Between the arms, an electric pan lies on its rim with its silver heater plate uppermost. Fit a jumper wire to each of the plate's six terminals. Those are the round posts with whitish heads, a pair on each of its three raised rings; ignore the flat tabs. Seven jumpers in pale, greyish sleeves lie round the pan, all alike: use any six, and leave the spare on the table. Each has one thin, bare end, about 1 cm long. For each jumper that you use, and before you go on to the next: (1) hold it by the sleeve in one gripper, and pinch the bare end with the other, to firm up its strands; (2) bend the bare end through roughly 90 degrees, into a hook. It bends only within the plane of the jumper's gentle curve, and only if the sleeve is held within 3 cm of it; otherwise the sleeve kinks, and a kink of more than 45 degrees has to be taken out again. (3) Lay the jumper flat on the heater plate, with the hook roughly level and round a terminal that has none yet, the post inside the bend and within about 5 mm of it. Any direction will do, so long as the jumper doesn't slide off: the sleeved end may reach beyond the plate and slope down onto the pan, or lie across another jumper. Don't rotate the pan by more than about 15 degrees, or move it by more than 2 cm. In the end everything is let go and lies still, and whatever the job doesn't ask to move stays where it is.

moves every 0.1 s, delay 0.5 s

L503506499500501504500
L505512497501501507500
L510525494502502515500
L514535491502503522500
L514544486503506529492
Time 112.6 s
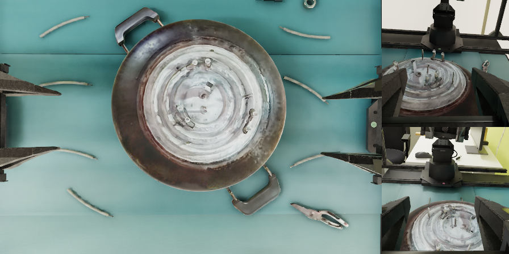C589 R538600254400496500500493600063 L455603256600497502502495400062

L512550484504507533492
L505554483505508535492
L499554483506508536495
L492552482507509537493
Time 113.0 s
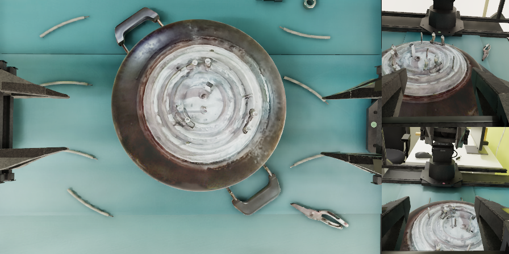C589 R538600254400496500500493600063 L457610255599511501502496400062

L487548483507510537495
L481543485506510536494
L477539487506509535500
L475535489505509531494
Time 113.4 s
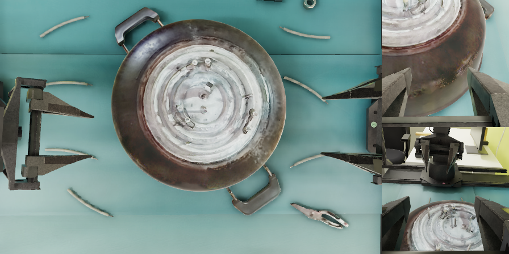C589 R538600254400496500500493600063 L459633250583556495494499400052

L475532490505509527500
L480528494503506519500
L485524496502504513500
L492516497501503506500
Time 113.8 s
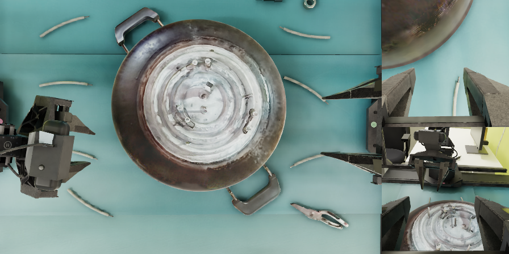C589 R538600254400496500500493600063 L453649245552585493484502401045

L495512498501503502500
L497506499
L497503499
hold
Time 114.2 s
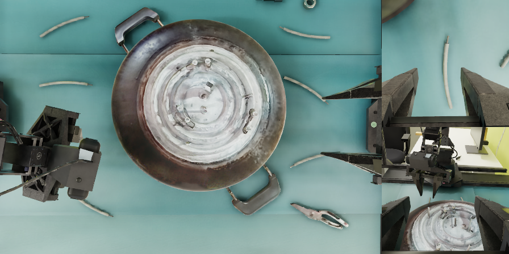C589 R538600254400496500500493600063 L444662243522597495477500403040

hold
hold
hold
hold
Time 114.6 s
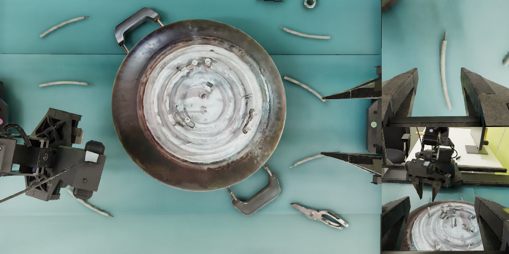C589 R538600254400496500500493600063 L442666242519598495475500403040

hold
L501498500
hold
L500505499
L499512499500499500500
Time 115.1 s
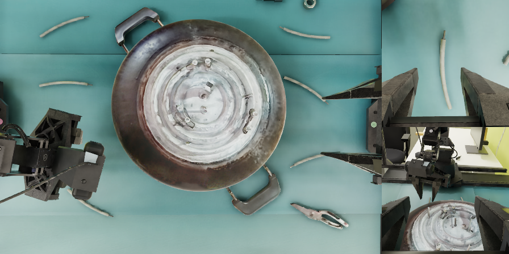C589 R538600254400496500500493600063 L442666242519598495474500403040

L497519499500499500495
L496523499500498501495
L497522499
L498519499
L498515500
L499511500
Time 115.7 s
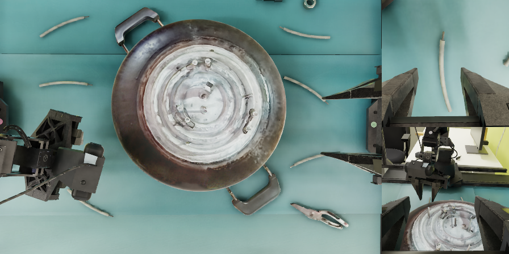C589 R538600254400496500500493600063 L442669242519598495473500404038

L499508500
L498507500
L498505500
L498504500
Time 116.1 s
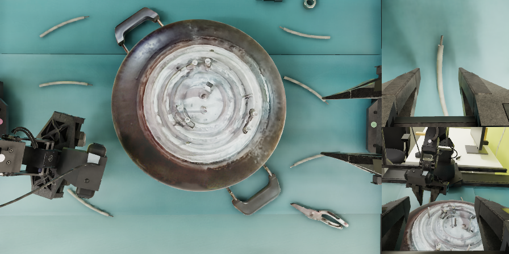C589 R538600254400496500500493600063 L441674242519598495474500403036

L497504501
L497504501
L497504501
L497504501
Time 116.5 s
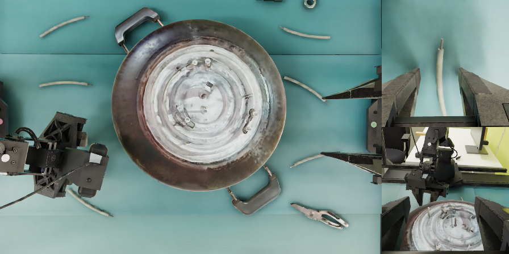C589 R538600254400496500500493600063 L442676242520598495474500403036

L497504501
L497504501
L497504501
L497504501
L497504501
L497504501
L497504501
L497502501500499502483
L497500501500499502483
L496501501500499502472
L498501500500499501480
L499501500500499501493
hold
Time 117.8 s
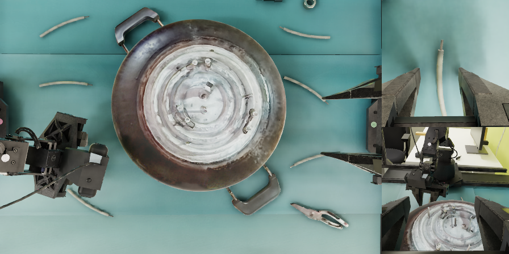C589 R538600254400496500500493600063 L442676242520598495474500403029

hold
hold
L499495500
L499488500
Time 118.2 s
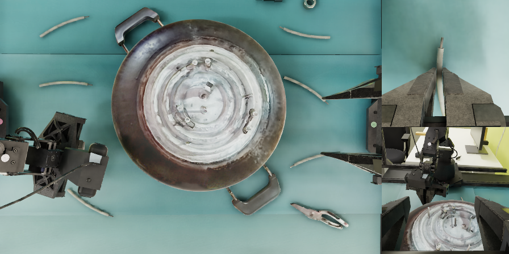C589 R538600254400496500500493600063 L441676242519598495474500403004

R494502501 L505472505500499500497
R488503502 L512457510500497500497
R473506506499501500494 L524443525501493502497
R461506508498502500494 L532434537501490505497
R448505511498502501490 L538427548501487506497
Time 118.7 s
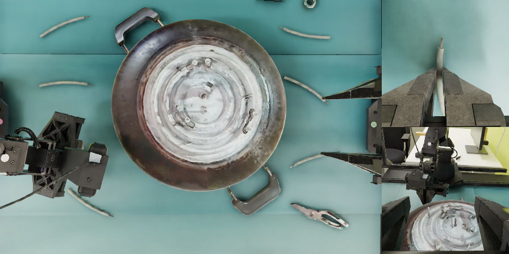C589 R538600254400496500500493600063 L440676242517599496475500403004

R441505512498502502493 L541423552501485507497
R436506513498502502489 L537424549501487507497
R433506514498503503492 L532427543501489507497
R432505513498503503489 L522435530501493504497
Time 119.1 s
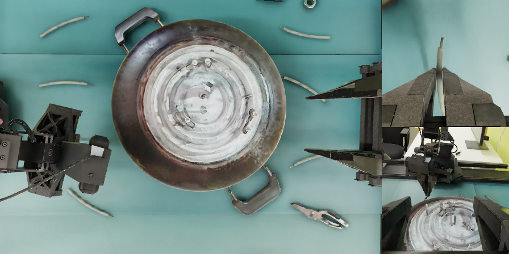C589 R532604255400499501501493600059 L444662246513599497479499402004

R432504514498503503493 L514442518501496502497
R434503514498502503490 L508456509
R436503515498503503493 L504468505
R442499514498503503491 L503481505
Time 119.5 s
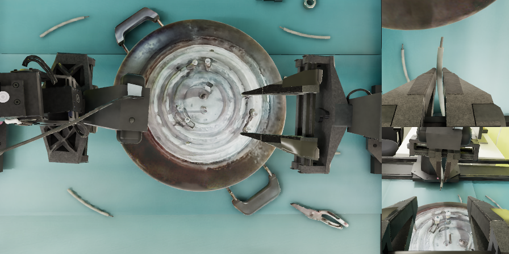C589 R508612260400502503503495600044 L458634264501600499498499400004

R448496511499502503494 L503489505
R462492508499501504495 L503493504
R474489507499501504500 L503494504
R486483504499501504500 L502494504
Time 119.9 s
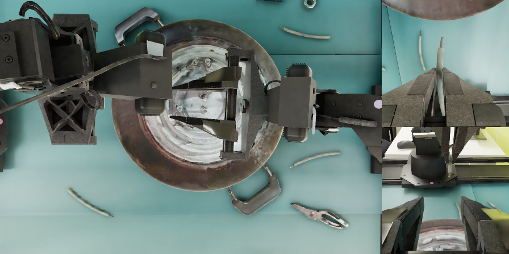C589 R488618264400503506506497600033 L461620267498600499500499400004

R494481503500501504500 L501495504
R498480502500501504500 L501496502
R499479501500500505500 L500498501
R499479501500500505500
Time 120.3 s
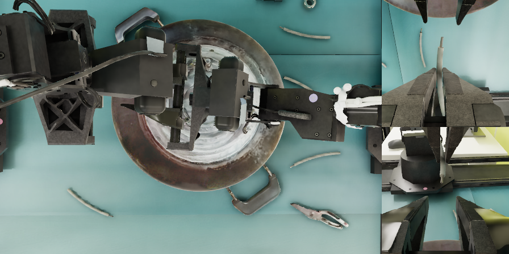C589 R470624267400505508508498600025 L461618268498600499500499400004

R499479501500500505500
R500482501500500504500
R501485501500500503500
R501487500
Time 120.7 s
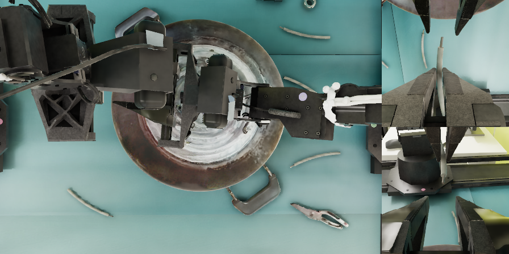C589 R469624267400505508508499600024 L461617268499600500501500400004

R500492500
R500497500
hold
hold
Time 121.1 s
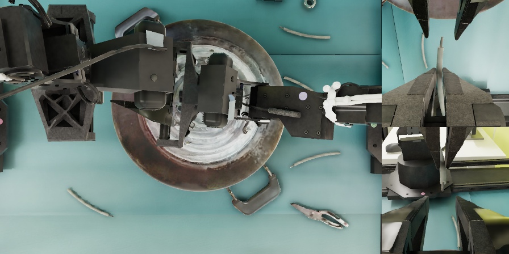C589 R469622268400503508508499600024 L461617268499600500501500400004

hold
hold
hold
hold
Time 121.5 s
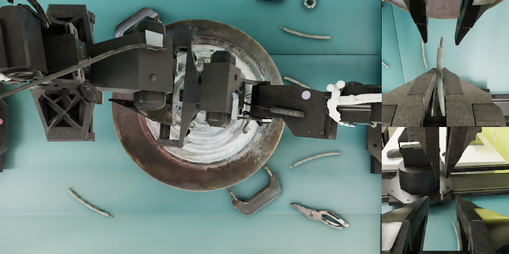C589 R469619268400501508508499600024 L461617268499600500501500400004

R500498499
R500496499
R500496500500500500493
R500497500500500501493
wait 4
R500499500500500500494
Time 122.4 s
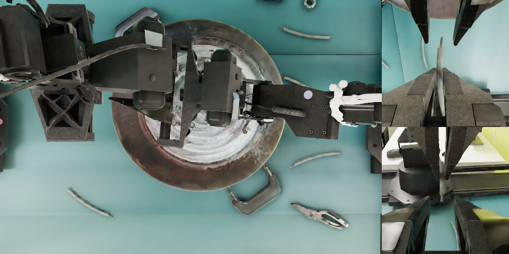C589 R469619268400502508508499600018 L461617268500600500501500400004

R500499500500500500494
hold
hold
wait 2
R499500500500500500488
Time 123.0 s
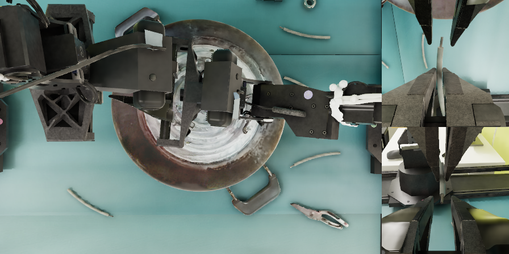C589 R469618268400501508508499600013 L461617268500600500501500400004

R499500500500500500488
hold
hold
hold
hold
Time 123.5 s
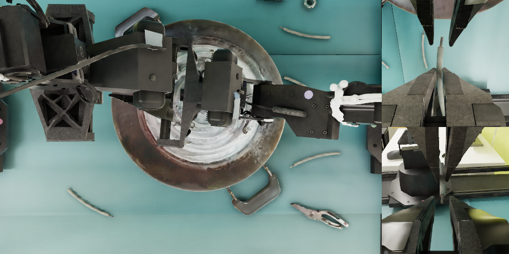C589 R469618268400501508508499600008 L461617268500600500501500400004

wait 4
L501500499500495499497
L500501498500490500497
L501501496500478500497
L502501493500468500497
L503501490500459500497
R500501498 L504501489500454500497
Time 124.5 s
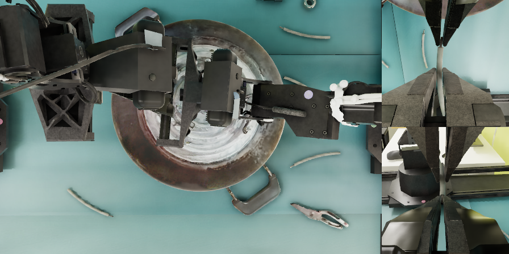C589 R469618268400501508508499600001 L461616268500600500502500400004

R500501498 L506501490500450500497
R501502498 L507501490500449500497
R501502498 L509502492500449501497
R501503498 L509503494500450501497
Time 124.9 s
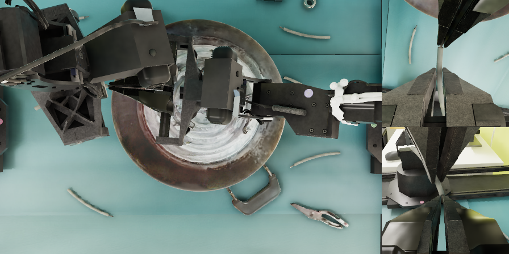C589 R469618269400501509509500600001 L462616267500600500540500408004

R501503498 L509503495500456501497
R501503498 L508503497500461502497
R501503499 L506503498500472502497
R501503499 L505503499500481502497
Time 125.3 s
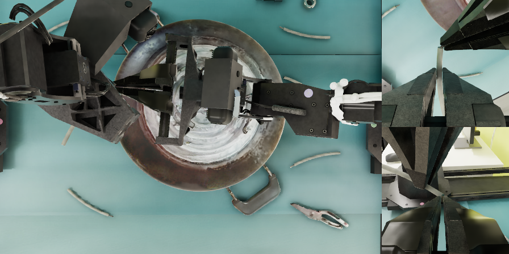C589 R469617269400500509509500600001 L463616264501600500583499445004

R501503499 L503503499500490501497
R501503499 L501503499500496501497
R500502499500500499514 L501503499
R500502499500500499513 L501503500
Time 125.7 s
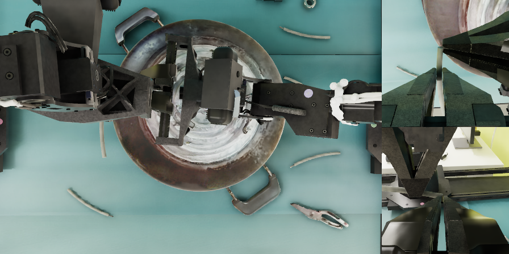C589 R469617268400500509509499600001 L466616263501600500600499497004

R500502500500500499508 L501503500
L500503500
R500500502 L500502500
R500499502
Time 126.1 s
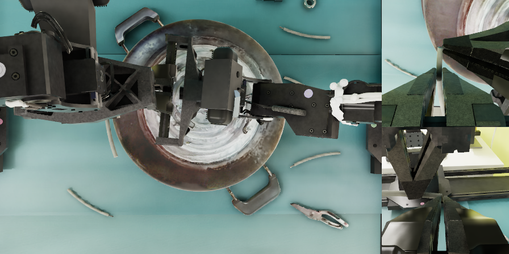C589 R469617268400500509509499600004 L467616263501600499600500509004

R507499502
R512500501
R527498500
R540494499
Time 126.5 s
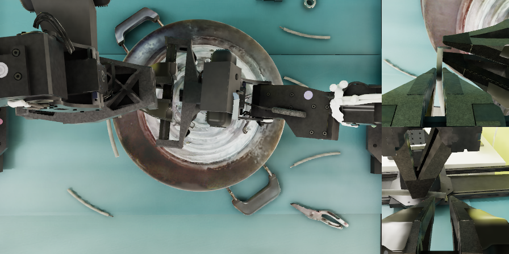C589 R469618268400501508508499600013 L467616263500600499600500509004

R553494498 L506500499501504500497
R560496497 L512500499501507500497
R565497496 L527500498503517500497
R567499497 L539500498504525500497
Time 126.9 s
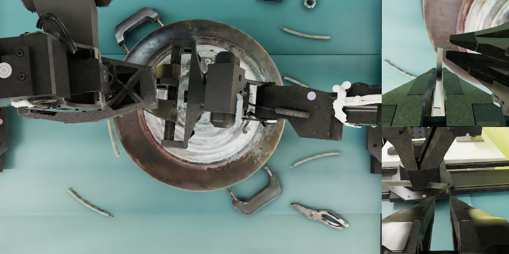C589 R471620267400503508508500600013 L467617263500600500600500510004

R567501496 L552499497505532499497
R567503496 L560499496506537498497
R566504496 L565498496506540497497
R565506497 L568498497506541496497
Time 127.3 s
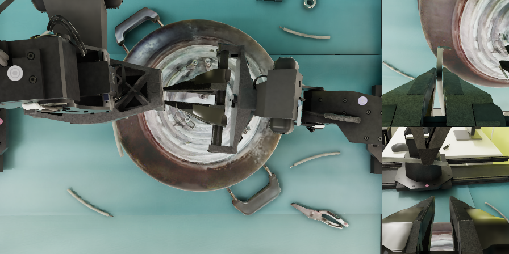C589 R490619265400502508508500600013 L471617263500600501600500504004

R557508497 L564497498505538495497
R551509499 L559496498504535494497
R536510499 L546497498503527494497
R524509501 L535499499502521495497
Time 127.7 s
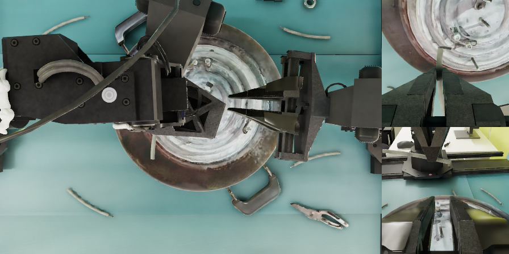C589 R517617262400500508508499600013 L493617262503600507590500457004

R511509501 L520508499501512496497
R503508502 L509517499501506497497
R499508503 L503517499500503497497
R498508503 L499508500500502497497
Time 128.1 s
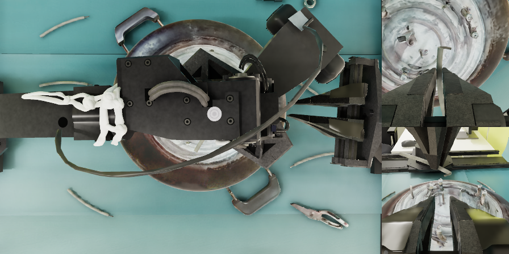C589 R536617261400498508508499600013 L514619261511599509563500422004

R498508503 L498493499500501496497
R498508503 L497486499500501496497
R499507502 L497482499500501496497
R499505501 L498481499500501496497
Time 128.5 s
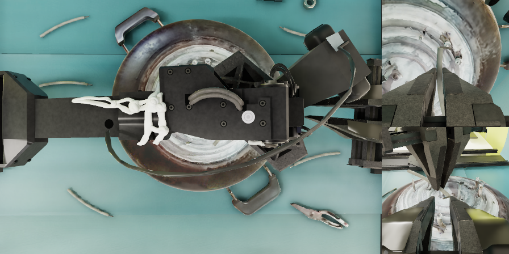C589 R539617260400498508508499600013 L520629261511599509555501417004

R499502500 L498481499500501496497
L498481499500501496497
L498484500500501497497
L499491500
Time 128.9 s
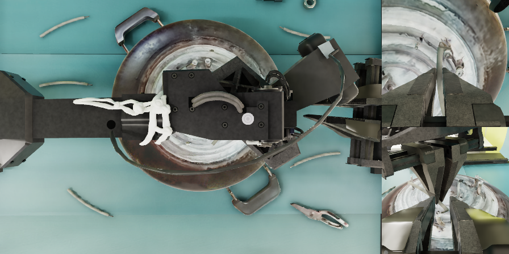C589 R539618261400500508508499600013 L520632261511599509555501416004

L499497500
hold
hold
hold
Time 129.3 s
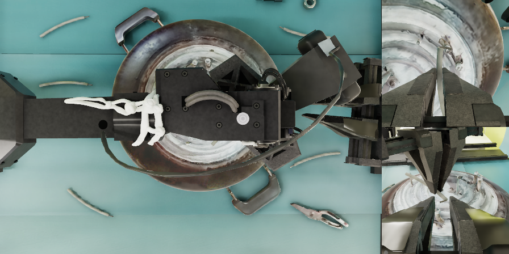C589 R539619261400501509509500600013 L519629261514599509555500416004

hold
hold
hold
hold
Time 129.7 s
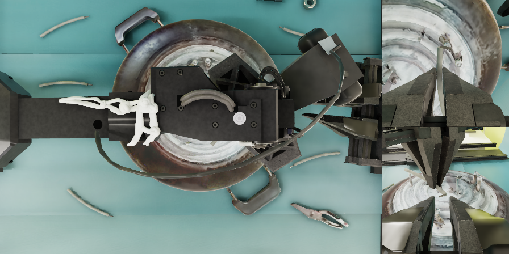C589 R539619261400501509509500600013 L519627261515598509554499416004

hold
L501503501499499500497
L500507503499498502497
L500513503
L501519504
L502524504
L501524504
L500519502
L499513503
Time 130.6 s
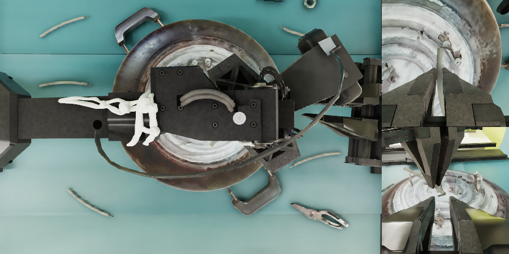C589 R539619261400501509509499600013 L519628260514599508554499416004

L499507502
L499505502
L500504502
L500505501
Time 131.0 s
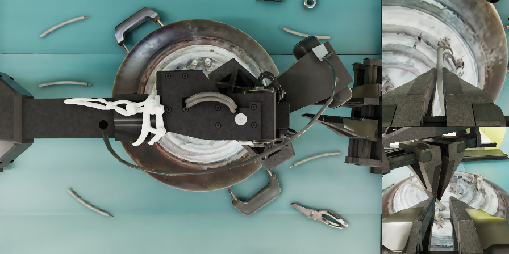C589 R539619261400501509509499600013 L519636260513599508554500416004

L500504501
L500504501
L501504502
L500504502
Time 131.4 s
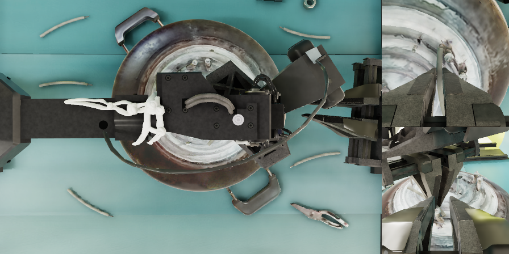C589 R539619261400501509509499600013 L518638260513599508554500416004

L500505502
L500504501
L501503501
L501503501
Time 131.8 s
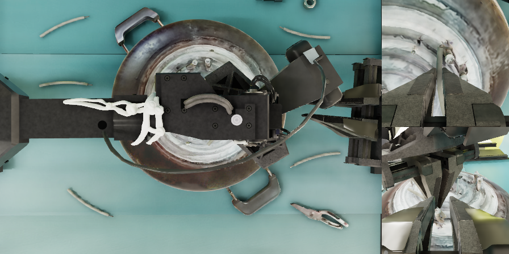C589 R539619261400501509509499600013 L518639260513599508554500416004

L501503501
L501503501
L501503501
L500502501
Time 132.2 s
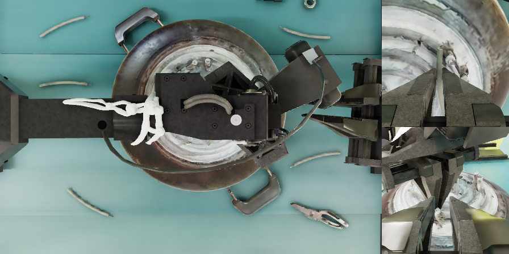C589 R538619261400501509509499600013 L518639260513599508554500416004

L500502501
L500502501
hold
hold
hold
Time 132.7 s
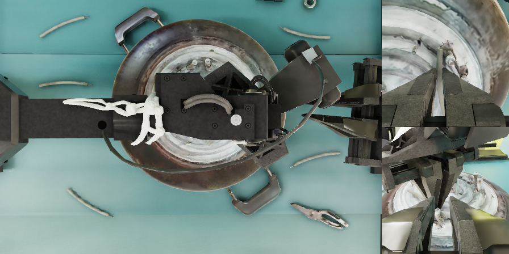C589 R538619261400501509509499600013 L518639261514599508555499416004

L500503500
L500504500
L500503500
L500503500
L500503500500500501514
L499503499500500501510
L500502500500500501506
L500502499
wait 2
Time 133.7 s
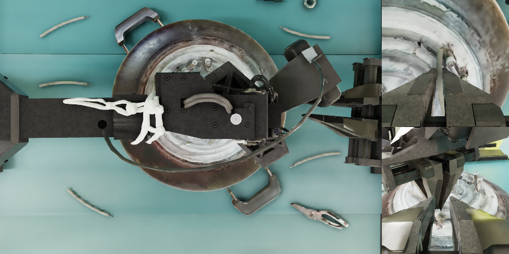C589 R538619261400501509509499600013 L519639261514599508555499417005

L501498500
L502495500
L502492500
L502489500
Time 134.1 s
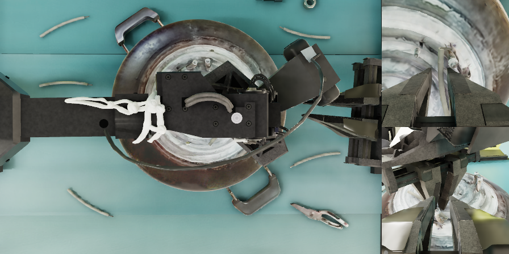C589 R538619261400501509509499600013 L518640261513599508555500417013

L501483500
L501477500
L494466502500502499500
L486459504500504499500
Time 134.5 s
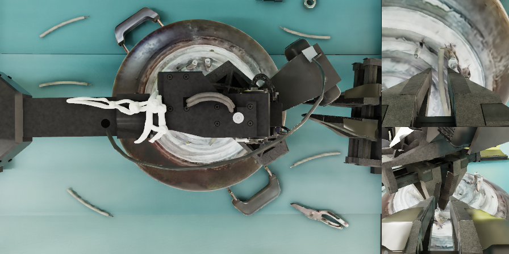C589 R538619261400501509509499600013 L518640261512599508556500417013

L469464507500508498500
L456464512500510496500
L440476519501513496509
L430486522501514497509
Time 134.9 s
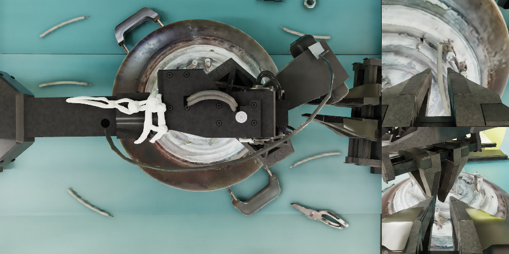C589 R538619261400501509509499600013 L518635261512599508556500417013

L424499523501516497509
L422509522500516498505
L421531521500516498507
L421548520500516498505
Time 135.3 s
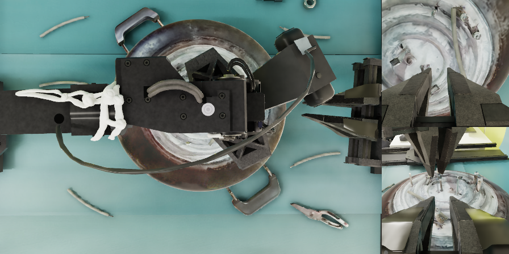C589 R538619261400501509509499600013 L507626262512599506546500411015

L422565520500515499508
L423574518500515499506
L431574516500513500506
L438570514499512500500
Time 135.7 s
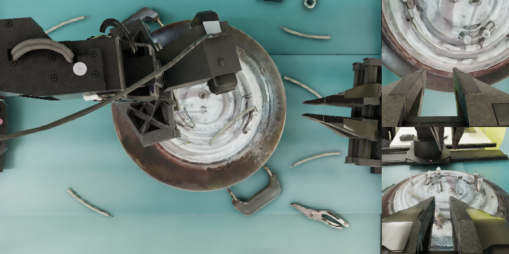C589 R538619261400501509509499600013 L481627269516599504526500403026

L454553510499508500500
L467538506499504500500
L481522501
L489513499
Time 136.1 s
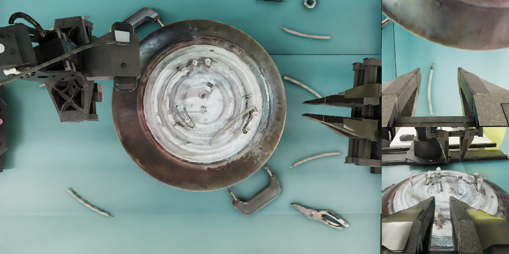C589 R538619261400501509509499600013 L452652277519598501502501400036

L493508498
L494507498
L494507498
L495507498
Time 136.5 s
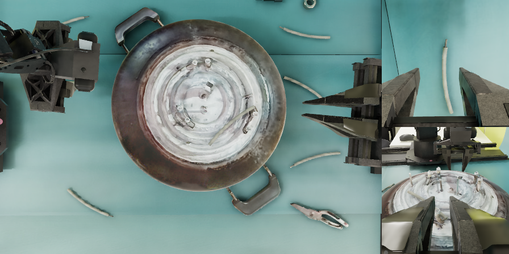C589 R538619261400501509509499600013 L440665280521598500494501400037

L496506499
L497503499
L498502500
hold
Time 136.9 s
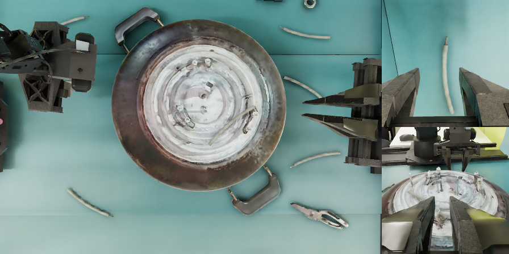C589 R538619261400501509509499600013 L440666280521598500494501400037

hold
hold
hold
L499505499
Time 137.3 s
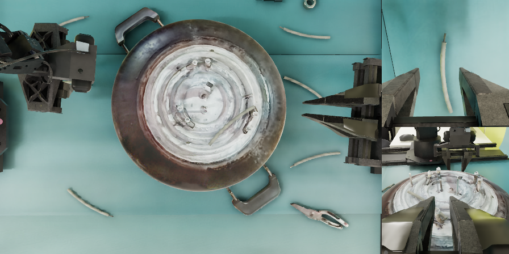C589 R538619261400501509509499600013 L439667280520598499494500400037

L497511498
L497516497500499500500
L497519497
L498516498
L499511498
L500508498
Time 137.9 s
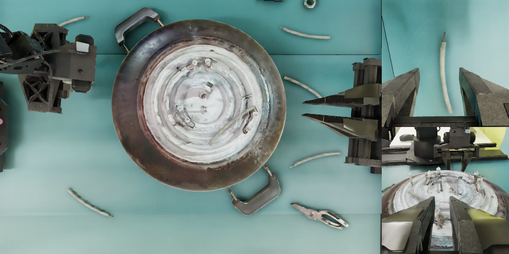C589 R538619261400501509509499600013 L438668280520598499494500400037

L500508498
L500506498
L500504498
L500502498
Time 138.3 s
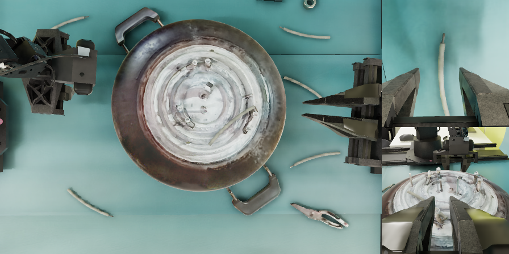C589 R538619261400501509509499600013 L437674279520598499495500400037

L499502498
L499502498
L499502498
L499502497
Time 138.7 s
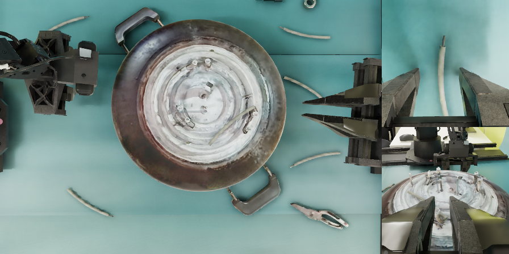C589 R538619261400501509509499600013 L438676279520598499496500400037

L499502498
L499502498
L498502498
L499501498
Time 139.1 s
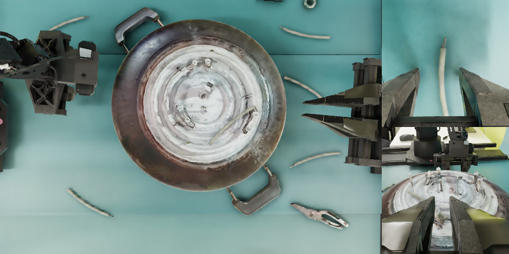C589 R538619261400501509509499600013 L438676280520598499496500400037

L498502498
L498502498
L498502498
L499502498
L498502497499500501482
L499502498500500501482
L499502498500500501470
L500500500500500500479
R500500500 L500500500500500500493
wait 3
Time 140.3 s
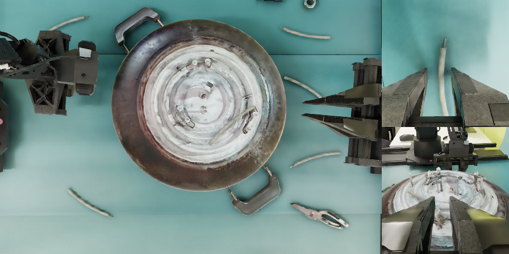C589 R538619261400501509509499600013 L438676280520598499496500400014

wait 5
L500494500
L500488500
R494500501 L506472498500500501497
R488500501 L515458498501499501497
R473499503 L531443491502499504497
R462499504 L542434485502500506497
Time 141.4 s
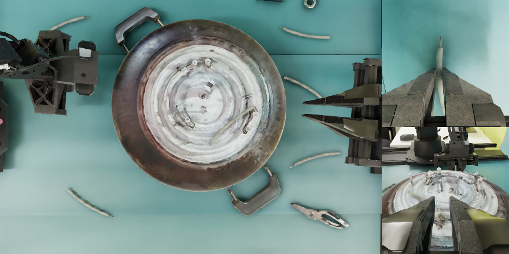C589 R538619261400501508508499600013 L438676280520598499496500400004

R450499505 L550427480502500508497
R442498505 L552423480502499508497
R438498505 L544425483502499507497
R436497505 L535426486502500506497
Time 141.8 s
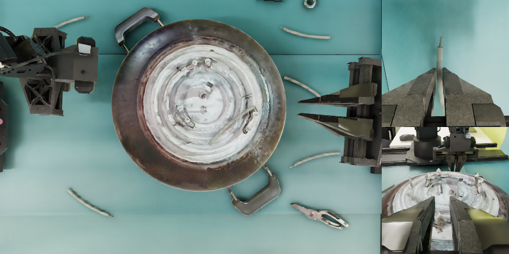C589 R535619261400501509509500600013 L438668278515599498499498400004

R435497504501499501505 L521434493
R435496504501499502505 L511441497
R436496503 L506455500
R437495502 L505467500501499497497
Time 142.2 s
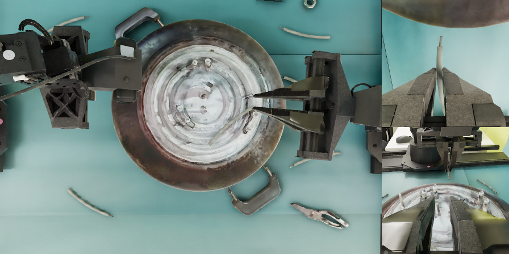C589 R517620264400502509509500600013 L454645271503600498501498400004

R444494502 L504478501501499497497
R451493501 L503486500501500497497
R465491499 L503490500501500497497
R476491497 L504491500501500497497
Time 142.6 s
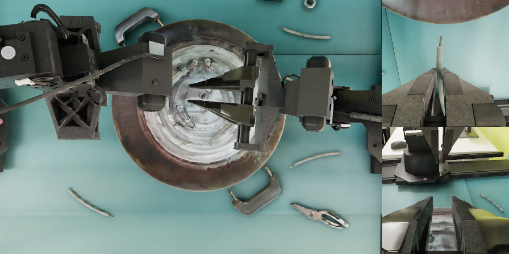C589 R494620267400502509509500600017 L460625269497600499501499400004

R488490496 L504491500501500496497
R496490495 L504491500501500496497
R500489494 L503493500
R501490494 L502494500
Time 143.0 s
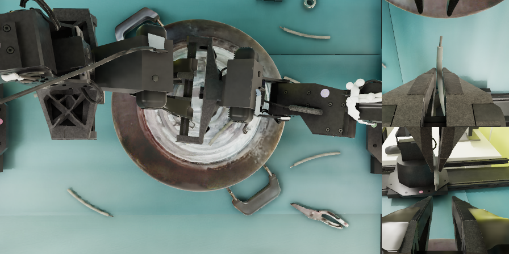C589 R474621269400502509509500600017 L460620269497600499501499400004

R501489494 L500495500
R501490494 L500496500
R501490496
R501490498
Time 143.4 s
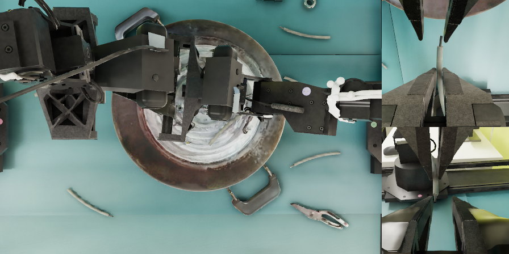C589 R470621270400502509509500600017 L461620269498600499501499400004

R502490499
R501493499
R501497499
hold
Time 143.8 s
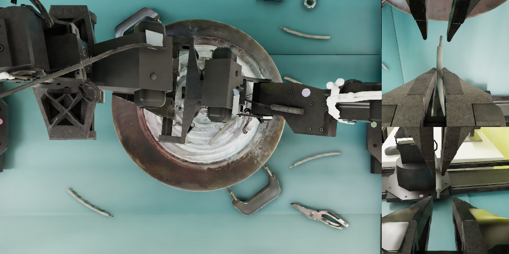C589 R469621269400502509509500600017 L461618269500600499501499400004

hold
hold
hold
R500500500500501500495 L501500501
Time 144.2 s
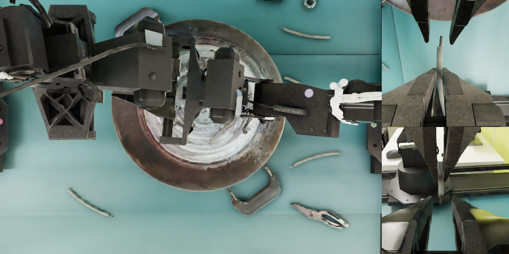C589 R470619269400501509509500600017 L461618269500600500501500400004

R500500500500500500495
R500500500500500500485
R500500501500500500488
hold
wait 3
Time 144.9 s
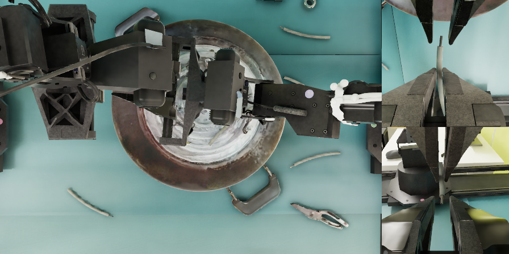C589 R470619268400501509509499600008 L461618269500600500501500400004

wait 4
L500501499500495501497
L501501498500490500497
L501501496500478500497
L501501494500469500497
L503501492500460500497
L504501492500454500497
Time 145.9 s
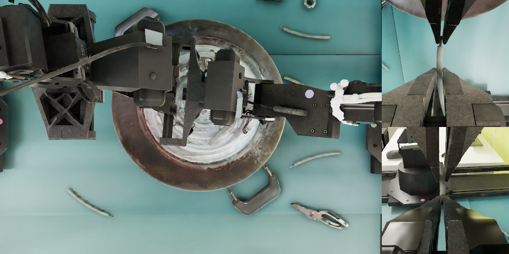C589 R470619268400501508508499600001 L461618269500600500502500400004

L506501492500450500497
L507501493500449500497
L508500494500449500497
L509500496500450500497
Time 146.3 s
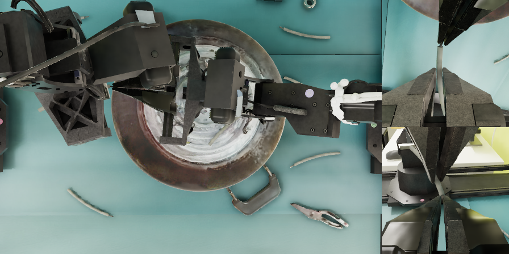C589 R470619269400501509509500600001 L462618267500600500540500408004

L509500498500456500497
L508500499500461500497
L506500500501472500497
L504499501501481500497
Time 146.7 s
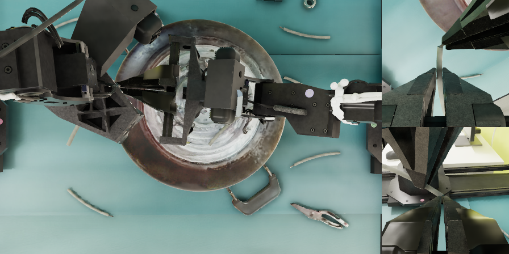C589 R470619269400501509509500600001 L464618264500600500588500453004

L502499501501491501497
L500500501500497501497
R500500499500500500514
R500500499500500500513
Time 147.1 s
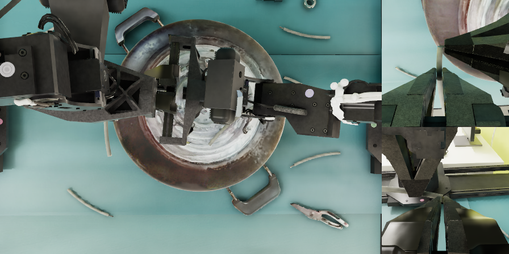C589 R470619269400501509509499600001 L467618263500600499600500498004

R500500499500500500508
hold
hold
hold
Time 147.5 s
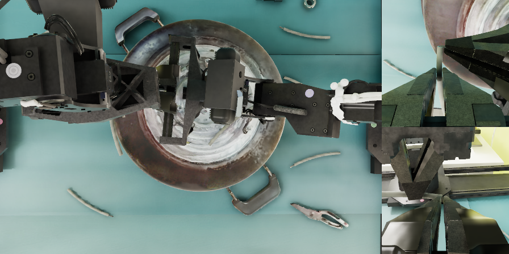C589 R470619269400500509509499600004 L468618263499600499600501510004

R506500498
R512500498
R527500496
R540501495
R553503493 L507500504502500500497
R560504493 L514500507504500500497
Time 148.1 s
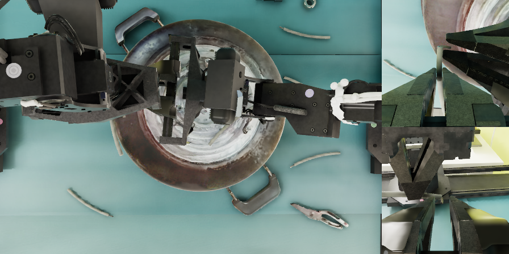C589 R470619269400500509509499600013 L468618263499600499600501510004

R565505492 L530499514507499500497
R567507492 L541500519510499500497
R567509492 L549499522512498500497
R567510492 L552499524513499500497
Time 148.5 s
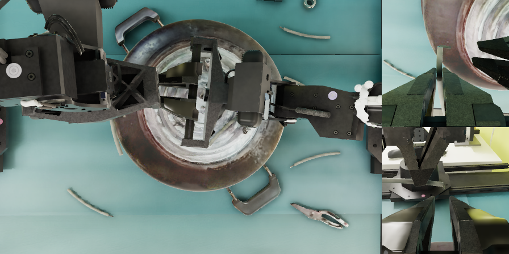C589 R480618268400500509509499600013 L468618263499600500600501510004

R566511492 L546502521511499500497
R565512493500500497500 L538505518509499499497
R558515493500500496500 L523515510506499499497
R551516494500500495500 L511524505504500499497
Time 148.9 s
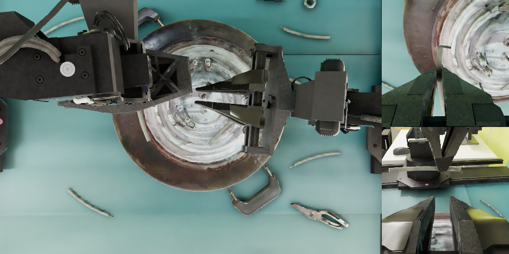C589 R502616265400498509509499600013 L479619269498600509599501511004

R536516496499500495500 L504524501
R524517497499500495500 L500523499
R511517498499500495500 L498513499
R504516498499500495500 L498505499
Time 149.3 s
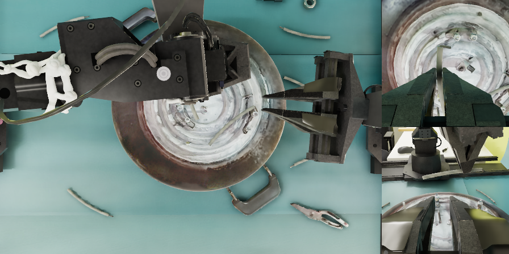C589 R525615262400496509509499600013 L494622276497598521599501512004

R500516499499500495500 L498500499
R499515499499500495500 L498499499
R499515500500500495500 L498499499
R499515499500499495500 L498499499
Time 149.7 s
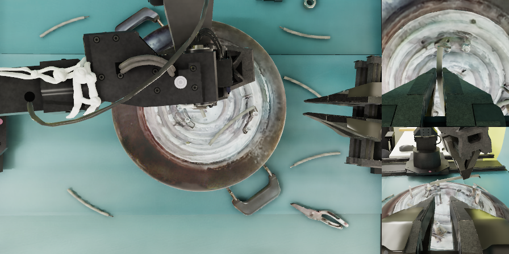C589 R538615261401496509509499600013 L497630277498597523599499512004

R499512500500499495500 L498498500
R499508502499500497500 L499497499
R500504503 L499497500
R500502502 L499496500
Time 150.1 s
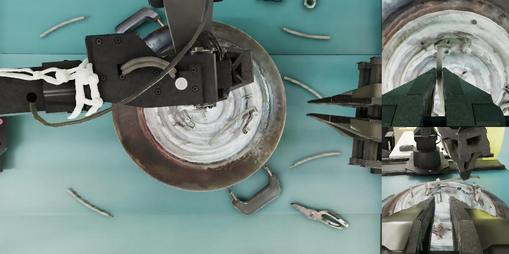C589 R539616261401496510510499600013 L497631277498597523599499512004

L499497500
L500497500
L500496500
L500497500
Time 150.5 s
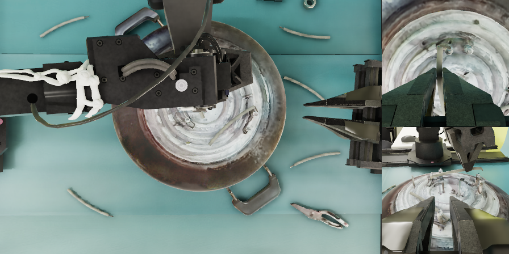C589 R539619260400501508508499600013 L496631277497597523599500512004

L500498500
hold
hold
hold
L500503501
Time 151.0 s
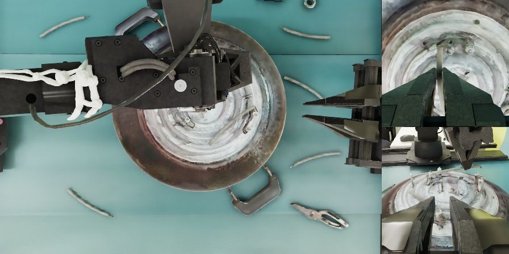C589 R539619261400501509509499600013 L496631277497597523599500512004

L499506502501501499497
L499508502
L500508502501501498497
L500508502
L501508502
L500508500
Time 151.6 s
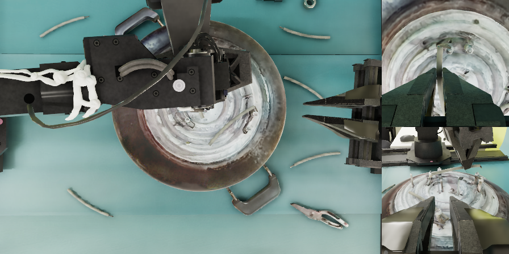C589 R539619261400500509509499600013 L496631277498597523599499512004

L501508499
L501508498
L501508498
L500508498
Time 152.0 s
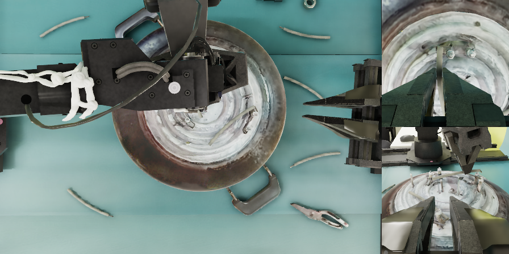C589 R539619261400500509509499600013 L496634277500597524599497510004

L501507499
L500507499
L500508500
L500507500
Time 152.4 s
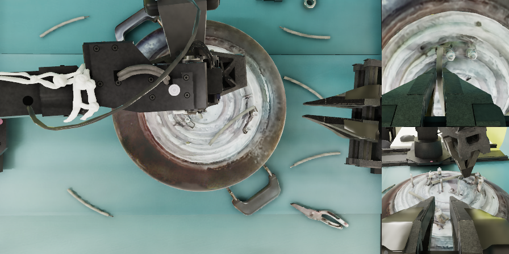C589 R539619261400500509509499600013 L496636277501597524599497511004

L500507500
L500506500
L501505500
L501505500
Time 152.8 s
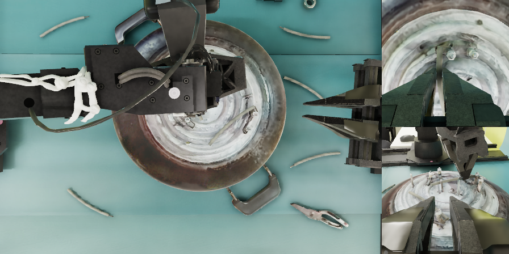C589 R539619261400500509509499600013 L496637276501597524599496511004

L500505500
L500505500
L500504500
L500504501
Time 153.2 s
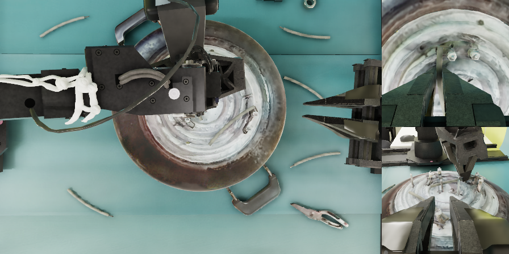C589 R539619261400500509509499600013 L496637276501597524599496511004

L500504500
L500503500
hold
hold
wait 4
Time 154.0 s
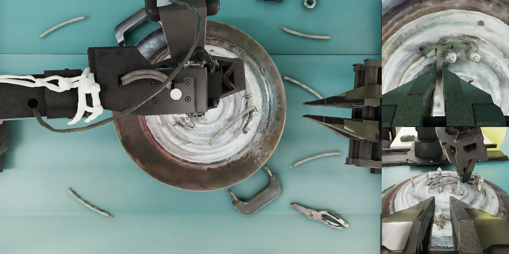C589 R539619261400500509509499600013 L496638277500597524599497511004

hold
hold
L500502500
L500502500
L500502500
L499502499500500501514
L499502499500500501510
L499502500500499501506
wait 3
L501499500
L501497500
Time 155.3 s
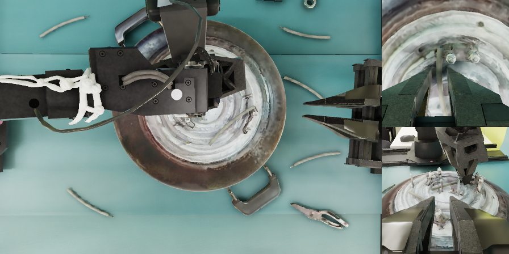C589 R539619261400500509509499600013 L496639277500597525599497511014

L501493500
L501490500
L502484500
L503477500
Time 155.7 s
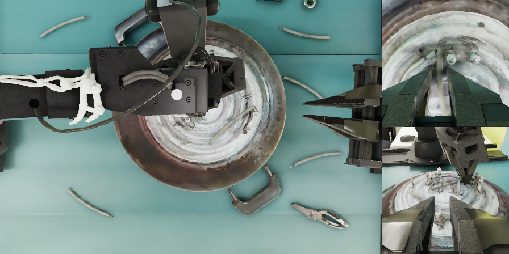C589 R539619261400500509509499600013 L496639277500597525599497511014

L499469503500504498500
L495463506500507498500
L483466514500514497500
L472470522499519495500
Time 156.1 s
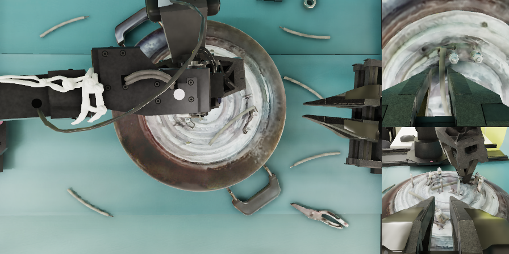C589 R539619261400500509509499600013 L496638277498597524599499512013

L458480532499525496508
L449487537499530497508
L443500540499533498509
L441511540499535498505
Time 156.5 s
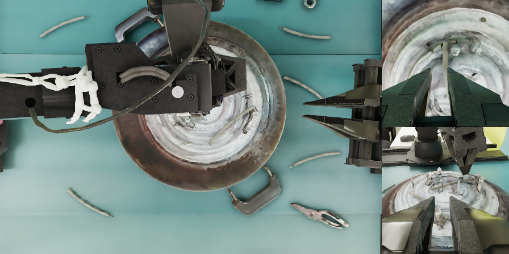C589 R539619261400500509509499600013 L494631277498597524600502502013

L440531540499535499508
L440544539499535499506
L441557537499534499508
L443562537499532498505
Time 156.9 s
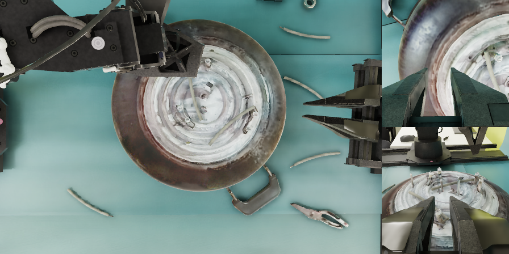C589 R539619261400500509509499600013 L480628286506598521595500470021

L450560532500528498506
L457557529500524499500
L470544520500516500500
L479532513499510500500
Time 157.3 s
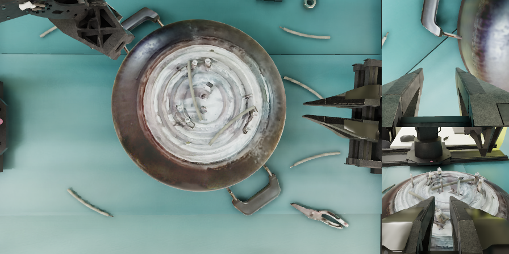C589 R539619261400500509509499600013 L458641300513598513570500429031

L490517507500504499500
L496508503
L499503501
L499502500
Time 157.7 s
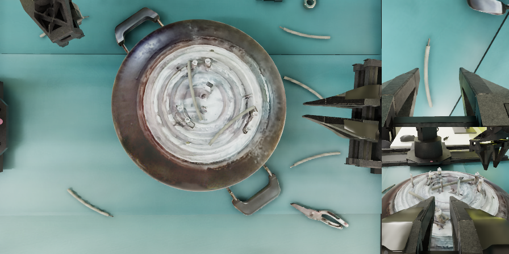C589 R539619261400500509509499600013 L439664312517598507537500407038

L499501501
L499501501
hold
hold
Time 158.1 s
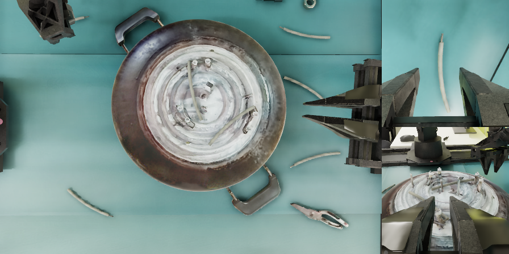C589 R539619261400500509509499600013 L437667313518598507533500406038

hold
hold
hold
L499500501500495500500
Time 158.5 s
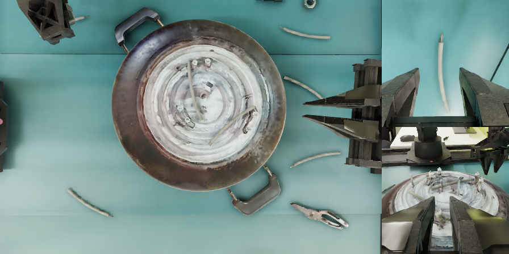C589 R539619261400500509509499600013 L437667313518598507533500406038

L499500500500490500500
L498500499500477500500
L497499499500468500500
L497498498501458500500
L498496497502452500500
L497495497502448500500
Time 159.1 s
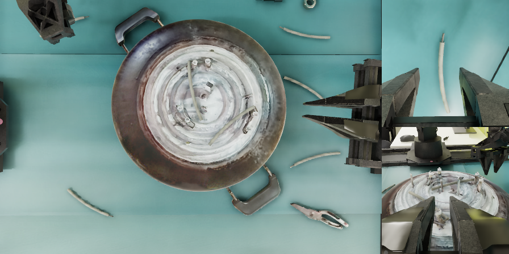C589 R539619261400500509509499600013 L436668313518598507537500407038

L496496497502447500500
L495496497502446501500
L495496497502446501500
L496496497502445501500
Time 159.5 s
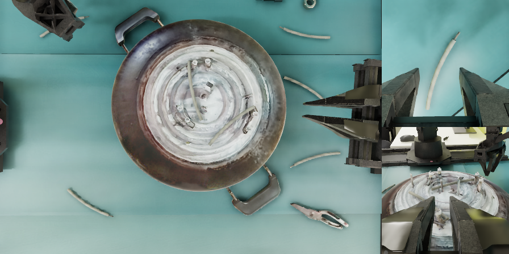C589 R539619261400500509509499600013 L434669313512599512576499435038

L497496499502445501500
L497497499501445502500
L497497499501445502500
L498497499501444501500
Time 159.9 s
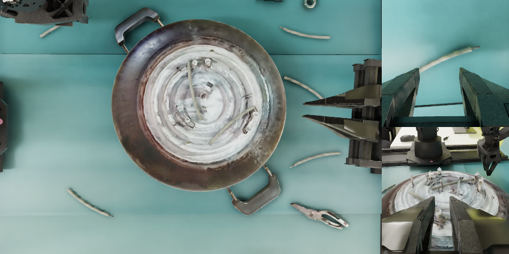C589 R539619261400500509509499600013 L431669311498599517599500512038

L498497498501443501500
L498497499500444501500
L498497500500445501500
L498498501500451501500
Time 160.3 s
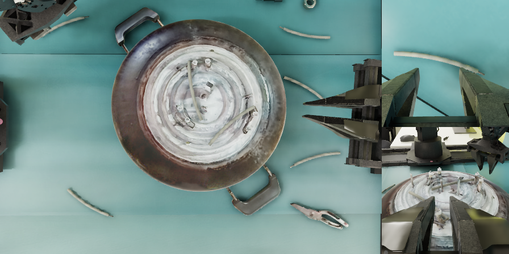C589 R539619261400500509509499600013 L429668310487598512572501569038

L500498501500457501500
L501498501500470500500
L501497502500480500500
L501497501500490500500
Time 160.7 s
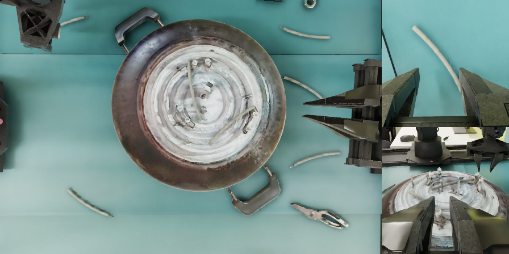C589 R539619261400500509509499600013 L428668309481598500507501600038

L501497502501495500500
L501498502
L501498502
L501498502
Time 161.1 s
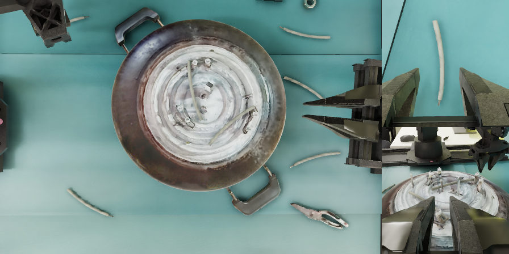C589 R539619261400500509509499600013 L428668309483598491458501591038

L501498502
L501498501
hold
hold
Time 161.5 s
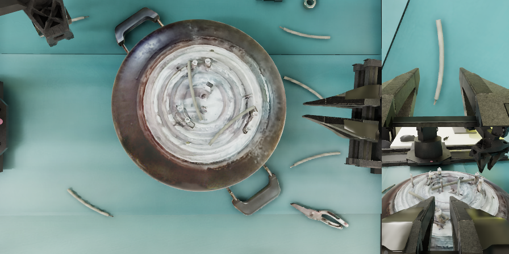C589 R539619261400500509509499600013 L428668309483598490454501589038

hold
L501499501500506500500
L502499501500511500500
L502499501500523500500
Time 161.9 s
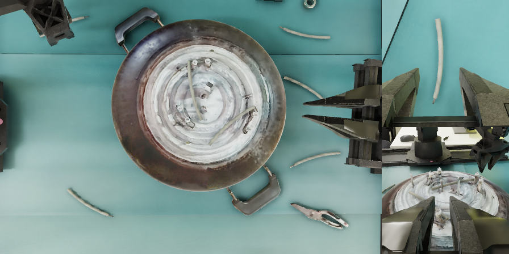C589 R539619261400500509509499600013 L428668309483598490454501589038

L503500501500533500500
L505500502500545500500
L505500502500552500500
L504500501500556500500
L503500501501558500500
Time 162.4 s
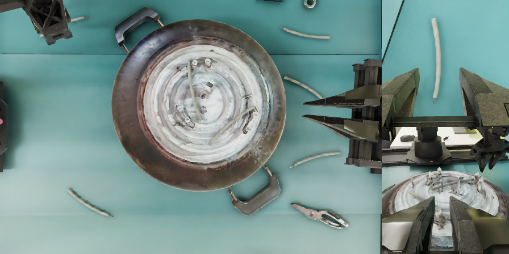C589 R539619261400500509509499600013 L428668310482598492461501592038

L503499502501559500500
L504500502501559500500
L504500502501559500500
L505500501501559499500
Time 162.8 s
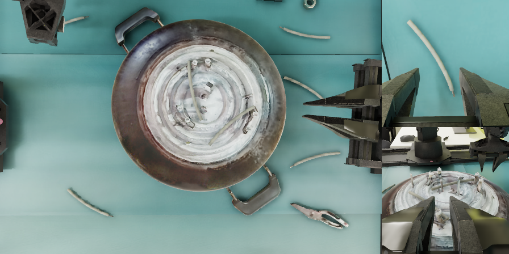C589 R539619261400500509509499600013 L430668311481598503526502597038

L505500501500559499500
L505500501500558499500
L503500502500556499500
L502499503500556498500
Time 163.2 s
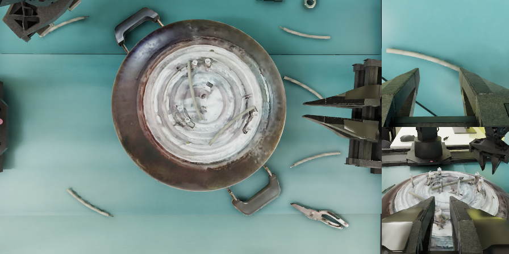C589 R539619261400500509509499600013 L432668312487598514579502561038

L502499501500555498500
L501500501500552498500
L501499500500545498500
L500500500500540498500
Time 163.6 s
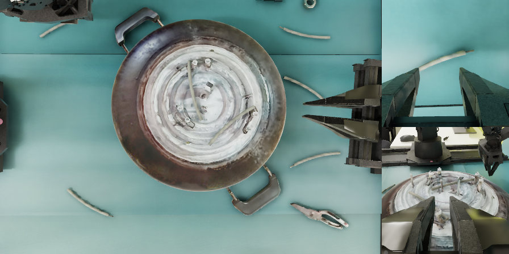C589 R539619261400500509509499600013 L434668313501598518599502487038

L500500500500528498500
L501499501500518498500
L501500501500508499500
L501500502
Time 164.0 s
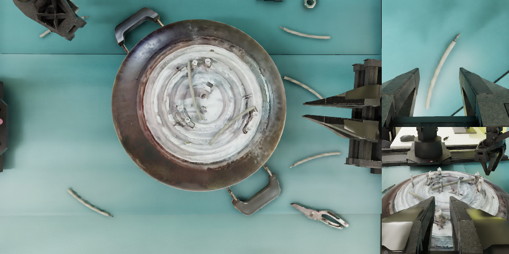C589 R539619261400500509509499600013 L435668313513598512566501425038

L501500502
L501500502
L501500503
L501500503
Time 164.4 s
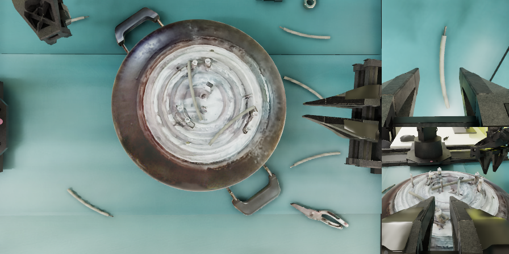C589 R539619261400500509509499600013 L435668313517598506535500406038

L501501502
L501500502
hold
hold
hold
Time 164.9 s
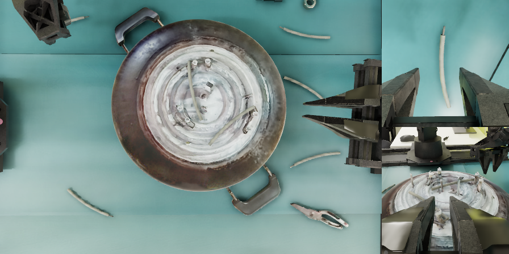C589 R539619261400500509509499600013 L435668313517598506535500406038

hold
L500500499500495500500
L499500499500490500500
L498500499500478500500
L497500497500468500500
L496500494500458500500
L495499493501452501500
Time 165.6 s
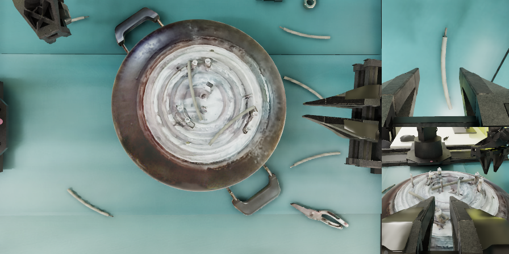C589 R539619261400500509509499600013 L435668313518598507536500407038

L494499493501448501500
L493499493501447501500
L492499493501446502500
L492499494501446502500
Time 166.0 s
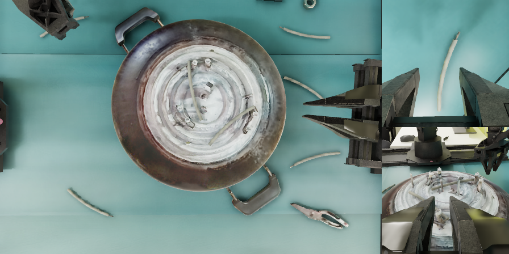C589 R539619261400500509509499600013 L434668314514598512571499429038

L494499495501446502500
L494500496500445502500
L494500495500445502500
L494500495500444502500
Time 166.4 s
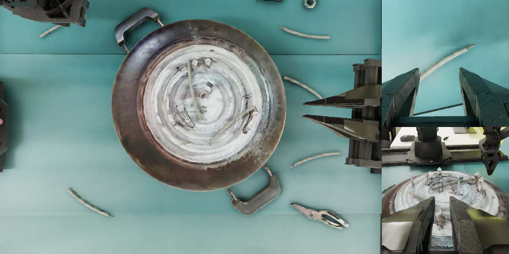C589 R539619261400500509509499600013 L433668313504598518599499485038

L494500495500444502500
L495500495499444502500
L495499495499445502500
L494500496499445501500
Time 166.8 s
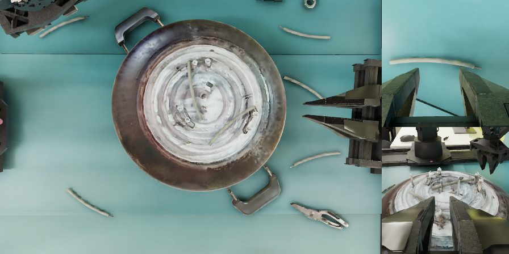C589 R539619261400500509509499600013 L430668312489598514577499563038

L495500497499451502500
L496500498499457502500
L497500498499470501500
L497500498499479501500
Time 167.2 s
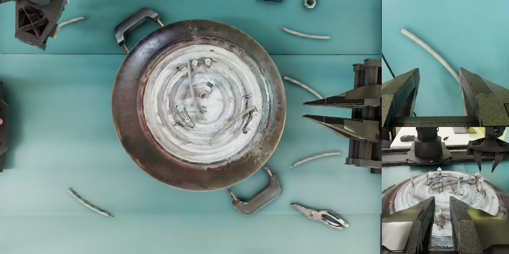C589 R539619261400500509509499600013 L430668310482598505525500597038

L497500498499489501500
L497500498499495501500
L497500498
L497500498
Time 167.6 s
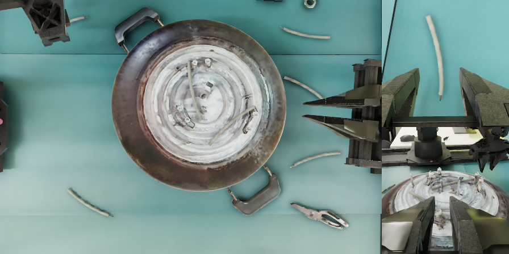C589 R539619261400500509509499600013 L429668310483598494466500594038

L497500498
L497500498
L498500498
L498500498
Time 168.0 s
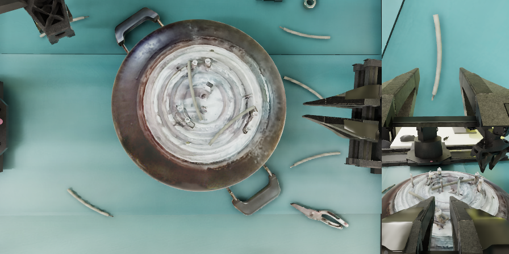C589 R539619261400500509509499600013 L429668310484598491454501589038

hold
hold
hold
L500500500500506501500
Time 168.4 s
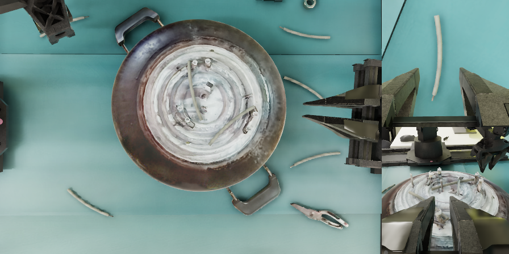C589 R539619261400500509509499600013 L429668310484598490453501588038

L500501500500511501500
L502500501500524500500
L504500501500534500500
L506501501500545500500
L507501501500552500500
L507500501500557500500
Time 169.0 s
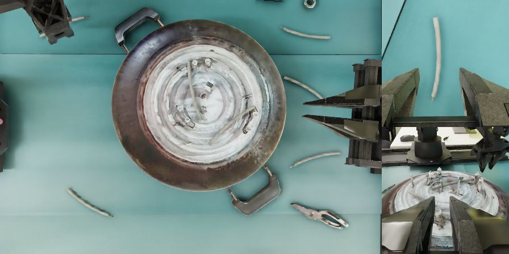C589 R539619261400500509509499600013 L428668310483598491455500589038

L507498502501559499500
L508498503501559499500
L508498503501559499500
L507498502501559499500
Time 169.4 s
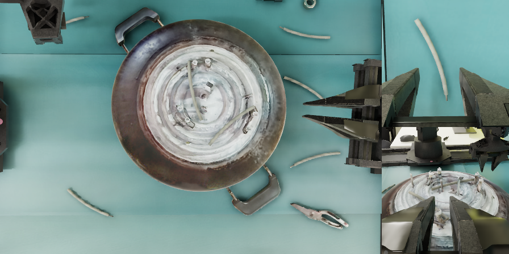C589 R539619261400500509509499600013 L429668311480598498498501600038

L508498502501559499500
L508498503501559498500
L508498502501558498500
L507498503501557498500
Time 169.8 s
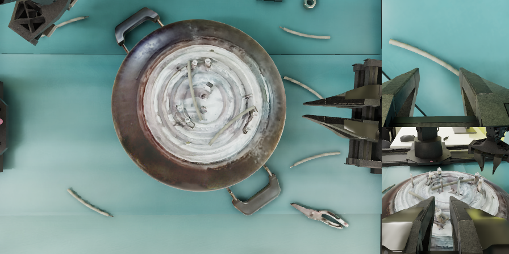C589 R539619261400500509509499600013 L432668312486598512573502568038

L507498504501557498500
L506497503500555497500
L505497502500553497500
L503497501500546497500
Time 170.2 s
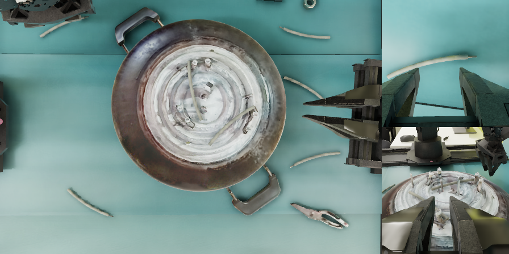C589 R539619261400500509509499600013 L434668312497598517600502507038

L503497501501540497500
L503497501501528498500
L503497502500518498500
L503498503500509498500
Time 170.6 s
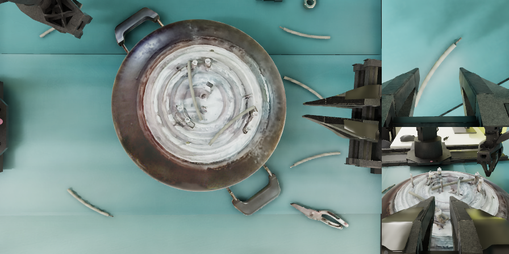C589 R539619261400500509509499600013 L436669313511599512571501430038

L503498504501503498500
L504498504
L504498504
L504498504
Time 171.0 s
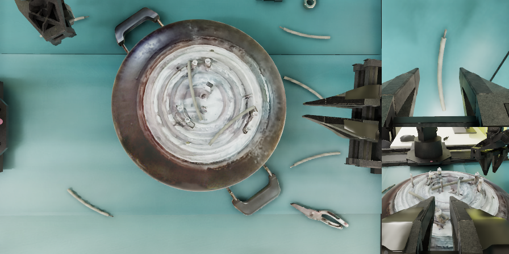C589 R539619261400500509509499600013 L435668312516599507539500408038

L504498504
L503499503
L502499502
hold
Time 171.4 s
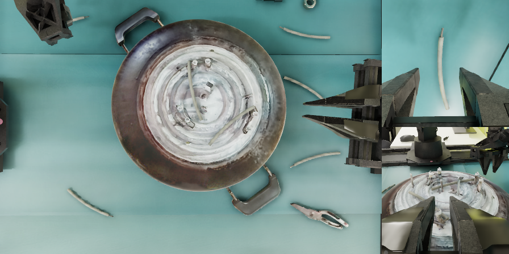C589 R539619261400500509509499600013 L435668312517598506535499406038

hold
hold
hold
L498506499
L498511497
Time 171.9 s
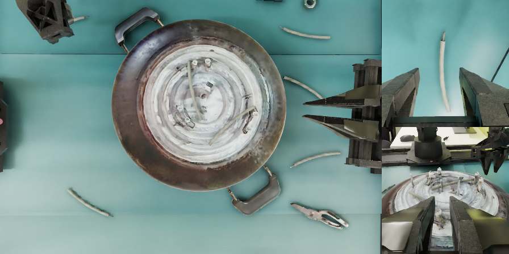C589 R539619261400500509509499600013 L436668313518598506535500406038

L496517496
L494521494
L495518494
L495514494
L496511495
L496511495
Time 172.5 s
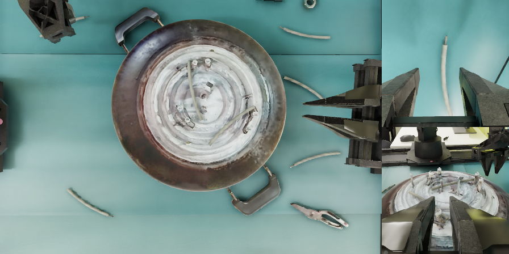C589 R539619261400500509509499600013 L437669314519598507534500406038

L496509495
L496508495
L496506495
L496505495
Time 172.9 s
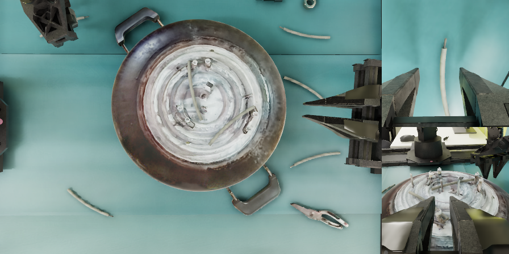C589 R539619261400500509509499600013 L436674313519598508535501406038

L496504495
L496503495
L497502496
L497502497
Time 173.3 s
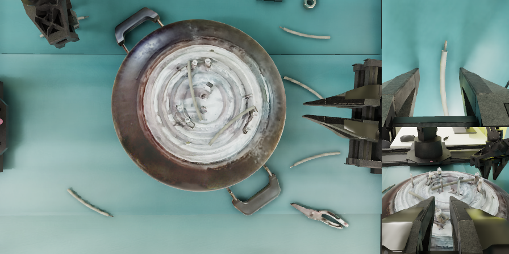C589 R539619261400500509509499600013 L436676313519598508535501406038

L498501497
L497501497
L497501497
L498501498
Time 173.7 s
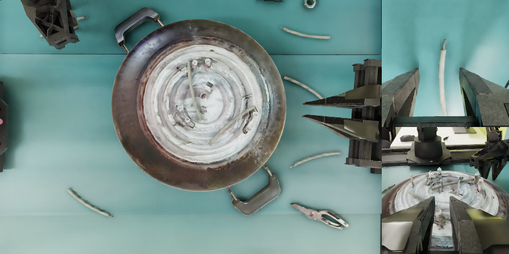C589 R539619261400500509509499600013 L436676313519598507535500406038

L498501498
L499501499
L499501498
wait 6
L500501499500500500481
L500501499500500500481
L500501499499500500470
L500502500499500500480
L501499500500500500493
hold
hold
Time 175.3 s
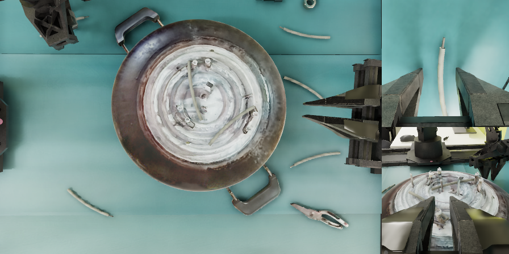C589 R539619261400500509509499600013 L435676313519598507535500406025

hold
L501493500
L501487500
R494499500 L505469496500501500497
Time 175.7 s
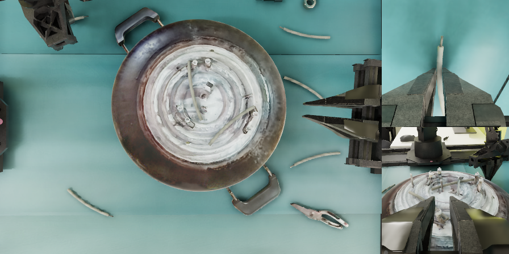C589 R539619261400500509509499600013 L435676312519598507535500406004

R488500502 L511453494501502500497
R473497503 L522437482501506501497
R461495505 L530428471502509502497
R448495506 L537422456501512503497
R440494507 L540419448501514504497
R435493508 L542420444501515504497
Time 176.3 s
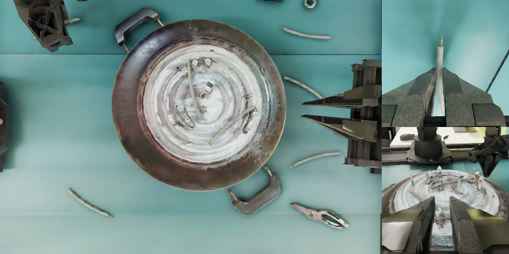C589 R538620261400501509509500600013 L434672310516599504535498406004

R434492508 L543422442500515504497
R433492508501501502505 L539432447501513504497
R433492508501501502505 L535442453501512504497
R434491508 L527461466501509502497
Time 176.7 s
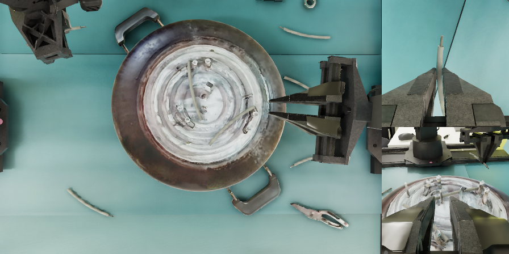C589 R524621262400503508508500600013 L442650297510600501525498403004

R436490507 L520474477500506501497
R443489507 L513485490
R449487505 L509490496
R463486504 L507492499
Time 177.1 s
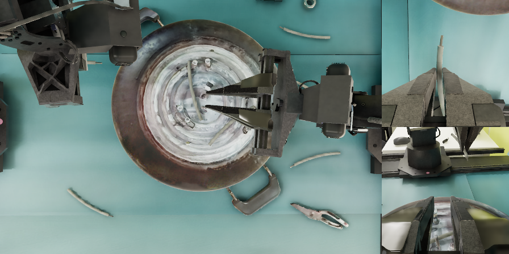C589 R500621265400503509509500600015 L455626277502600499508499400004

R474485503501500503500 L506493499501500497497
R487485501501500503500 L506493499501500497497
R495485500500500503500 L505495500
R499485500500500503500 L504497499
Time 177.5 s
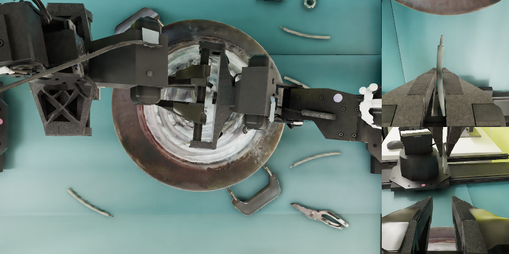C589 R478622267400504509509499600017 L459620270497600499501499400004

R499485500501500503500 L502498500
R499484500501500503500
R500484500500500503500
R501486500
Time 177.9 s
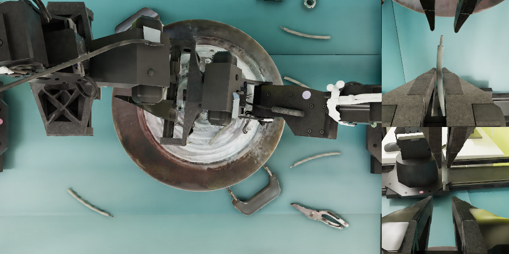C589 R470623268400504509509499600017 L460618270498600499501499400004

R501487500501500503500
R501489500
R500492500
R500495500
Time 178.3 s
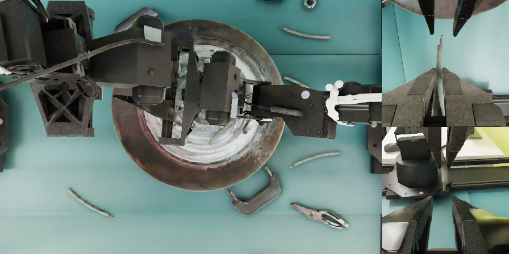C589 R469623268400504509509499600017 L461618270500600500501500400004

hold
hold
hold
hold
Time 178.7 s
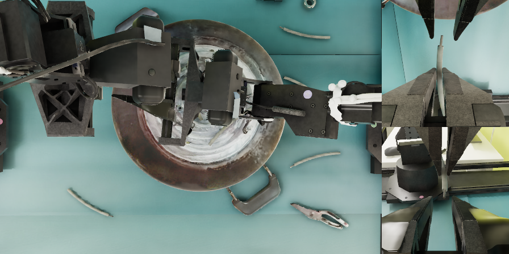C589 R469620268400502509509499600017 L461618270500600500501500400004

hold
R500499500 L501501499
R500498500 L501500497
R500498500 L501500497
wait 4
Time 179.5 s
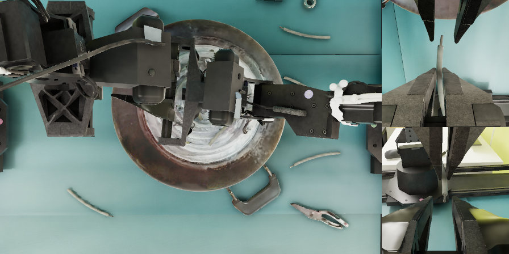C589 R469619268400501509509499600017 L461618270500600500501500400004

R500500500500499500495
R500500500500499500495
hold
hold
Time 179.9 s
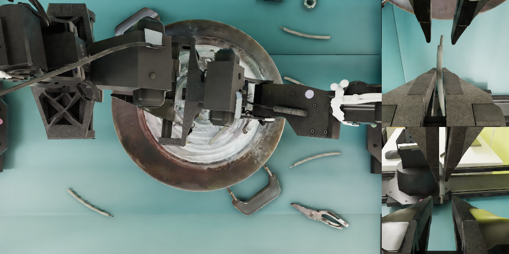C589 R469619268400501509509499600017 L461618269500600500501500400004

hold
hold
R500500501499501500488
R500500500500500500488
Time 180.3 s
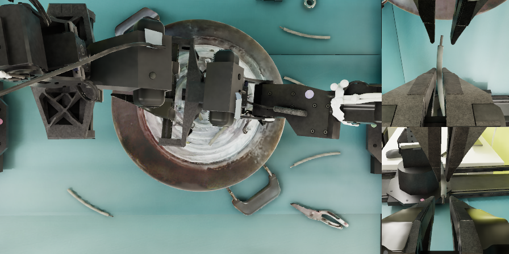C589 R469619268400501508508498600013 L461618269500600500501500400004

hold
hold
hold
hold
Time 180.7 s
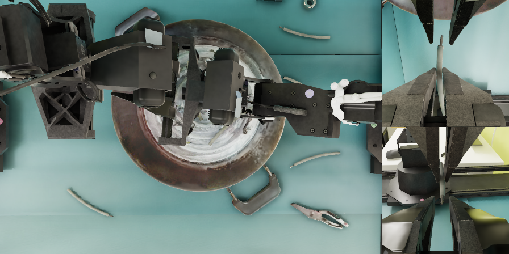C589 R469619268400501509509499600008 L461618269500600500501500400004

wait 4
L500501499500495500497
L500500498500490500497
L501500495500478500497
L501500492500469500497
L502501491500460500497
L504500490500455500497
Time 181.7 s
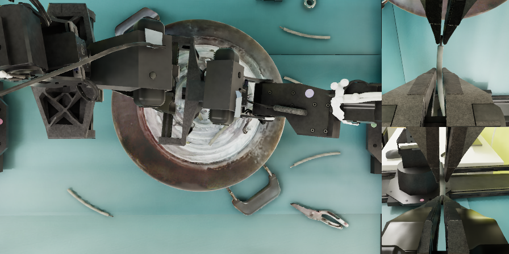C589 R469619269400501509509499600001 L461618269500600500503500400004

L506501491500451500497
L507500492500449500497
L509500493501449500497
L509500495501451501497
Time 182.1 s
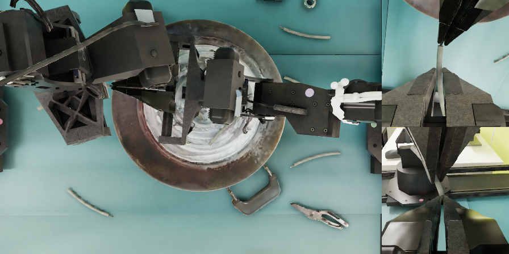C589 R469619269400501509509499600001 L461618267499600500533500406004

L508500497501457501497
L508500499501461500497
L506500501501472500497
L504500501501482500497
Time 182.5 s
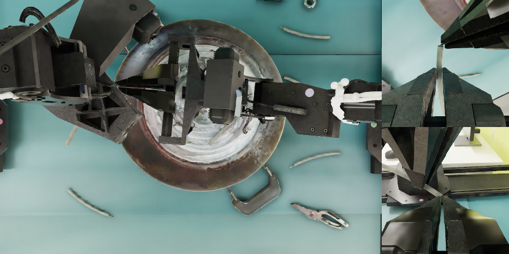C589 R469619269400501509509499600001 L464618264500600499588500453004

L502499501501491501497
L500500501501496501497
R500500500500500500514
R500500500500500500513
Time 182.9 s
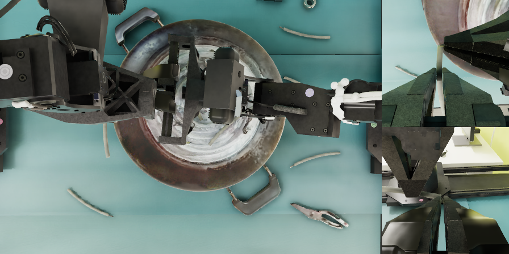C589 R469619269400501509509499600001 L467618263500600499600500502004

R500500500500500500509
hold
hold
hold
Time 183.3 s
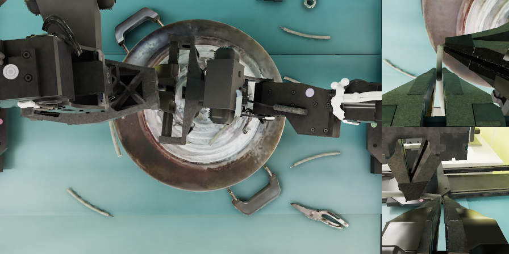C589 R469618269400501509509499600002 L468618263499600499599501510004

R506500499
R512500498
R528501497
R540505495
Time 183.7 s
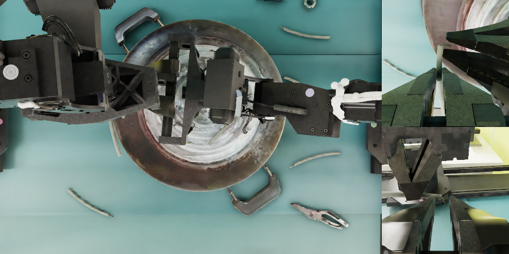C589 R469618269400501509509499600013 L468618263499600499599501510004

R553506494 L502500501500506500497
R561507493 L505500501501511500497
R565509493 L510500502502524500497
R567510493 L514500503503534499497
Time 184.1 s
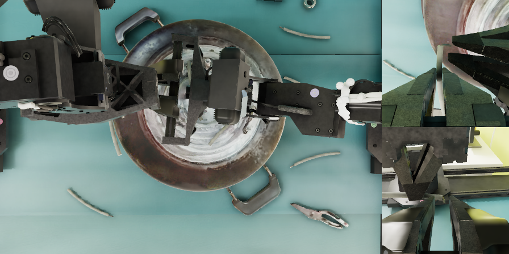C589 R472617268400500509509499600013 L468618263499600500599501510004

R568512492 L519500504504545498497
R568514493 L523499505505551498497
R567514492499500497500 L525499506505555497497
R565515493499500497500 L527499506505557495497
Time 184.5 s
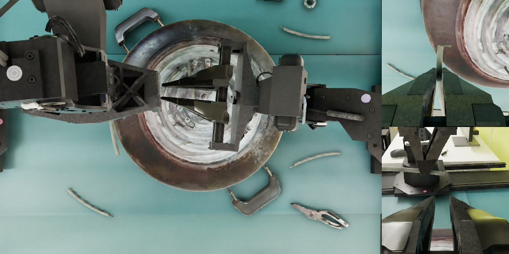C589 R490616266400499509509499600013 L469618263499600501600501500004

R558517493499500496500 L527499506504558494497
R551518494499500495500 L527498506503558493497
R536519495499500495500 L527498505501558492497
R524519496499500494500 L527498508499557492497
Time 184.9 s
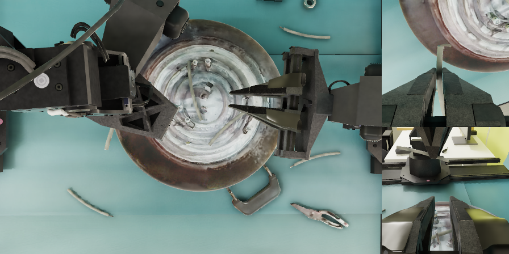C589 R514615264400497509509499600013 L475618264502600505583501445004

R512519496500499494500 L525498508497557492497
R504518497500499494500 L523497508497556493497
R500518498499499494500 L519499506495555493497
R499518498499499494500 L515504504494554494497
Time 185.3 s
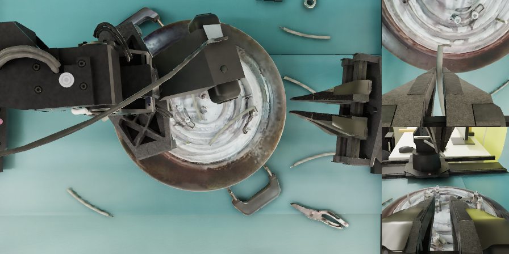C589 R536614262401495509510499600013 L485618265513599503511501401004

R499518498499499494500 L509516502494547495497
R498517499499500495500 L505526502494541496497
R498514499499500496500 L502526501495530497497
R499508499 L499523500495520498497
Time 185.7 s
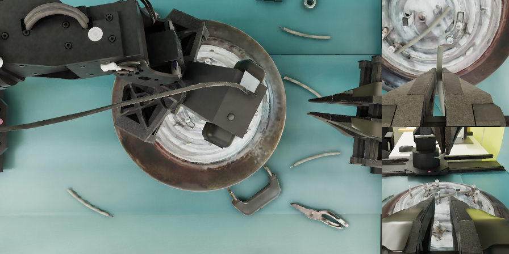C589 R539615261401496510510499600013 L492619267517598490447500415004

R500504499 L499514500496509499497
L499506501497503499497
hold
L498500501
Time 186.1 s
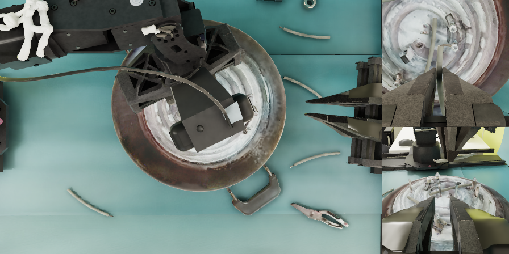C589 R539618261400499510510499600013 L495626268511596476408501460004

L499499502
L499499502
L498499501
hold
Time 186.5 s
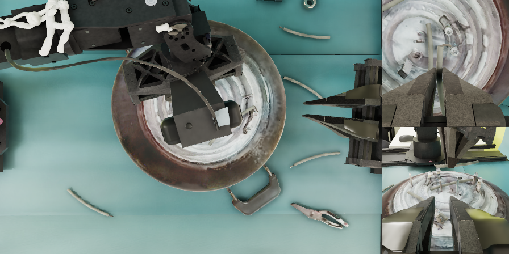C589 R539619261400500509509499600013 L495630267509596473404501472004

L500497500
L500497500
L500497500
L500498500
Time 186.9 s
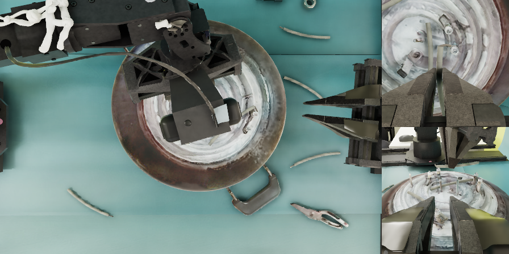C589 R539619261400500509509499600013 L495631268509595471404500472004

L500498500
L500498500
L500498500
L500498500
L499500499
L499504497500500501497
L498507497
L499509496
L499511496
L499511496
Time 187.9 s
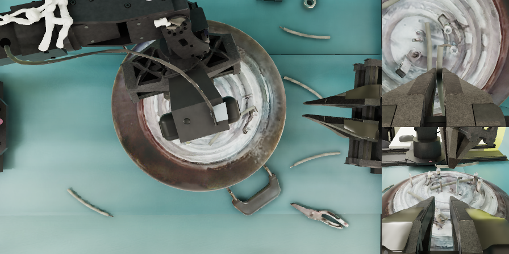C589 R539619261400500509509499600013 L495631268509595471404500472004

L498511497
L497510497
L497509498
L497507498
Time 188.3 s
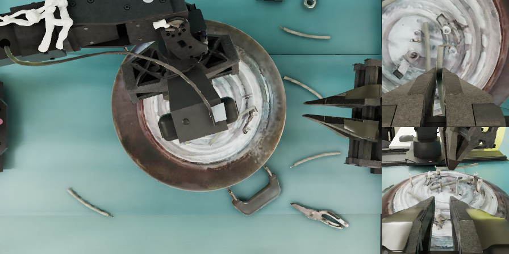C589 R539619261400500509509499600013 L494632268509595471404500471004

L498506499
L498505499
L499505499
L499505499
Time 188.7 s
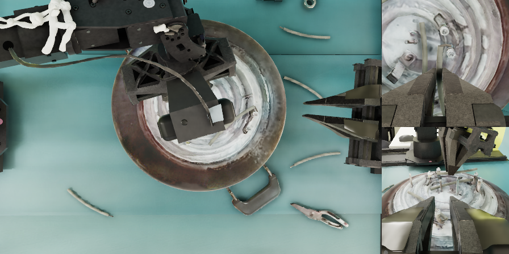C589 R539619261400500509509499600013 L493636268508595471404500472004

L499504499
L499504499
L500503499
hold
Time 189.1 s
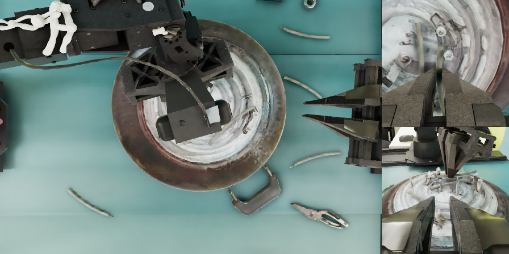C589 R539619261400500509509499600013 L493637268508595471404500472004

L499502499
L499502499
hold
L500502499
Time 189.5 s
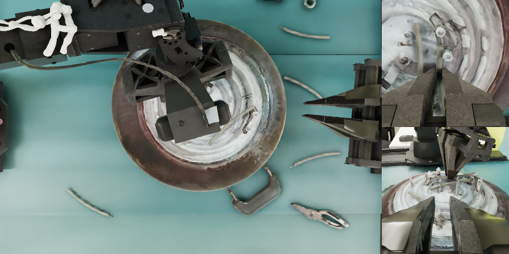C589 R539619261400500509509499600013 L493638268508595471404500472004

L499502499
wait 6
L500500500
L500498500
L500498500500500500514
L500499500500500500510
L500498501500500500506
L501498501
hold
L502498501
L502497501
L503495501
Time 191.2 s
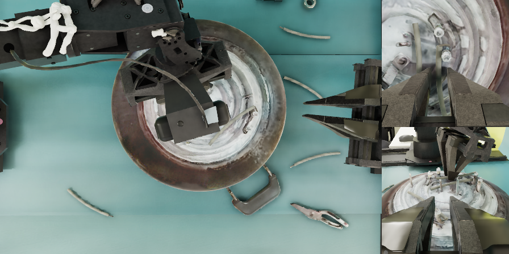C589 R539619261400500509509499600013 L493638267508595471404499472013

L503491501
L502490501
R497503505501502497500 L502488501
R494507509502503494500 L502484501
R488514522503507486505 L502483501
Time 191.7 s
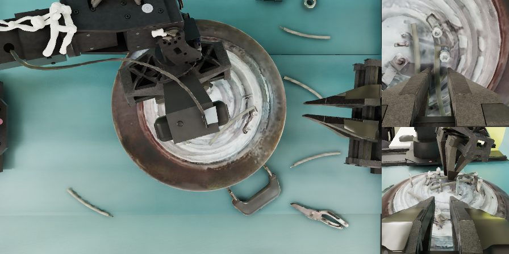C589 R539619261400500509509499600013 L492638267508595470404499472013

R483517533504511481505 L501482501
R484524544504513475506 L502486502502495497500
R486529548502513471500 L503489502503492495500
R493532553501513469506 L503489503505484491500
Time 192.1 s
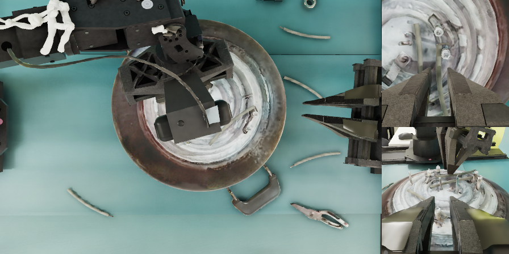C589 R538621261401504510510499600013 L493634267507595470404499473013

R498532552499512468505 L501491503506477488500
R504530549496510468506 L499490504506471483500
R509529545494509468500 L498489504506469479500
R515526540491507470506 L494487504504469476500
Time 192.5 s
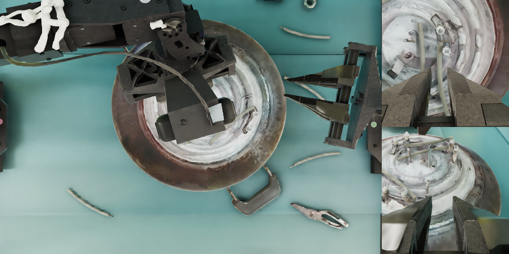C589 R534630272407529522520491598019 L493631267509595471405500470013

R519525537489505471505 L491487505502469474500
R522520533486504474506 L486488504498471472500
R524517529484504476500 L482488502496474470500
R523516522484503480505 L477489499494477468500
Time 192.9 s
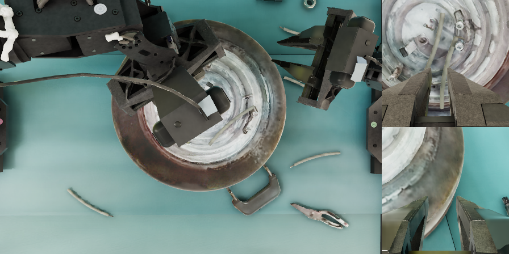C589 R535644289430564532527483595027 L493628270531594483420516442013

R523517516485502483500 L473490496492480468500
R517516510489501489500 L468492492489485467500
R513515507493500494500 L464494489487488466500
R506509504497500498500 L459498487484492466500
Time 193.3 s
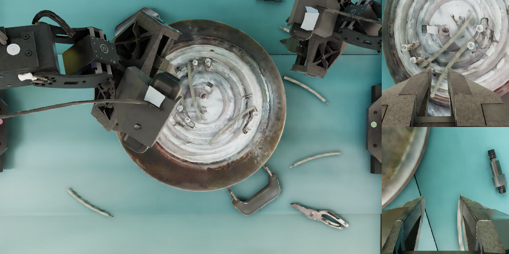C589 R543656301461589523527487595034 L490624271562579502457535417013

R502505502 L455501484482494467500
L456504480484500471500
R500498501 L458507480485503475500
R501497501 L468508485489504482500
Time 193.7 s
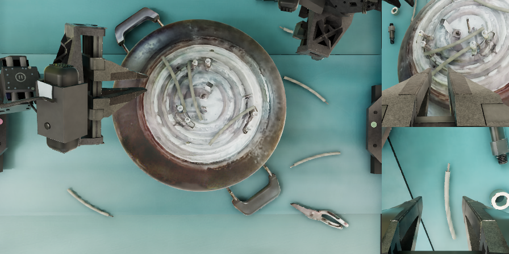C589 R551664306482598507528498596038 L479619270586549513495534406013

R501497500 L477509488493504488500
R501497501 L489509492497503495500
R501497501 L496509494
R500497500 L500509496
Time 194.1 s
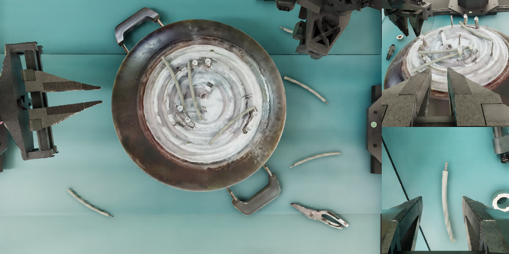C589 R552667306483598505528500596038 L461617264599510512512506401013

R500497500 L501509497500502503500
L502508497501502503500
L502508497501501503500
L501509499
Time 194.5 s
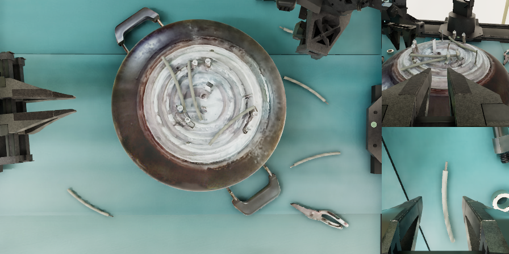C589 R552667306483598505528500596038 L455617263599498511511499401013

L501506499
L501503499
hold
hold
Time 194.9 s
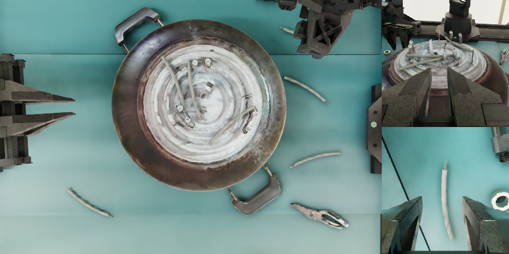C589 R552667306483598505528500596038 L455617262600498509509499400013

hold
hold
R501506500
R502512499
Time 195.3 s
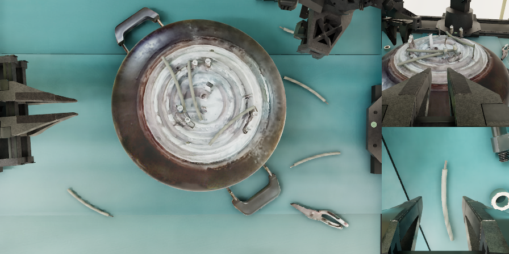C589 R552667306483598505528500596038 L456619262600500509509499400013

R504518499
R505522499
R504521499
R502518499
R502515499
R501513499
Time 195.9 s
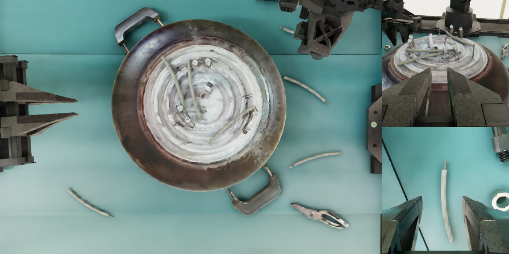C589 R553669306482598506527499596038 L456619262600500509509499400013

R501510499
R501508499
R501506499
R502505498
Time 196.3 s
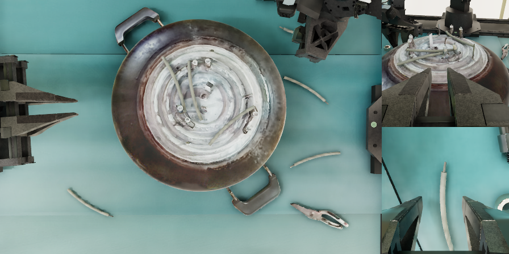C589 R553674306482598506527499596038 L456619262600500509509499400013

R502505498
R501505499
R501503499
R501502499
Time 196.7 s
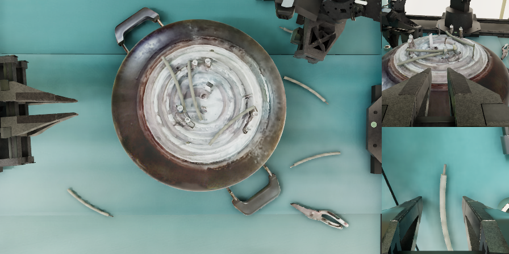C589 R553676306482598506527499596038 L456619262600500509509499400013

R500502499
R500502499
R500502500
R500502500
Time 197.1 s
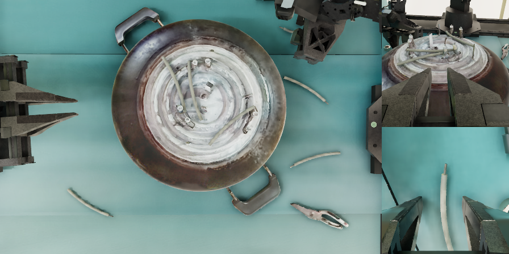C589 R554676306482598506528499596038 L456619262600500509509499400013

R501502499
R501502499
R500502500
R500502499
R501502499
R500502500
R500502499
R501502499
R500502499
R500502499
R500501499499500500481
R500499500499500500481
R501499500500500499471
R500498501500500499480
R500499500500500500493
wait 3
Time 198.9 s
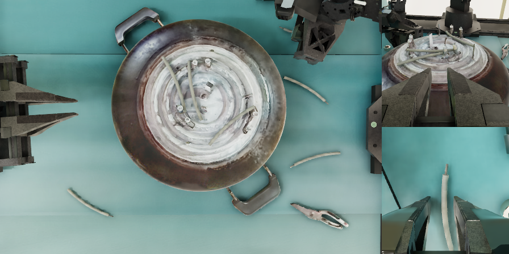C589 R554676306482598505527500596014 L456619262600500509509499400013

R500493500
R500487500
R497471495500498499497 L507499501
R494457492501497499497 L514500501
R488441476501490498497 L531498502
R482432460501484497497 L544497503
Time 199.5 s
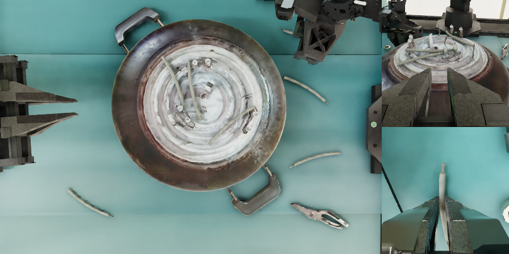C589 R554676306482598505527500596004 L456619262600500509509499400013

R479426445501479495497 L559496504500500499504
R478424438501477493497 L567495505
R479424439501478493497 L573495505
R481426442501479493497 L575494505
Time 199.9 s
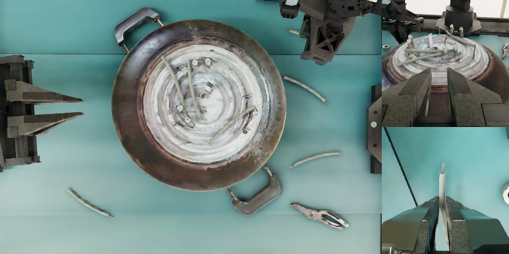C589 R555665302486599502524501597004 L460620262600501509509499400013

R486434456501484496497 L575493505
R489441468502488498497 L575492505
R493455484502494500497 L574491505500501498506
R495467493 L573490505500501498506
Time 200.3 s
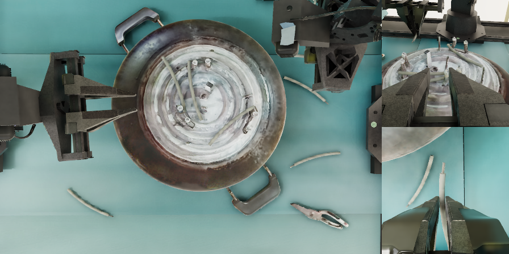C589 R549644284495600499502501600004 L480620264600502510510499400016

R496480498 L566489505
R497488499 L558488504
R496492499 L541487503
R496493499 L528485502500500497500
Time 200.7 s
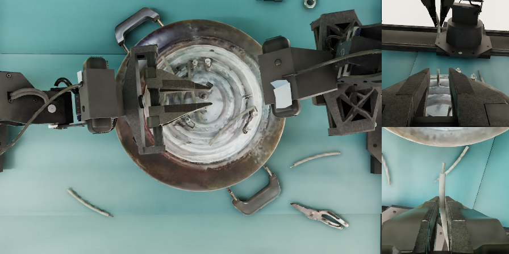C589 R545624269502600499484501599004 L507620266600502509510499400018

R497493499 L513483500500500497500
R497493499 L505483499500500497500
R497495498 L500484500500500497500
R498497498 L499483500500500496500
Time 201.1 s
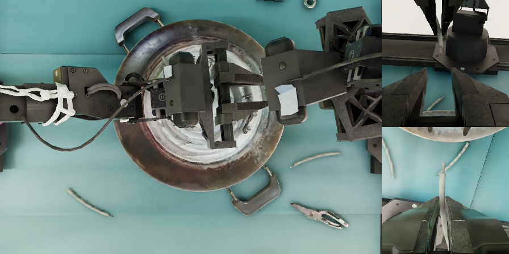C589 R545619269503600500483501599004 L530622268600503509509500400022

R499498499 L499484499500500496500
L499483500500500497500
L499484499500500497500
L499485499
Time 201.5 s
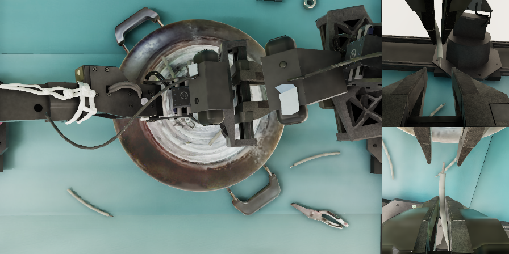C589 R544618269502600500483500599004 L536622268600504509509499400022

L498487499
L499490499
L499495499
hold
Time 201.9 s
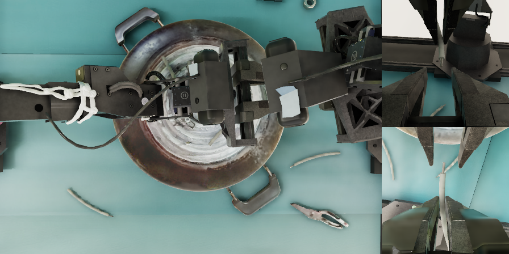C589 R544618268501600501483500598004 L536621269600503509509499400022

hold
hold
R499499501 L500500500500500500489
R500498502 L500500500500500500489
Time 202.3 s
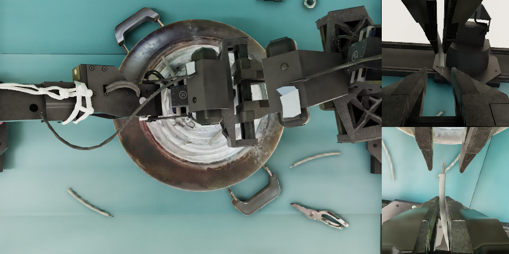C589 R544618268501600501483500598004 L536618268600501509509499400022

R500498502 L500500500500500500483
L500500500500500500488
hold
hold
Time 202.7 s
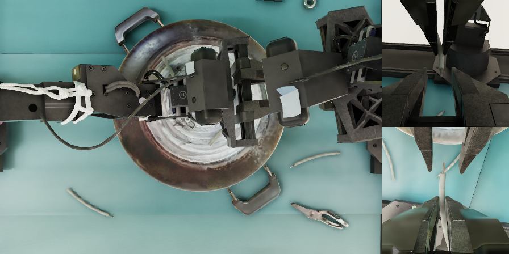C589 R544618268501600501483500598004 L536618268600501509509499400020

hold
hold
hold
hold
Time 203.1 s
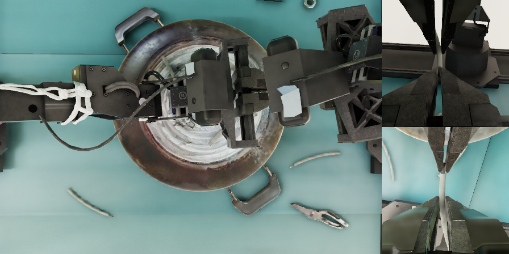C589 R543617269501600501483499598004 L536618268600500509509499400001

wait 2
R500500502500496500497
R500501503500491500497
R499501505500479499497
R498501506500469499497
R496501508500460499497
R494501509500454500497
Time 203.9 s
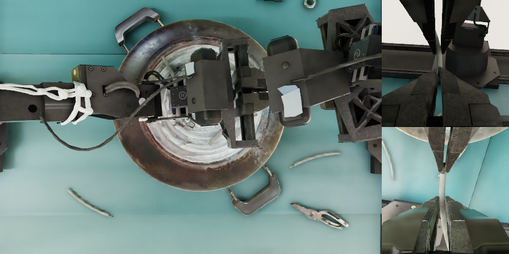C589 R543617269500600501482500598004 L536618268600500509509499400001

R492501508500450500497
R491501507500449499497
R491501505500449499497
R490501503500450499497
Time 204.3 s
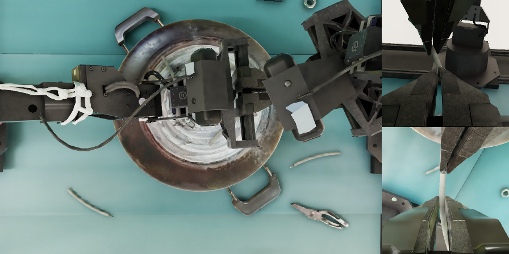C589 R543617271501600500453500588004 L536618268600500509509499400001

R491501501500455499497
R492501499500460499497
R495501498500472499497
R497501498500481499497
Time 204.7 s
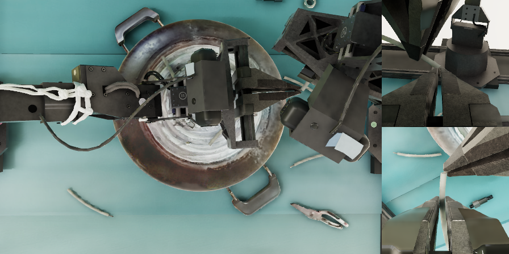C589 R540617274501600501409500541004 L536618268600500509509499400001

R499501497500489499497
R500501497500495499497
R501501497 L500500500500500500514
R501501497 L500500500500500500513
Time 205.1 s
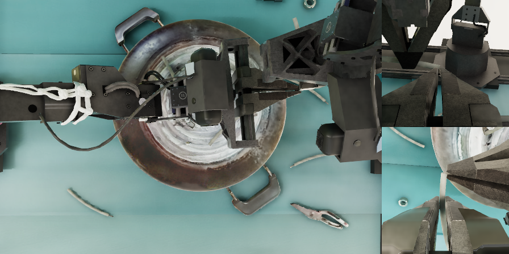C589 R536617275501600501401501488004 L536618268600500509509499400001

R500501496 L500500500500500500509
R500501496
R500501497
R500501497
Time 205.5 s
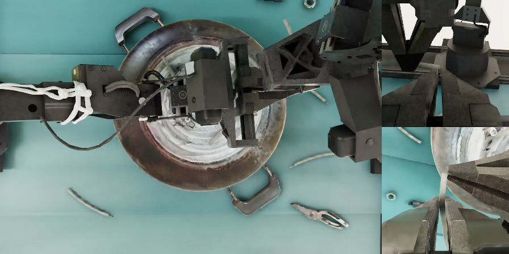C589 R536617275501600501403501476004 L536618268600500509509499400002

R500501498 L493500499
R500501498 L486501499
L468499497
L454495496
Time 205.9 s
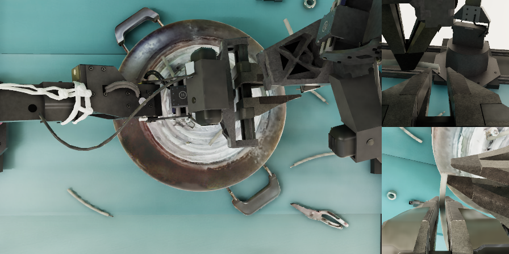C589 R536617275501600501403501476004 L536618268600500509509499400012

R493501496499506500497 L439494495
R485501491498512499497 L431497494
R467500480496525499497 L425499494
R453499472495536500497 L423501494
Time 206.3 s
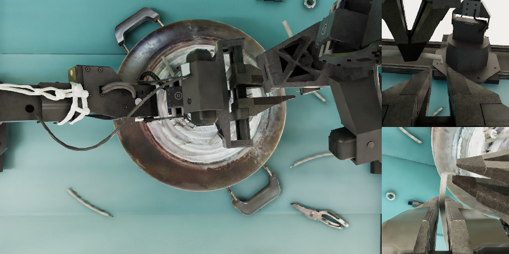C589 R536617274501600501403501475004 L533619268600502509509499400012

R442499466493547502497 L421503494
R437498464493554503497 L421506494
R443500468492557505497 L423508494
R450501472493557506497 L425509494
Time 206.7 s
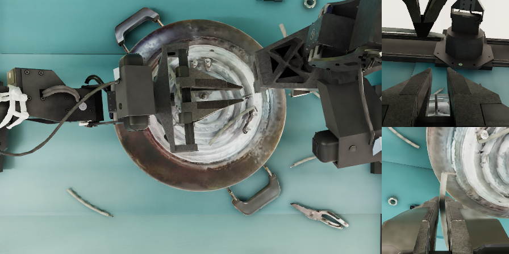C589 R531617271502600499400502491004 L508618266600500509509499400012

R467512484495552508497 L433510495
R480523491496547508497 L440512495
R492526497498534507497 L457513497500500503500
R498521500499523506497 L471513498499500504500
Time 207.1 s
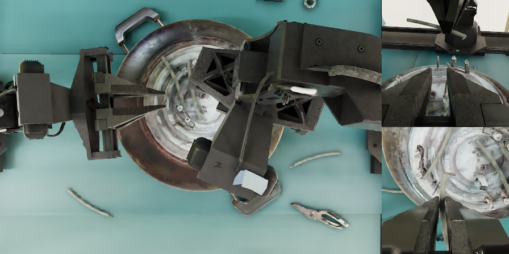C589 R513618261498600492412502547004 L484617264600499509509499400012

R501507501500511505497 L486513500499500504500
R502498500500504504497 L494513501499500504500
R502492501500501503497 L499513502500499504500
R501491500 L500512503500499504500
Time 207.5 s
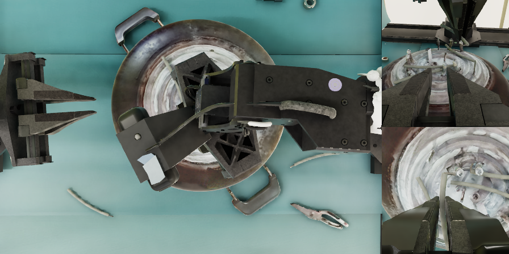C589 R501626255487599492459502591004 L461616262600497509509499400012

R502491501 L501512502499499504500
R502491501 L501512502500499504500
R501493501 L501510502499499504500
R500496501 L500506500
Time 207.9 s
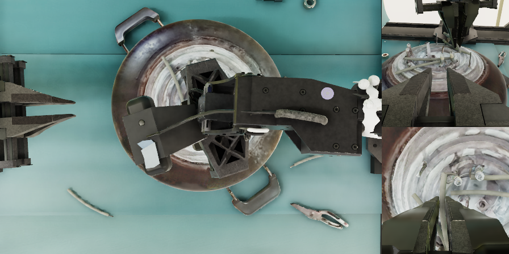C589 R501632255483598493471502596004 L456616261600496508508499400012

L500504500
L500502500
hold
hold
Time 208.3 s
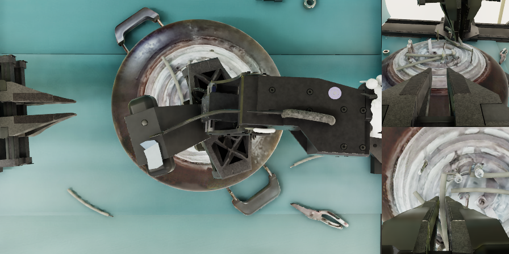C589 R501630255482598493471501596004 L456618261600498509509499400012

hold
R500503500
R500506499500501500497
R501509499
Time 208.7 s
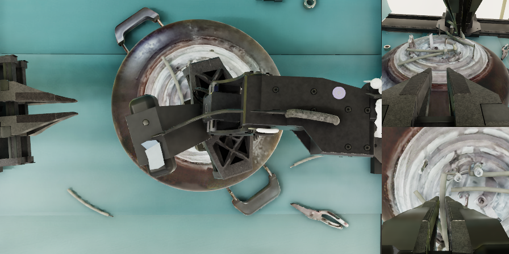C589 R501630255481598493472501596004 L456619262600500509509499400012

R501510499
R501510499
R500510499
R501509499
R502510499
R503509499
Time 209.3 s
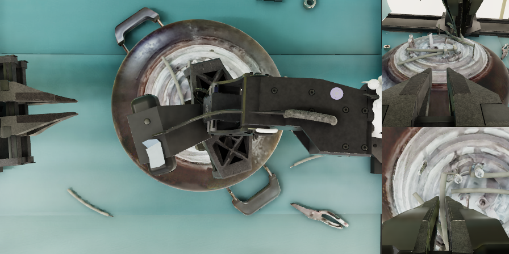C589 R501632255481598493473501596004 L456619262600500509509499400012

R503507499
R502506500
R501505500
R501505500
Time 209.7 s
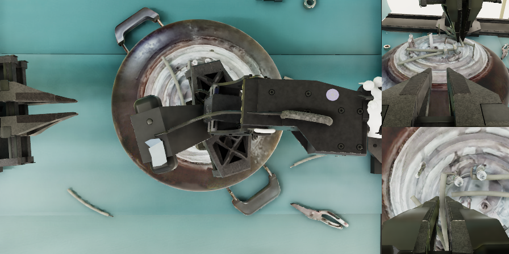C589 R502635255481598493473501596004 L456619262600500509509499400012

R501504500
R500504500
R500503500
R500502500
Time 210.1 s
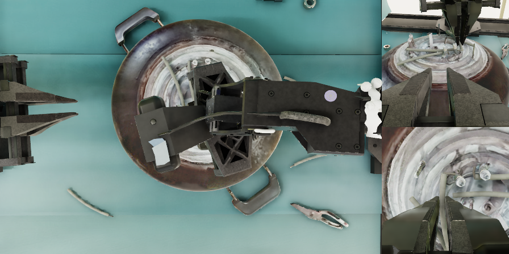C589 R502637255481598493473501596004 L456619262600501509509499400012

R500502500
R500502500
hold
R500500500
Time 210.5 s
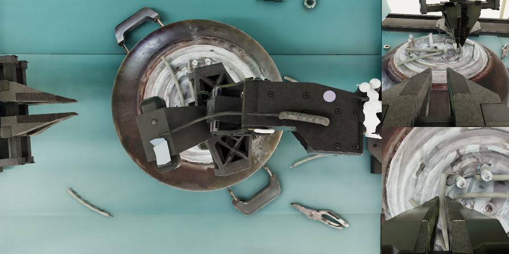C589 R503638255481598493474501596004 L456619262600501509509499400012

R500499499
R500498499500500500514
R500499499500500499510
R500500499500500499506
hold
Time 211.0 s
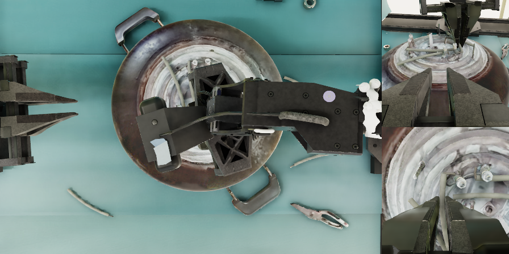C589 R503638255481598493473501596004 L456619262600501509509499400012

R498499500
R498499500
R497496500
R497495500
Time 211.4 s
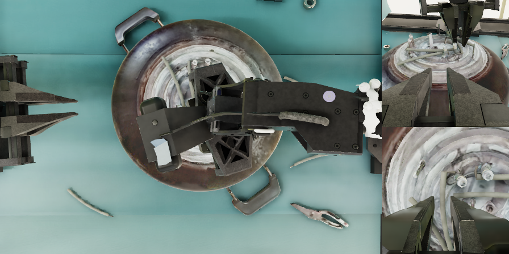C589 R503638255482598493473501596014 L456619262600501509509499400012

R497493499
R498492499
R498487499
R499483500
R504475501501496501500
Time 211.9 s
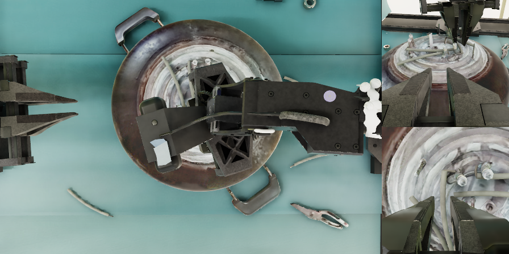C589 R503637255482598493473501596014 L456619262600501509509499400012

R509469503501492501500
R522472508501480502500
R535480513502471502500
R550491520502462502509
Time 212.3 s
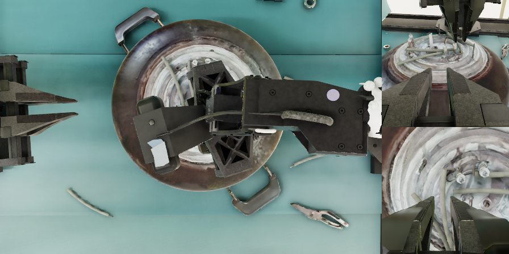C589 R503634255482598493472501596014 L456619262600501509509499400012

R560500523502455501509
R567515523502450501511
R570526523502448501506
R570545522501447501508
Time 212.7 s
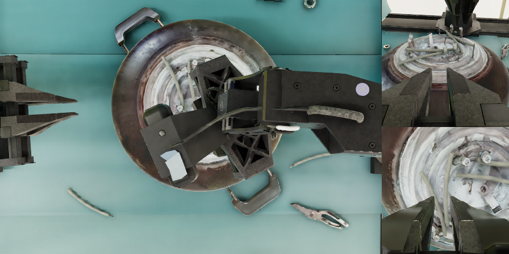C589 R507626256482598492455499589014 L456619262600501509509499400013

R570559522500447501506
R565570520499448501508
R560575517498450500505
R548572511497457499505
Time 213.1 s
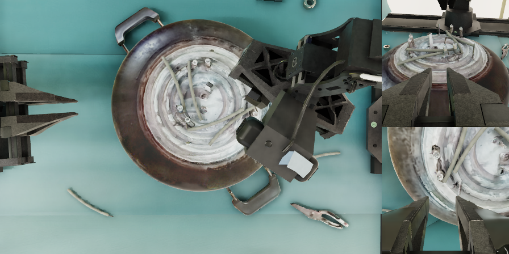C589 R531627265487598486407493537027 L456619262600501509509499400013

R539566507497462498500
R525550502497473497500
R516536499497482496500
R511522497497492496500
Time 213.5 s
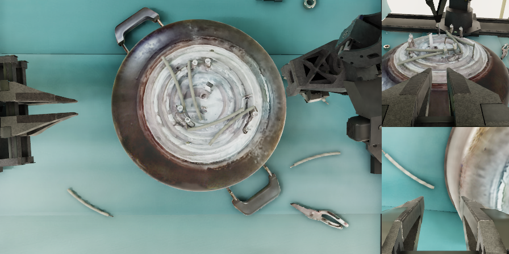C589 R551644272493598482404489475035 L456619262600501509509499400013

R510513496497497496500
R509509496497500496500
R509509496497500496500
R509509496497500496500
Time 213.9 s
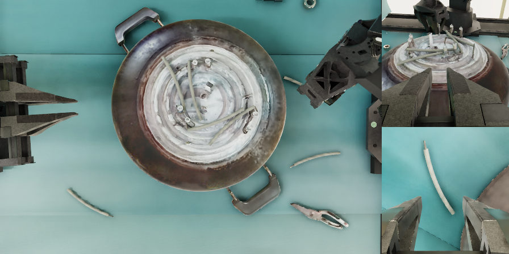C589 R560662275500598480425487435039 L456619262600501509509499400013

R509508496497501496500
R507506497498501497500
R504503498
R503502498
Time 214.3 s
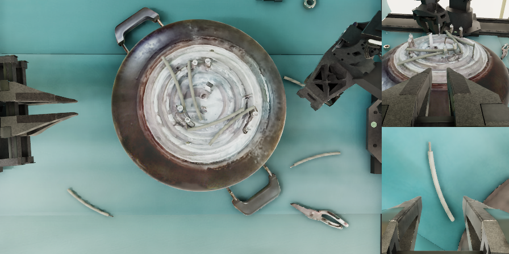C589 R561664275501598480429486431039 L456619262600501509509499400013

hold
hold
hold
hold
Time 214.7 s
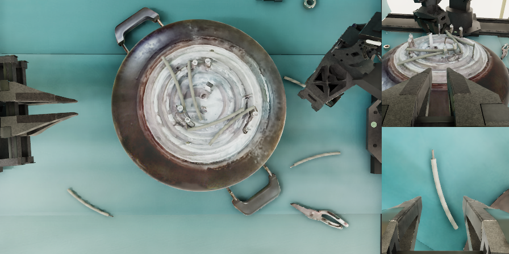C589 R563666275504597478428487432039 L456619262600501509509499400013

R501505499501498499500
R502511498502497499500
R502516497502496498500
R501518497502496499500
R501516496501496499496
R501512497501497499500
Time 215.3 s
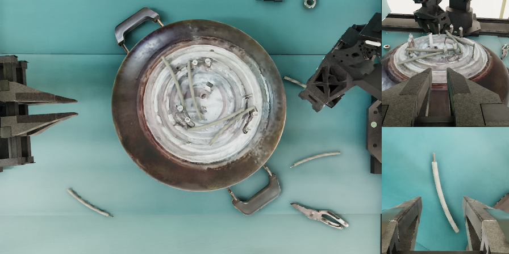C589 R563667274505597477428488432039 L456619262600501509509499400013

R500509498501497500500
R499508498
R499507498
R499505498
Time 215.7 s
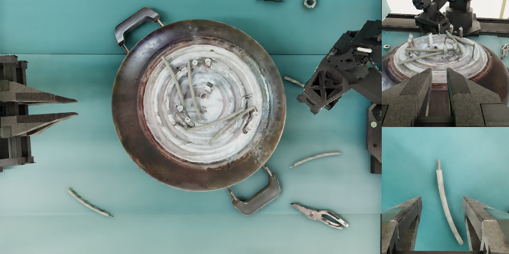C589 R564672274507598479429490430038 L456619262600501509509499400013

R499502497
R499501497
R499501498
R499501498
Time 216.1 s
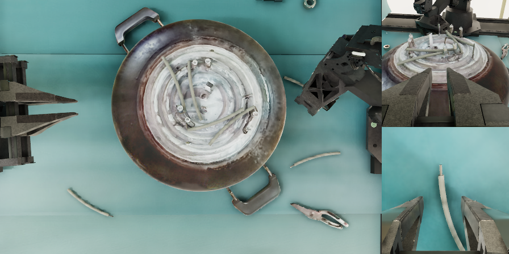C589 R565675274507598480430491429036 L456619262600501509509499400013

hold
hold
R500500499500499500487
R500500499500499500487
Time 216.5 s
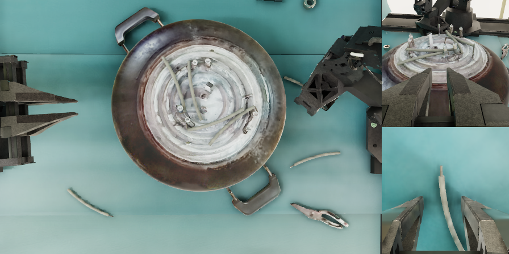C589 R565676274507598480430491429036 L456619262600501509509499400013

R500500499500500500492
hold
hold
hold
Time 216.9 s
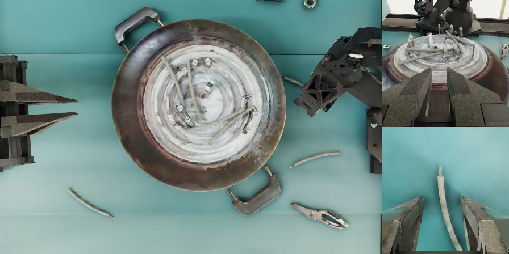C589 R564676274507598480431491428033 L456619262600501509509499400013

hold
R500501500500500500491
R500501501500500500491
R500501501500500500495
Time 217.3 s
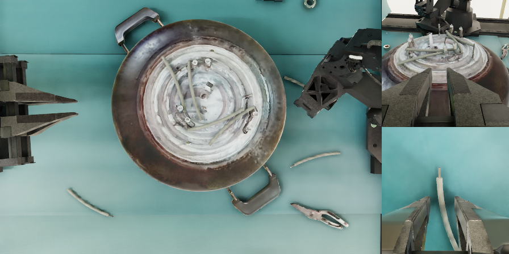C589 R564676273508598480432491428022 L456619262600501509509499400013

hold
R500500501500500500486
R500500501500500500486
hold
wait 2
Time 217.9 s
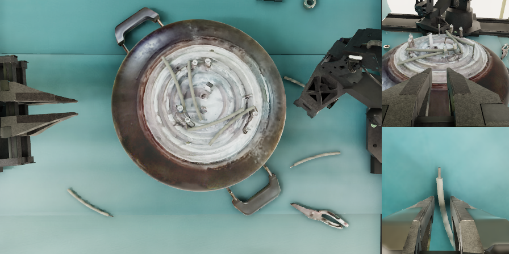C589 R564676273508598480432491428014 L456619262600501509509499400013

hold
hold
hold
hold
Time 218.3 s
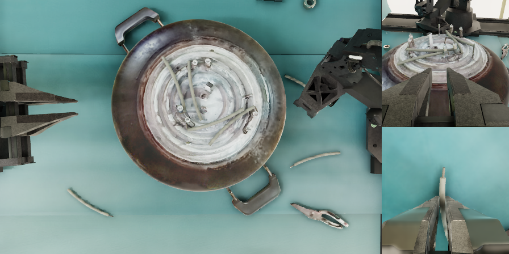C589 R564676273508598480432491428004 L456619262600501509509499400013

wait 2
R500493500
R500487500
R496469500501506501497
R491454501502511502497
R484438500504523502497
R480429498505533502497
R474423495506544502497 L507500500
R471421492507549502497 L514500501
R470423492507554501497 L531499502
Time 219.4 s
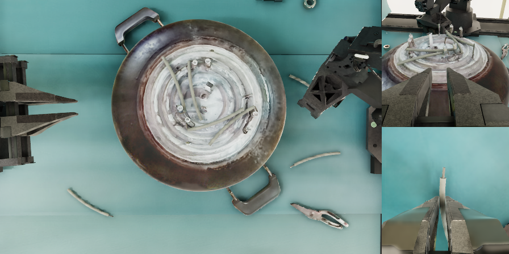C589 R565668272508597479427492432004 L456619262600501509509499400013

R469425491507555500497 L545499503
R470435492506556499497 L560498504
R472445491506556499497 L568498504
R477464493505555498497 L574497504
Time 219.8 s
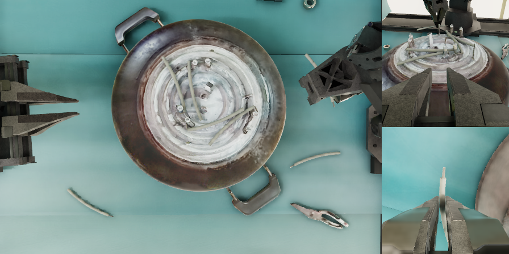C589 R559648272501599483404496472004 L457619262600501509509499400013

R480476494504554498497 L576497504
R486486497502548498497 L576496505501500498505
R490490498501543499497 L576495505502500498505
R493491498501530500497 L575494505
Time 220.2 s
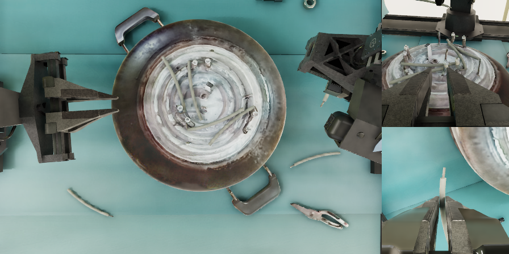C589 R549623269497600495416500554004 L476620264600502510510498400013

R494492498501520501497 L574493504
R494492498501509503497 L566492503
R494492498501503503497 L559490503
R494492498501500504497 L542489502
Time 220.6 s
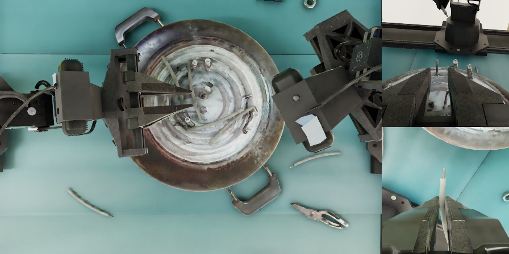C589 R545620268502600500466501594004 L504620266600501510510498400017

R493492498500500504497 L529487501
R493492498500499504497 L514487500
R494491498501499504497 L505485499
R496494498501499503497 L501486499
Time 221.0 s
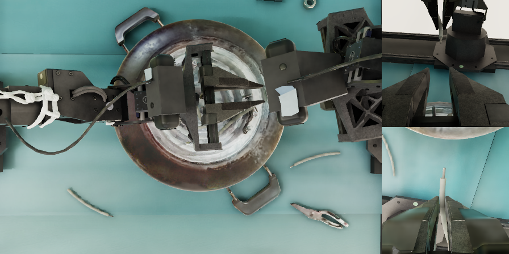C589 R545620268504600500483501599004 L526621267600502510510498400017

R497495499 L500485499
R498497500 L500486499
R499498500 L499486499
L499487499
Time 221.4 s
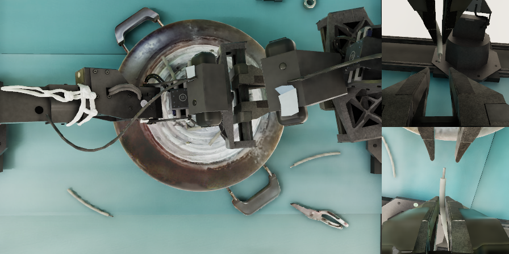C589 R545619268503600500483501599004 L535622268600502510510498400017

L499488499
L499488500
L499490500
L500494500
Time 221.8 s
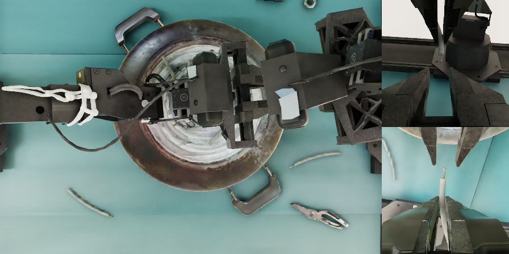C589 R544618268502600500483500598004 L536622268600502510510499400017

L500498500
hold
hold
hold
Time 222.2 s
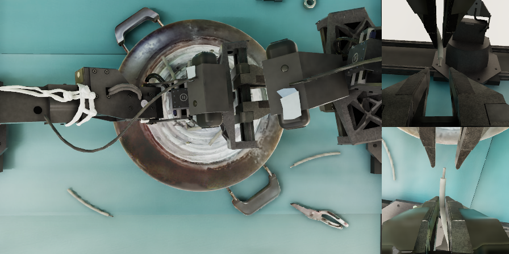C589 R544618268501600500483500598004 L536620268600501509509499400017

R498500501 L500500500
R496500501 L500499500
R496500501
R497502501
R499503501
R499503501
R499503501
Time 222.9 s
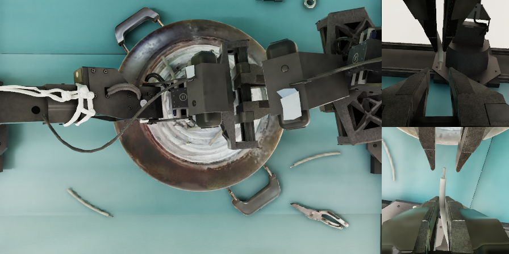C589 R543617268500600501483499598004 L536619268600500509509499400017

R499503501 L500499500499500500494
L500500500500500501494
hold
hold
hold
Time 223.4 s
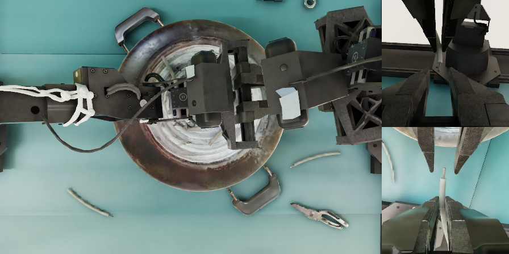C589 R543617268500600501483499598004 L536619268600500509509499400017

hold
L500500500500500500489
L500500500500500500489
hold
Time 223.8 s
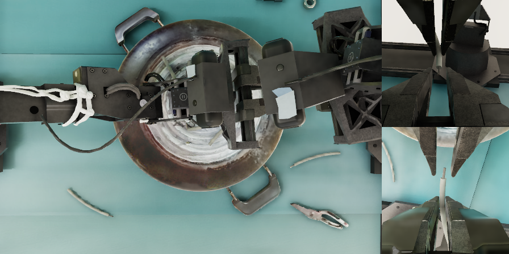C589 R542617268501600501483500598004 L536618268600501509509499400012

hold
hold
hold
hold
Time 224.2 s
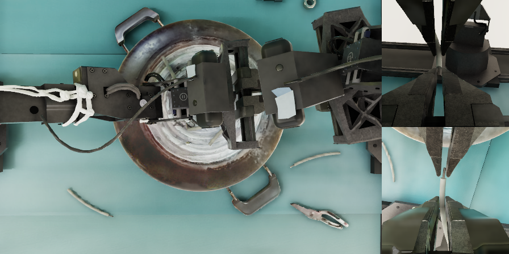C589 R542618268501600501483500598004 L536618268600501509509499400002

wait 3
R500500500500495500497
R501500502500490500497
R499500504500478500497
R498500506500470500497
R497500507500460500497
R496499508500454500497
R494499507500450499497
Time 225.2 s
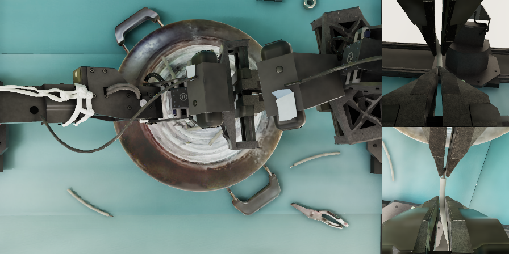C589 R542618268501600501479500598004 L536618268600501509509499400001

R493499506500449499497
R492499505500450500497
R492499503499451500497
R493499502499456500497 L500502501
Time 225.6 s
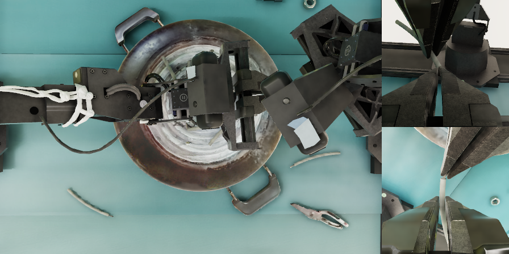C589 R542618270501600501440500580004 L536618267600501509509499400001

R494499501500461499497 L500502501
R496499501500472499497 L500502501
R498499500500481499497 L500502501
R500499499500490500497 L500502500
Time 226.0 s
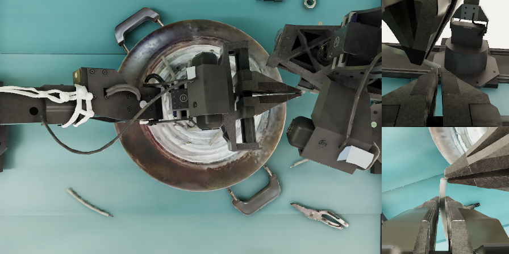C589 R539618272501600501403501525004 L536618267600501509509499400001

R501499499500495500497 L500502500
L500502500500501500514
L500502499500501500513
L500502500500500500509
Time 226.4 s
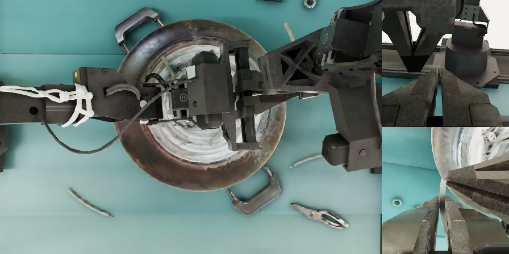C589 R536618273501600501402501479004 L536618267600500509509499400001

R501499498 L499502501
R501499498 L499502501
R501499498 L499502500
L492503500
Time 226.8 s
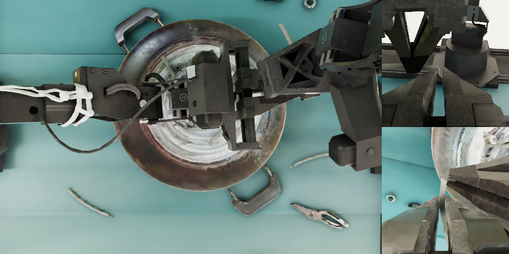C589 R536618273501600501403501475004 L536618267600500509509500400008

L485503499
L469498498
L455495497
R496500500499505500497 L441495496
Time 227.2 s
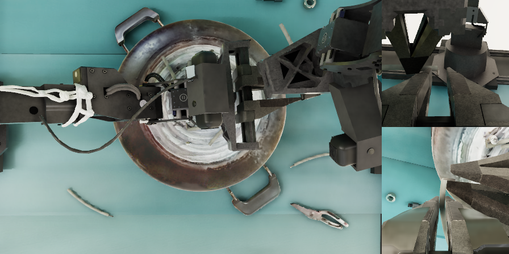C589 R536618273501600501403501475004 L536617267600500509509499400012

R493500500499511500497 L432497495
R483501501497524501497 L425499495
R476502503496534501497 L423501495
R469502505495545502497 L423503495
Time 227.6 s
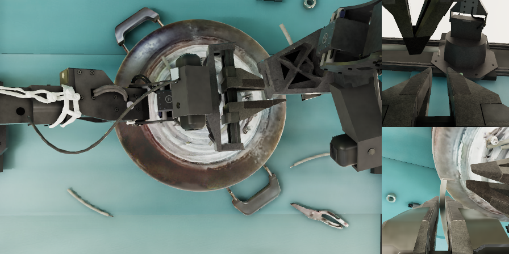C589 R536618273501600501403501475004 L529620267600501509509499400012

R464502507495552503497 L423505495
R460502508496557505497 L424507495
R459502509497558506497 L426509495
R460501509498559507497 L434510496
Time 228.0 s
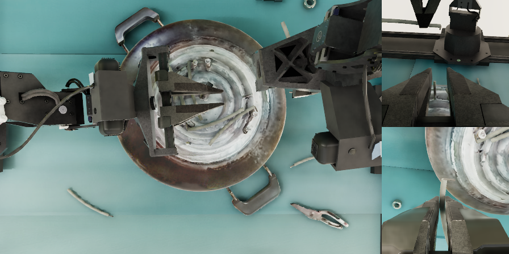C589 R533617272500600499400500494004 L505618265600500509509499400012

R462500508499559507497 L442512497499500503500
R469503506501557507497 L458513498499500504500
R474505503502555507497 L471513500499500504500
R483517503503548506497 L486513500500500504500
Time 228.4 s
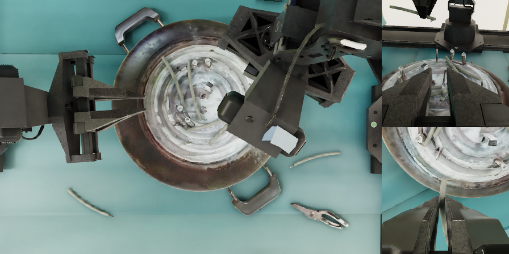C589 R521617273494600496418497557004 L477617263600498509509500400012

R490528503503542506497 L496513501500499504500
R496531503503530503497 L501512501500499505500
R499530503503520501497 L502511500499500504500
R500519502502510500497 L502511499500501504500
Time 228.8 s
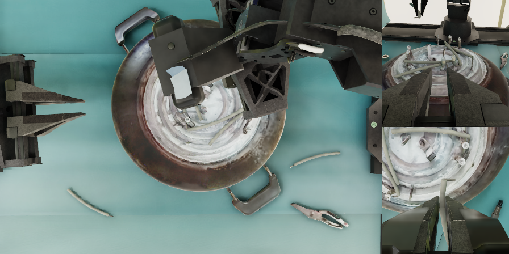C589 R509619276486599505490493599004 L457616261600496508508499400012

R501511501501504500497 L502510499500500504500
R501506502 L502510500500500504500
R501504502 L501506500
R501504502 L500504500
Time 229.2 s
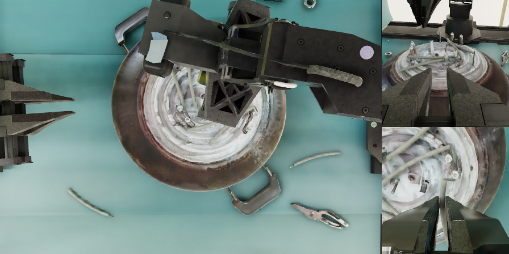C589 R506626276484598514530491595004 L455617262599496509509499400012

R501504502
R500502502
hold
hold
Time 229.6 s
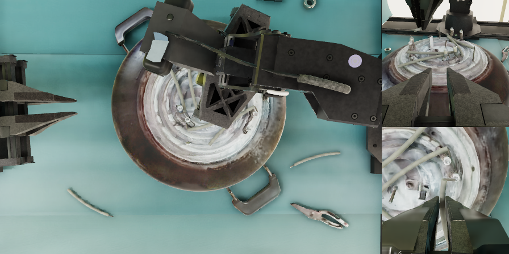C589 R506629276485598515535491593004 L456619261600499509509500400012

hold
hold
hold
R500504500
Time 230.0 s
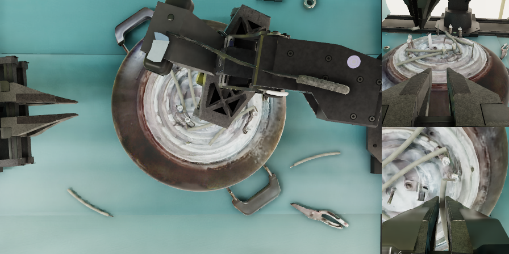C589 R506629277485597516535490593004 L456619261600500509509500400012

R499507499
R498510500
R498512500
R499512500
R500512500
R501510500
R502509500
R504507500
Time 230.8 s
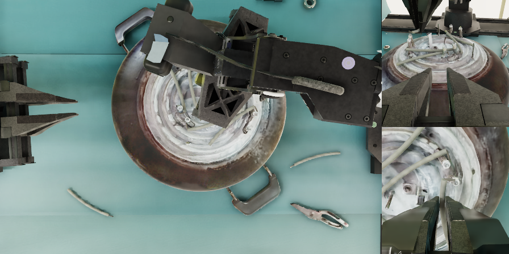C589 R506632277485597516535490593004 L456619261600500509509500400012

R503506500
R502504500
R502502500
R502501500
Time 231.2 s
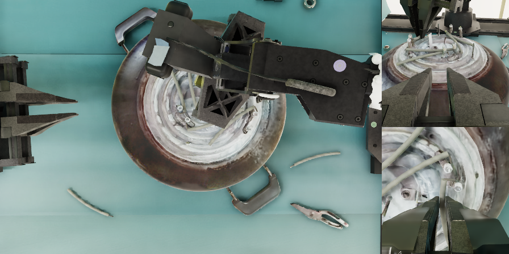C589 R506636277485598516535490593004 L456619261600500509509500400012

R501501500
R501500500
hold
hold
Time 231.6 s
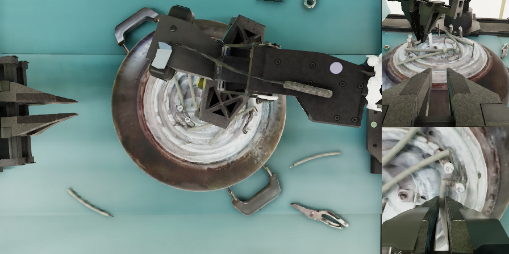C589 R507639277485598516535490593004 L456619261600500509509500400012

hold
hold
hold
R501501500
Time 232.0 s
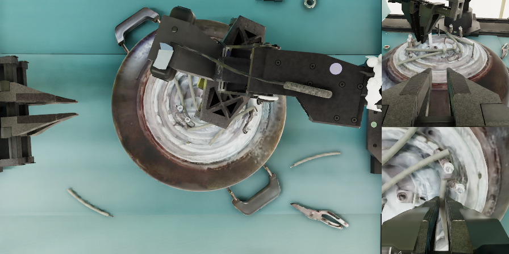C589 R507639277485598516535490593004 L456620261600500509509500400012

R500502500
R500502499
R500502500
R500502500500500500514
R500502500500500500510
R500502499500500500506
R499503497
R499502497
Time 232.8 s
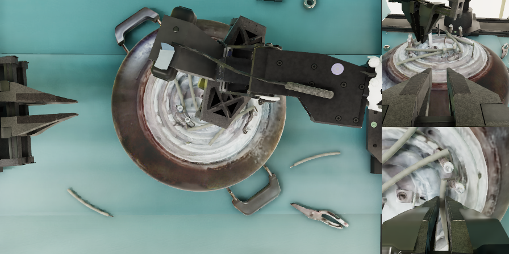C589 R507639277485597516535490593004 L455620261600500509509500400012

R499502497
R498500497
R498498497
R498495498
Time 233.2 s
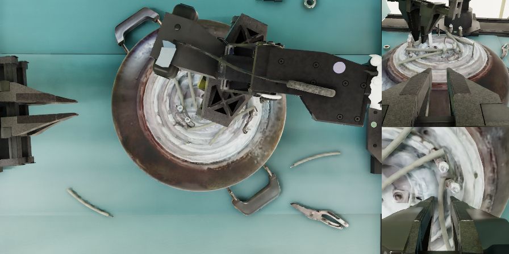C589 R508639277484597517536489593013 L455620261600500509509500400012

R497491498
R496484498
R495476498
R501468495501496501500
R507461491500494502500
R520466479499488504506
R531475471498484504506
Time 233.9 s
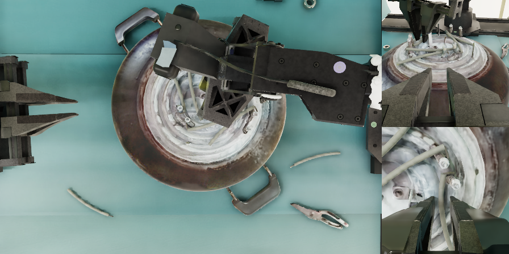C589 R508638277486598516536490593013 L455620261600500509509500400012

R545489461498479503509
R554499456497477502506
R558518452497475501510
R560536452497474500507
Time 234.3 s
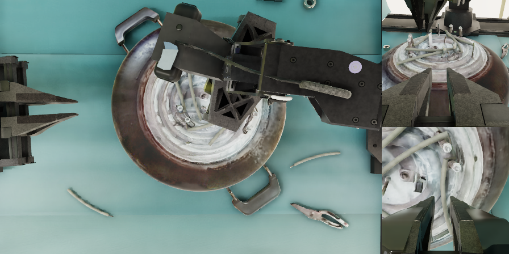C589 R511631275487598515532490594014 L455620261600500509509500400012

R558556453497475500509
R555568456496476500506
R546571464497480499506
R537569471498484499500
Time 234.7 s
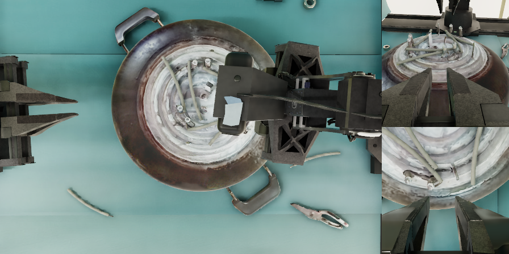C589 R530630259482598507504494600027 L455620261600500509509500400012

R522552482499490500500
R512539490499494499500
R505522497
R502511499
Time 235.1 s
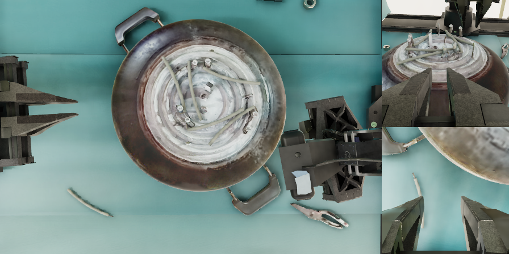C589 R550651243482598497475498597036 L455620261600500509509500400012

R501505499
R501504499
R500503499
R500502500
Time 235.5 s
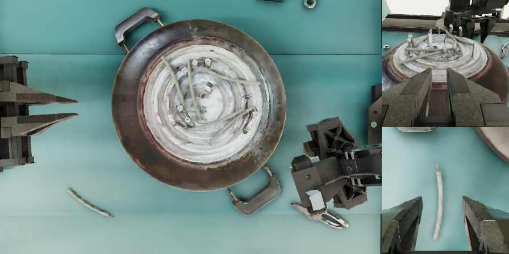C589 R556665238482598494467500594038 L455620261600500509509500400012

hold
hold
hold
hold
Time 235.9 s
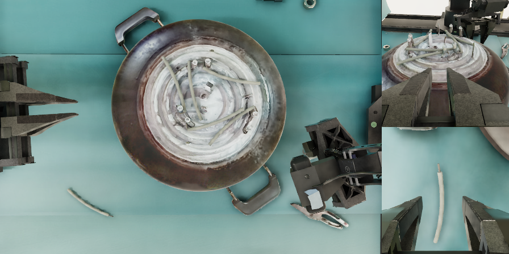C589 R556666238482598494467500594038 L455620261600500509509500400012

hold
R501505500
R503510499
R505516500
R507520500
R505518500
R505516500
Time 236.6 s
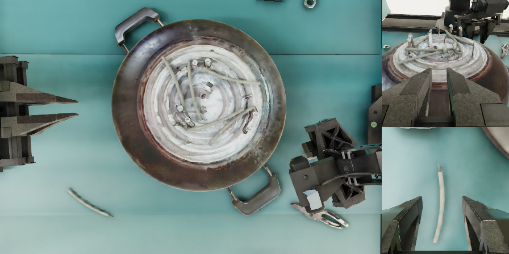C589 R557667238483598494466500594038 L455620261600500509509500400012

R504512500
R504510500
R504508501
R504506501
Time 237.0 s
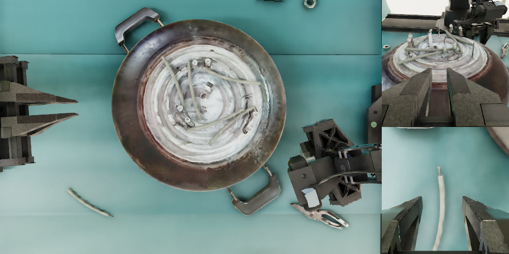C589 R557672238482598494466500594038 L455620261600500509509500400012

R503504500
R503503501
R504502501
R504502501
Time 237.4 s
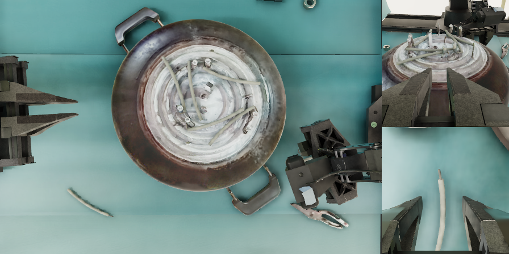C589 R557676238482598493466500594038 L455620261600500509509500400012

R504502501
R504502501
R503501500
R503501500
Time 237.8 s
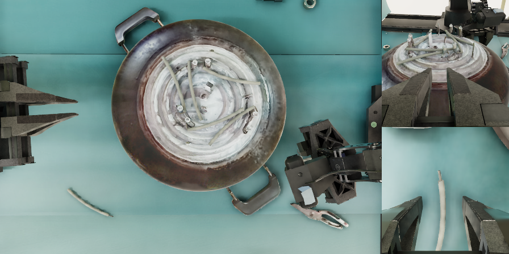C589 R557676238482598493466500594038 L455620261600500509509500400012

R503501500
R503501500
R503502500
R503501500
R503501500
R503501500
R502501500
R502501500
R502502500501500500481
R502502500501500500481
R501502501500500500470
R500501503500501500479
R499500504501501499493
R499501503
R500501503
R500501503
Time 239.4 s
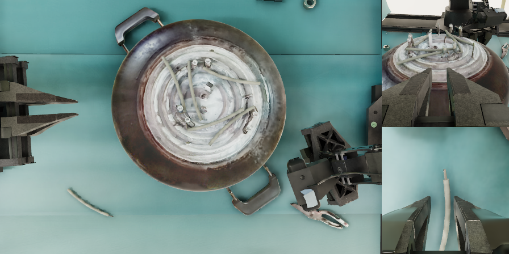C589 R558676237482598493465500594014 L455620261600500509509500400012

R500495503
R500489503
R496473508500503499497 L507500501
R488458512500505500497 L514500501
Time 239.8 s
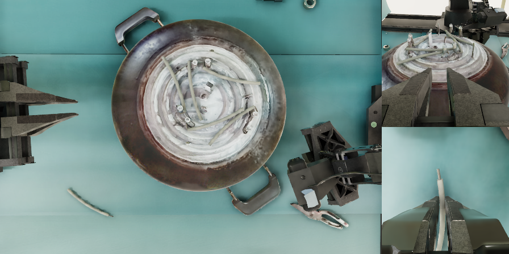C589 R558676237482598493465500594004 L455620261600500509509500400012

R478442527501511499497 L532497502
R471432540501515497497 L547494504
R467425551502519495497 L562493504
R465421557502520494497 L570493505
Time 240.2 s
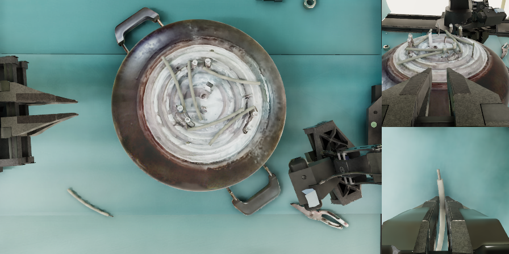C589 R561674238486599495465500594004 L456620261600501509509500400012

R468421553501518495497 L576492504
R472423548501516495497 L578491505
R479432533501511498497 L579491504501501497505
R486439521501507500497 L579491504500501497505
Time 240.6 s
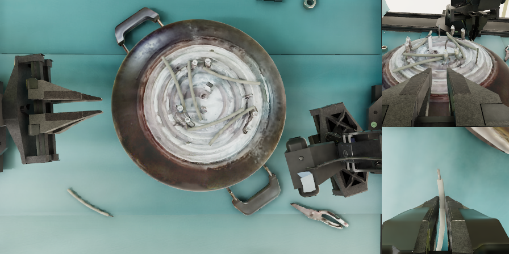C589 R555655249493600498480501598004 L470621263600503509509499400012

R491453511501503502497 L577490504
R494465507501502503497 L575488503
R495478506500502503497 L567487503
R495485506500502503497 L560485502
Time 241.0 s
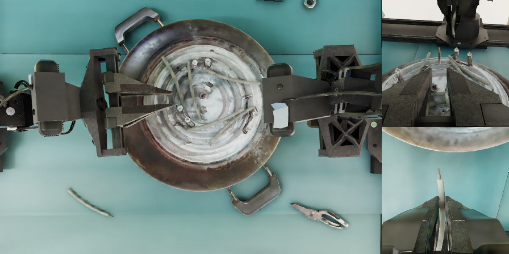C589 R547634264502600500497500600004 L493621265600503509510499400013

R495489506501502503497 L544484500500500497500
R495490505501502504497 L530484499500500497500
R495490505501501504497 L516482498501501496500
R495490505500501504497 L508481496501501496500
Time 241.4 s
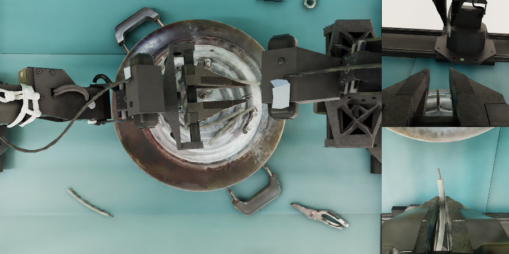C589 R545621266504600500500500600004 L520622268600503509509499400017

R496492504500501503497 L503481496501501496500
R498495503 L502480496501501496500
R499497500 L501481496501501496500
L501480496501500496500
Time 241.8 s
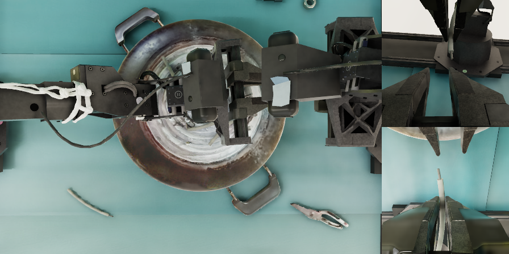C589 R545620267504600500501500600004 L534623269599504510510498400017

L501484497500500497500
L500484498500500497500
L499486499
L499490500
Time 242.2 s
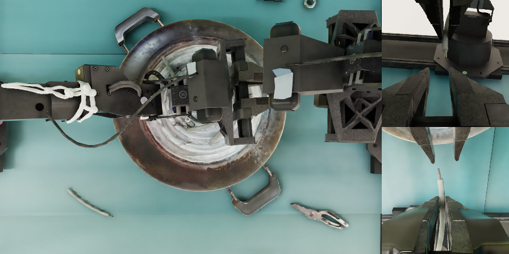C589 R544619268502600500502500600004 L535623269600503509509499400017

L500495500
L500498500
hold
hold
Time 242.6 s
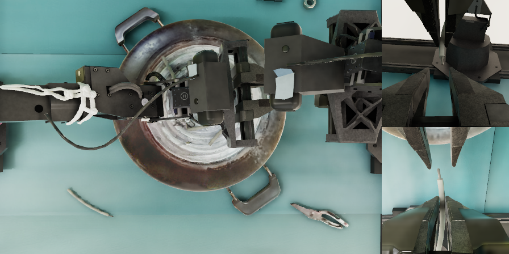C589 R544618268501600500502500600004 L536620268600502509509499400017

hold
hold
L501500500
L502500499
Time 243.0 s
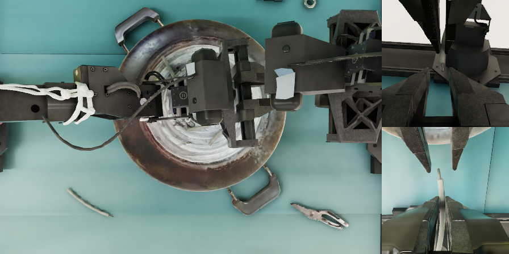C589 R544618268501600500502500600004 L536619268600501509509499400017

L503501499
L504501497
L503502499
L501504500
L501505500
L501505500
L501506500
L501506500
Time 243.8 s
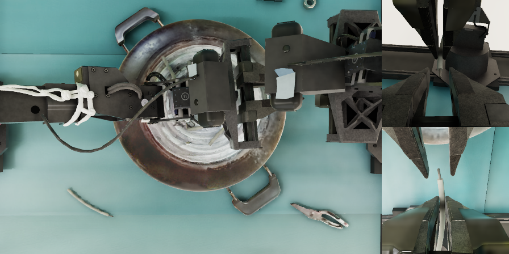C589 R544618268501600500502500600004 L536617268600500509509499400017

L501506500
L501506500
L501505500
L500503500
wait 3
R499500500 L500500500500500500494
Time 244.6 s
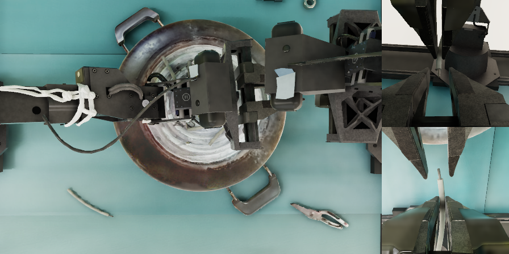C589 R544618268501600500502500600004 L537618268600500509509499400017

R498498499 L500500500500500500494
R498499499 L500500500500500500485
L500500500500500500488
hold
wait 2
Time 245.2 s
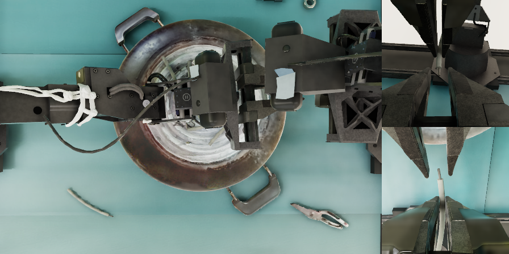C589 R544618268501600500502500600004 L537618268600500509509499400014

hold
hold
hold
hold
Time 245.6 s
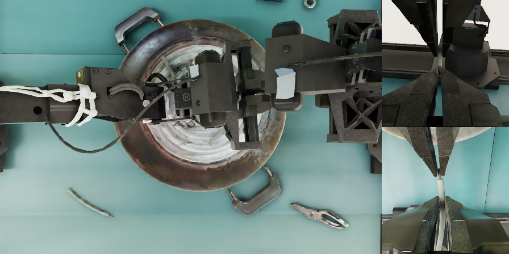C589 R544618268501600500502500600004 L537618268600500509509499400001

hold
R499499499501505501497
R499500498501510500497
R498500496500521501497
R499500494500530501497
R497500492500540501497
R496500491500546501497 L500500498
R495500492500549501497
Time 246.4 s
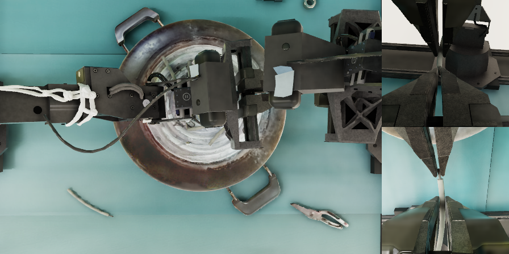C589 R544618268502600500506500600004 L537618268600500510510499400001

R493500492500551501497
R492500494500550500497
R492499495500549500497
R493499498500544500497
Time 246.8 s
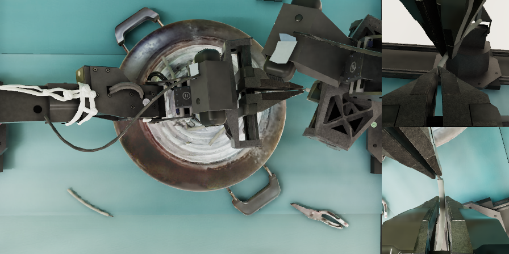C589 R543618266501600501548499588004 L537618268600500510510499400001

R494499499501539500497
R496499500501527500497
R498499501501518500497
R499499502501510500497
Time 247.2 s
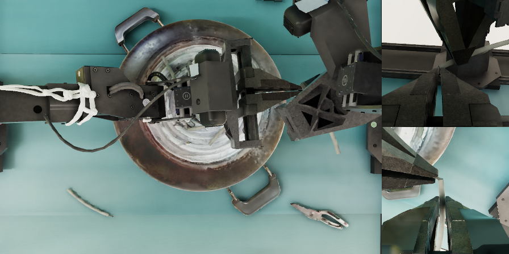C589 R541618263501600500592499539004 L537618268600500510510499400001

R500500503501504500497
R501500503 L500500501500500500514
R501500503 L500500500500500500513
R501500503 L500500500500500500509
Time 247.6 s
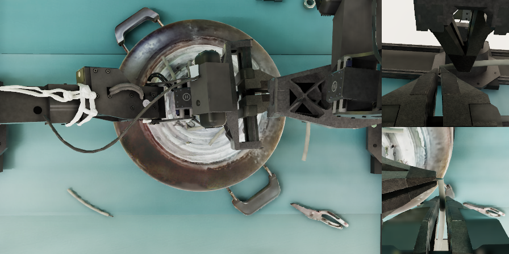C589 R538618262501600500600499495004 L537618268600500509509499400001

R502500504
R502500504
R501500502
R501500502 L493500499
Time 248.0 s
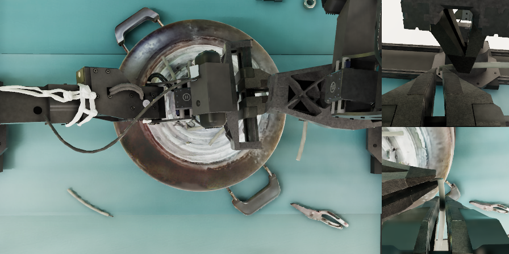C589 R538618261501600500599499490004 L537618268600500509509499400008

R501500502 L486500498
R494500496501509500497 L467500497
R487500490502517499497 L452493500
R472500480503533498497 L437491502
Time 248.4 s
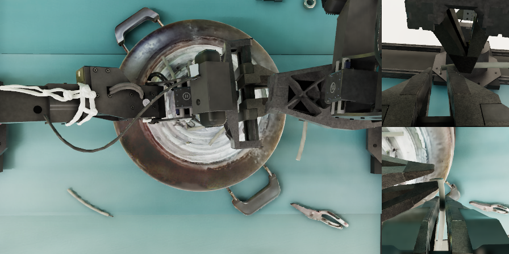C589 R538618262501600500599499490004 L537618268600500510510499400012

R462501470505544496497 L428494501
R460504468505550495497 L422496501
R463505469505552494497 L420499500
R477516479503541494497 L419501500
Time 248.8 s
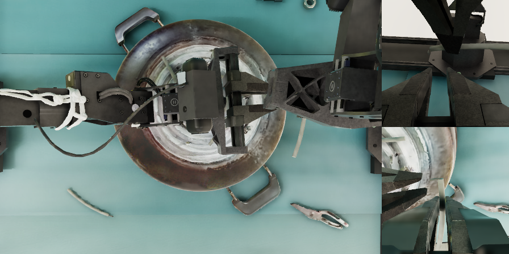C589 R537618262500600502598500481004 L530621265600502508508499400012

R489527487502529495497 L419503500
R497529493500514496497 L420505501
R501528494500505497497 L422507500
R505519495 L430508501
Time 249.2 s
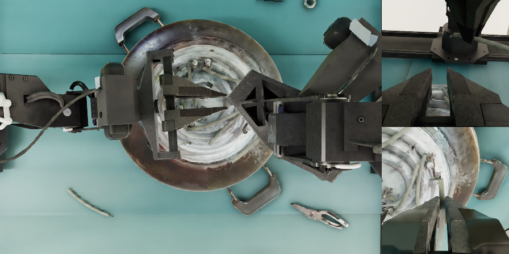C589 R522619253507599507564501423004 L502618263600500508508500400012

R505510495 L438510501
R505505495 L455512502499498503500
R506504495 L469512504499498503500
R506504495 L485512504499498504500
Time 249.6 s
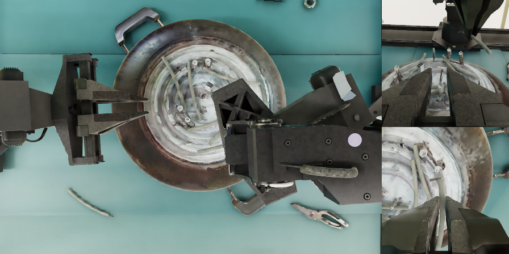C589 R518626251511599507543501410004 L478617262600499508508500400013

R506504495 L494512505499498504500
R505502495 L498512506499498504500
R503501497 L499511506499498503500
R502500498 L499511506499498503500
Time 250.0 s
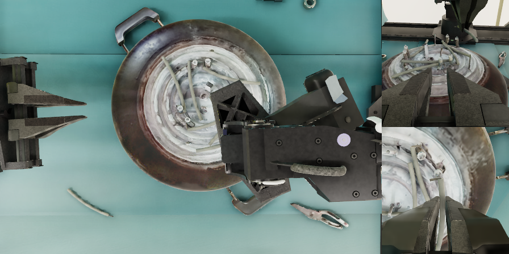C589 R518628251511599507542501409004 L458617260600497507507500400013

L500510506500498503500
L500509504500498503500
L500506503
L500503501
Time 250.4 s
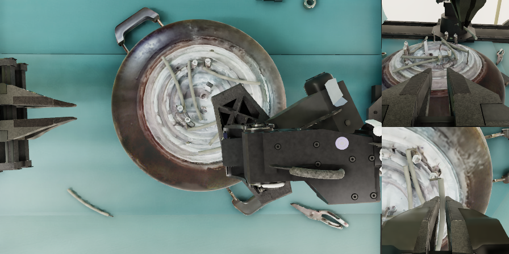C589 R519629250513599507543501410004 L456617260600497507507499400013

L500502500
hold
hold
hold
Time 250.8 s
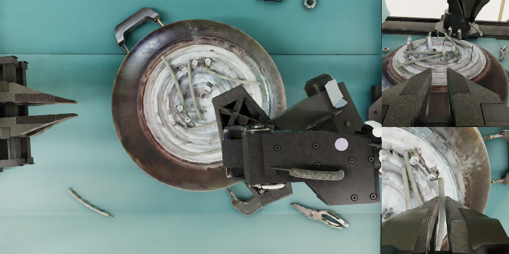C589 R519630250514599507543500410004 L456619261600499509509499400013

R501502501
R502505501500499500497
R502509501
R501512501
R500513501
R499514501
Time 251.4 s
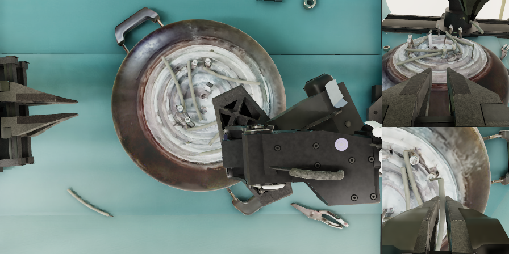C589 R519630250514599507543500410004 L456619261600500509509499400013

R498512501
R497510501
R496509501
R496510501
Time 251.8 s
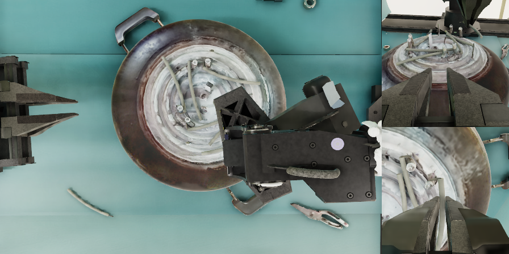C589 R520633250514599507543500410004 L456620261600500509509499400013

R496510501
R497509501
R498509501
R499509501
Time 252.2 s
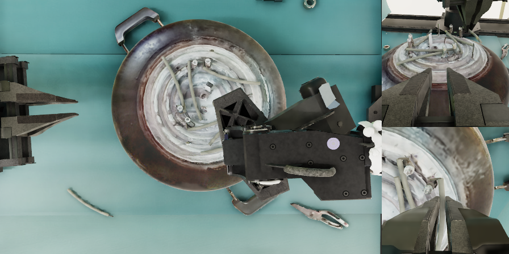C589 R519636250513599507543500410004 L456620261600500509509499400013

R499509501
R499508501
R499506501
R499505501
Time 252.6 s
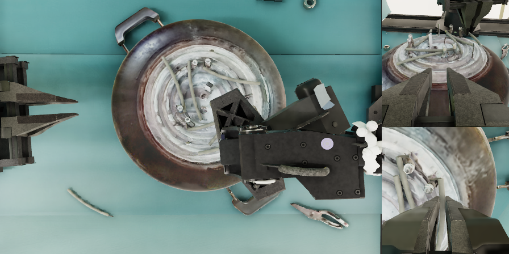C589 R519638250513599507543500410004 L456620261600500509509499400013

R499505501
R500504501
R500502501
hold
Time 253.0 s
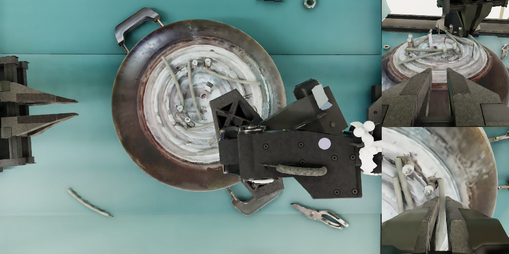C589 R519639250513599507543500410004 L456620261600500509509499400013

hold
hold
hold
R500502500
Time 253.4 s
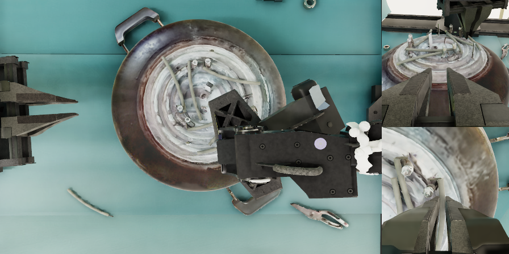C589 R519640250513599507543500410004 L456620261600500509509499400013

R500502499
R501502499
hold
R501500499500500499514
R500499499500500500510
R500499499500500500506
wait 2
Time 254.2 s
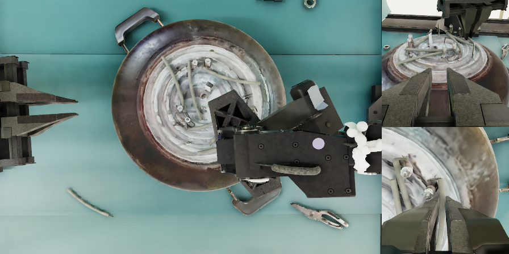C589 R519641250514599507543500410004 L456620261600500509509499400013

hold
R499497499
R498495499
R498492499
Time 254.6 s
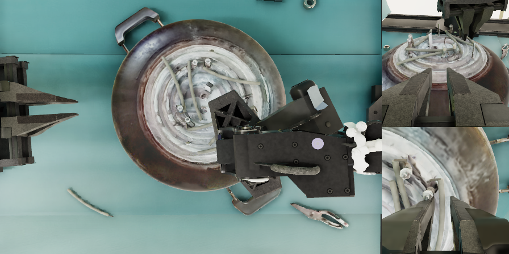C589 R519641250514599507543500410014 L456620261600500509509499400013

R497489499
R497483499
R498478500
R498474500
R498471500
R504475500499500502504 L500500500500500500506
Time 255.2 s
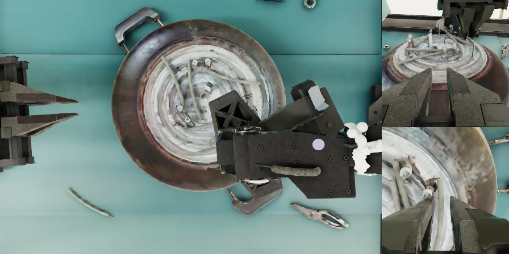C589 R519640250515599507544500410014 L456620261600500509509499400013

R510480501 L500500500500500500506
R525480502500500503515 L500500500500500500516
R539480503500500502513 L500500500500500500513
R550478503500500501523 L500500500500500500522
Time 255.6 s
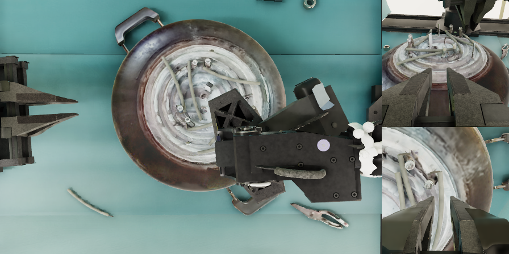C589 R519634250516598507543499410014 L456620261600500509509499400013

R555478503500500500517 L500500500500500500516
R554480503500500500522 L500500500500500500521
R551482502500500500514 L500500500500500500514
R538487502500500499512 L500500500500500500512
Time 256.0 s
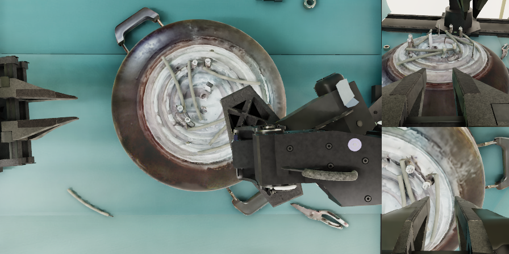C589 R526627250514599507543500410029 L456620261600500509509499400030

R527492501500500499506 L500500500500500500506
R514498501
R507501500
R503502500
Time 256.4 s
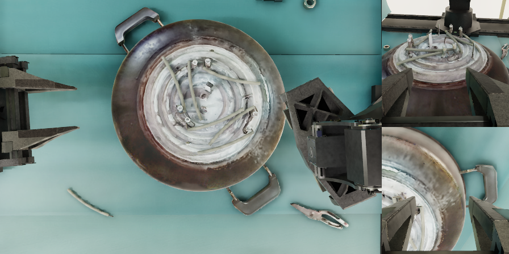C589 R544619251513599506543500410057 L456620261600500509509499400057

R502502500
R501502500
R501502500
R501502500
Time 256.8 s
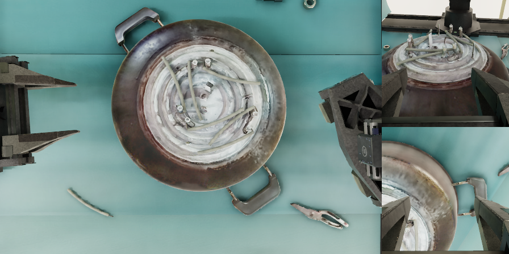C589 R550616251513599507544500410062 L456620261600500509509499400062

R500502500
hold
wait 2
R490501499500500500494
R481501499500500500494
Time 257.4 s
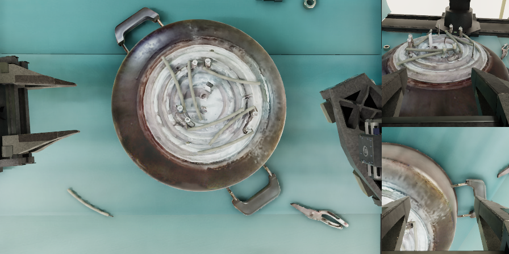C589 R551616251514599506544500410062 L456620261600500509509499400062

R460498498500501501481
R443497497500501502484
R435498497500501502476
R433498497500501502483
R446510498500501502485
R460521500500501503492
R477523501500501503500
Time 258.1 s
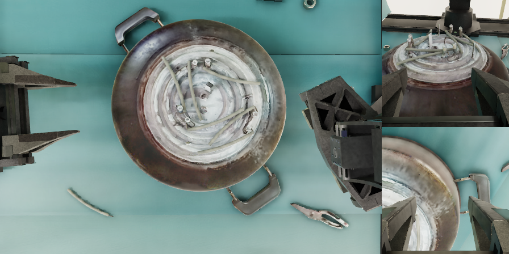C589 R540618250516599507543499410042 L456620261600500509509499400062

R488520502500501503500
R496510502
R499504503
R499498503
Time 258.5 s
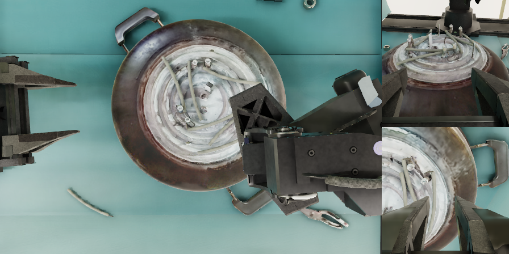C589 R523622249517598507543499410022 L456620261600500509509499400062

R500497503
R500497503
R500497503
R500497503
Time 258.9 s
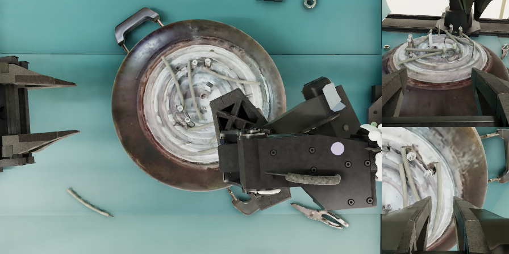C589 R518629249515599507543499410019 L456620261600500509509499400062

R500497501
R500497501
R500497501
R500497501
R500498501
R500499501
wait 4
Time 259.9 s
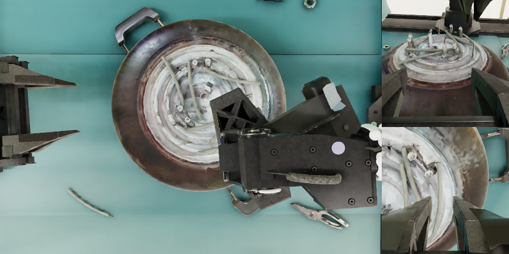C589 R518629249514599507543500410019 L456620261600500509509499400062

R499504500
R499509500
R499519501
R499526501
R499525502500500500495
R500522502500500499495
R500517501
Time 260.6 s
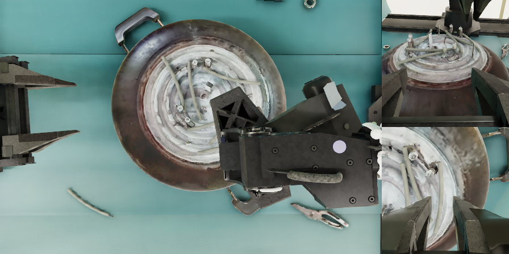C589 R518629249514599506542500409019 L456620261600500509509499400062

R500515501
R500513501
R500512501
R501510500
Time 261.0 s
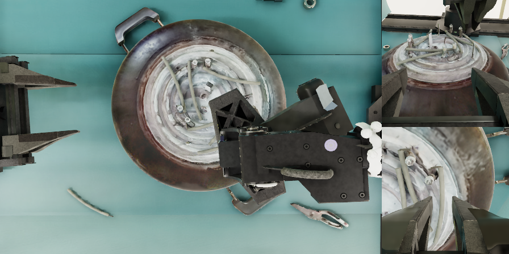C589 R518636249512599506543501410015 L456620261600500509509499400062

R500509500
R500508500
R501507500
R501507500
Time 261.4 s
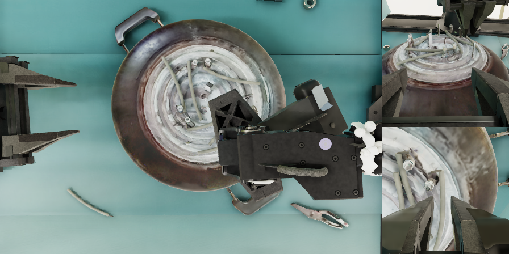C589 R518638250512599506543501410015 L456620261600500509509499400062

R501507500
R500505500
R500503500
hold
hold
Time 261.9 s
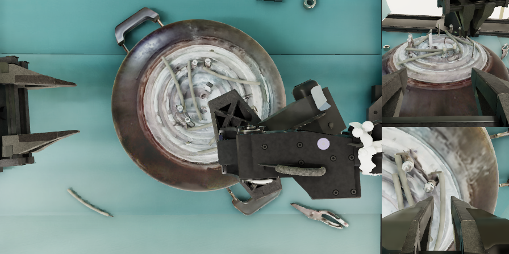C589 R518639250512599506543501410015 L456620261600500509509499400062

hold
hold
R500501500
R500501500500500500486
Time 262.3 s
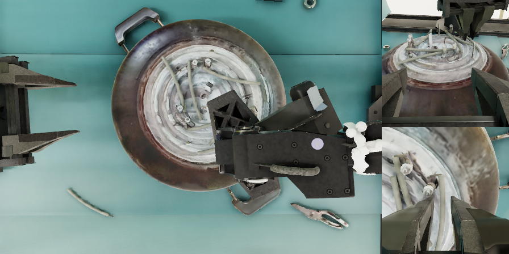C589 R518640250513599506543500410015 L456620261600500509509499400062

R500500500500500500486
hold
hold
hold
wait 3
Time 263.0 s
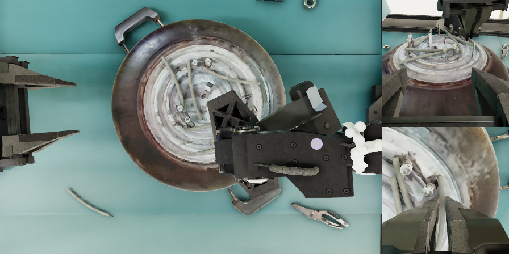C589 R518641250514599506543500410004 L456620261600500509509499400062

R499499500
R498498500
R497497500
R497497500
R496498500
R495498500
R496498500
R496498501
R496497501
R496497501
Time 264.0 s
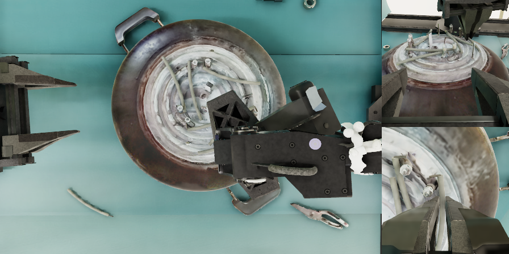C589 R518641250514599506543500410004 L456620261600500509509499400062

R497497501
R497497500
R498499500
hold
hold
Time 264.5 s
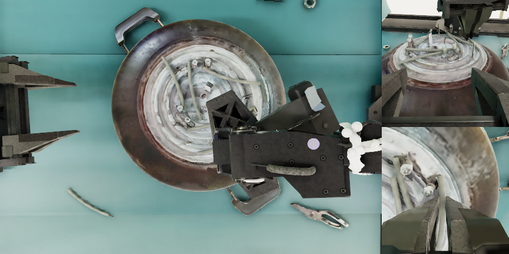C589 R518641250515599506542500409004 L456620261600500509509499400062

hold
hold
hold
R500501499
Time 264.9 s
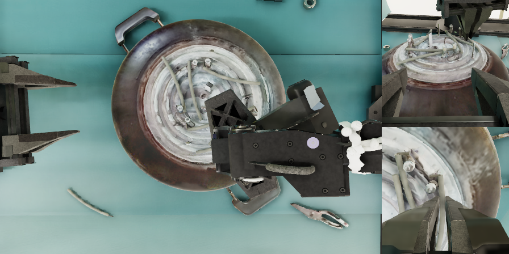C589 R517640250514599506542500409004 L456620261600500509509499400062

R500501499500500500514
R500501499500500500505
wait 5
R501501500500500500506
R501500500500500500506
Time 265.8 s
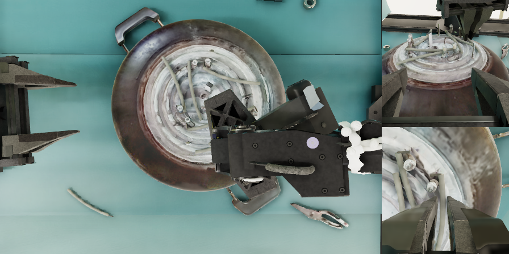C589 R517640250514599506542500409007 L456620261600500509509499400062

hold
hold
hold
hold
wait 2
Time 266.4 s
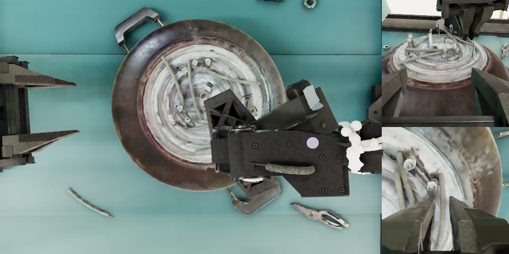C589 R517640250513599506542500409012 L456620261600500509509499400062

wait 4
R499497500
R499495500
R499492500
R498489499
R497482500
R496475500
R496471500
R497470499
R504476500500500502505
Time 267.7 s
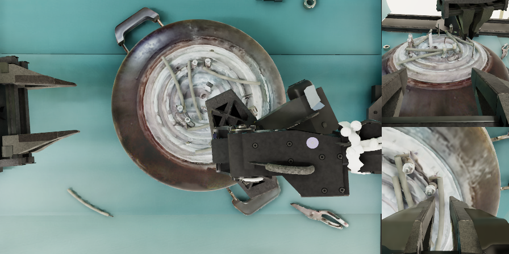C589 R518640250515599507542500409012 L456620261600500509509499400062

R510482500500500502505
R525481501500500502516
R539482502500500501514
R550479502500500500523
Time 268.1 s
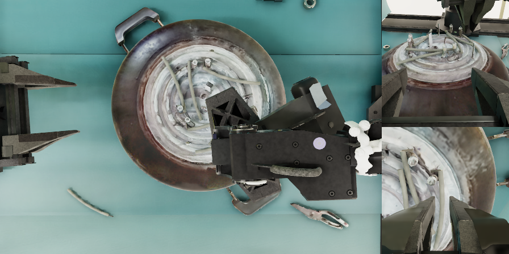C589 R518633250516599507542499409012 L456620261600500509509499400062

R556478502500500500516
R555480502500499500521
R551482501500499500514
R538488500500500499512
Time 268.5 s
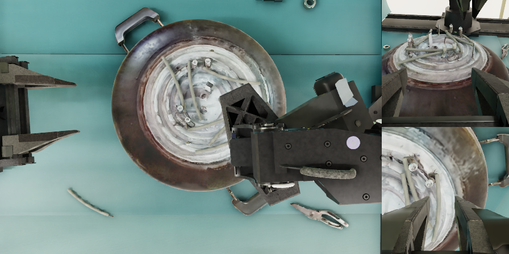C589 R523628250514599506542500409026 L456620261600500509509499400062

R527493499500499498506
R514498499
R506501498
R501503497
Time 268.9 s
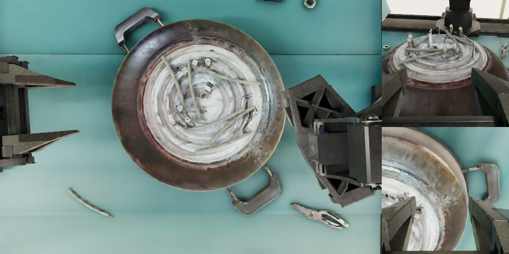C589 R544619251512599506542501409057 L456620261600500509509499400062

R500503498
R499503497
R499503497
R499503498
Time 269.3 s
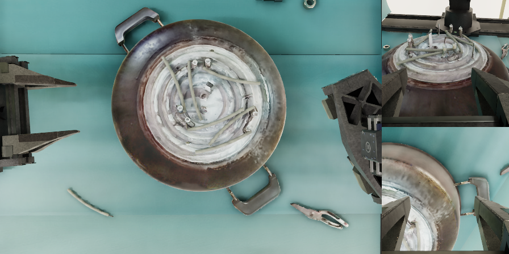C589 R551616252512599506541501409062 L456620261600500509509499400062

R499503499
hold
hold
hold
hold
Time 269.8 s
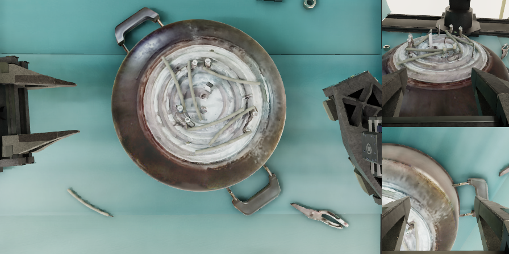C589 R551616251513599506542500409062 L456620261600500509509499400062

hold
hold
hold
hold
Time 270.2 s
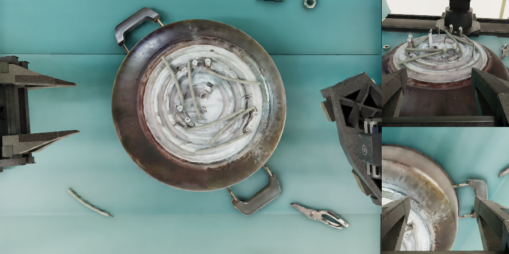C589 R551617251514599507542500409062 L456620261600500509509499400062

hold
hold
hold
hold
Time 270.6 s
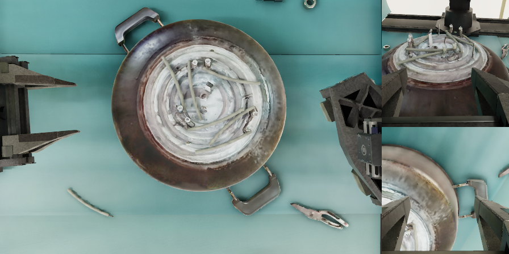C589 R551617251514599507542500409062 L456620261600500509509499400062

hold
hold
hold
hold
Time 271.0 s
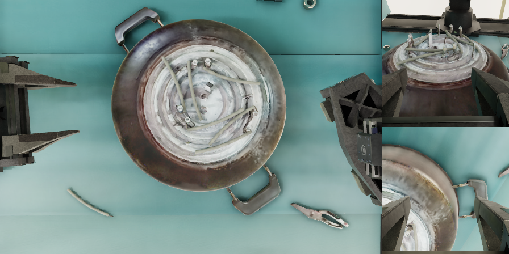C589 R551617251514599507542500409062 L456620261600500509509499400062

done
